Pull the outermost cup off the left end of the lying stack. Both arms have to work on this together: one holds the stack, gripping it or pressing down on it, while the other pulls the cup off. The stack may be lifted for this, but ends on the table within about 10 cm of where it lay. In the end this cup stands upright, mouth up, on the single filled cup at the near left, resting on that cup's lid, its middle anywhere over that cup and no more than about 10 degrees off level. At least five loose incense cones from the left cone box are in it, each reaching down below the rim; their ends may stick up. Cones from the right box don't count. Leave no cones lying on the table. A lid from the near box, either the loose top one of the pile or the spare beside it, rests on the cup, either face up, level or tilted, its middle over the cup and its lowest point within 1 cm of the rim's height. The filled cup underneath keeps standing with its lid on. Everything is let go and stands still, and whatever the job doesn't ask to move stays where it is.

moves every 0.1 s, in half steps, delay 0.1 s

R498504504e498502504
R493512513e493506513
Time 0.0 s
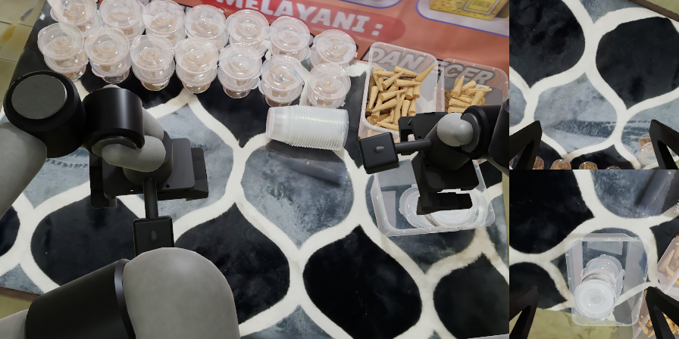C564 R578667325500600500491500600089e637580280 L486667317499600499401499487089e435609250

R487524525500502502500e485512527
R476532534500504504500e476516538
R469538547502504504500e465518549
R460542556502504504500e456520558
R456542562504504502500e445518563
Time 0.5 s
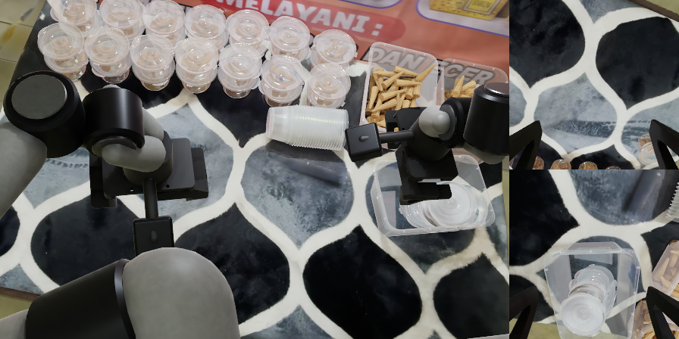C564 R575676333498600499496501600089e631583287 L486667317499600499401499487089e435609250

R449538567506504501500e435514564
R447532571508506501500e430510561
R444524577510506501500e424504557
R446516575512506499500e423500551
R447508571512504497500e425498543
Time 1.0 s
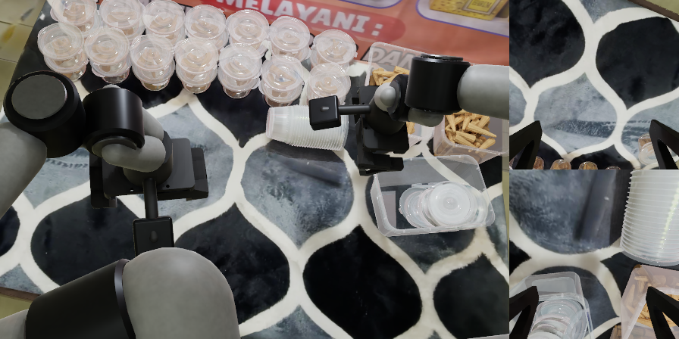C564 R565685351499600505504495600089e616586300 L486667317499600499401499487089e435609250

R449500563512504499500e430496535
R456496554512504499500e439492526
R468494543510502499500e454492517
R475494528508500499500e471496511
R487494511e485496505
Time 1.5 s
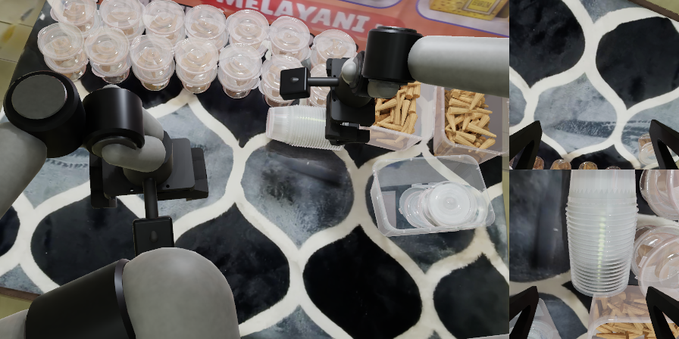C564 R557685363501599513507487599089e603585307 L486667317499600499401499487089e435609250

R496498502
hold
R498498504
R498498504
R498498504
R498498504
R498498502
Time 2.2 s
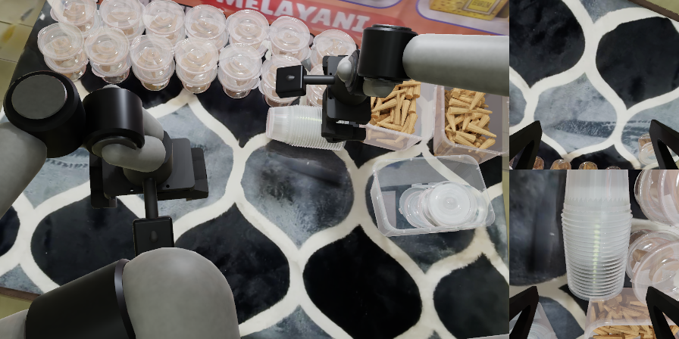C564 R557685363501599513507487599089e602585307 L486667317499600499401499487089e435609250

hold
hold
hold
R492498497506500501494
R486500495512500499494
R478506484522500498500
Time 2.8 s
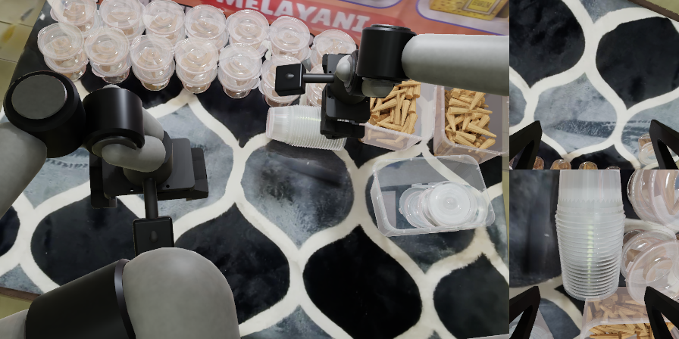C564 R555684364501598519507481598083e602587307 L486667317499600499401499487089e435609250

R472510477530500499500
R465516468532500499500
R471514473534502497500
R480510482518502500500
R479518488514502501500
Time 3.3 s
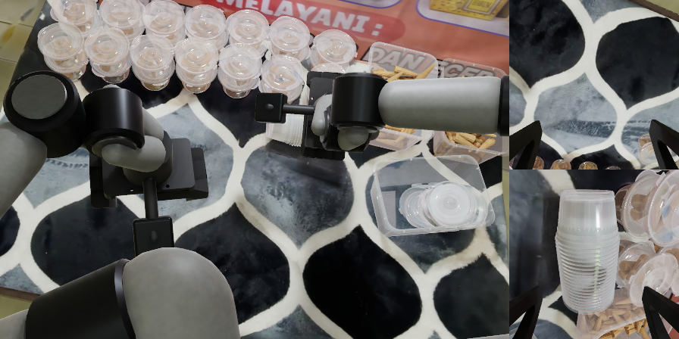C564 R549687359504589545505455589083e603596307 L486667317499600499401499487089e435609250

R480516500522502500500
R479524494520500500500e501576488
R487520491510500501500e507562487
R494516499
R507514507
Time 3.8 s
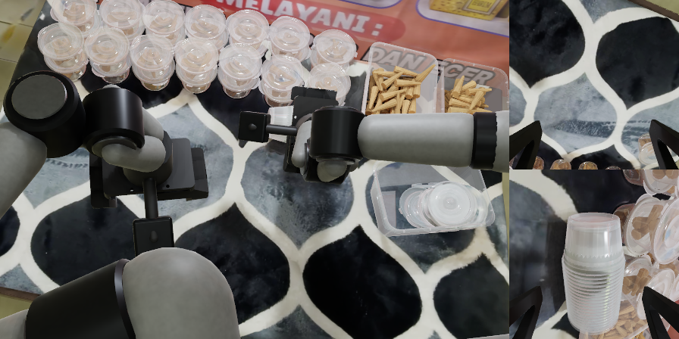C564 R544690358503583556506444583083e603607305 L486667317499600499401499487089e435609250

R507510513504502498500
R501510510e507536489
R495512508e509540487
R498518498498500502500
R506518497
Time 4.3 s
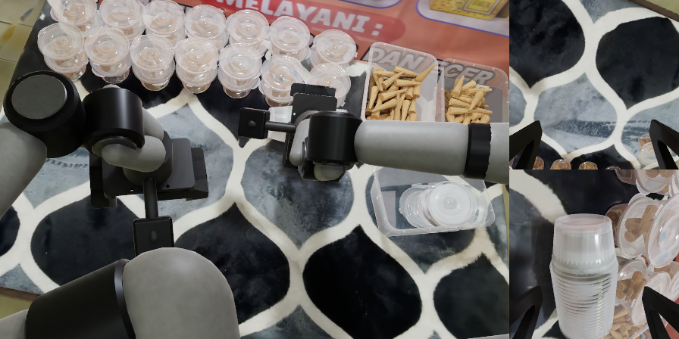C564 R545692361504581558505441581083e604612304 L486667317499600499401499487089e435609250

R504510500
R504506500e505514494
R502506498e505514494
R504506496
R504504498
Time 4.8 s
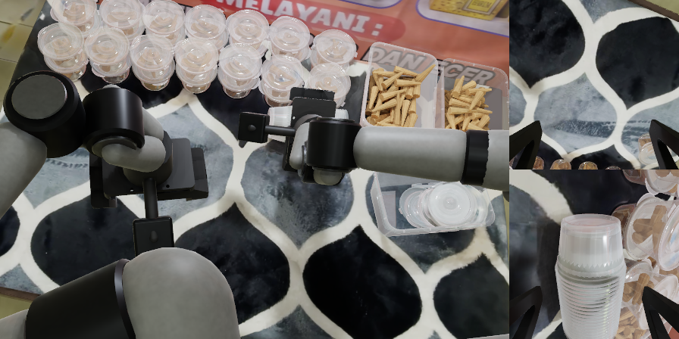C564 R545693361504581559505441581083e604613303 L486667317499600499401499487089e435609250

R504504498
R506504499
R504502500
R504504498
R504504498
R504504498
R504504498
R504504498
R504502500
R504500502
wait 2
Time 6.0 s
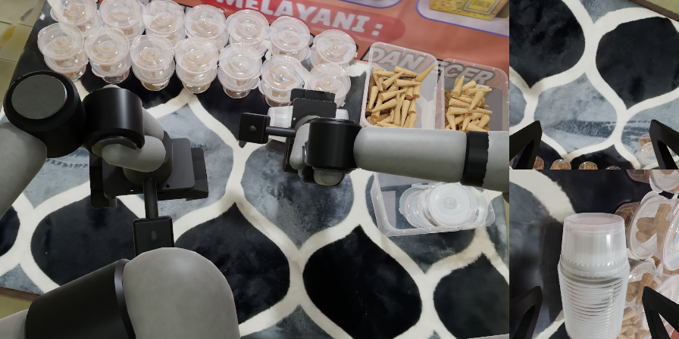C564 R545693361504581558505442581083e604614303 L486667317499600499401499487089e435609250

R503508508
R502520516
R500530522
R494534521e486528495
R490530519e487530493
R493532513
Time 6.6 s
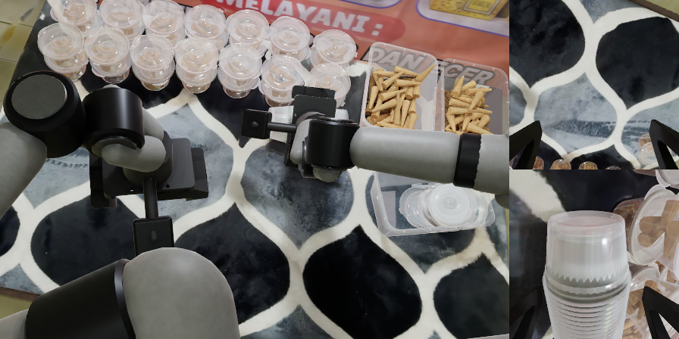C564 R547699367505581559505441580083e602617303 L486667317499600499401499487089e435609250

R492520503500500502494
R490502503502500502494
R490498503502498502488
R492498501502498502488
R490496501502498502488
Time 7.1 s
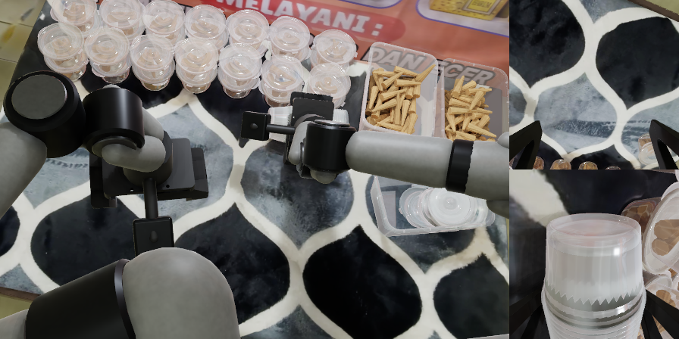C564 R547702367505581558506442581070e601619302 L486667317499600499401499487089e435609250

R494498501500500502488
R494498501500500502494
R494498501502500500494
R494498501502500500494
R492498499500498502504
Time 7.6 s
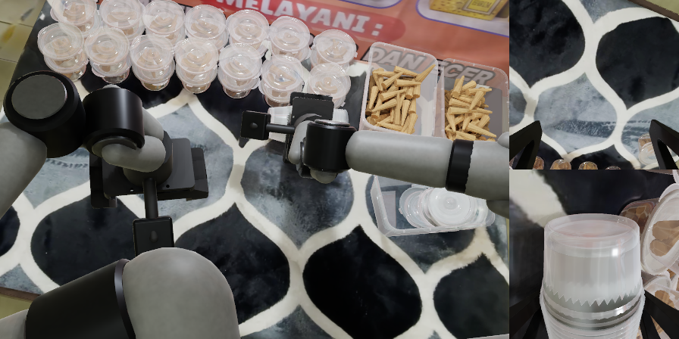C564 R547702367505581558506442581070e601618302 L486667317499600499401499487089e435609250

R492498499
R496498502
R492496495496500502500
R493494491492502503500
R490490479480506504500
R495488473469510505500
R494488475467510507500
R494488479469510507500
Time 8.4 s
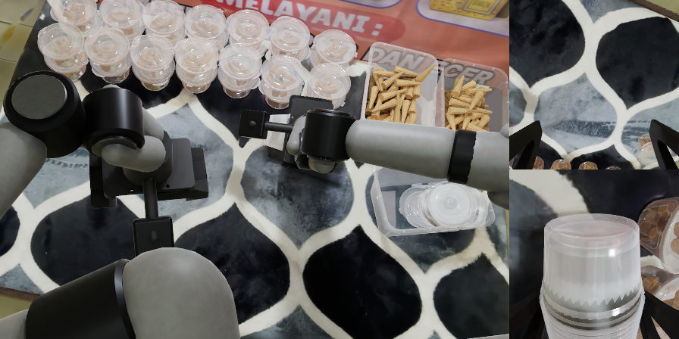C564 R546702361505591540513459591070e601616304 L486667317499600499401499487089e435609250

R494494479469510505500
R494500479469510505500
R493498487478508504500
R493496493486504503500
R492496497492502501517
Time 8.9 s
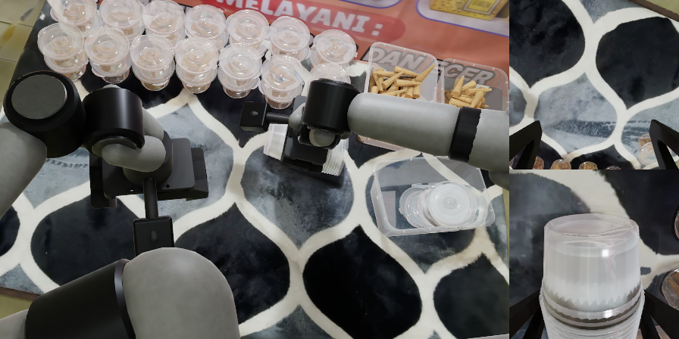C564 R546702356504598518520482596070e599612306 L486667317499600499401499487089e435609250

R494494501498500502517
R494494501500500502511
R494496501
R504498500
R514498497
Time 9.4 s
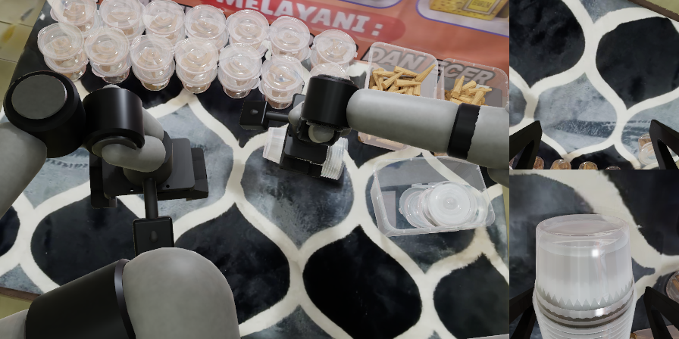C564 R547702356504599517521483596086e600612306 L486667317499600499401499487089e435609250

R527500495
R529500495
R524500496
R518500498
R514500497
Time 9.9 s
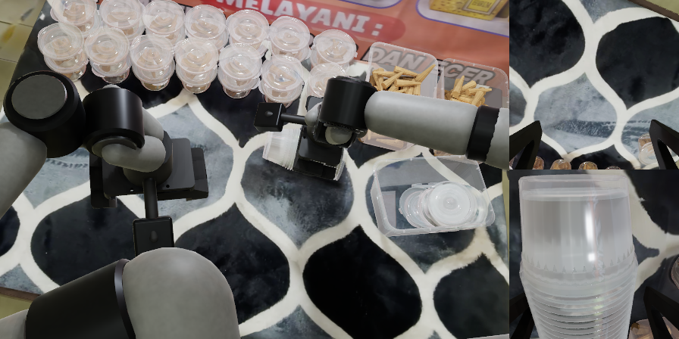C564 R552702355504599516522484596086e604611305 L486667317499600499401499487089e435609250

R510500497
R508500497
R508500497
R508500497
R510500497
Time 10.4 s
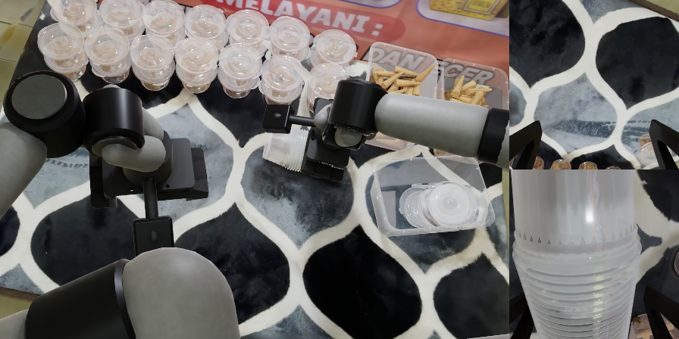C564 R555702354504599516522484596086e606610304 L486667317499600499401499487089e435609250

R506500499
hold
hold
R496498500
hold
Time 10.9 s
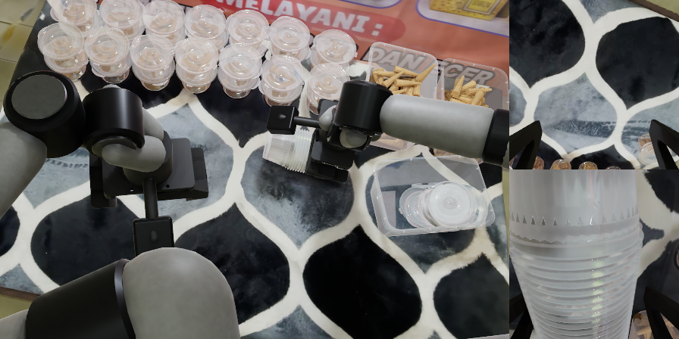C564 R556703354504599516522483596086e607610303 L486667317499600499401499487089e435609250

hold
hold
R497500494502496500494
R495504489502496500494
R497504492500498500488
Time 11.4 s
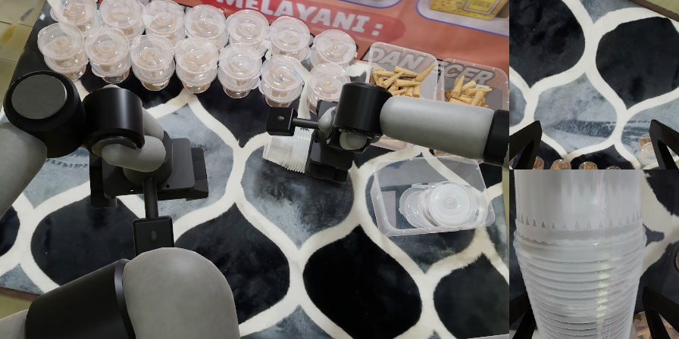C564 R556702353503598517520482596079e607609303 L486667317499600499401499487089e435609250

R500502496498500500488
R500502496498500500488
R501504494498500500488
R501488494498500500494
R501472492496500500494
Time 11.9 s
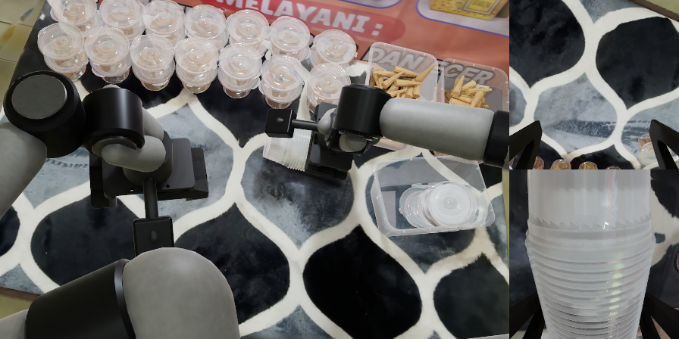C564 R555702353503598517520483597070e608608303 L486667317499600499401499487089e435609250

R499436494492506501494
R500410496488514503504
R496414500487524505500
R496432504489532505500
R495458493487534505500
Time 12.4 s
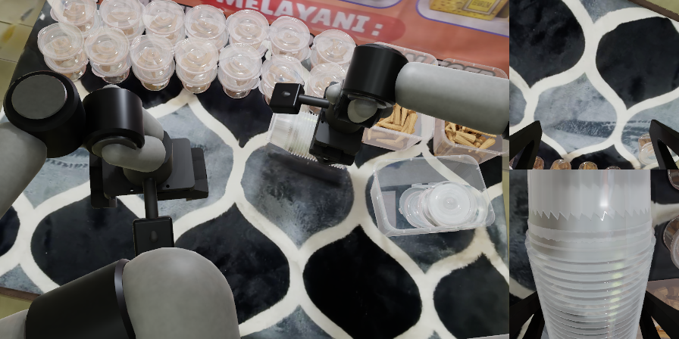C564 R555684352502600508535492593070e610603304 L486667317499600499401499487089e435609250

R491470489487532505500e489524505
R487484487489524505500e487516505
R488486495494516503500
R500496502496508500500
R498504498
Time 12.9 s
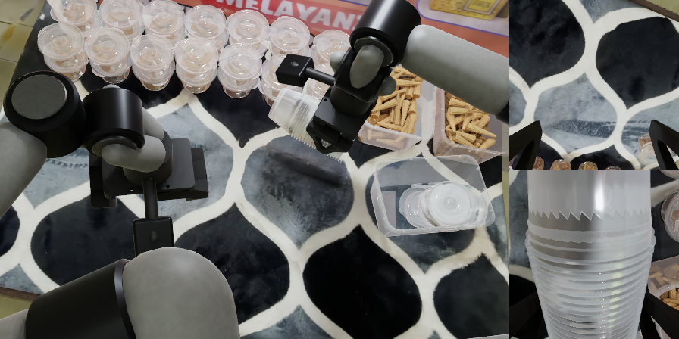C564 R554679350500600501552499586070e609607305 L486667317499600499401499487089e435609250

R496502498
R494500497
R496500500
R496500500
hold
R496500498
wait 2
L504502500500498498500e500502500
L512508503501496494500e502508500
L525518509501490486500e504516498
L539524516502486478500e508526499
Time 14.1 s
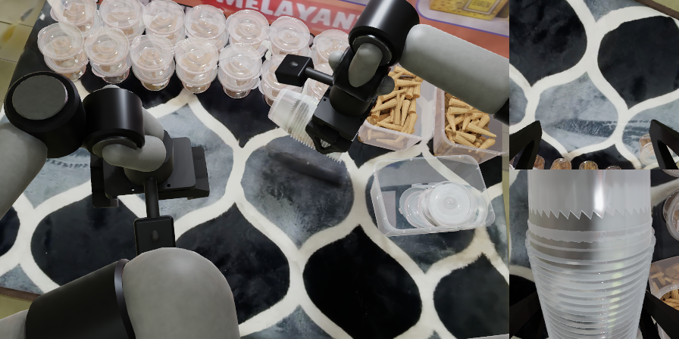C564 R553679350500600501551499586070e608607305 L488668318503600501401503484089e436611249

L551534517501482472500e512536497
L560538524503478466500e515542495
L567538531506474462500e517546492
L569538537508472459500e521550490
L572536543512470457500e523552488
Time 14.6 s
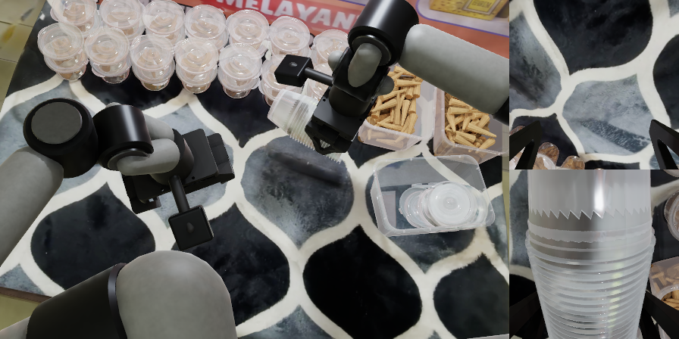C564 R553679350500600500551500586070e608607305 L502677325531594510412533466089e439620248

L569534549514468457500e527554489
L567528553517468455500e531556487
L561522556521468456500e534556485
L557516556524468458500e538556484
L551512551526468460500e540554482
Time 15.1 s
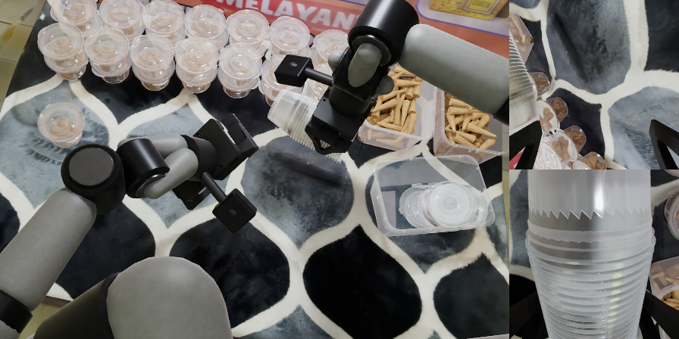C564 R553679350500600500552500586070e608607305 L517683340557573538442568455089e447633245

L544504547530468463500e540550482
L536498542532470465500e542546480
L531494535531472467500e542544482
L525490527531474471500e542540482
L522484518531478475500e540536484
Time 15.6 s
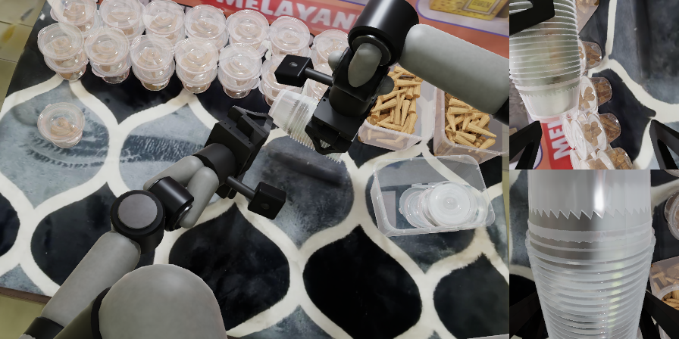C564 R553679350500600500552500586070e608607305 L525682350559540570476592468089e456644241

L519482512530480479500e538532484
L513482507528482483500e536526485
L514484501524486484500e529522487
L510486497519488488500e525516490
L508488497513492491500e519512492
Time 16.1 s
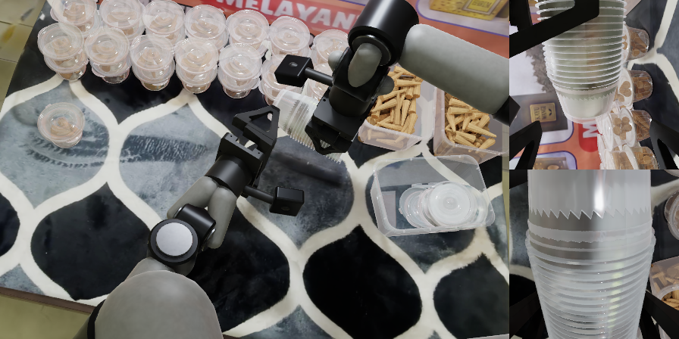C564 R553679350500600500552500586070e608607305 L528677352552513584493599489089e464650238

L506494497509496495500e513508495
Le506504499
hold
hold
hold
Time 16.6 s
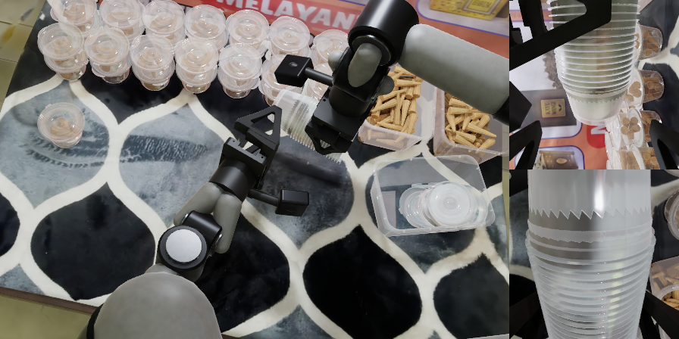C564 R553679350500600500552500586070e608607305 L529676352551509585495600492089e466651238

hold
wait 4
L507500509500500500495
L512502517500500500495
L527502535500500500492
L533498552500500502495
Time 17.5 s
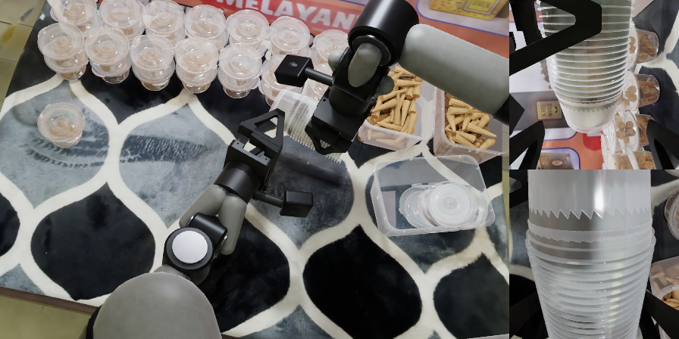C564 R553679350500600500552500586070e608607305 L532679354551510586496600491082e469653239

L529494549
L520494536e532512523
L510498517500502500495e521510508
L501496508500500500495
L494502503500500502490
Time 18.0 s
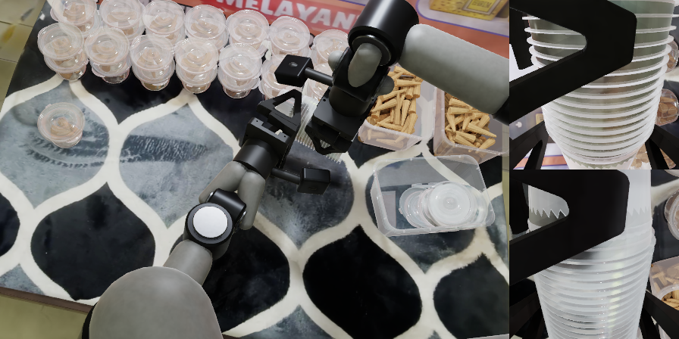C564 R553679350500600500552500586070e608607305 L537677361551508585496600493073e475655245

L494504501498500502490
L494504501498500502490
L494500503500500502490
L494500503500500502490
L494500503500500502490e509506493
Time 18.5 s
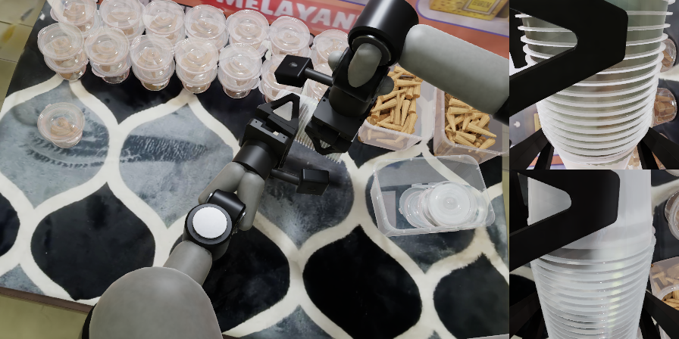C564 R553679350500600500552500586070e608607305 L537678361551509585496600492064e475655245

L483500508500500502495e506504497
L474500516498500500495
L462500522498500502495
L457502524500500502505
L468498521
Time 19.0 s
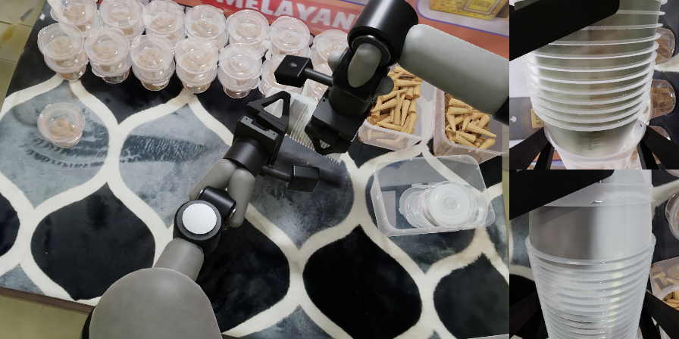C564 R553679350500600500551500586070e608607305 L532679364551510585496600491064e475656245

L472498517
L477498514
L470496517
L474494516e502502504
L481496510e506504499
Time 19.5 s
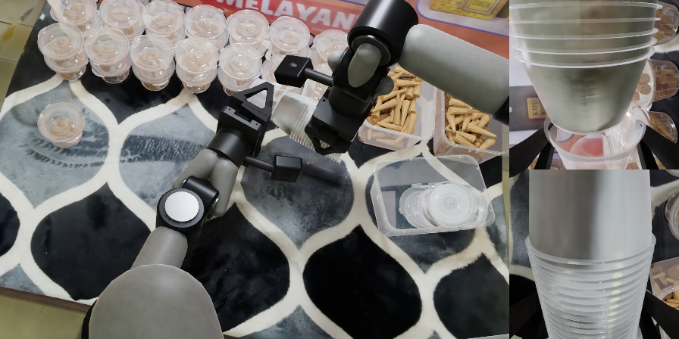C564 R553679350500600500551500586070e608607305 L527678367551509585495600492064e474655248

L485496511
L491500505
L489502505
L485500509
L485498509
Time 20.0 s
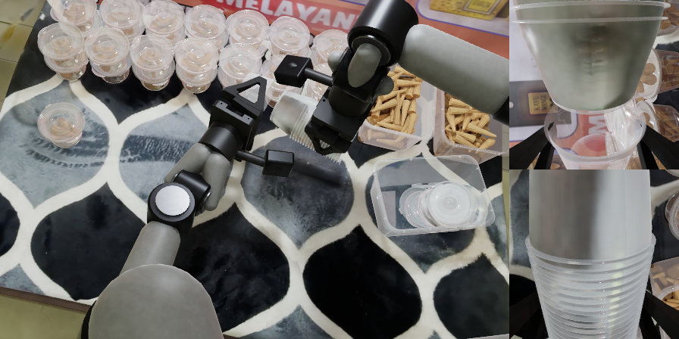C564 R553679350500600500551500586070e608607305 L524679368551509585495600492064e474655248

L485498509
L489494507e506504499
L491494505e506504499
L496494504
hold
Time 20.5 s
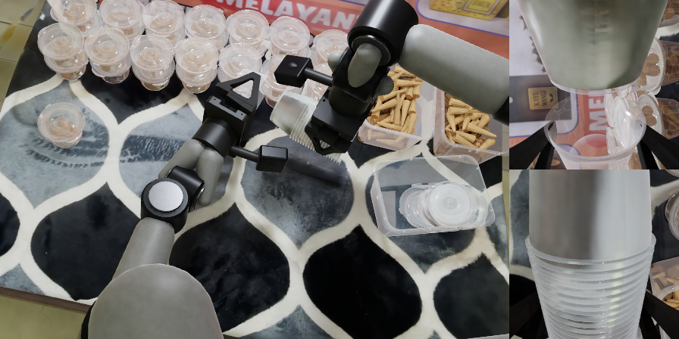C564 R553679350500600500551500586070e608607305 L522678370551509586496600493064e475655249

hold
hold
hold
hold
hold
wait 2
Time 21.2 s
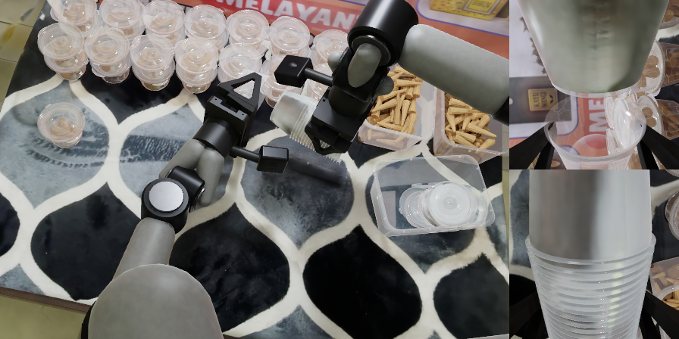C564 R553679350500600500551500586070e608605305 L523678370551509585495600492064e475655249

R500504502500496500500
R500508502500490500500
R501516506502478500500
R505520513502470500500e491424509
R510522517502466498500e487432507
R508516523504464498500
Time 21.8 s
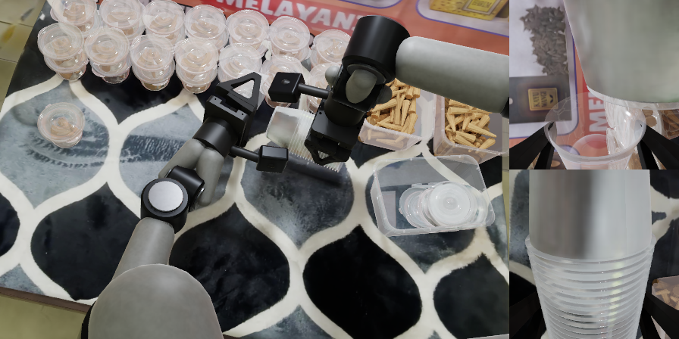C564 R555686349501600498534502594070e607597306 L523678370551509585495600492064e475655249

R494524518504462502500
R495538508502462500500
R500544504500476500500
R498538504500488500500
R494534501500494500500
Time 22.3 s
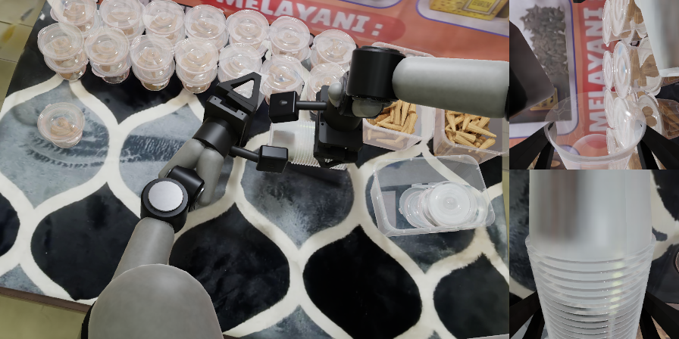C564 R555694353500600501511499599070e604594307 L523678370551509585495600492064e475655249

R493532493498494502500
R495530491498494502500
R499522494
R499518494
R497516494
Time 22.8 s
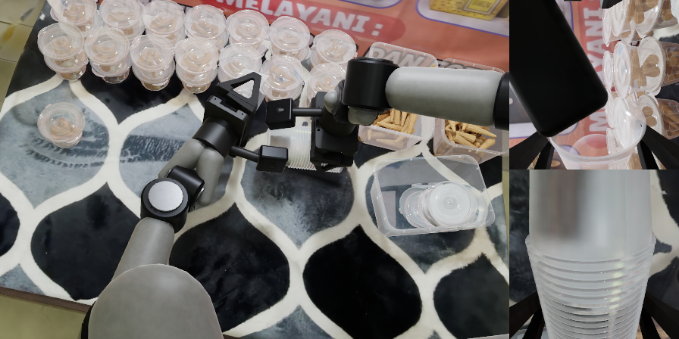C564 R554699353500600501509499600070e603597307 L523678370551509585495600492064e475655249

R497518494
R496518496
R496516496
R496512496
R496508498500498500520
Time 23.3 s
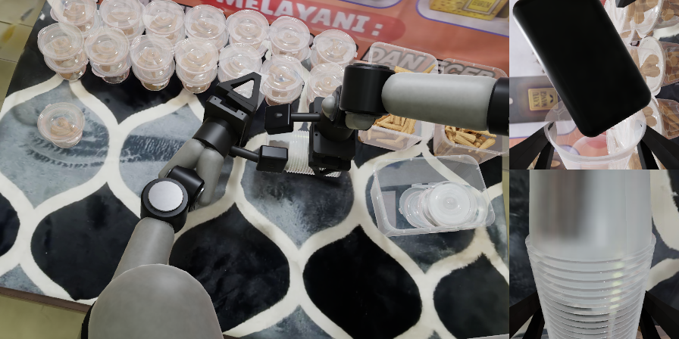C564 R554702352500600500509500600073e602599307 L523678370551509585495600492064e475655249

R496506498500498500520
R496504498500498500514
R498504498
R498506498
R498506498
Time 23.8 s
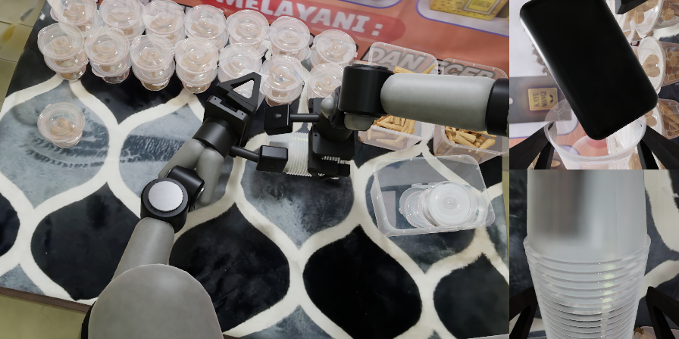C564 R554702353500600500509500600089e602599307 L523678370551509585495600492064e475655249

R498504496
R496504496
R496504496
R498504496
R496504496
R498504496
R496504496
R498504496
R498504496
R498504496
R498504496
R498490496
R498474498
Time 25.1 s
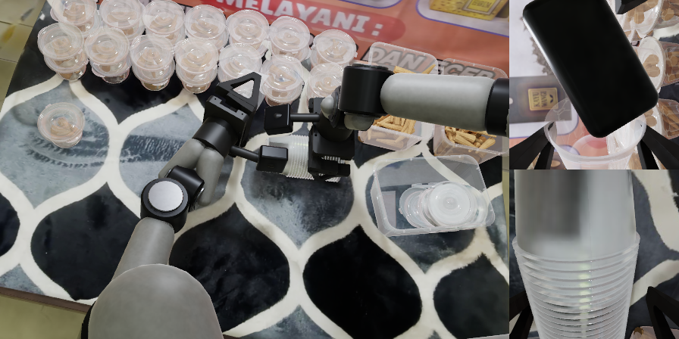C564 R554702352500600500508500600089e602597307 L523678370551509585495600492064e475655249

R502436502
R511406511
R535402530500502498460
R556414544500502498460
R567448551500504498460
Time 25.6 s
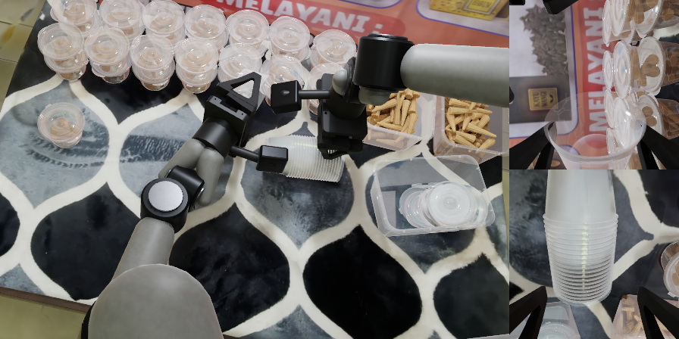C564 R559682357499600500507500600046e606587306 L523678370551509585495600492064e475655249

R567476551500504498466
R564492547500504500482
R560496546500506500495
R559496550500506500500
R555496552
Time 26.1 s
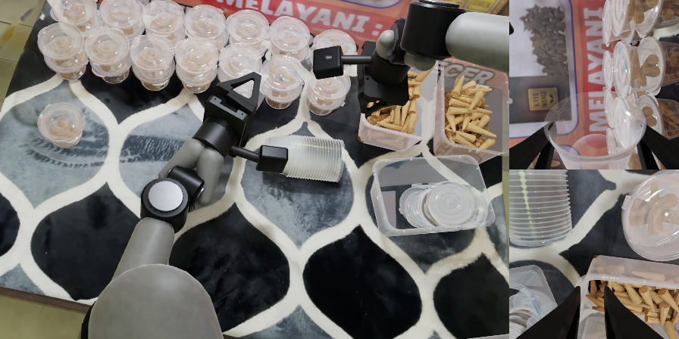C564 R573681368500600500510500599019e609583305 L523678370551509585495600492064e475655249

R550502539500504500500
R541504530
R528502525
R524500523498502502500
R515502516
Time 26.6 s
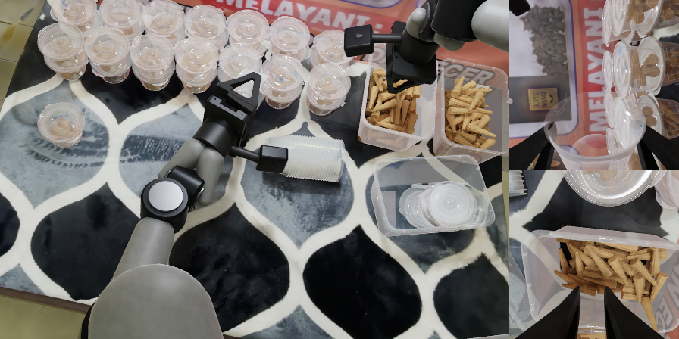C564 R584681377501600500513500599019e609584305 L523678370551509585495600492064e475655249

R509502511500502502500
R507502509
R505500511
R505500509
R503500508
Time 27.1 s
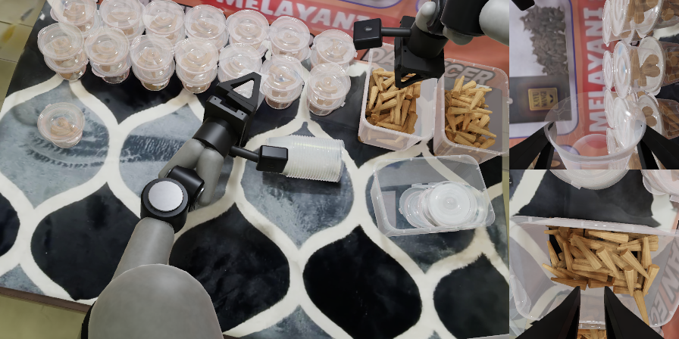C564 R587681379500600501514499599019e608585306 L523678370551509585495600492064e475655249

R503500506
R503500508
R501500506
hold
R496500500
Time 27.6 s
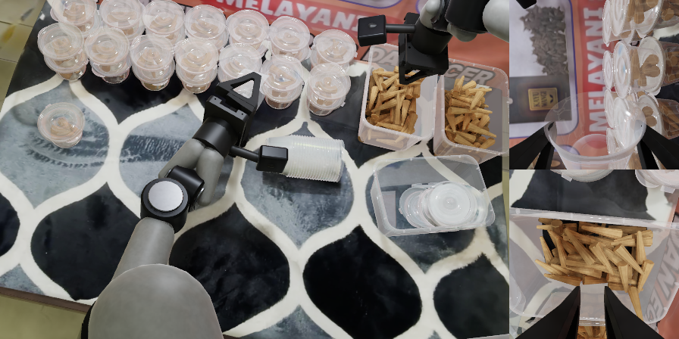C564 R588681381500600501514499599019e608586306 L523678370551509585495600492064e475655249

R494500499
R494500499
R496500500
R496500500
R494498499
R494498499
R496498500
hold
hold
R496498500
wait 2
L500500500498500498500e500500500
L504498500497500494500e500500500
L508498499493500487500e500500502
L512496497490500481500e500498502
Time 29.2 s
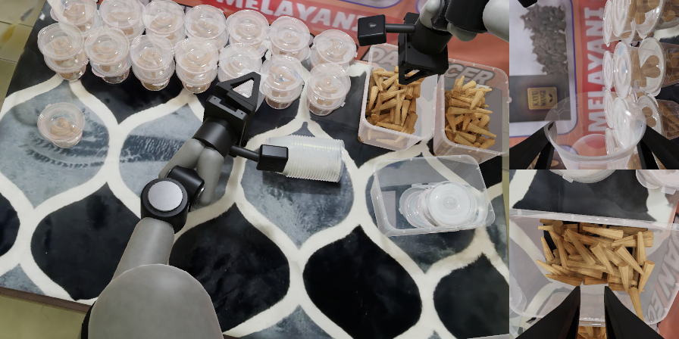C564 R588681381500600500514500599019e608586306 L522677370551509586500600490064e475655249

L514498497486500475500e498498502
L521498494485502468500e498498504
L521500494481500466500e498498504
L519500496478500464500e497496506
L522500496476502459500e497496506
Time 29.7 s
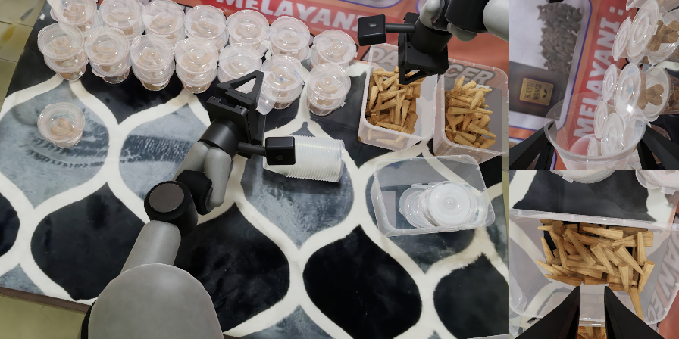C564 R588681381500600500514500599019e608586306 L527676369553505585529593476064e475655249

L520502496476502459500e497496508
L520504496474502457500e497496506
L523506494472502457500e497496506
L521508494470502457500e497496506
L521508492470504457500e495496506
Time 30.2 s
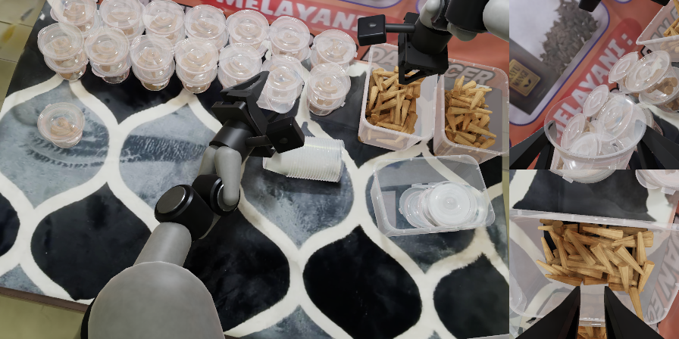C564 R588681381500600500514500599019e608586306 L532675368555501583562566458064e474654250

L519510494470504457500e495496506
L519512492470504459500e497496506
L519512492472504463500e497496506
L519514492473504465500e497496506
L517514494475502467500e497496506
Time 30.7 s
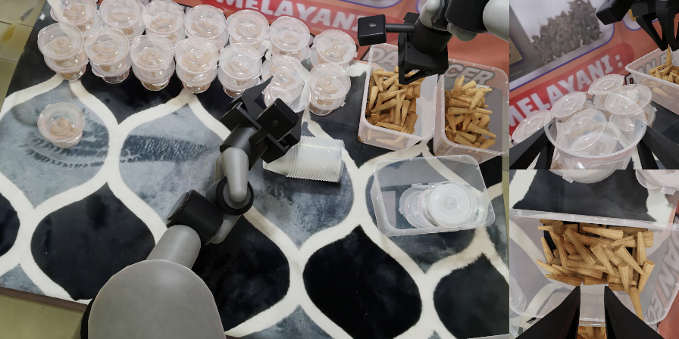C564 R588681381500600500514500599019e608586306 L536676367558500582579527445064e474654251

L515514491477502472500e498496504
L513512493480504478500e496496502
L511512493484504482500e496498502
L509510495487502487500e498498502
L509512495491502493500e498498502
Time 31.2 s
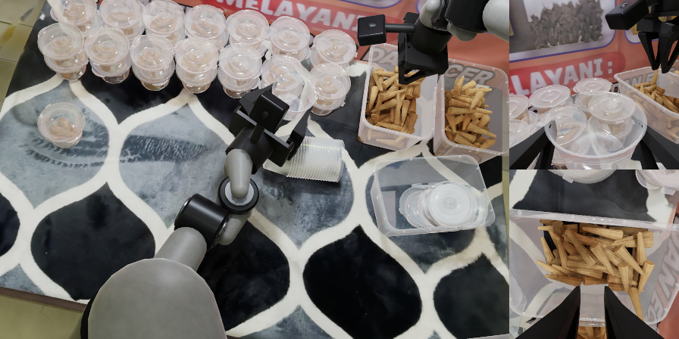C564 R588681381500600500514500599019e608586306 L539676366558499581581502442064e474653252

L505510494e498498502
L504508496
L504508496
L504508496
L504506496
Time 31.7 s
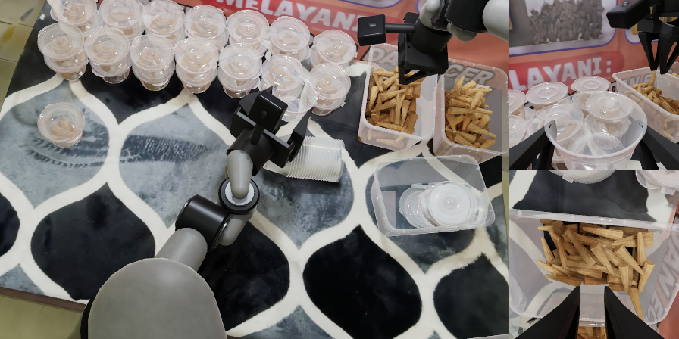C564 R588681381500600500514500599019e608586306 L539677366559500581581500441064e473653252

L504506496
L504506496
L504506496
L504506496
L504506496
L502504498
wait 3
R505504507502496498500
R513508511506492499500
R528518523514482499500
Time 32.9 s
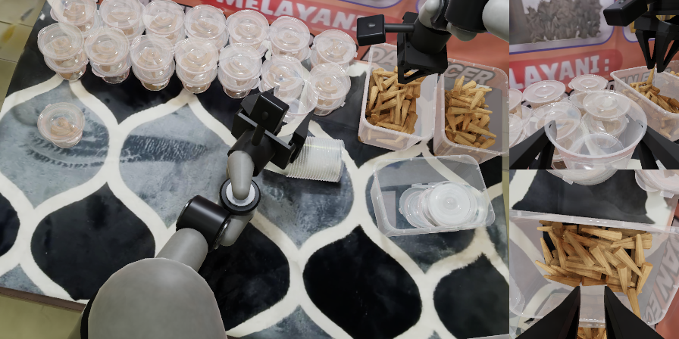C564 R587681381500600501510499599019e608587306 L539677365559500581581500441064e473653252

R543526532520476498500
R559540536522478496500
R555552536520478498500
R530558521510488499500
R511558507
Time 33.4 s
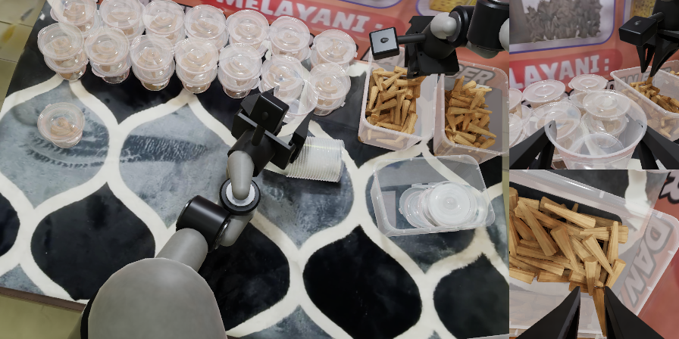C564 R598691389499599516492484598019e608593306 L539677365559501581581500441064e473653252

R489546507
R487536507
R500518504
R506508503
R504500504502500498487
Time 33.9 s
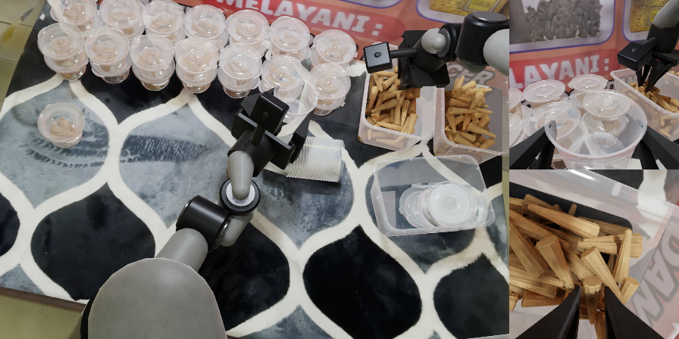C564 R596698390498599515491484598019e604599307 L539678365559501581581500441064e473653252

R504500502502500498487
hold
R504500502
R506488501
R506476499
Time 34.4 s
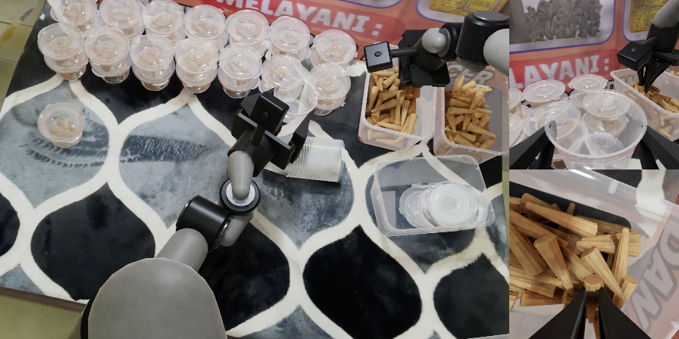C564 R596698390498599515490484598010e605597307 L539678365559501581581500441064e473653252

R505446490498502498500
R509418489496504498500
R498420484486508497500
R490438479478510496500
R486466478480508496500
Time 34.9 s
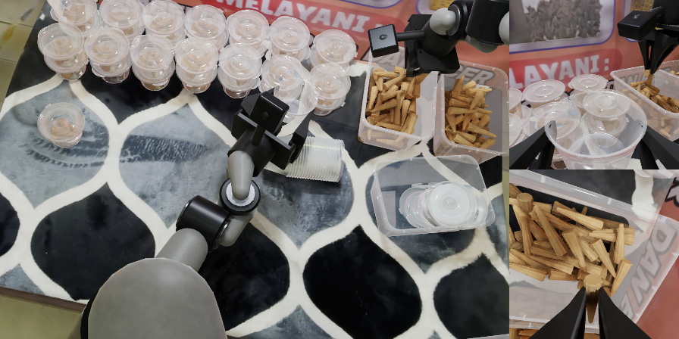C564 R594682385500600504496496600010e608589306 L539678365559501581581500441064e473653252

R480482484486502499500
R491494491494500499500
R502496496
R506498499
R506498501
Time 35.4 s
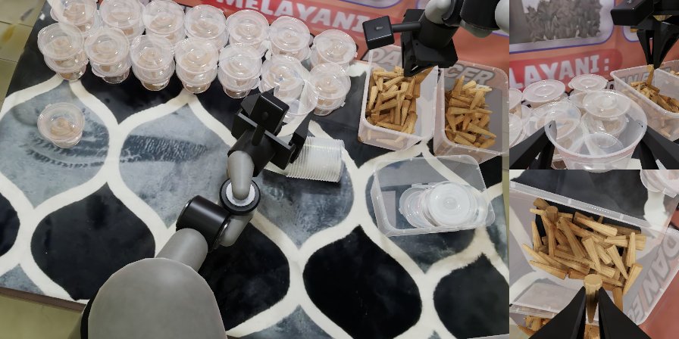C564 R590681383499600500495500600010e607587306 L539678365559501581581500441064e473653252

R508498501
R508496501
R508498501
R508498501
R508498501
R508498501
R508498501
R506498501
R506498501
R504498500
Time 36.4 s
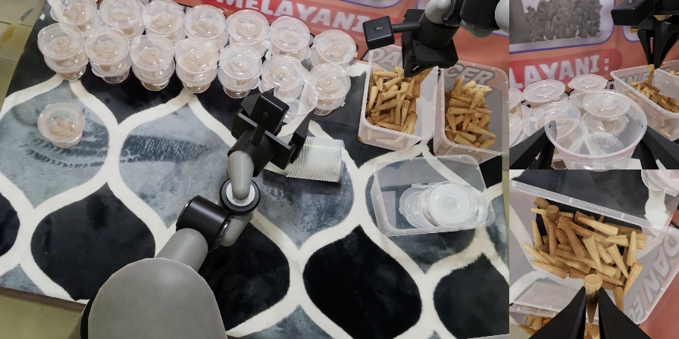C564 R591681383500600500496500600010e607586306 L540678365559501581581500441064e473653252

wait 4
R488496497500502500500
R475490491500504498500
R449482485500504498500
R435474483502504500500
R437474486502504500500
R437474486502504498500
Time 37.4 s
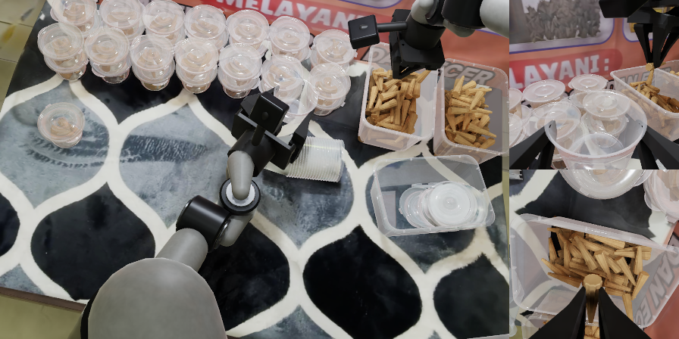C564 R581677379501600499501501600010e606583306 L540678365559501581581500441064e473653252

R434476481500506498500
R428476481
R425474482502504500500
R428474481502506498500
R428476479500504498500
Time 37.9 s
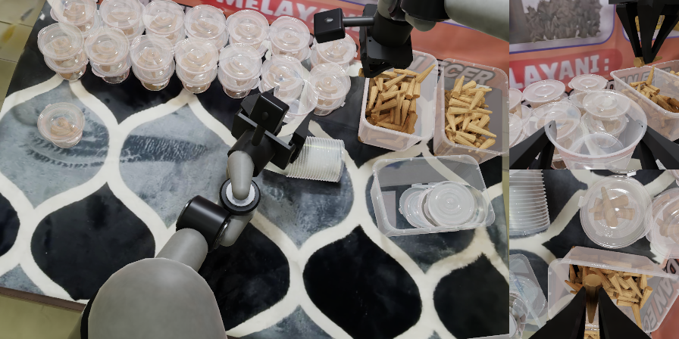C564 R566671374503600499509501600010e602580307 L540678365559501581581500441064e473653252

R424482478500502500500
R424486478502504500500
R424486478502504500500
R428490481500502500500
R437492488502502502500
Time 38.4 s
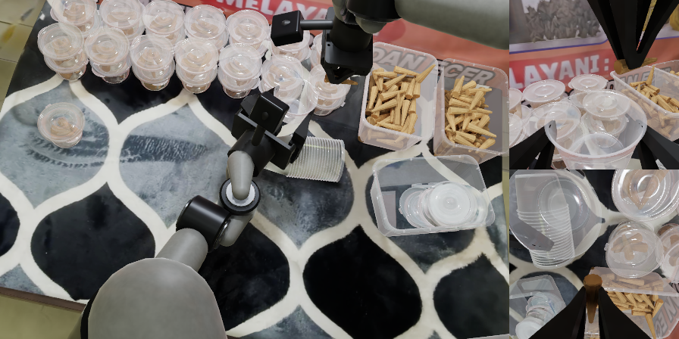C564 R551668368505600498513501599010e595579309 L540678365559501581581500441064e473653252

R447498491
R459500492502502502500
R465506488
R471504491498502502500
R475502493
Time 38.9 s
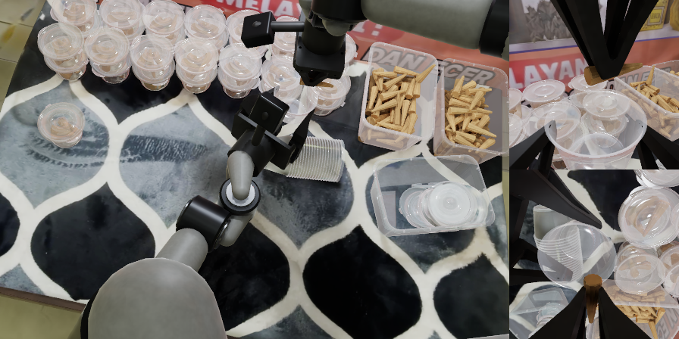C564 R542667366505600499514500599009e590581311 L540678365559501581581500441064e473653252

R476502496
R480504496
R482504496
R480504496500502502500
R480504496
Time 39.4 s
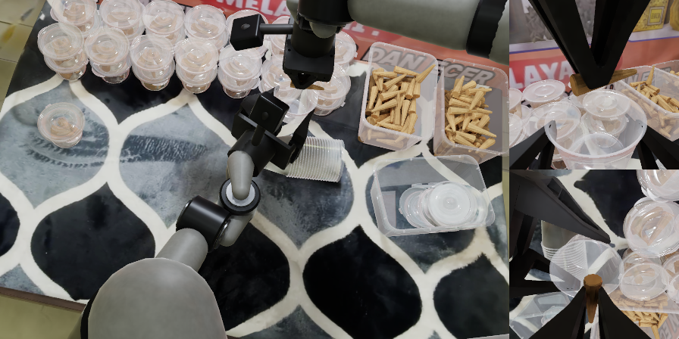C564 R539667365505600499515500599009e588581311 L540678365559501581581500441064e473653252

R484504498
R490502499
R494502501
R494502501
R494502501
R494502501
R494502501
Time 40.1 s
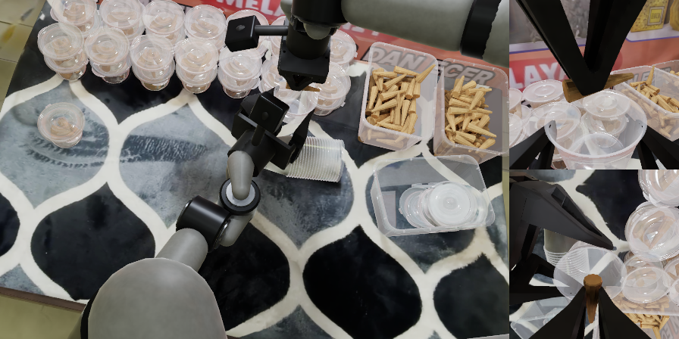C564 R538668364505600499515500599009e587582311 L540678365559501581581500441064e473653252

R494502501
R496500500
hold
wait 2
R498502500500504500500
R498504500500508500500
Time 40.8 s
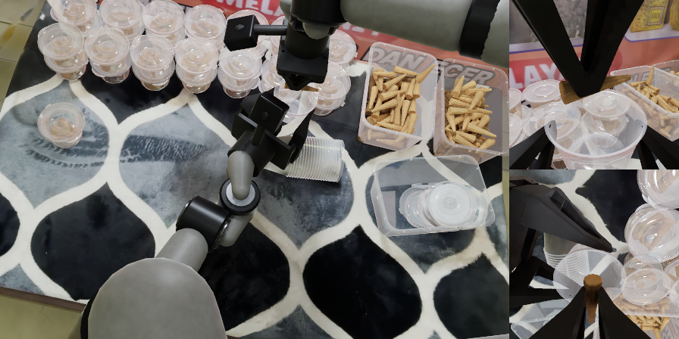C564 R538668365505600499516500599009e586583311 L540678365559501581581500441064e473653252

R496512498500518500500
R496516498500524500500
R496528496498524500500
R494536495498522500500
R496536496498512500500
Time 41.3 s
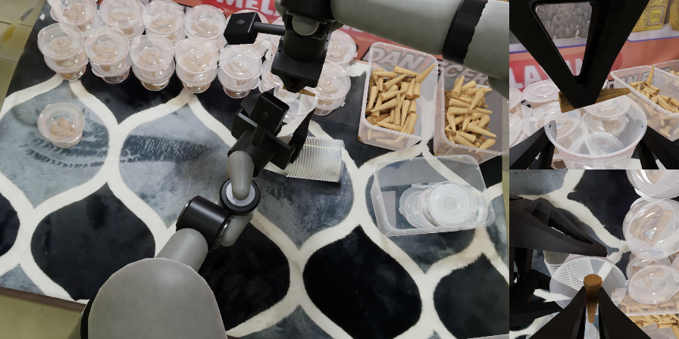C564 R538672365505600499535499594009e585588312 L540678365559501581581500441064e473653252

R497534494
R498518498
R498508500e494494499
R498502502502498500510e494490499
R500498502502498500510
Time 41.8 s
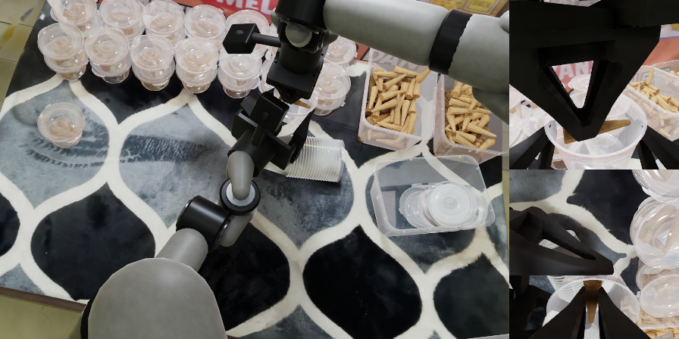C564 R537677364504600497537501593011e583592312 L540678365559501581581500441064e473653252

R498496504502498500508
hold
hold
hold
R500488502
R502478500
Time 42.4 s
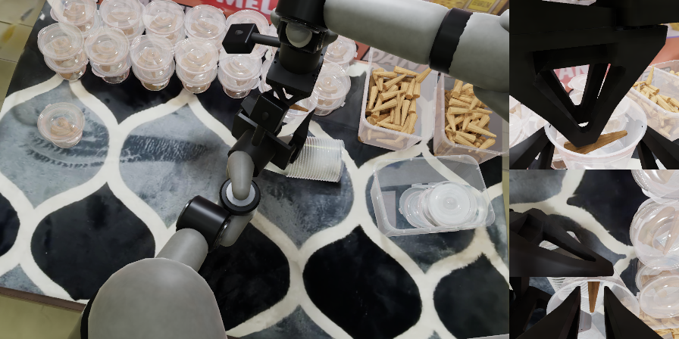C564 R537676364504600498536500593019e583590312 L540678365559501581581500441064e473653252

R502460500
R504446500
R506452501
R504466498e494464495
R505486494e494476497
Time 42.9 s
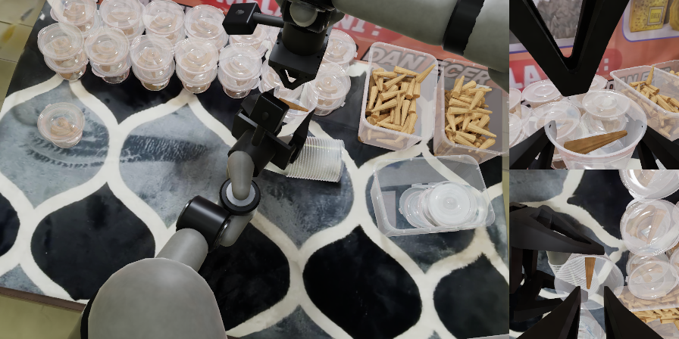C564 R536666364503600498536501593019e584584312 L540678365559501581581500441064e473653252

R504494504
R503498506
R504500504
hold
hold
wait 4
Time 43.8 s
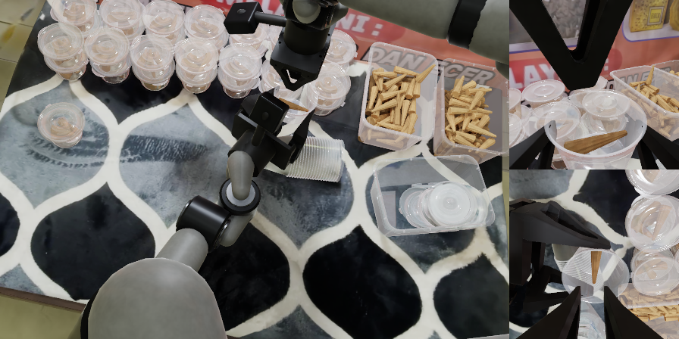C564 R537666364503600498536501593019e584582312 L540678365559501581581500441064e473653252

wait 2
R503500506e500500500
R512504521506496501500e508502499
R522508536512492503500e518504500
R539514550514486503500e530508497
R558518564518482500500e541510496
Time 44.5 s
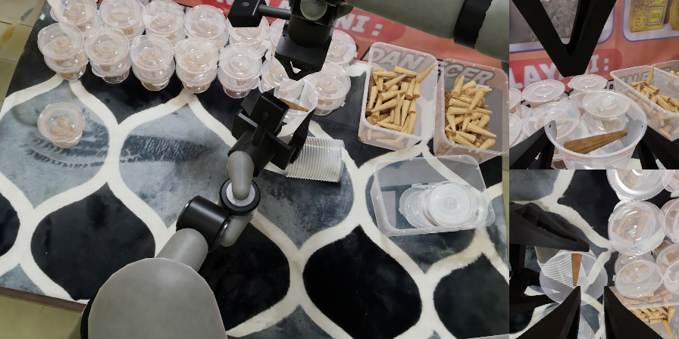C564 R540666373502600508530491595019e587582311 L540678365559501581581500441064e473653252

R566522563518478500500e547514495
R573526558516472498500e553516491
R583526553515468493500e555516489
R588528541511466489500e558514486
R590530525507462487500e558512484
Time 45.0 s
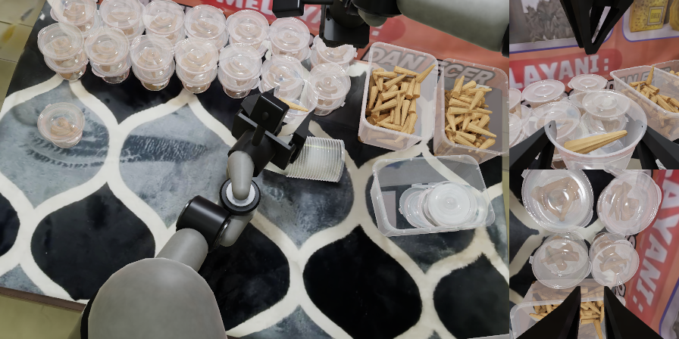C564 R560669391502596529497471596019e600585309 L540678365559501581581500441064e473653252

R593534511504460484500e558510480
R597536498500462480500e555510477
R596538486496464478500e551508477
R587540473492464479500e544508478
R578538468490470481500e538506480
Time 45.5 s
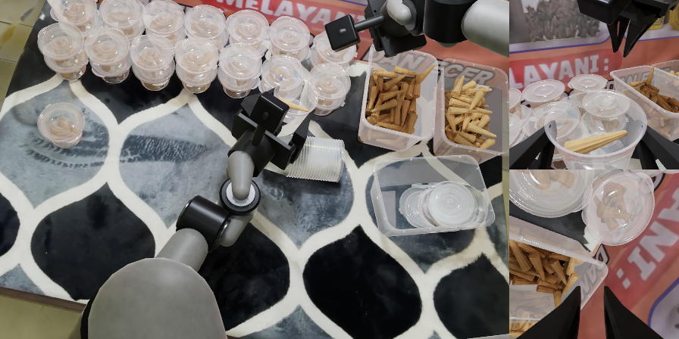C564 R580675392507594532462473588019e610586305 L540678365559501581581500441064e473653252

R569532469490476481500e532506483
R551526473489482485500e523506486
R530520477493490493500e513504491
R512512485e506502497
R501506492
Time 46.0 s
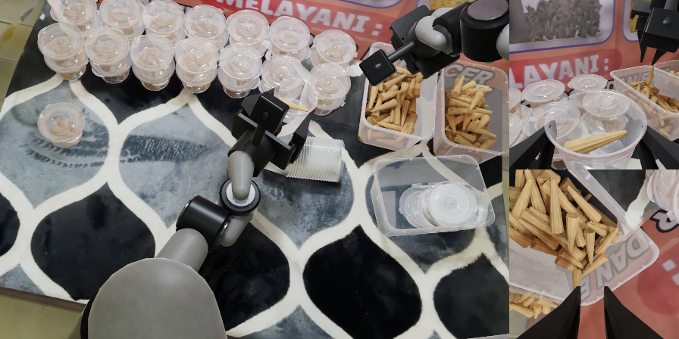C564 R592680387514595528448483584019e616587302 L540678365559501581581500441064e473653252

R494504497
R496504498
R496502498
R496502498
R496502498
R496502498
R496502498
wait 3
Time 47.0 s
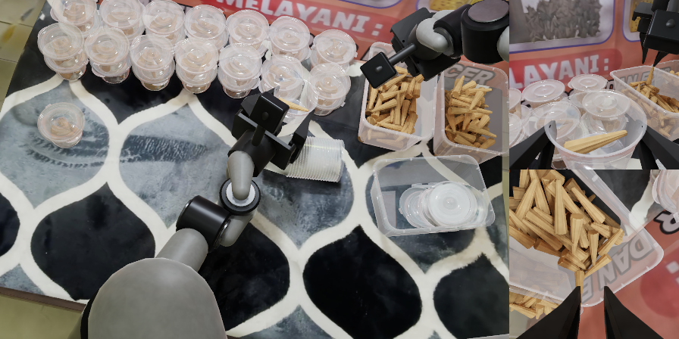C564 R591680387513595528448483583019e615588302 L540678365559501581581500441064e473653252

R504514504
R505528511
R508552517
R504566522
R498560516
R495550510
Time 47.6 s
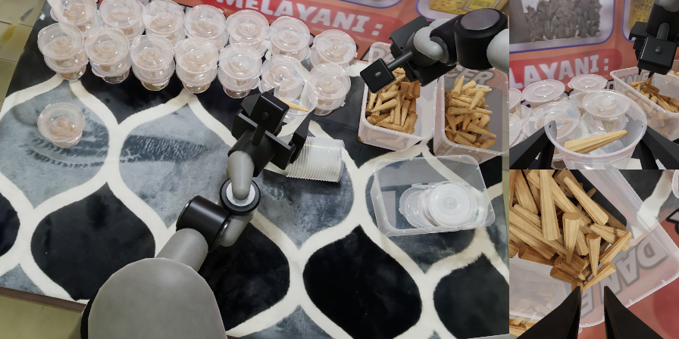C564 R594692390513595528448483584019e611595304 L540678365559501581581500441064e473653252

R497542514
R499534514
R495532508
R492518503
R492506503
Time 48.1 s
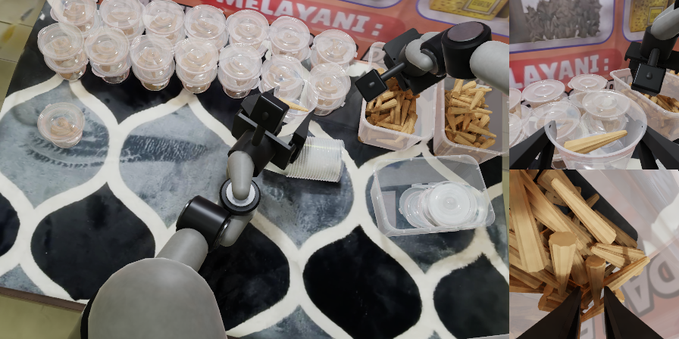C564 R595699393513595528448483584019e606601306 L540678365559501581581500441064e473653252

R496504500498500500488
R498502500498500498488
hold
hold
R496488498
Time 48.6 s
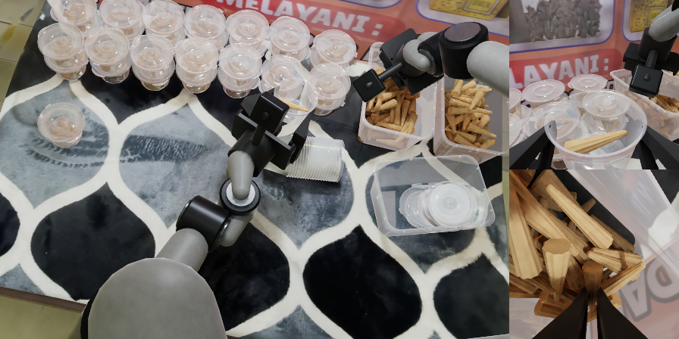C564 R594699393513595528448483584007e607600306 L540678365559501581581500441064e473653252

R495474493
R492444483496500502500
R498416480496502502500
R502420480485502507500
R500442480475502512500
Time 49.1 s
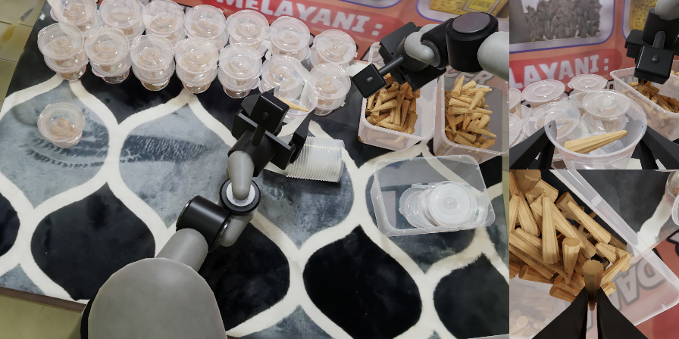C564 R590688388510597522447486584007e611594305 L540678365559501581581500441064e473653252

R494464477471502513500
R494472477471502511500
R495476487479502508500
R492480495487502507500
R488488497493500505500
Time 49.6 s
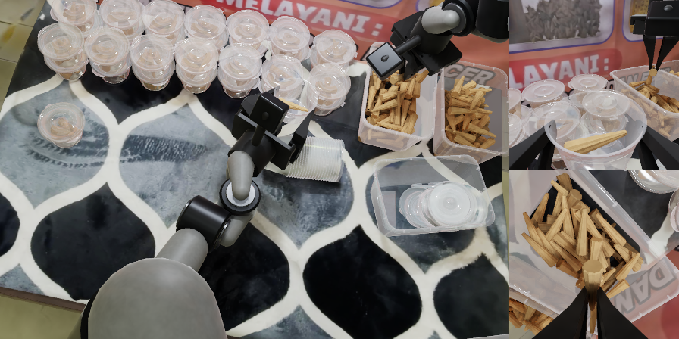C564 R590682382501600501449500586007e612590305 L540678365559501581581500441064e473653252

R494492499
R498494502
R498494502
R500494502
R498494502
R500494502
R498494502
R498494502
R498494502
R498494502
R498494502
R498494502
R500496502
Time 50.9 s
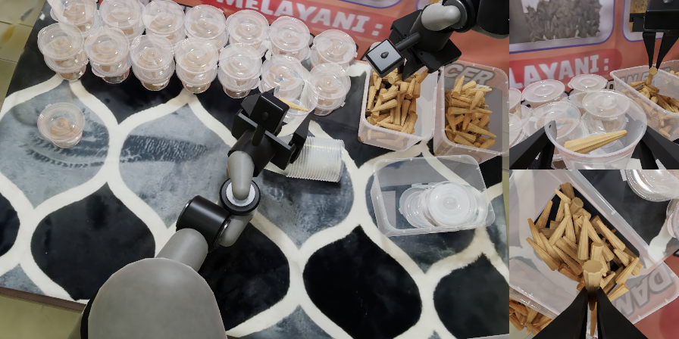C564 R589682382500600500449500586007e612590305 L540678365559501581581500441064e473653252

hold
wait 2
R490494497498504498500
R481492494498510496500
R461482486499520492500
R444480474497528490500
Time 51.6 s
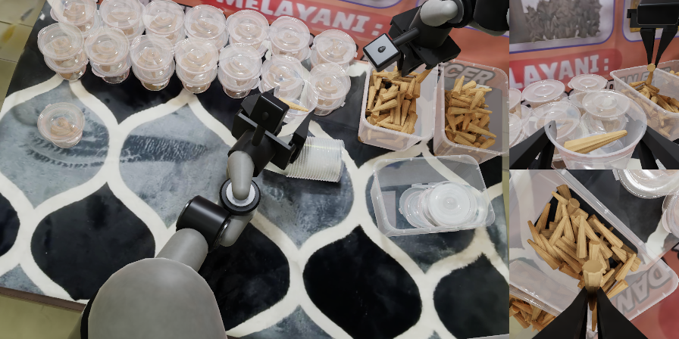C564 R586680382503600499458502591007e611588305 L540678365559501581581500441064e473653252

R435474471497532490500
R434472473497532490500
R435474471495532489500
R435476471495532487500
R433476469497532488500
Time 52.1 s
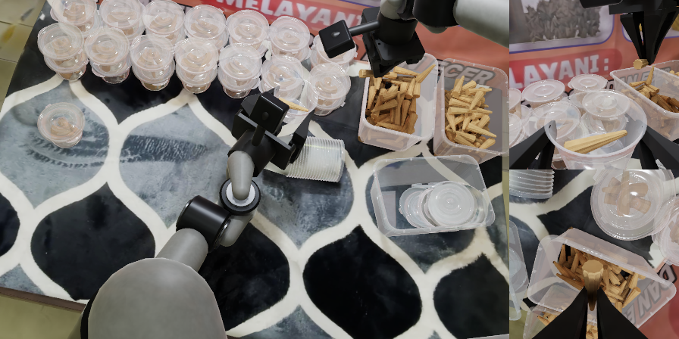C564 R571673375511599494489508599007e604585307 L540678365559501581581500441064e473653252

R429476469497532490500
R429482469495532489500
R429486467495530487500
R454494477497518492500
R452500477499516494500
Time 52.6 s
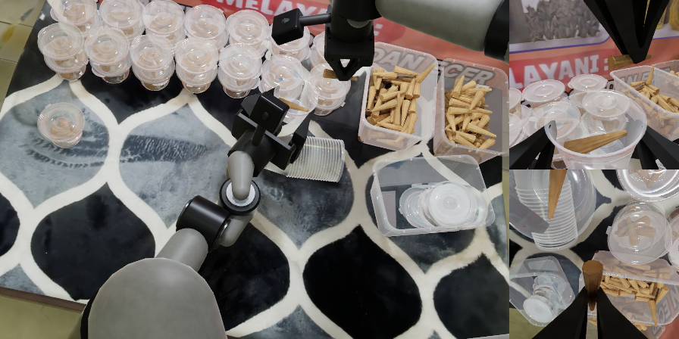C564 R553668368517598487517510598007e588584311 L540678365559501581581500441064e473653252

R450502475499526492500
R444504472497522492500
R437520470497516494500
R448536473497518494500
R470548481496510496500
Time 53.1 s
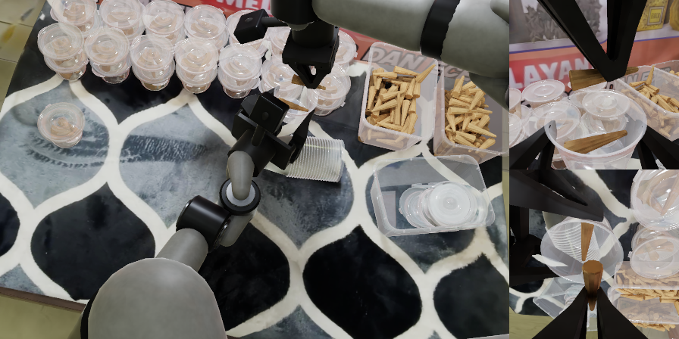C564 R543670363520596482535510593007e577587312 L540678365559501581581500441064e473653252

R487546491
R500526500
R506512503
R506504505504500498512
R504502504504500498512
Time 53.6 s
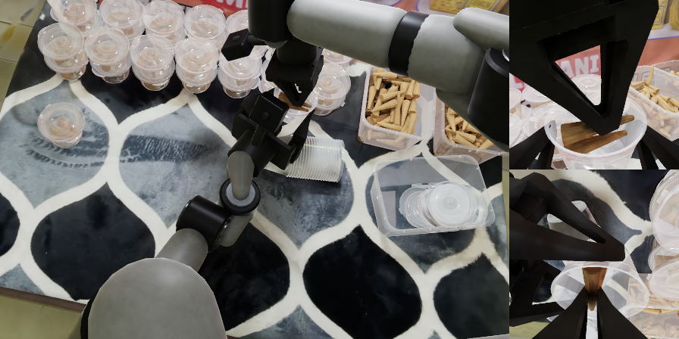C564 R540675362520596481536511593014e572591312 L540678365559501581581500441064e473653252

R504504502502500498508e494496499
R506504503e494496499
R506502503
R504500504
R504492504
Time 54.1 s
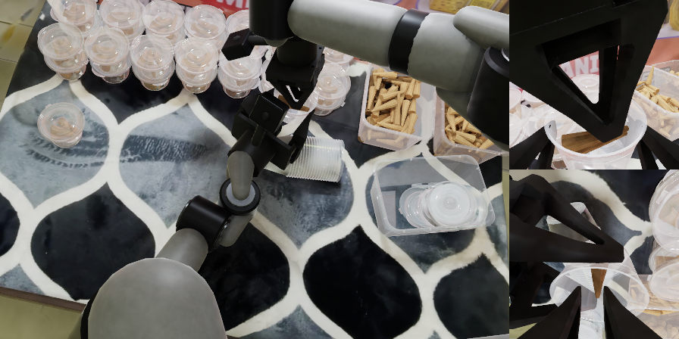C564 R540676362519596480537512592018e571590312 L540678365559501581581500441064e473653252

R504482504
R506462505
R504450500
R510456501
R510470501
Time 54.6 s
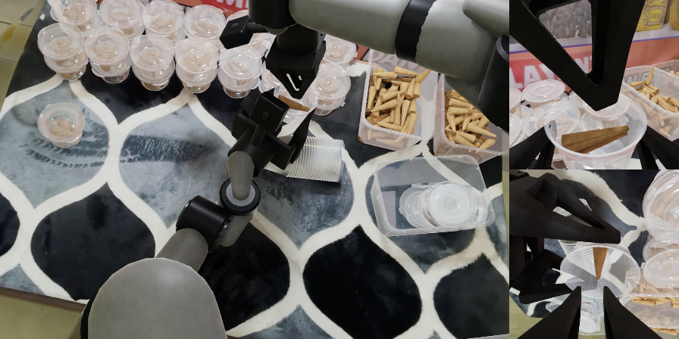C564 R540667363520596482535510593018e572586312 L540678365559501581581500441064e473653252

R510490497
R508498499e496490498
R510502499e496492498
R510500505
R506500505
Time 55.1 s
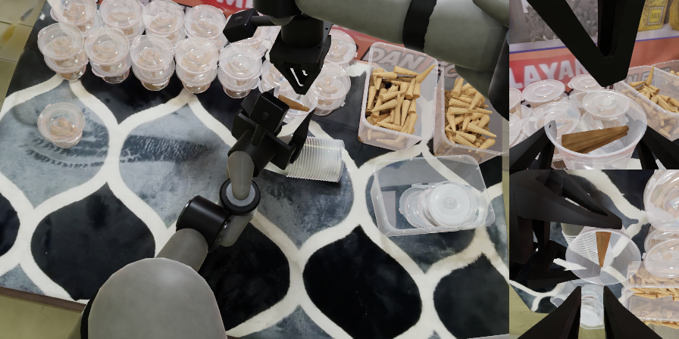C564 R540665362519596480536511592018e572583311 L540678365559501581581500441064e473653252

R506502503
R506502503
R506502503
R504502502
hold
hold
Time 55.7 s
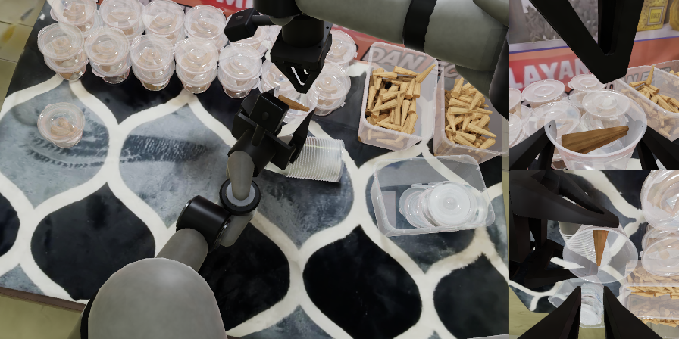C564 R541665362520596481536511593018e574583311 L540678365559501581581500441064e473653252

hold
R510504505502498500500e508502501
R530514517504492498500e526504503
R561524532508484499500e552510503
R592536547514478499500e578514502
R612548547518476500500e597518498
R622552544520474502500e610518489
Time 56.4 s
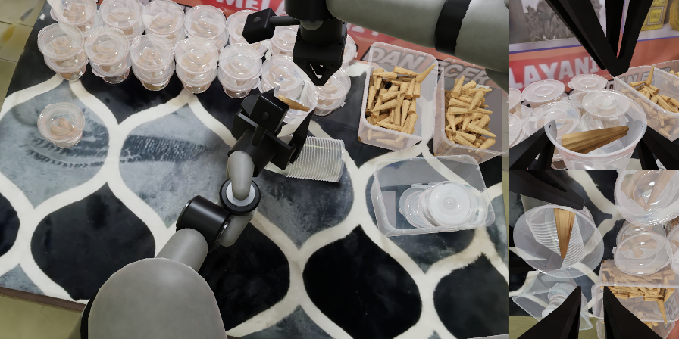C564 R553670371521598495520501598018e585584311 L540678365559501581581500441064e473653252

R621552534521470506500e617518478
R616546524523470508500e622514468
R608540507523470510500e617508455
R593532493521472514500e608502449
R578520482520476516500e596498443
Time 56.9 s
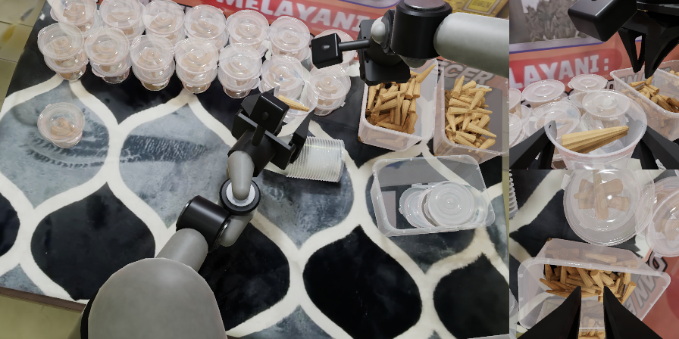C564 R576680377508598520491480598018e611586303 L540678365559501581581500441064e473653252

R563512474518480516500e582494444
R547506471517484514500e566492448
R535502473511488509500e546492458
R522502478506494505500e529496475
R513504489e513500487
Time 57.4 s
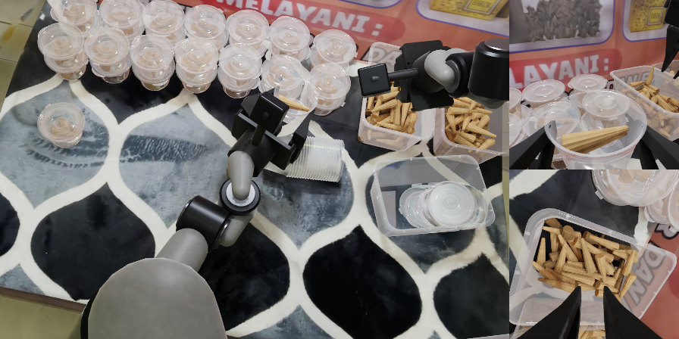C564 R586680372494594533482467593018e626584293 L540678365559501581581500441064e473653252

R505504494
R502504498
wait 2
R502504498
R502504498
R502502496
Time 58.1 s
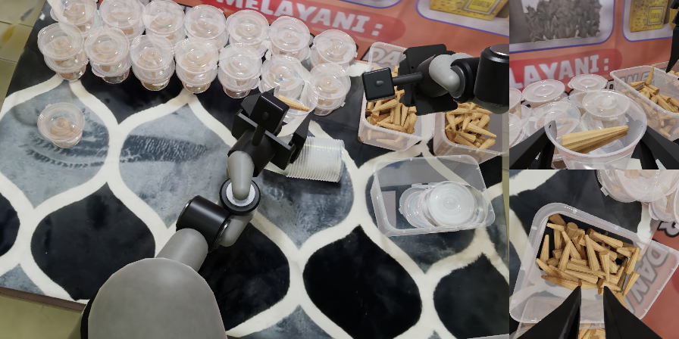C564 R586680371494594533482467592018e627584292 L540678365559501581581500441064e473653252

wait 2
R502504502502494500500
R502510502502490500500
R504524504500480500500
R507534509498472500500
R503554514498472498500
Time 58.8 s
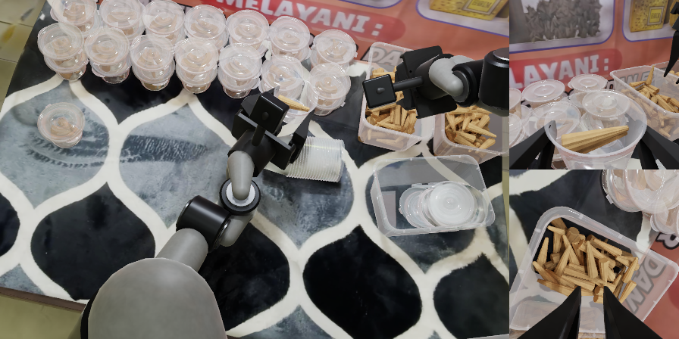C564 R586684372488594533469465588018e626587293 L540678365559501581581500441064e473653252

R490566519498476500500
R482564514498486502500
R485554509
R487536511
R489526513
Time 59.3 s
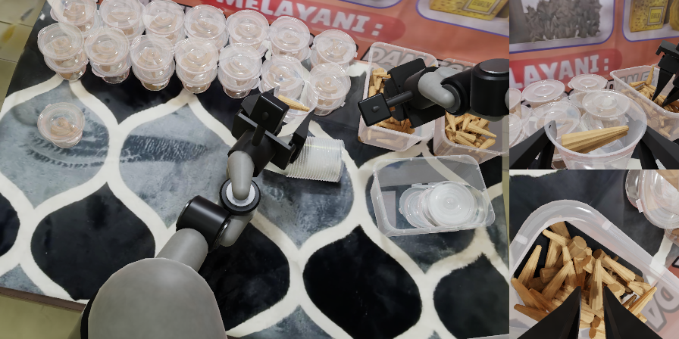C564 R585697375485594530459467585018e623595297 L540678365559501581581500441064e473653252

R493514509
R496506504
R496502502500500500489
R498500504500500500489
hold
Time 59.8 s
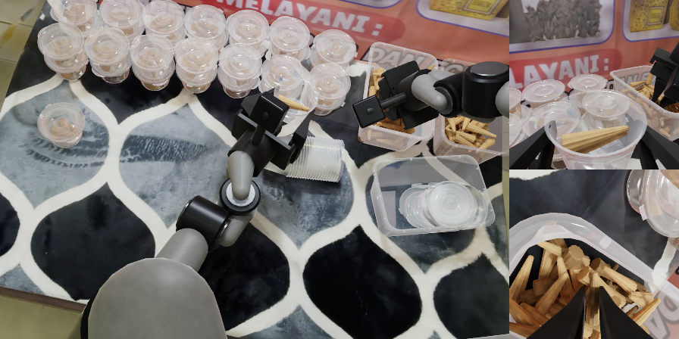C564 R584699376485594530459467585007e621597297 L540678365559501581581500441064e473653252

hold
R502486498
R505472494
R509444487496500496500
R520422484491502493500
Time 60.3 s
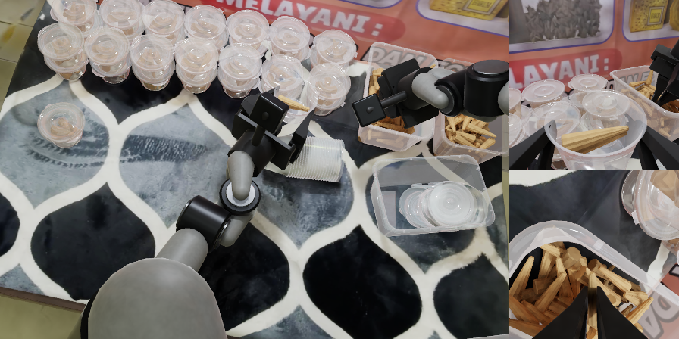C564 R584694375485594529458467585007e622595297 L540678365559501581581500441064e473653252

R519430494479502488500
R518450504472504483500
R505470507469502485500
R491472507469498487500
R491476507477500490500
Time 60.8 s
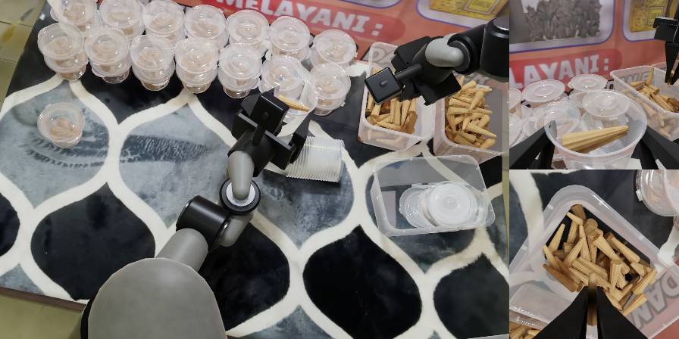C564 R588684373498600506456494590007e621587298 L540678365559501581581500441064e473653252

R491482505486500495500
R494492501492500499500
R498494502
R498496500
R496496500
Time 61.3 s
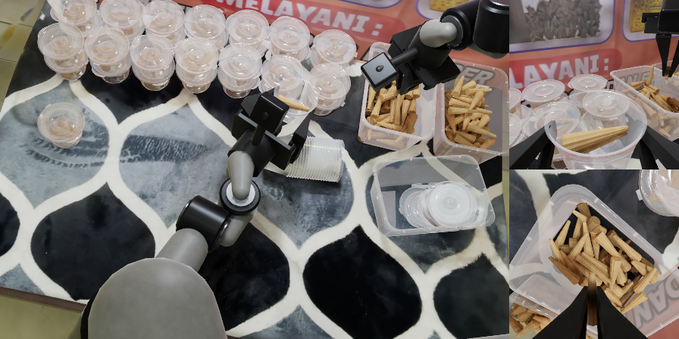C564 R587682374500600500456500590007e617587301 L540678365559501581581500441064e473653252

R496496500
R498496500
R498496498
R498496500
R498496500
R498496500
R498496500
R498496500
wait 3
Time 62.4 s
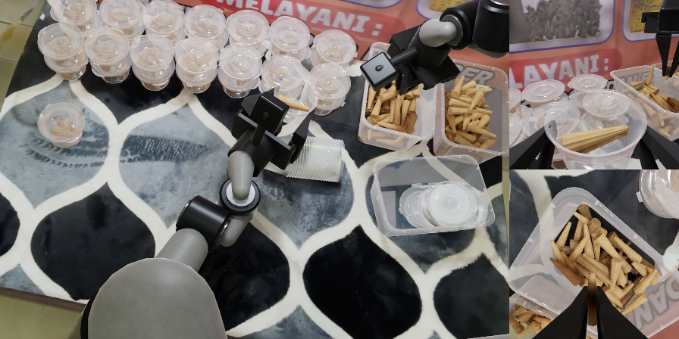C564 R587682374500600499456501590007e617587301 L540678365559501581581500441064e473653252

hold
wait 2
R486494497500506498500
R475488493500510498500
R449480489502516498500
R434478481500522498500
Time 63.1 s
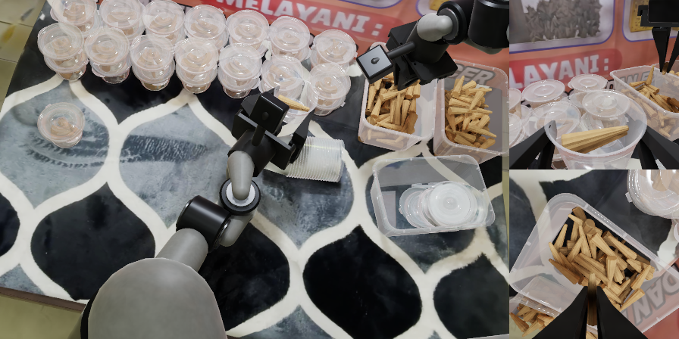C564 R583678374501600501465500594007e616586302 L540678365559501581581500441064e473653252

R437480484500520500500
R441478486500520500500
R441478484498524498500
R437480484498520498500
R430482481500518498500
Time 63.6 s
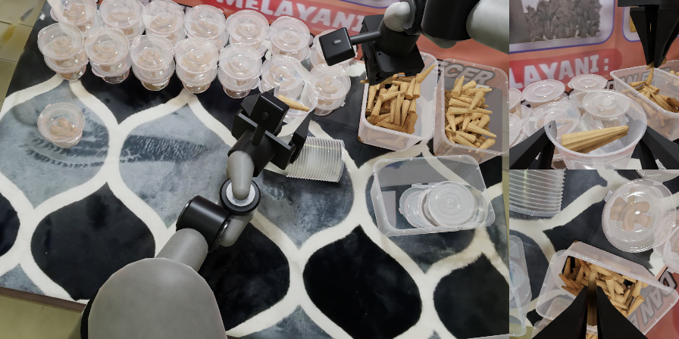C564 R567672372501600500485500599007e611584304 L540678365559501581581500441064e473653252

R432482481500522498500
R429482485500522498500
R425486488502520498500
R423492490504518498500
R423498488502518498500
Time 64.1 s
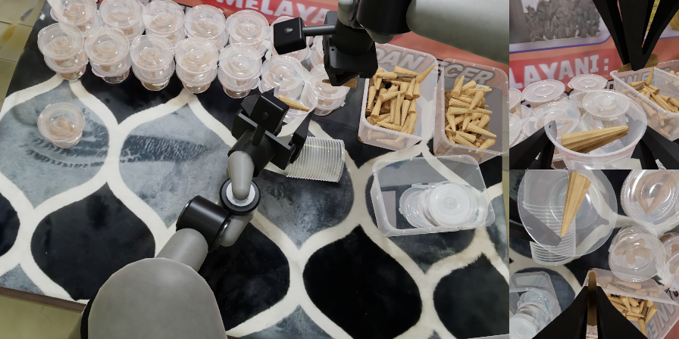C564 R550668367504600499505501600007e600586309 L540678365559501581581500441064e473653252

R429516489502518500500
R433536485502516500500
R461536484498508500500
R485534490
R504534502
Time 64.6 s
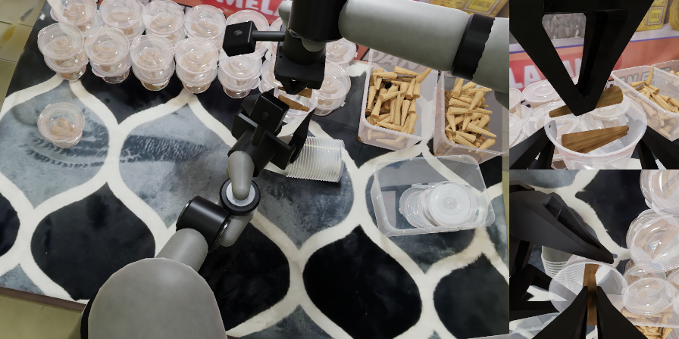C564 R537672365503600498515501599007e590591312 L540678365559501581581500441064e473653252

R506528503
R502516498
R500504502504498498512
R502504504504498498512
R504504504504500498508
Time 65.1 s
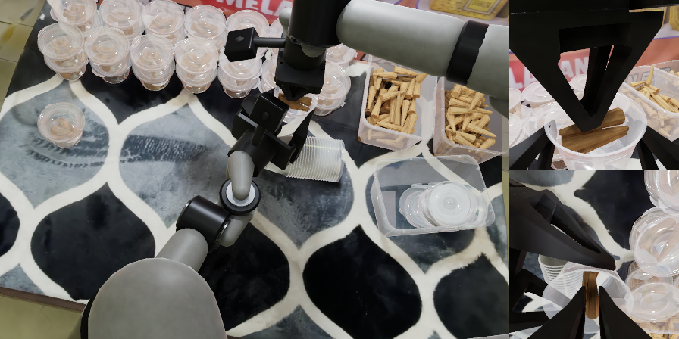C564 R538675365503600497517502599017e589593312 L540678365559501581581500441064e473653252

R504504504
R502504502
R502504502
R502494502
R502486502
R504466502
R506448505
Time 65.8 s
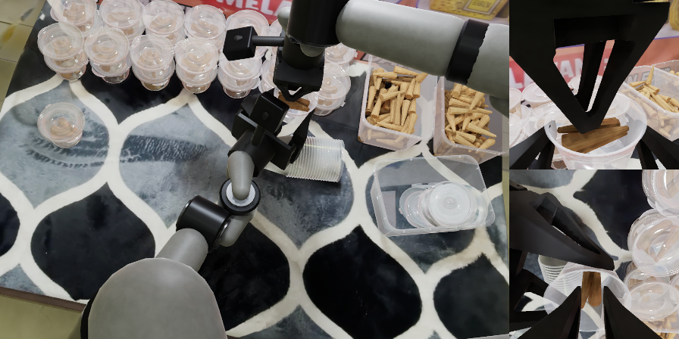C564 R537673365503600499516500599018e590592312 L540678365559501581581500441064e473653252

R508456503
R508470501
R508490499
R508498499
R508502499
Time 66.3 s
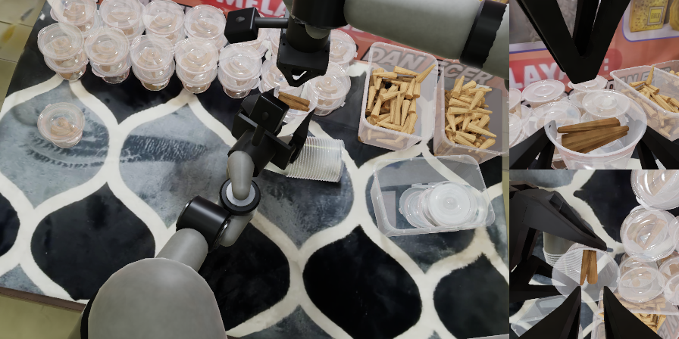C564 R537666365503600500516500599018e591587312 L540678365559501581581500441064e473653252

R508502499
R506502499
R506502499
R504502498
R504502498
R504502498
R504502498
R504502498
R504502498
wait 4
R504502504e500500500
R513506513502496500500e508500499
R525512527506492503500e519502496
R542518538508488501500e529504495
R561522550512486501500e535504491
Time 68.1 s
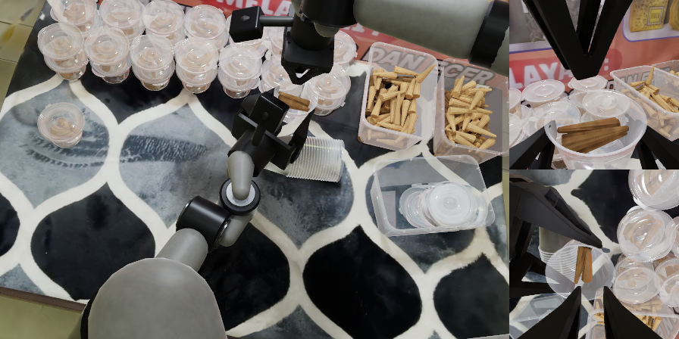C564 R541666369501600502510497599018e594587311 L540678365559501581581500441064e473653252

R571530549512484501500e541506490
R582532548512482499500e546508486
R588534547512480499500e548508485
R591534539512478499500e550506481
R597534532510478499500e552504479
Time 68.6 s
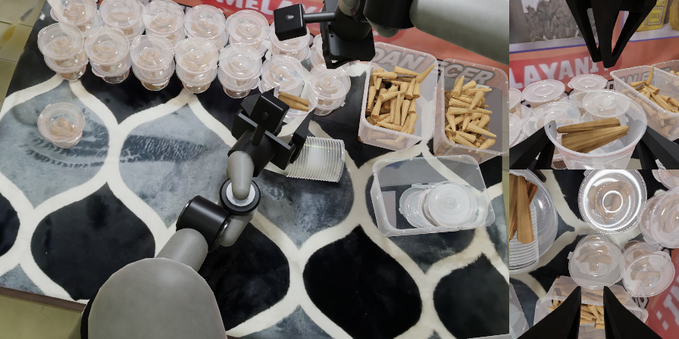C564 R558672381497599512492488599018e605587307 L540678365559501581581500441064e473653252

R598532520508478499500e551504477
R597530512508478499500e549502477
R592528503506478499500e543500476
R585528494502480498500e536500478
R573524489502482498500e532500479
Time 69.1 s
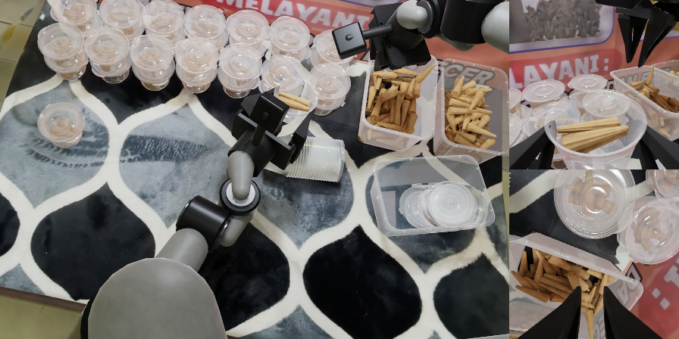C564 R579677383494599516472483595018e615587302 L540678365559501581581500441064e473653252

R560522488502484498500e526500483
R546518486500488498500e519502488
R529514491500494498500e511502491
R513510495e504502496
R502508498
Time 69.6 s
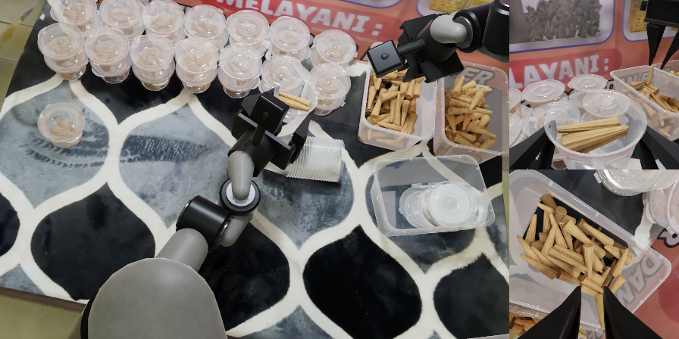C564 R588679381494599516465483592018e620587299 L540678365559501581581500441064e473653252

R500506498
R500506500
R502506500
R500506500
R500506500
R502506500
R500506500
R500506500
R502506500
R500506500
R500506500
R502506500
R502520502
R502532502500496500500
R497558506
R487574511
R483558506
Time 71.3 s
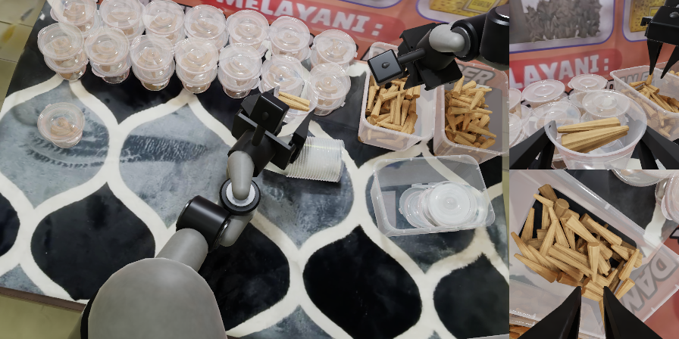C564 R590688382495599515464484592018e618591301 L540678365559501581581500441064e473653252

R484546500
R489536509
R493532513
R489534505
R488522501
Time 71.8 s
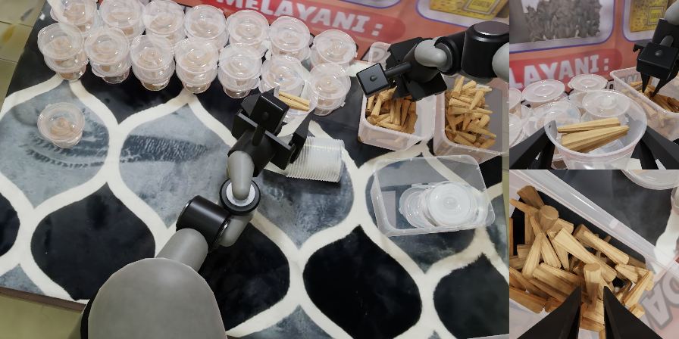C564 R589698383495599514464485592018e614598303 L540678365559501581581500441064e473653252

R490508503
R493502505504496500489
R493502505504496500489
R494502503
R494502501
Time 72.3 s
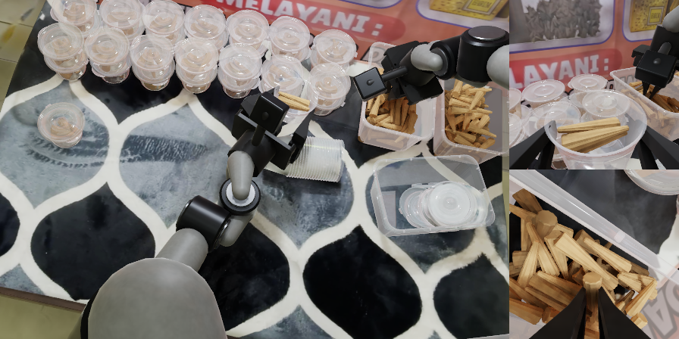C564 R589698383494599515463484592009e614598303 L540678365559501581581500441064e473653252

R494488499
R496476496
R501444492496504500500
R511416491492510497500
R509422493485514492500
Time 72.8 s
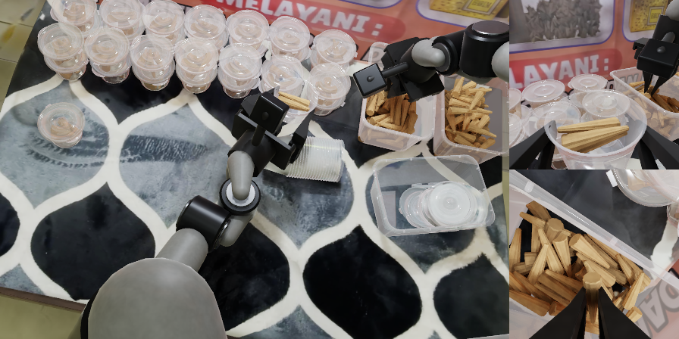C564 R587690381494599512465486593009e615595302 L540678365559501581581500441064e473653252

R507442493479518490500
R497472492481514494500
R490484495486508497500
R496492500494504499500
R496490504
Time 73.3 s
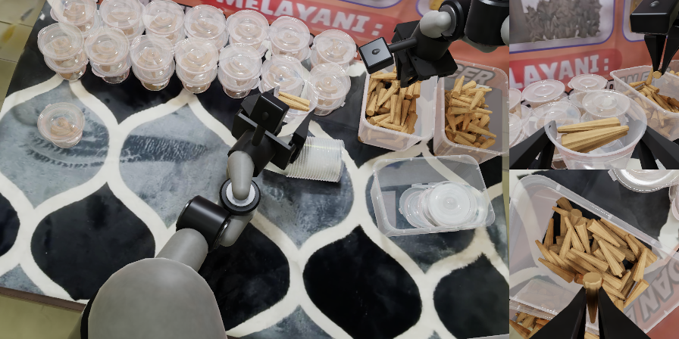C564 R588682379501600500473501596009e614589303 L540678365559501581581500441064e473653252

R498494504
R498496504
R498496504
R498496504
R498496504
R498496502
R498496502
R500496504
R500496504
R498496504
R498496504
R486490499
R473484493498502502500
R449476485496502504500
R438474476494502503500
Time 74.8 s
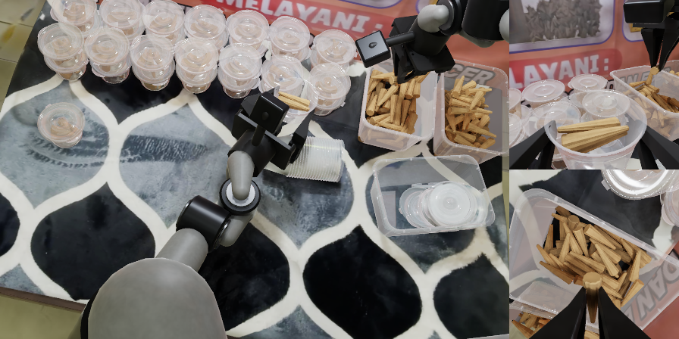C564 R584679378499600499476501597009e614587303 L540678365559501581581500441064e473653252

R434476475494500503500
R434474477496500502500
R436474475496502502500
R433474471494502503500
R430476473494502503500
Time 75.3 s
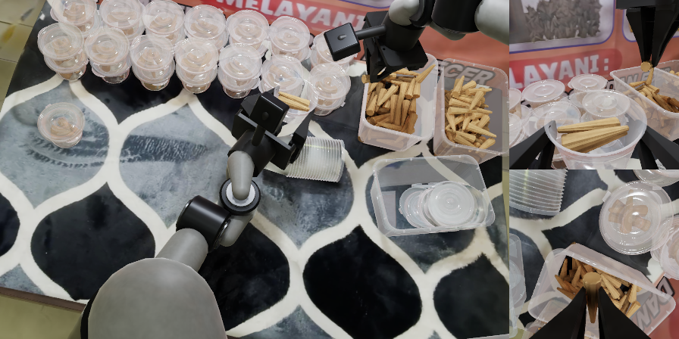C564 R567672372495600495479504598009e611584304 L540678365559501581581500441064e473653252

R430476473494500503500
R431478471494500503500
R429486471494500503500
R429492471494500503500
R427496469494500503500
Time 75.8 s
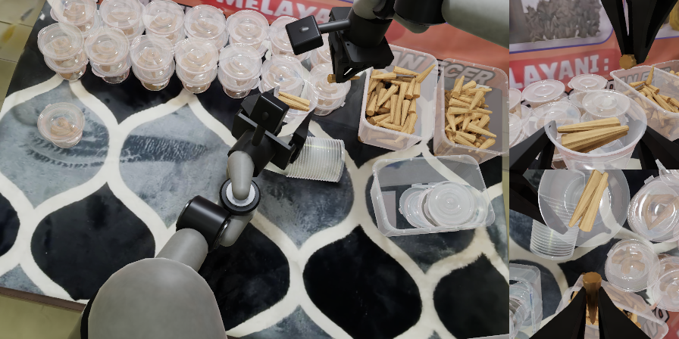C564 R550668367492599491481507598009e605584307 L540678365559501581581500441064e473653252

R427504469494500501500
R427512471496500502500
R438516474496500504500
R468528483
R491538493
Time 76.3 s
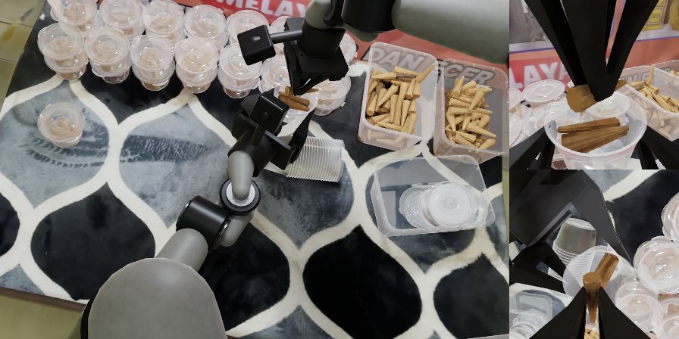C564 R537670361490599488480510598009e600586309 L540678365559501581581500441064e473653252

R502528500
R500514500
R496504500502498500510
R498502502502498500510
R500502502502500498508
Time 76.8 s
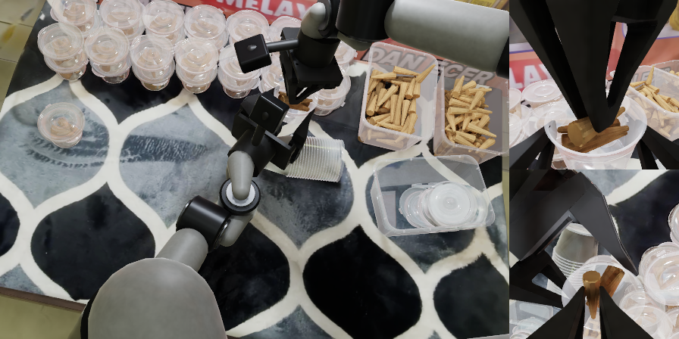C564 R538673361490599487482511598018e599588309 L540678365559501581581500441064e473653252

hold
hold
R498504500
R500488500
R500470500
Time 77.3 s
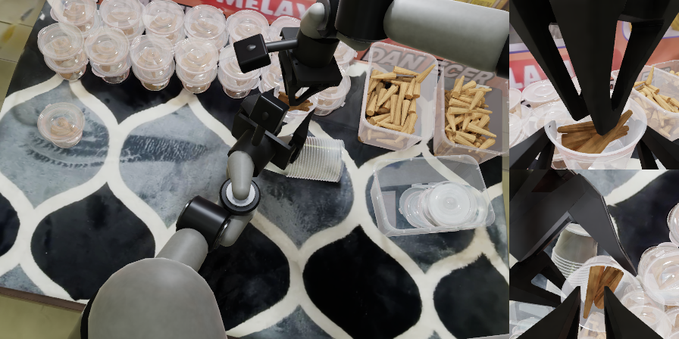C564 R537671361491599488482510598019e599587309 L540678365559501581581500441064e473653252

R500458500
R504454500
R506474499
R504488498
R502498496
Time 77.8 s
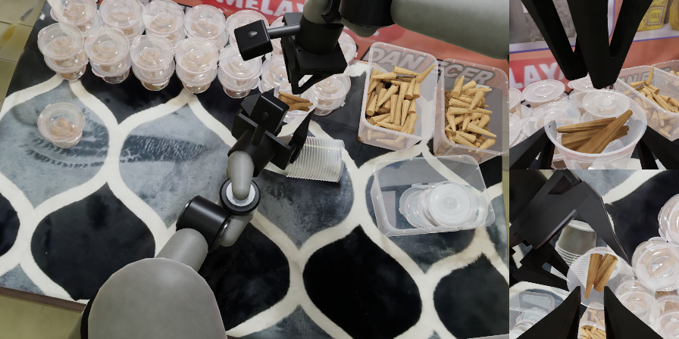C564 R537665362491599489481509598019e600584309 L540678365559501581581500441064e473653252

R500498496
R502498496
R500498496
R502498496
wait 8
R511504513504500500500e506502499
R546518547514500501500e523508494
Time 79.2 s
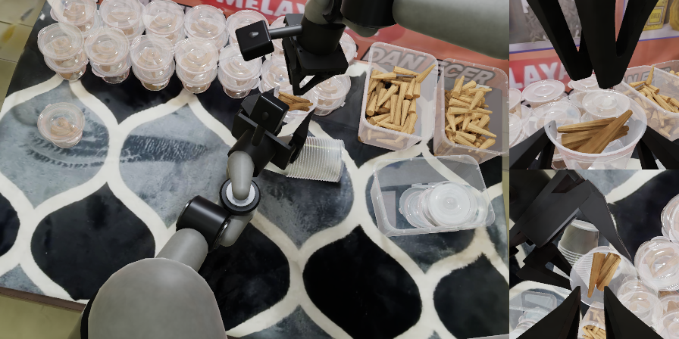C564 R538665361491599489482510598019e602584308 L540678365559501581581500441064e473653252

R594538586530502503500e544518486
R646558609540504500500e562526478
R681568601543504496500e571528469
R685562581541500496500e570526467
R671552555535498495500e562520466
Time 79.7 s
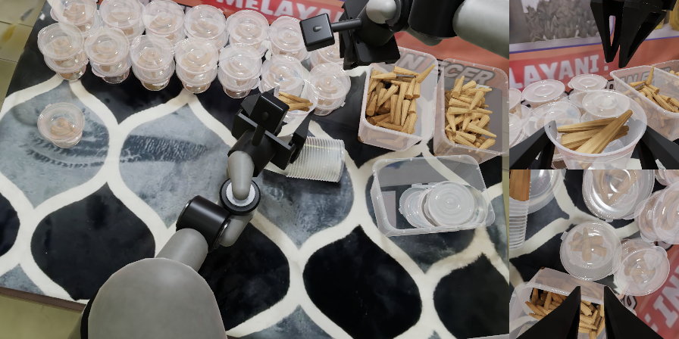C564 R573676385490597523479475595019e613587303 L540678365559501581581500441064e473653252

R643540533527498495500e547516471
R589528513517498496500e530510481
R536514504506498499500e511506491
R502506502
R494504501
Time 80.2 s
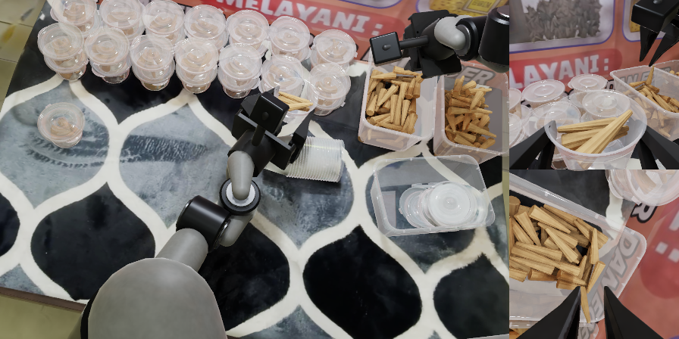C564 R590680388492594532479467592019e621589299 L540678365559501581581500441064e473653252

R494506499
R496506500
R496506500
R496506500
R496506500
R496504500
hold
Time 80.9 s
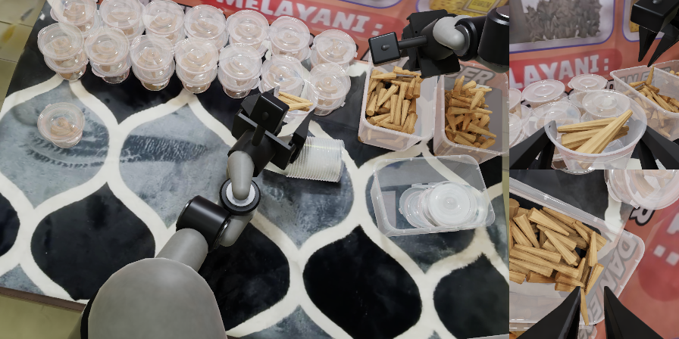C564 R590680388492594532478467592019e620590299 L540678365559501581581500441064e473653252

hold
hold
R497516506
R497530512
R494554516
R494568519
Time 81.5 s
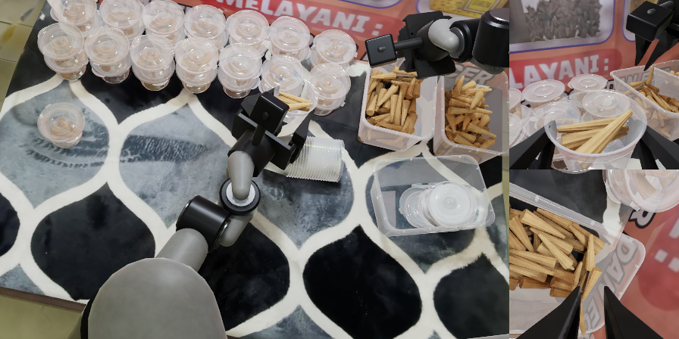C564 R589685391492594533478466591019e617594301 L540678365559501581581500441064e473653252

R492566517
R489558511
R489548513
R493538513
R493532507
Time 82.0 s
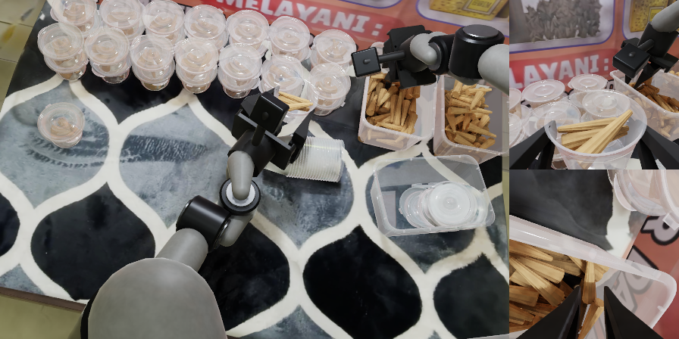C564 R589699395492594533478466591019e610603305 L540678365559501581581500441064e473653252

R494518503
R496508502
R500500502500500500488
R504498500500500500488
R504498500500500500495
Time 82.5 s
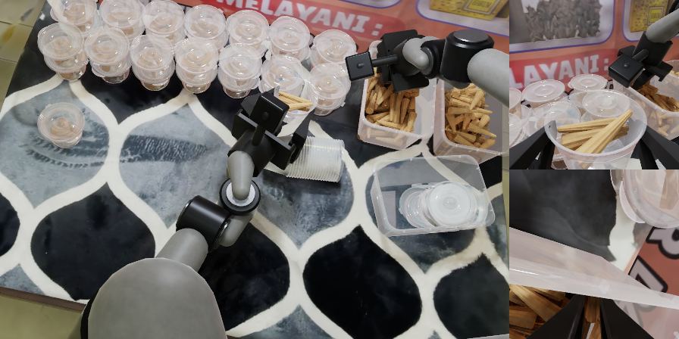C564 R587701396491594533477466591007e607606306 L540678365559501581581500441064e473653252

hold
R505486494
R505470488
R512436477496502498500
R521408472494502495500
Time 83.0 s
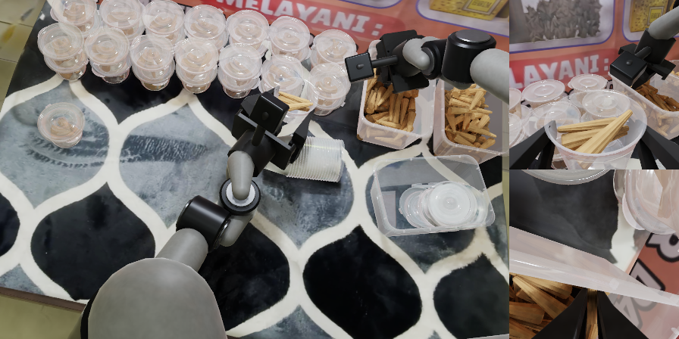C564 R586697392491594531476467591007e610602305 L540678365559501581581500441064e473653252

R523416474481502492500
R523440476469504489500
R509466471463504490500
R497474470463502490500
R492478479475500493500
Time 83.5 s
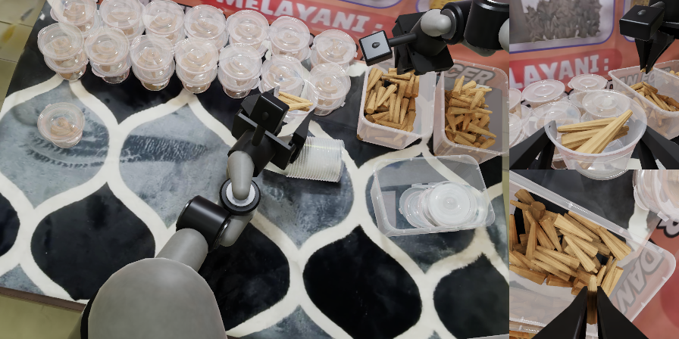C564 R589684385499600507476493597007e613592304 L540678365559501581581500441064e473653252

R491478491484500496500
R498486496490502499500
R500492500
R500494500
R500494500
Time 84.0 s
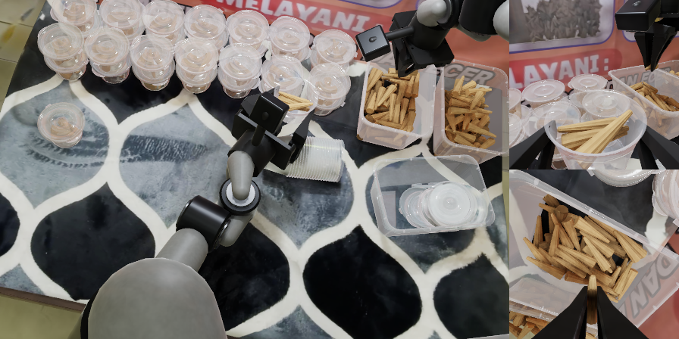C564 R588682384501600500476500597007e611591305 L540678365559501581581500441064e473653252

R500494500
R500494500
R500494500
R500494498
R500494498
R500494500
R502494500
R500494500
R500494500
R486488495
R475484491
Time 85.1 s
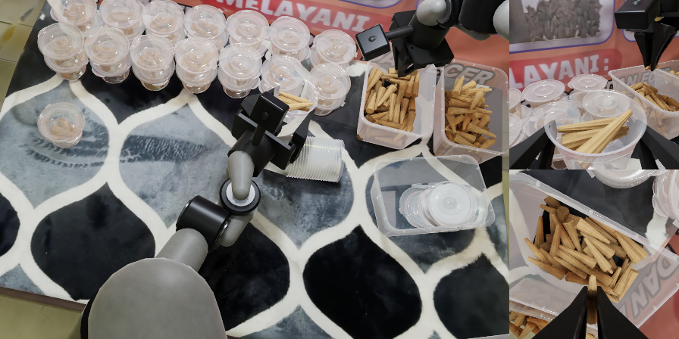C564 R587681384500600500477500597007e610590305 L540678365559501581581500441064e473653252

R453478483500502500500
R444476474
R446476474500502500500
R448474479
R448474477500504500500
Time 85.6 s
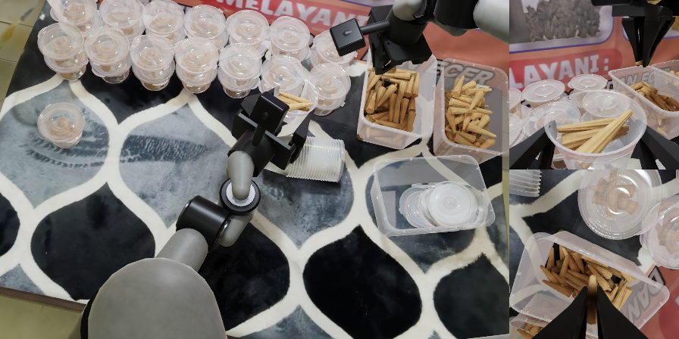C564 R574675379499600500478500598007e609586305 L540678365559501581581500441064e473653252

R440474474500504500500
R434476475
R430478475500502500500
R432480473
R432486473500502500500
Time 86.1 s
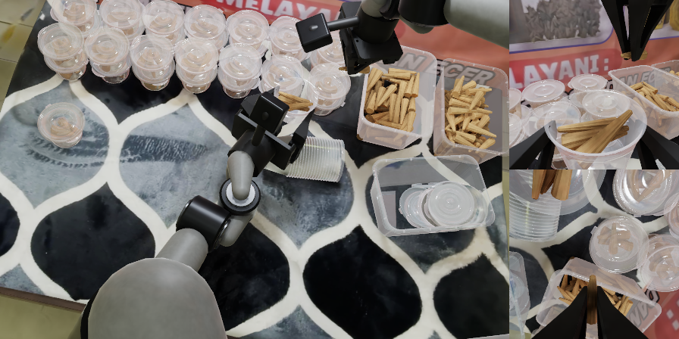C564 R558668373499600499482500598007e606583307 L540678365559501581581500441064e473653252

R430494473
R429500471500502500500
R431512471
R432520473502502500500
R450522479
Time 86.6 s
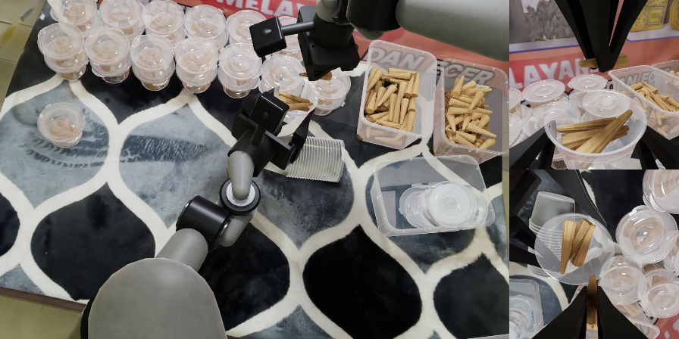C564 R541667368498600501485499599007e599584309 L540678365559501581581500441064e473653252

R476534483
R497542492
R506534497
R508520497
R504506500500500498512
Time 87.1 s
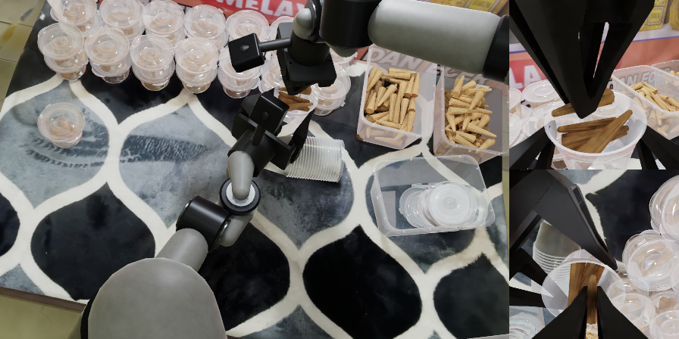C564 R538673365498600499485501599007e596588310 L540678365559501581581500441064e473653252

R502506502502498498512
R502506500502498498508
R502506500
R504506500
R502506498
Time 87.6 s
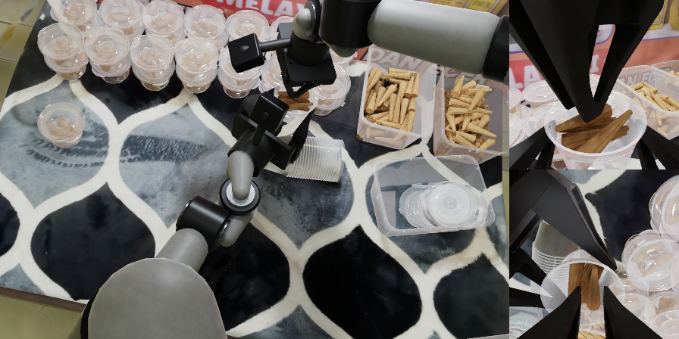C564 R538673365498600499485501599018e596587310 L540678365559501581581500441064e473653252

R502488500
R504470500
R504456500500500498527
R508454499500502498527
R508474499500502500515
R506492499
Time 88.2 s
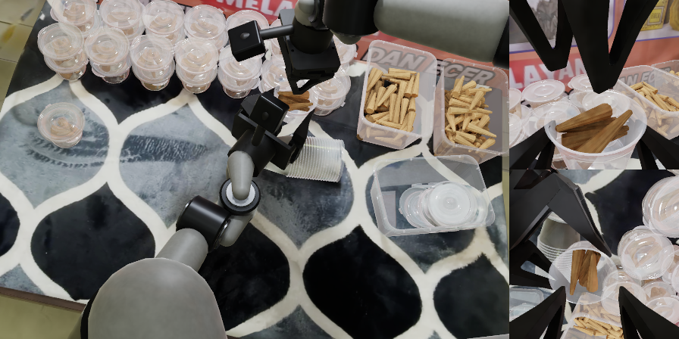C564 R537665366498600501484499599044e597583310 L540678365559501581581500441064e473653252

R506502499
R504502498
R504502498
R504502498
R504502498
R504502498
R504502498
hold
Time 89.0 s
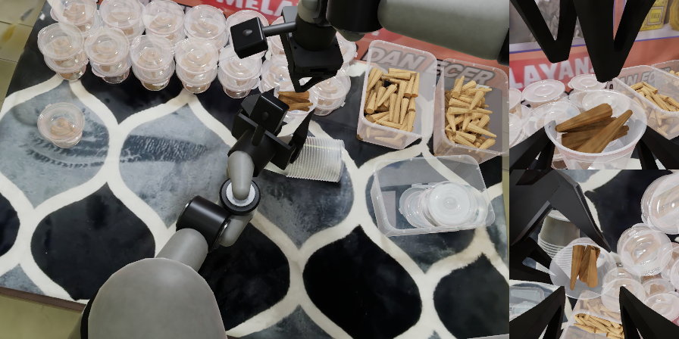C564 R538665366498600500484500599044e597583309 L540678365559501581581500441064e473653252

hold
hold
hold
R509502493498494498540
R519502488498490498540
R543504476499478494530
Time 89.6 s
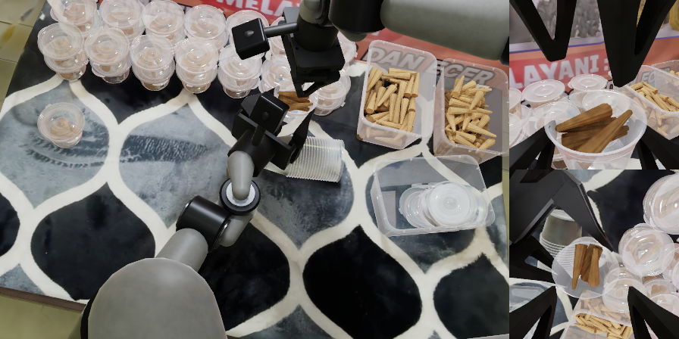C564 R539665364498600499481501598078e599582309 L540678365559501581581500441064e473653252

R564506466499470492511
R550504481501482492500
R552502485501482492500
R553504473501472492500
R553506475499478494500
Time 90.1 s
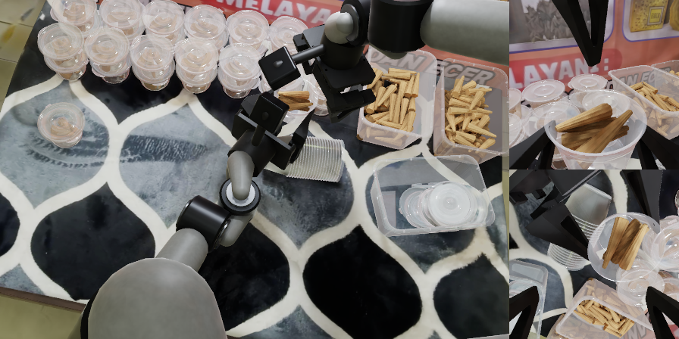C564 R552667356503600496459505591089e609577304 L540678365559501581581500441064e473653252

R556508480501480492500
R559510472501472492500
R549512473499476494500
R554510479501480494500
R557510476501472492500
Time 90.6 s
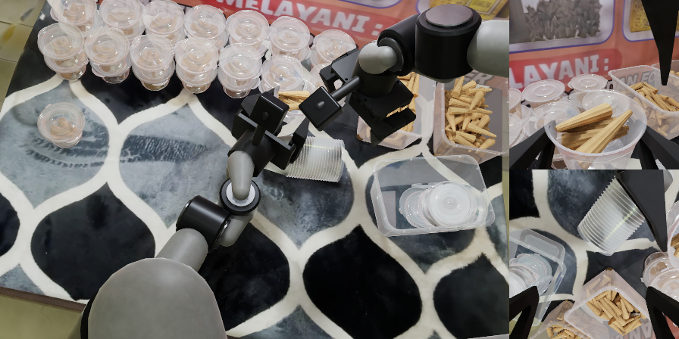C564 R562669349508600496443508582089e616573298 L540678365559501581581500441064e473653252

R551512475501478494500
R553512477501478494500
R555512473503470494500
R549512477501478494500
R551512477501478494500
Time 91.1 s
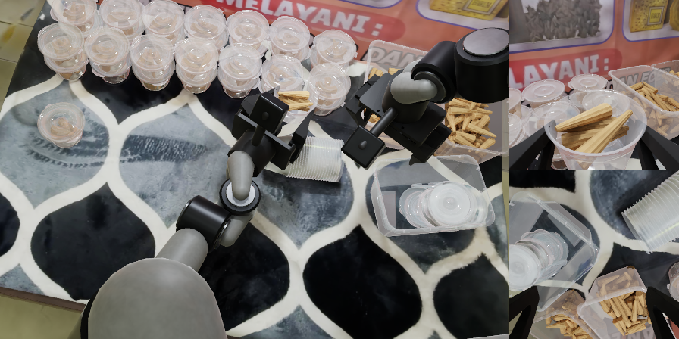C564 R576673341515599496428514568089e622570292 L540678365559501581581500441064e473653252

R553512475501470494500
R549512475500478496500
R553514475500480496500
R549510475500472496500
R547512475498476496500
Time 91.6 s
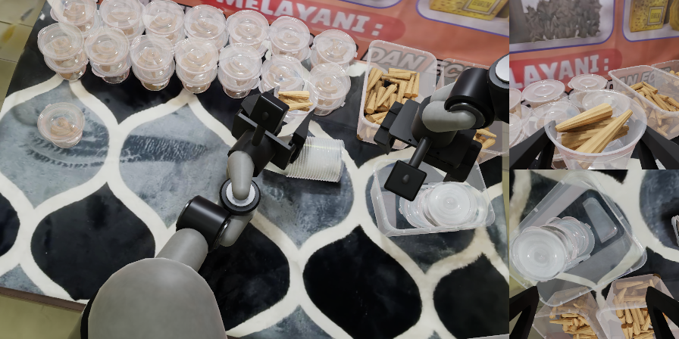C564 R589676333520598498414518548089e626567286 L540678365559501581581500441064e473653252

R538510480500482496500
R532506485502482496500
R532508483500484498500
R525506486500488498500
R521504492500490498500
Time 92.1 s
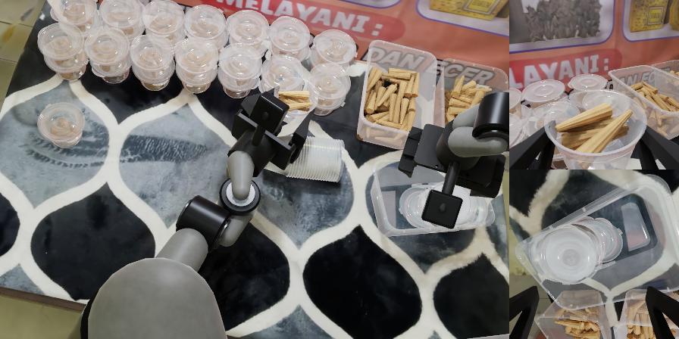C564 R596678330522597500410520538089e628566283 L540678365559501581581500441064e473653252

R515504493500492498500
R513504495500492500500
R513504495500494500500
R513504495502494498500
R513504495502494498500
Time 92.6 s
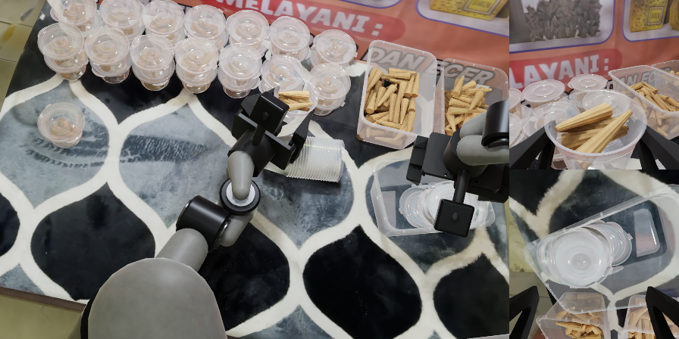C564 R598679328523597501408522533089e628565281 L540678365559501581581500441064e473653252

R515502493500494500500
R509502495
R506502499
R504502500
hold
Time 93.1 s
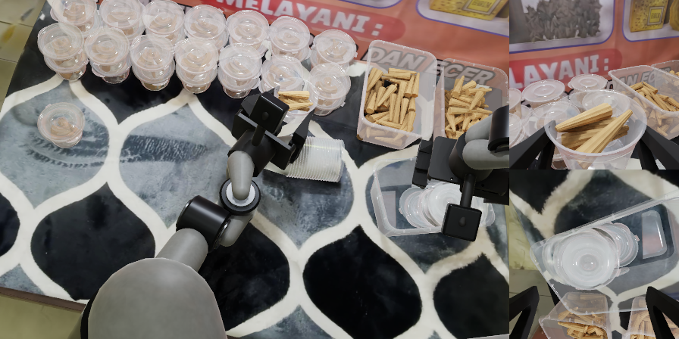C564 R600679327523597501408522531089e629565281 L540678365559501581581500441064e473653252

hold
R506514501
R512526501
R516540500
R515550495
R513552495
R512548497
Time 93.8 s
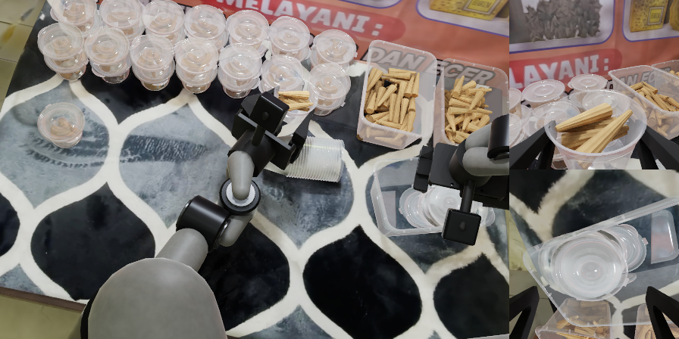C564 R603686328523597502407521531089e629569283 L540678365559501581581500441064e473653252

R508542499
R504534498
R500520498
R500510500
R500506502502498500495
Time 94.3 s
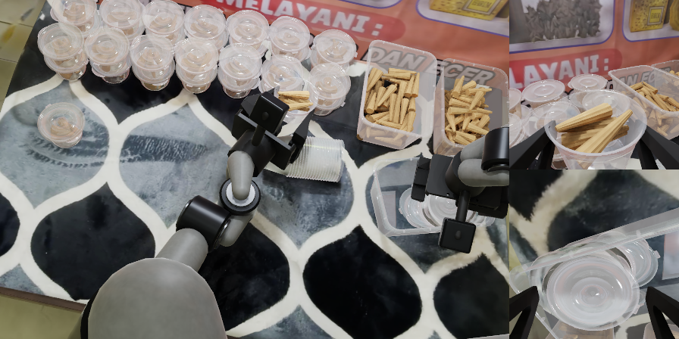C564 R605692327523597501407522531089e628572286 L540678365559501581581500441064e473653252

R500506502500498500495
R498506498500498500492
R498506498500500500492
R498504498500500500492
R498504498500498500492
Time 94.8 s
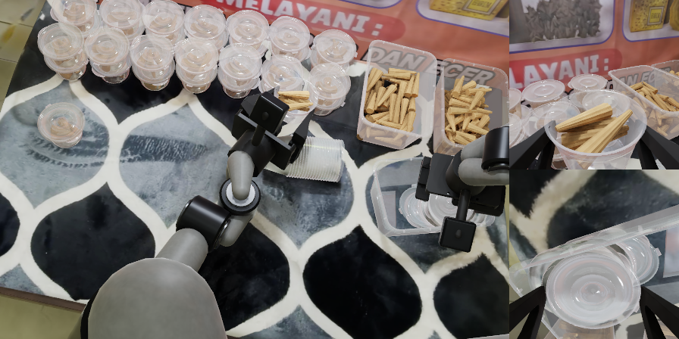C564 R605692328523597502407522531074e628573286 L540678365559501581581500441064e473653252

R498506496500498500492
R500504498500500500492
R500504498500500500492
R500504498500500500492
R500504498500500500495
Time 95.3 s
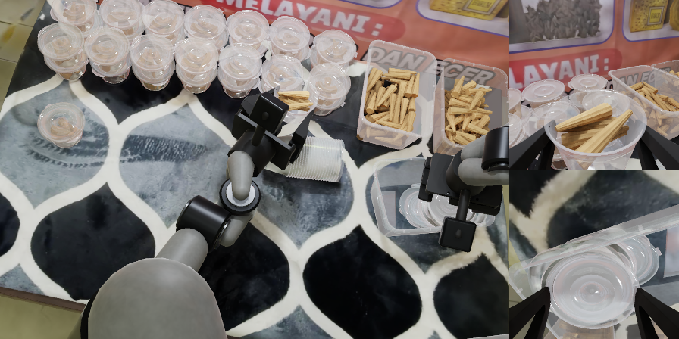C564 R605692328523597502407522531068e628572286 L540678365559501581581500441064e473653252

R500504498500500500506
R498504498
R498504496
R498504498
R500504498
R496490496
R490476495
R486460501500508504500
R489446509501520508500
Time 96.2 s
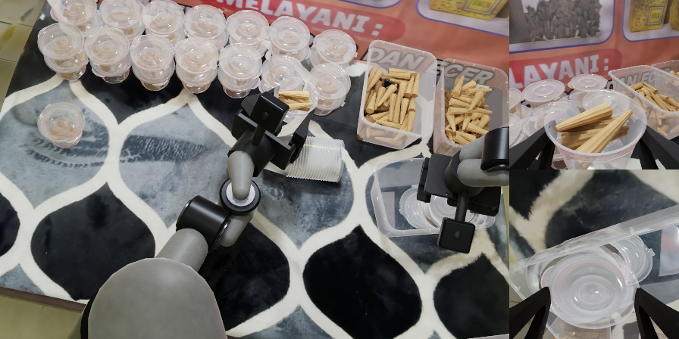C564 R603690327522598501407520532068e629571284 L540678365559501581581500441064e473653252

R489450513503528512500
R488456519504532517500
R490462517504534517500
R490464517504532517500
R488470515503522512500
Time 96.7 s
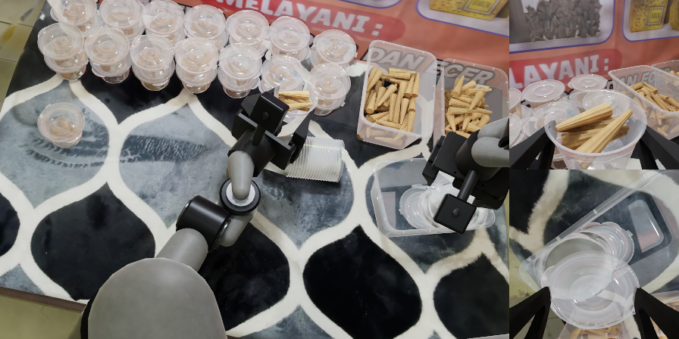C564 R600681328509600498418509556068e631567279 L540678365559501581581500441064e473653252

R490476515503514508500
R495484510504508504500
R497488510
R497490510
R495492508
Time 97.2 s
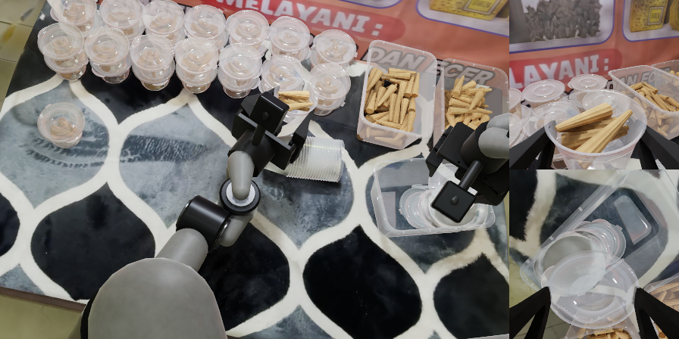C564 R599679329506600498421506561068e632566277 L540678365559501581581500441064e473653252

R495492508
R495492508
R497492508
R495492508
R497492508
R497494508
R497494508
R497494508
R497494508
R497494506
R500496504
R500496502
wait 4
R494496503500506500500
R487496507500512500500
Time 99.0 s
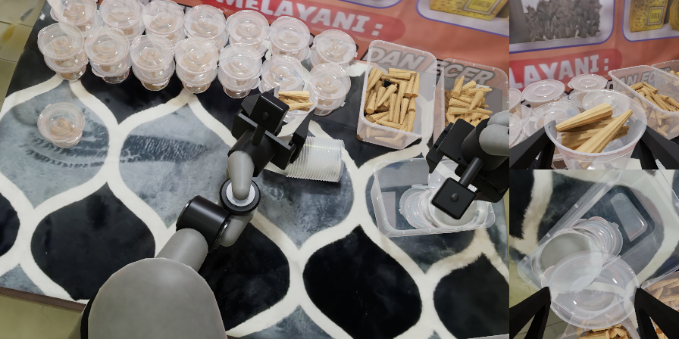C564 R599678330505600499422504563068e632566277 L540678365559501581581500441064e473653252

R477492514500522500500
R468490515498530500500
R456490516498532500500
R456492514498534500500
R457494512498534500500
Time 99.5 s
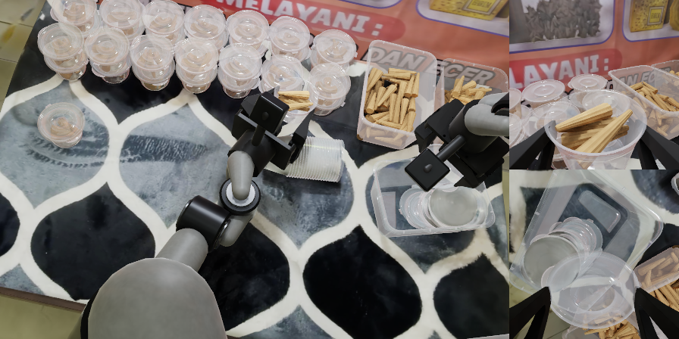C564 R590673337504600501446501584068e630566281 L540678365559501581581500441064e473653252

R457496510496536500500
R457496510496536502500
R455494510496534502500
R457496510498534500500
R452496513498534502500
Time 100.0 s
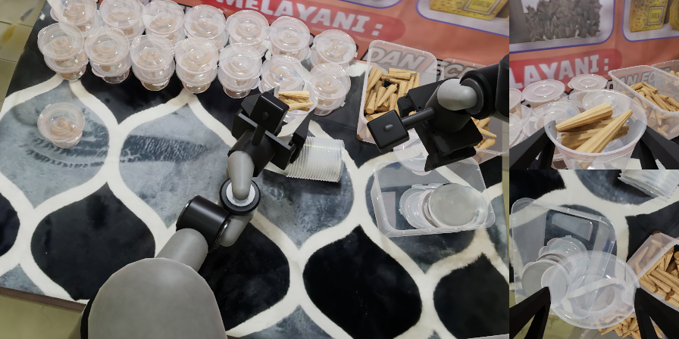C564 R582670341504600500474501597068e627569286 L540678365559501581581500441064e473653252

R450496513498534502500
R454496514500536502500
R454496514500536502500
R456496514498536502500
R454498517498534502500
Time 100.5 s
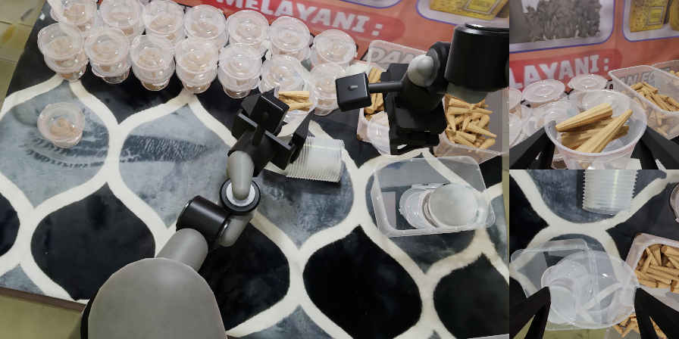C564 R571666346502600499507500600068e621575295 L540678365559501581581500441064e473653252

R454498517498534500500
R448502517498536500500
R442502520498536502500
R436508522498534504500
R431510523498532502500
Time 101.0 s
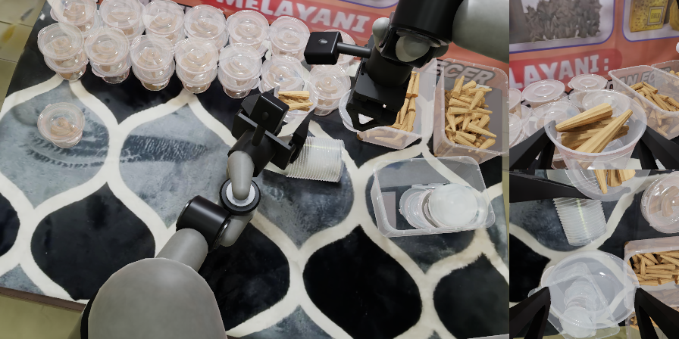C564 R558663355501600502543498590068e611586305 L540678365559501581581500441064e473653252

R447514511496520502500e449540527
R441516508496514502500e443526524
R441512524498518500500
R424506535500520502500
R445510509498510502500
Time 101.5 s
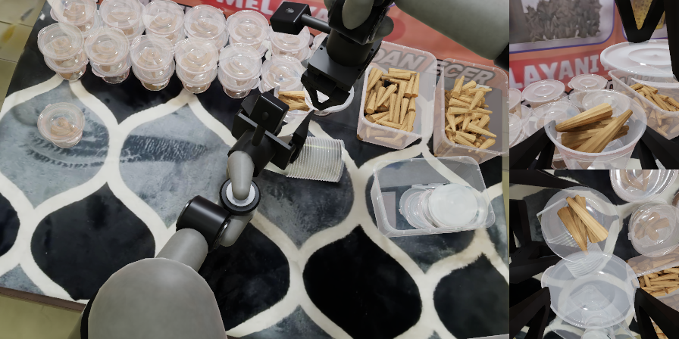C564 R546664362501600501557499582068e598594311 L540678365559501581581500441064e473653252

R457522506498508502500
R460532516498512502500e445502509
R469540507498506500500e453492505
R480532496
R492512501
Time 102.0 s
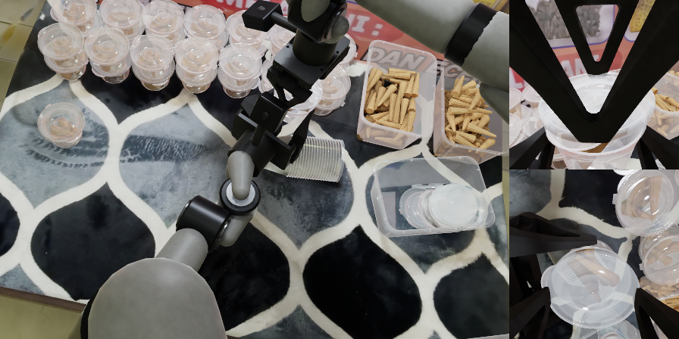C564 R538670364500600500562500579068e588595313 L540678365559501581581500441064e473653252

R498508500
R500508498498500500514
R498506498500500500512
R498506498500500500507
R498506498e496494500
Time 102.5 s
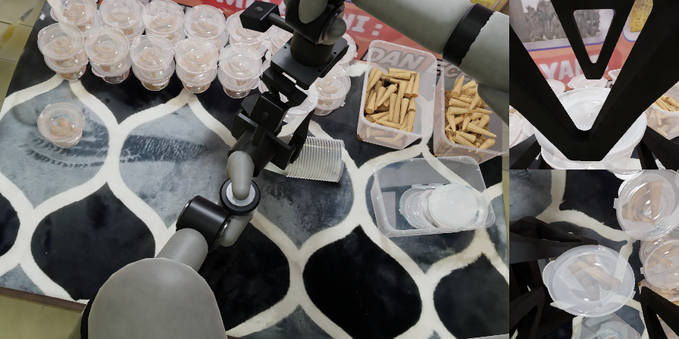C564 R539671364500600501562499578079e587595313 L540678365559501581581500441064e473653252

R496506496e494494499
R500504498
R498488500
R498476500
R525458490
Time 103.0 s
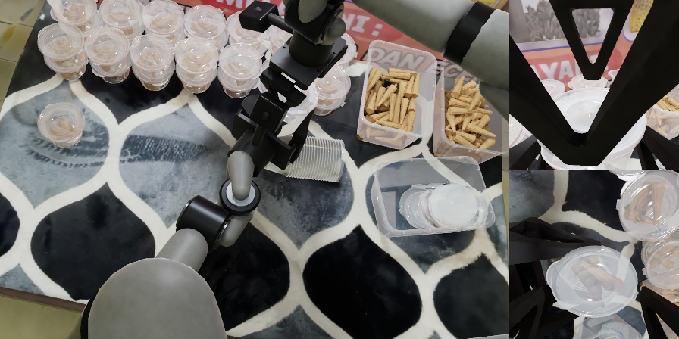C564 R538669363500600500562501578079e589592312 L540678365559501581581500441064e473653252

R550448481e553442489
R568464483e556436484
R565482494
R545492492
R534502485e519466488
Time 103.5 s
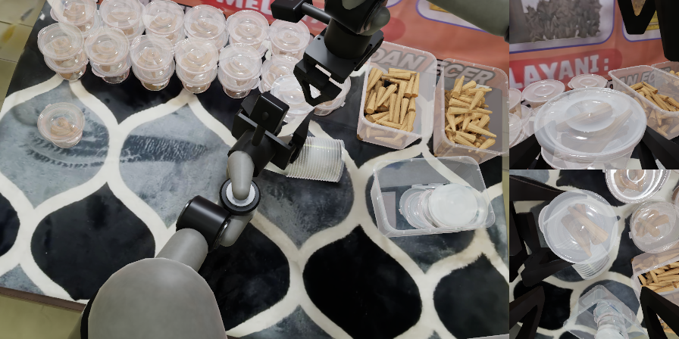C564 R549661359499600500562501578079e598583310 L540678365559501581581500441064e473653252

R527502489e509458487
R521494494
R516492500
R515502493
R509506489e499476494
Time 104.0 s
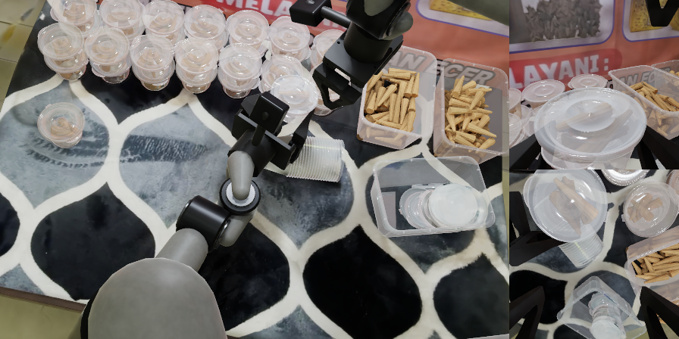C564 R555660358500600501562499578079e601577307 L540678365559501581581500441064e473653252

R511504491e497472492
R511496495
R510496499
R509504495
R503506494
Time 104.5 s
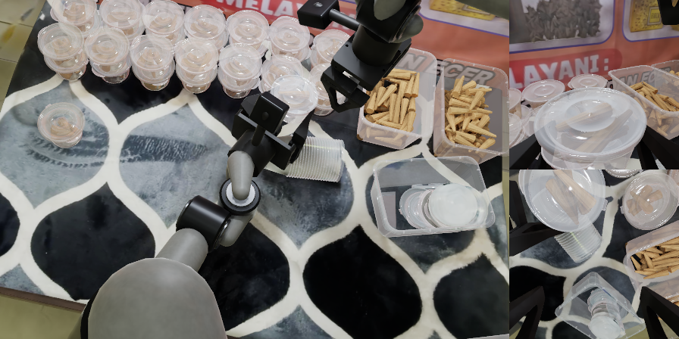C564 R557660357500600501562499578079e602573306 L540678365559501581581500441064e473653252

R499506494e494492499
R499506494e494492499
R498502496
R496502500
R496504498
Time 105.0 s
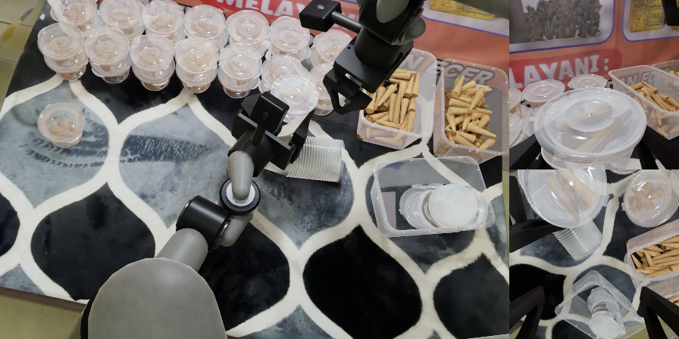C564 R557660357500600501562499578079e602573306 L540678365559501581581500441064e473653252

R496504498
R496506498
R496506498
R496504498
R496504498
R496504498
R496504498
R496504498 L491498505500498500500e502502498
R498504498 L472494519502492498500e508506497
R500504498 L442490536504484496500e517512494
L410484551507478495500e525518490
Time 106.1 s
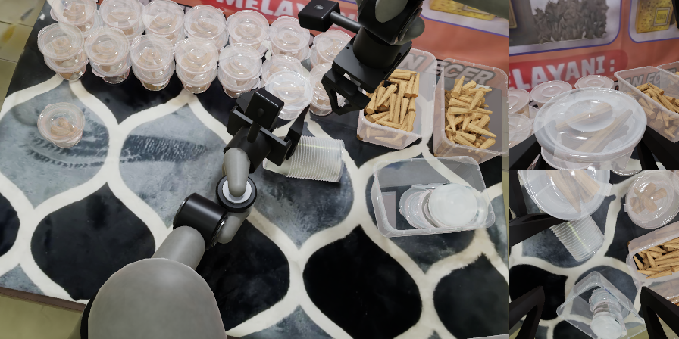C564 R557660356500600500562500578079e602573306 L533676369555499584584501445064e475654252

L385490549507472495500e532522483
L357498540505466494500e534524479
L339508526503462494500e539524476
L324520506500460496500e541522472
L319530484498460498500e543520470
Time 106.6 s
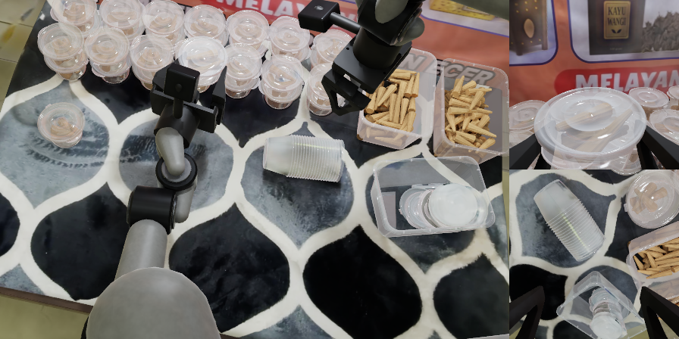C564 R557660356500600500562500578079e602573306 L494675379526494596597500474064e482659247

L321542460496462498500e543518468
L333548441494462499500e541516468
L356552429492466499500e537512472
L385548428492472499500e533510475
L416536439494480499500e526506481
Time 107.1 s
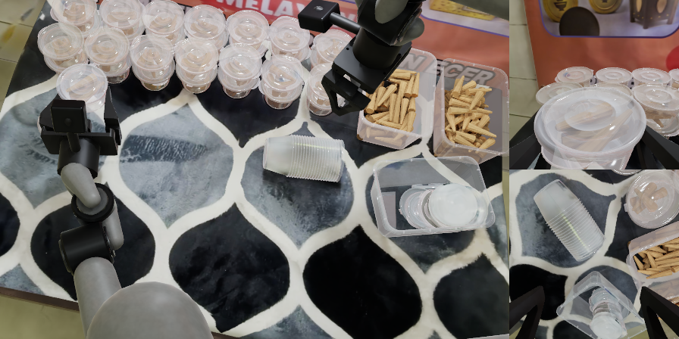C564 R557660356500600500562500578079e602573306 L452685365494499600600500506064e490662241

L454522461496488500500e517504490
L485510484e509502495
L500504496
hold
hold
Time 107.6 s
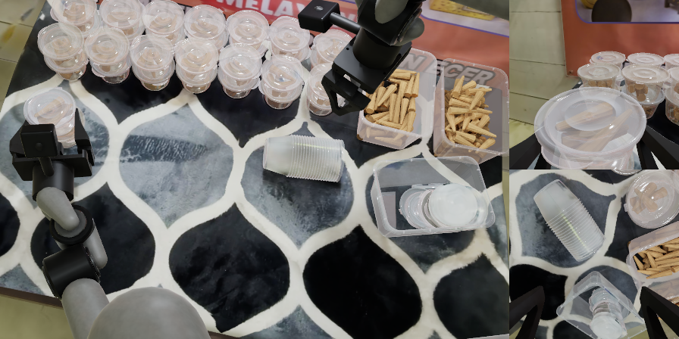C564 R557660356500600500562500578079e602573306 L446688361488500599599500512064e493662240

hold
L499510506
L499520512
L498528518
L500516524
L502512520
L503516508
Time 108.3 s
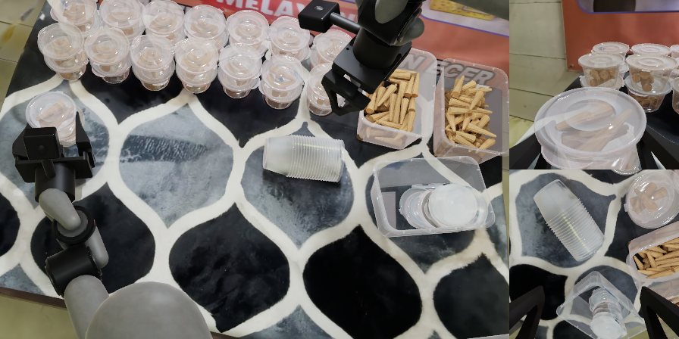C564 R557660356500600500562500578079e602573306 L445693364488500599599500512064e492662244

L502510502500502500514
L502508502498502500506
L504504502
hold
hold
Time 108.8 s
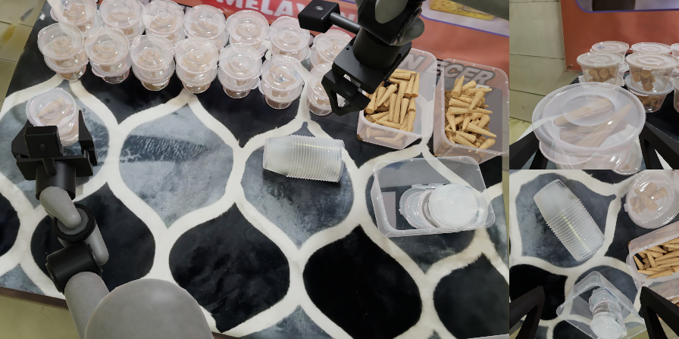C564 R557660356500600500562500578079e602573306 L445694364488500599599500512070e491662246

hold
hold
L500500500500500500518
L500500500500500500518
L500500500500500500511
hold
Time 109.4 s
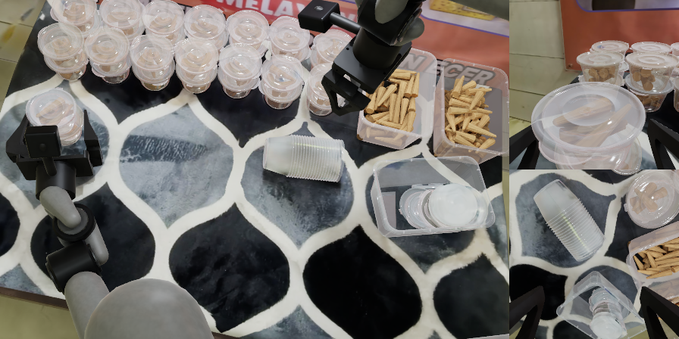C564 R557660356500600500562500578079e602573306 L445694364488501599599500512087e492662245

hold
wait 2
L501498486
L503494472
L504494456
L505498452
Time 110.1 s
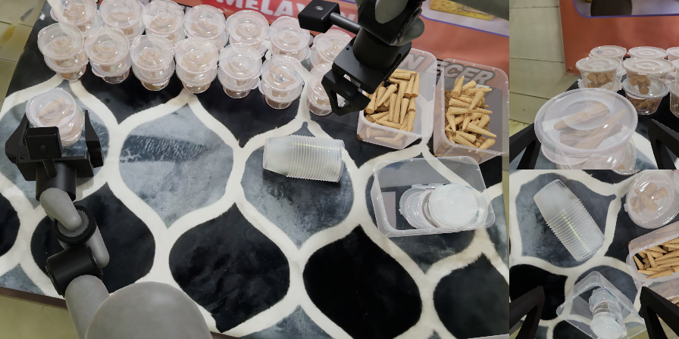C564 R557660356500600500562500578079e602573306 L446692360489500599599501511087e493662241

L504494458
L499494466
L499494472
L498498478
L500498484
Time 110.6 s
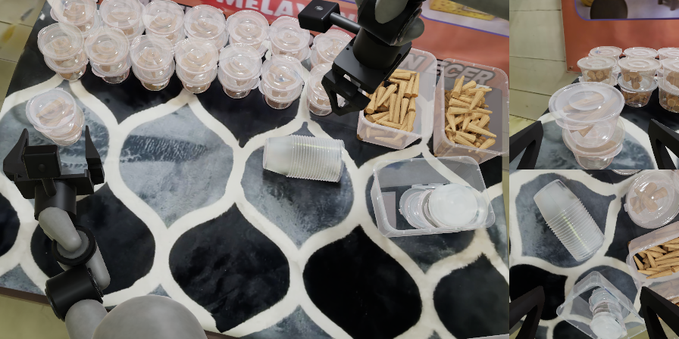C564 R557660356500600500562500578079e602573306 L447689353489500599599501511087e495663233

L499498486
L497498486
L497500486
L497500488
L497498488
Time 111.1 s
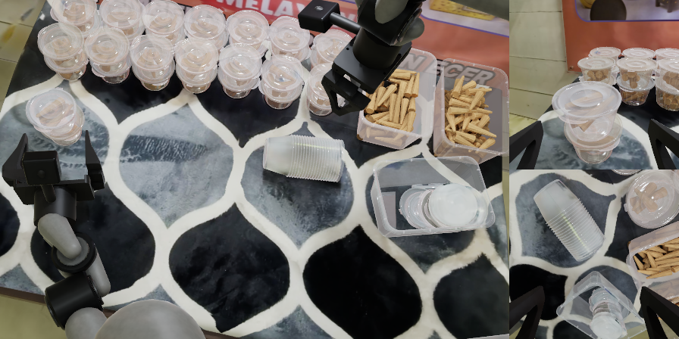C564 R557660356500600500562500578079e602573306 L448688351489500599599500511087e496663230

L497498488
L497500492
L497504494
L496502496
L496502496
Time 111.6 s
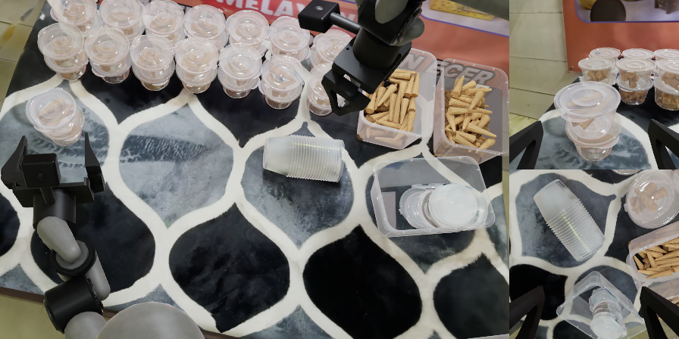C564 R557660356500600500562500578079e602573306 L448688350489500599599500511087e496663229

L496502498
L496502498
L496502496
L496502498
L496502498
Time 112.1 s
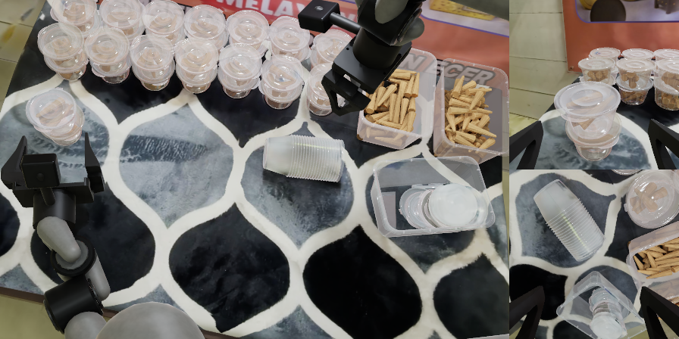C564 R557660356500600500562500578079e602573306 L448688350489500599599500511087e496663229

L496504498
L496504496
L496500498
L496502498
L496502498
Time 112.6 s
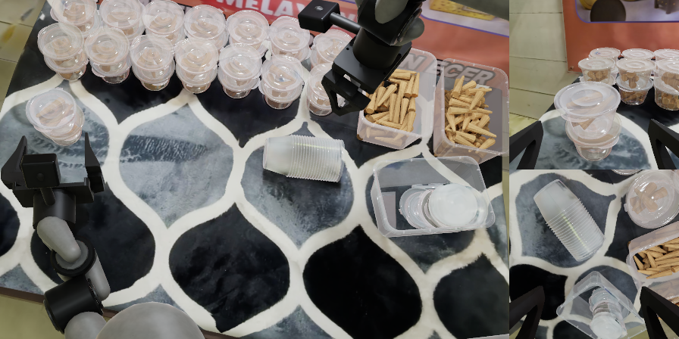C564 R557660356500600500562500578079e602573306 L448688350489500599599500511087e496663229

L496502498
L496502498
L496502498
L496502498
L496504498
L496504496
L496500498
L496500498
L496502498
L496502498
done
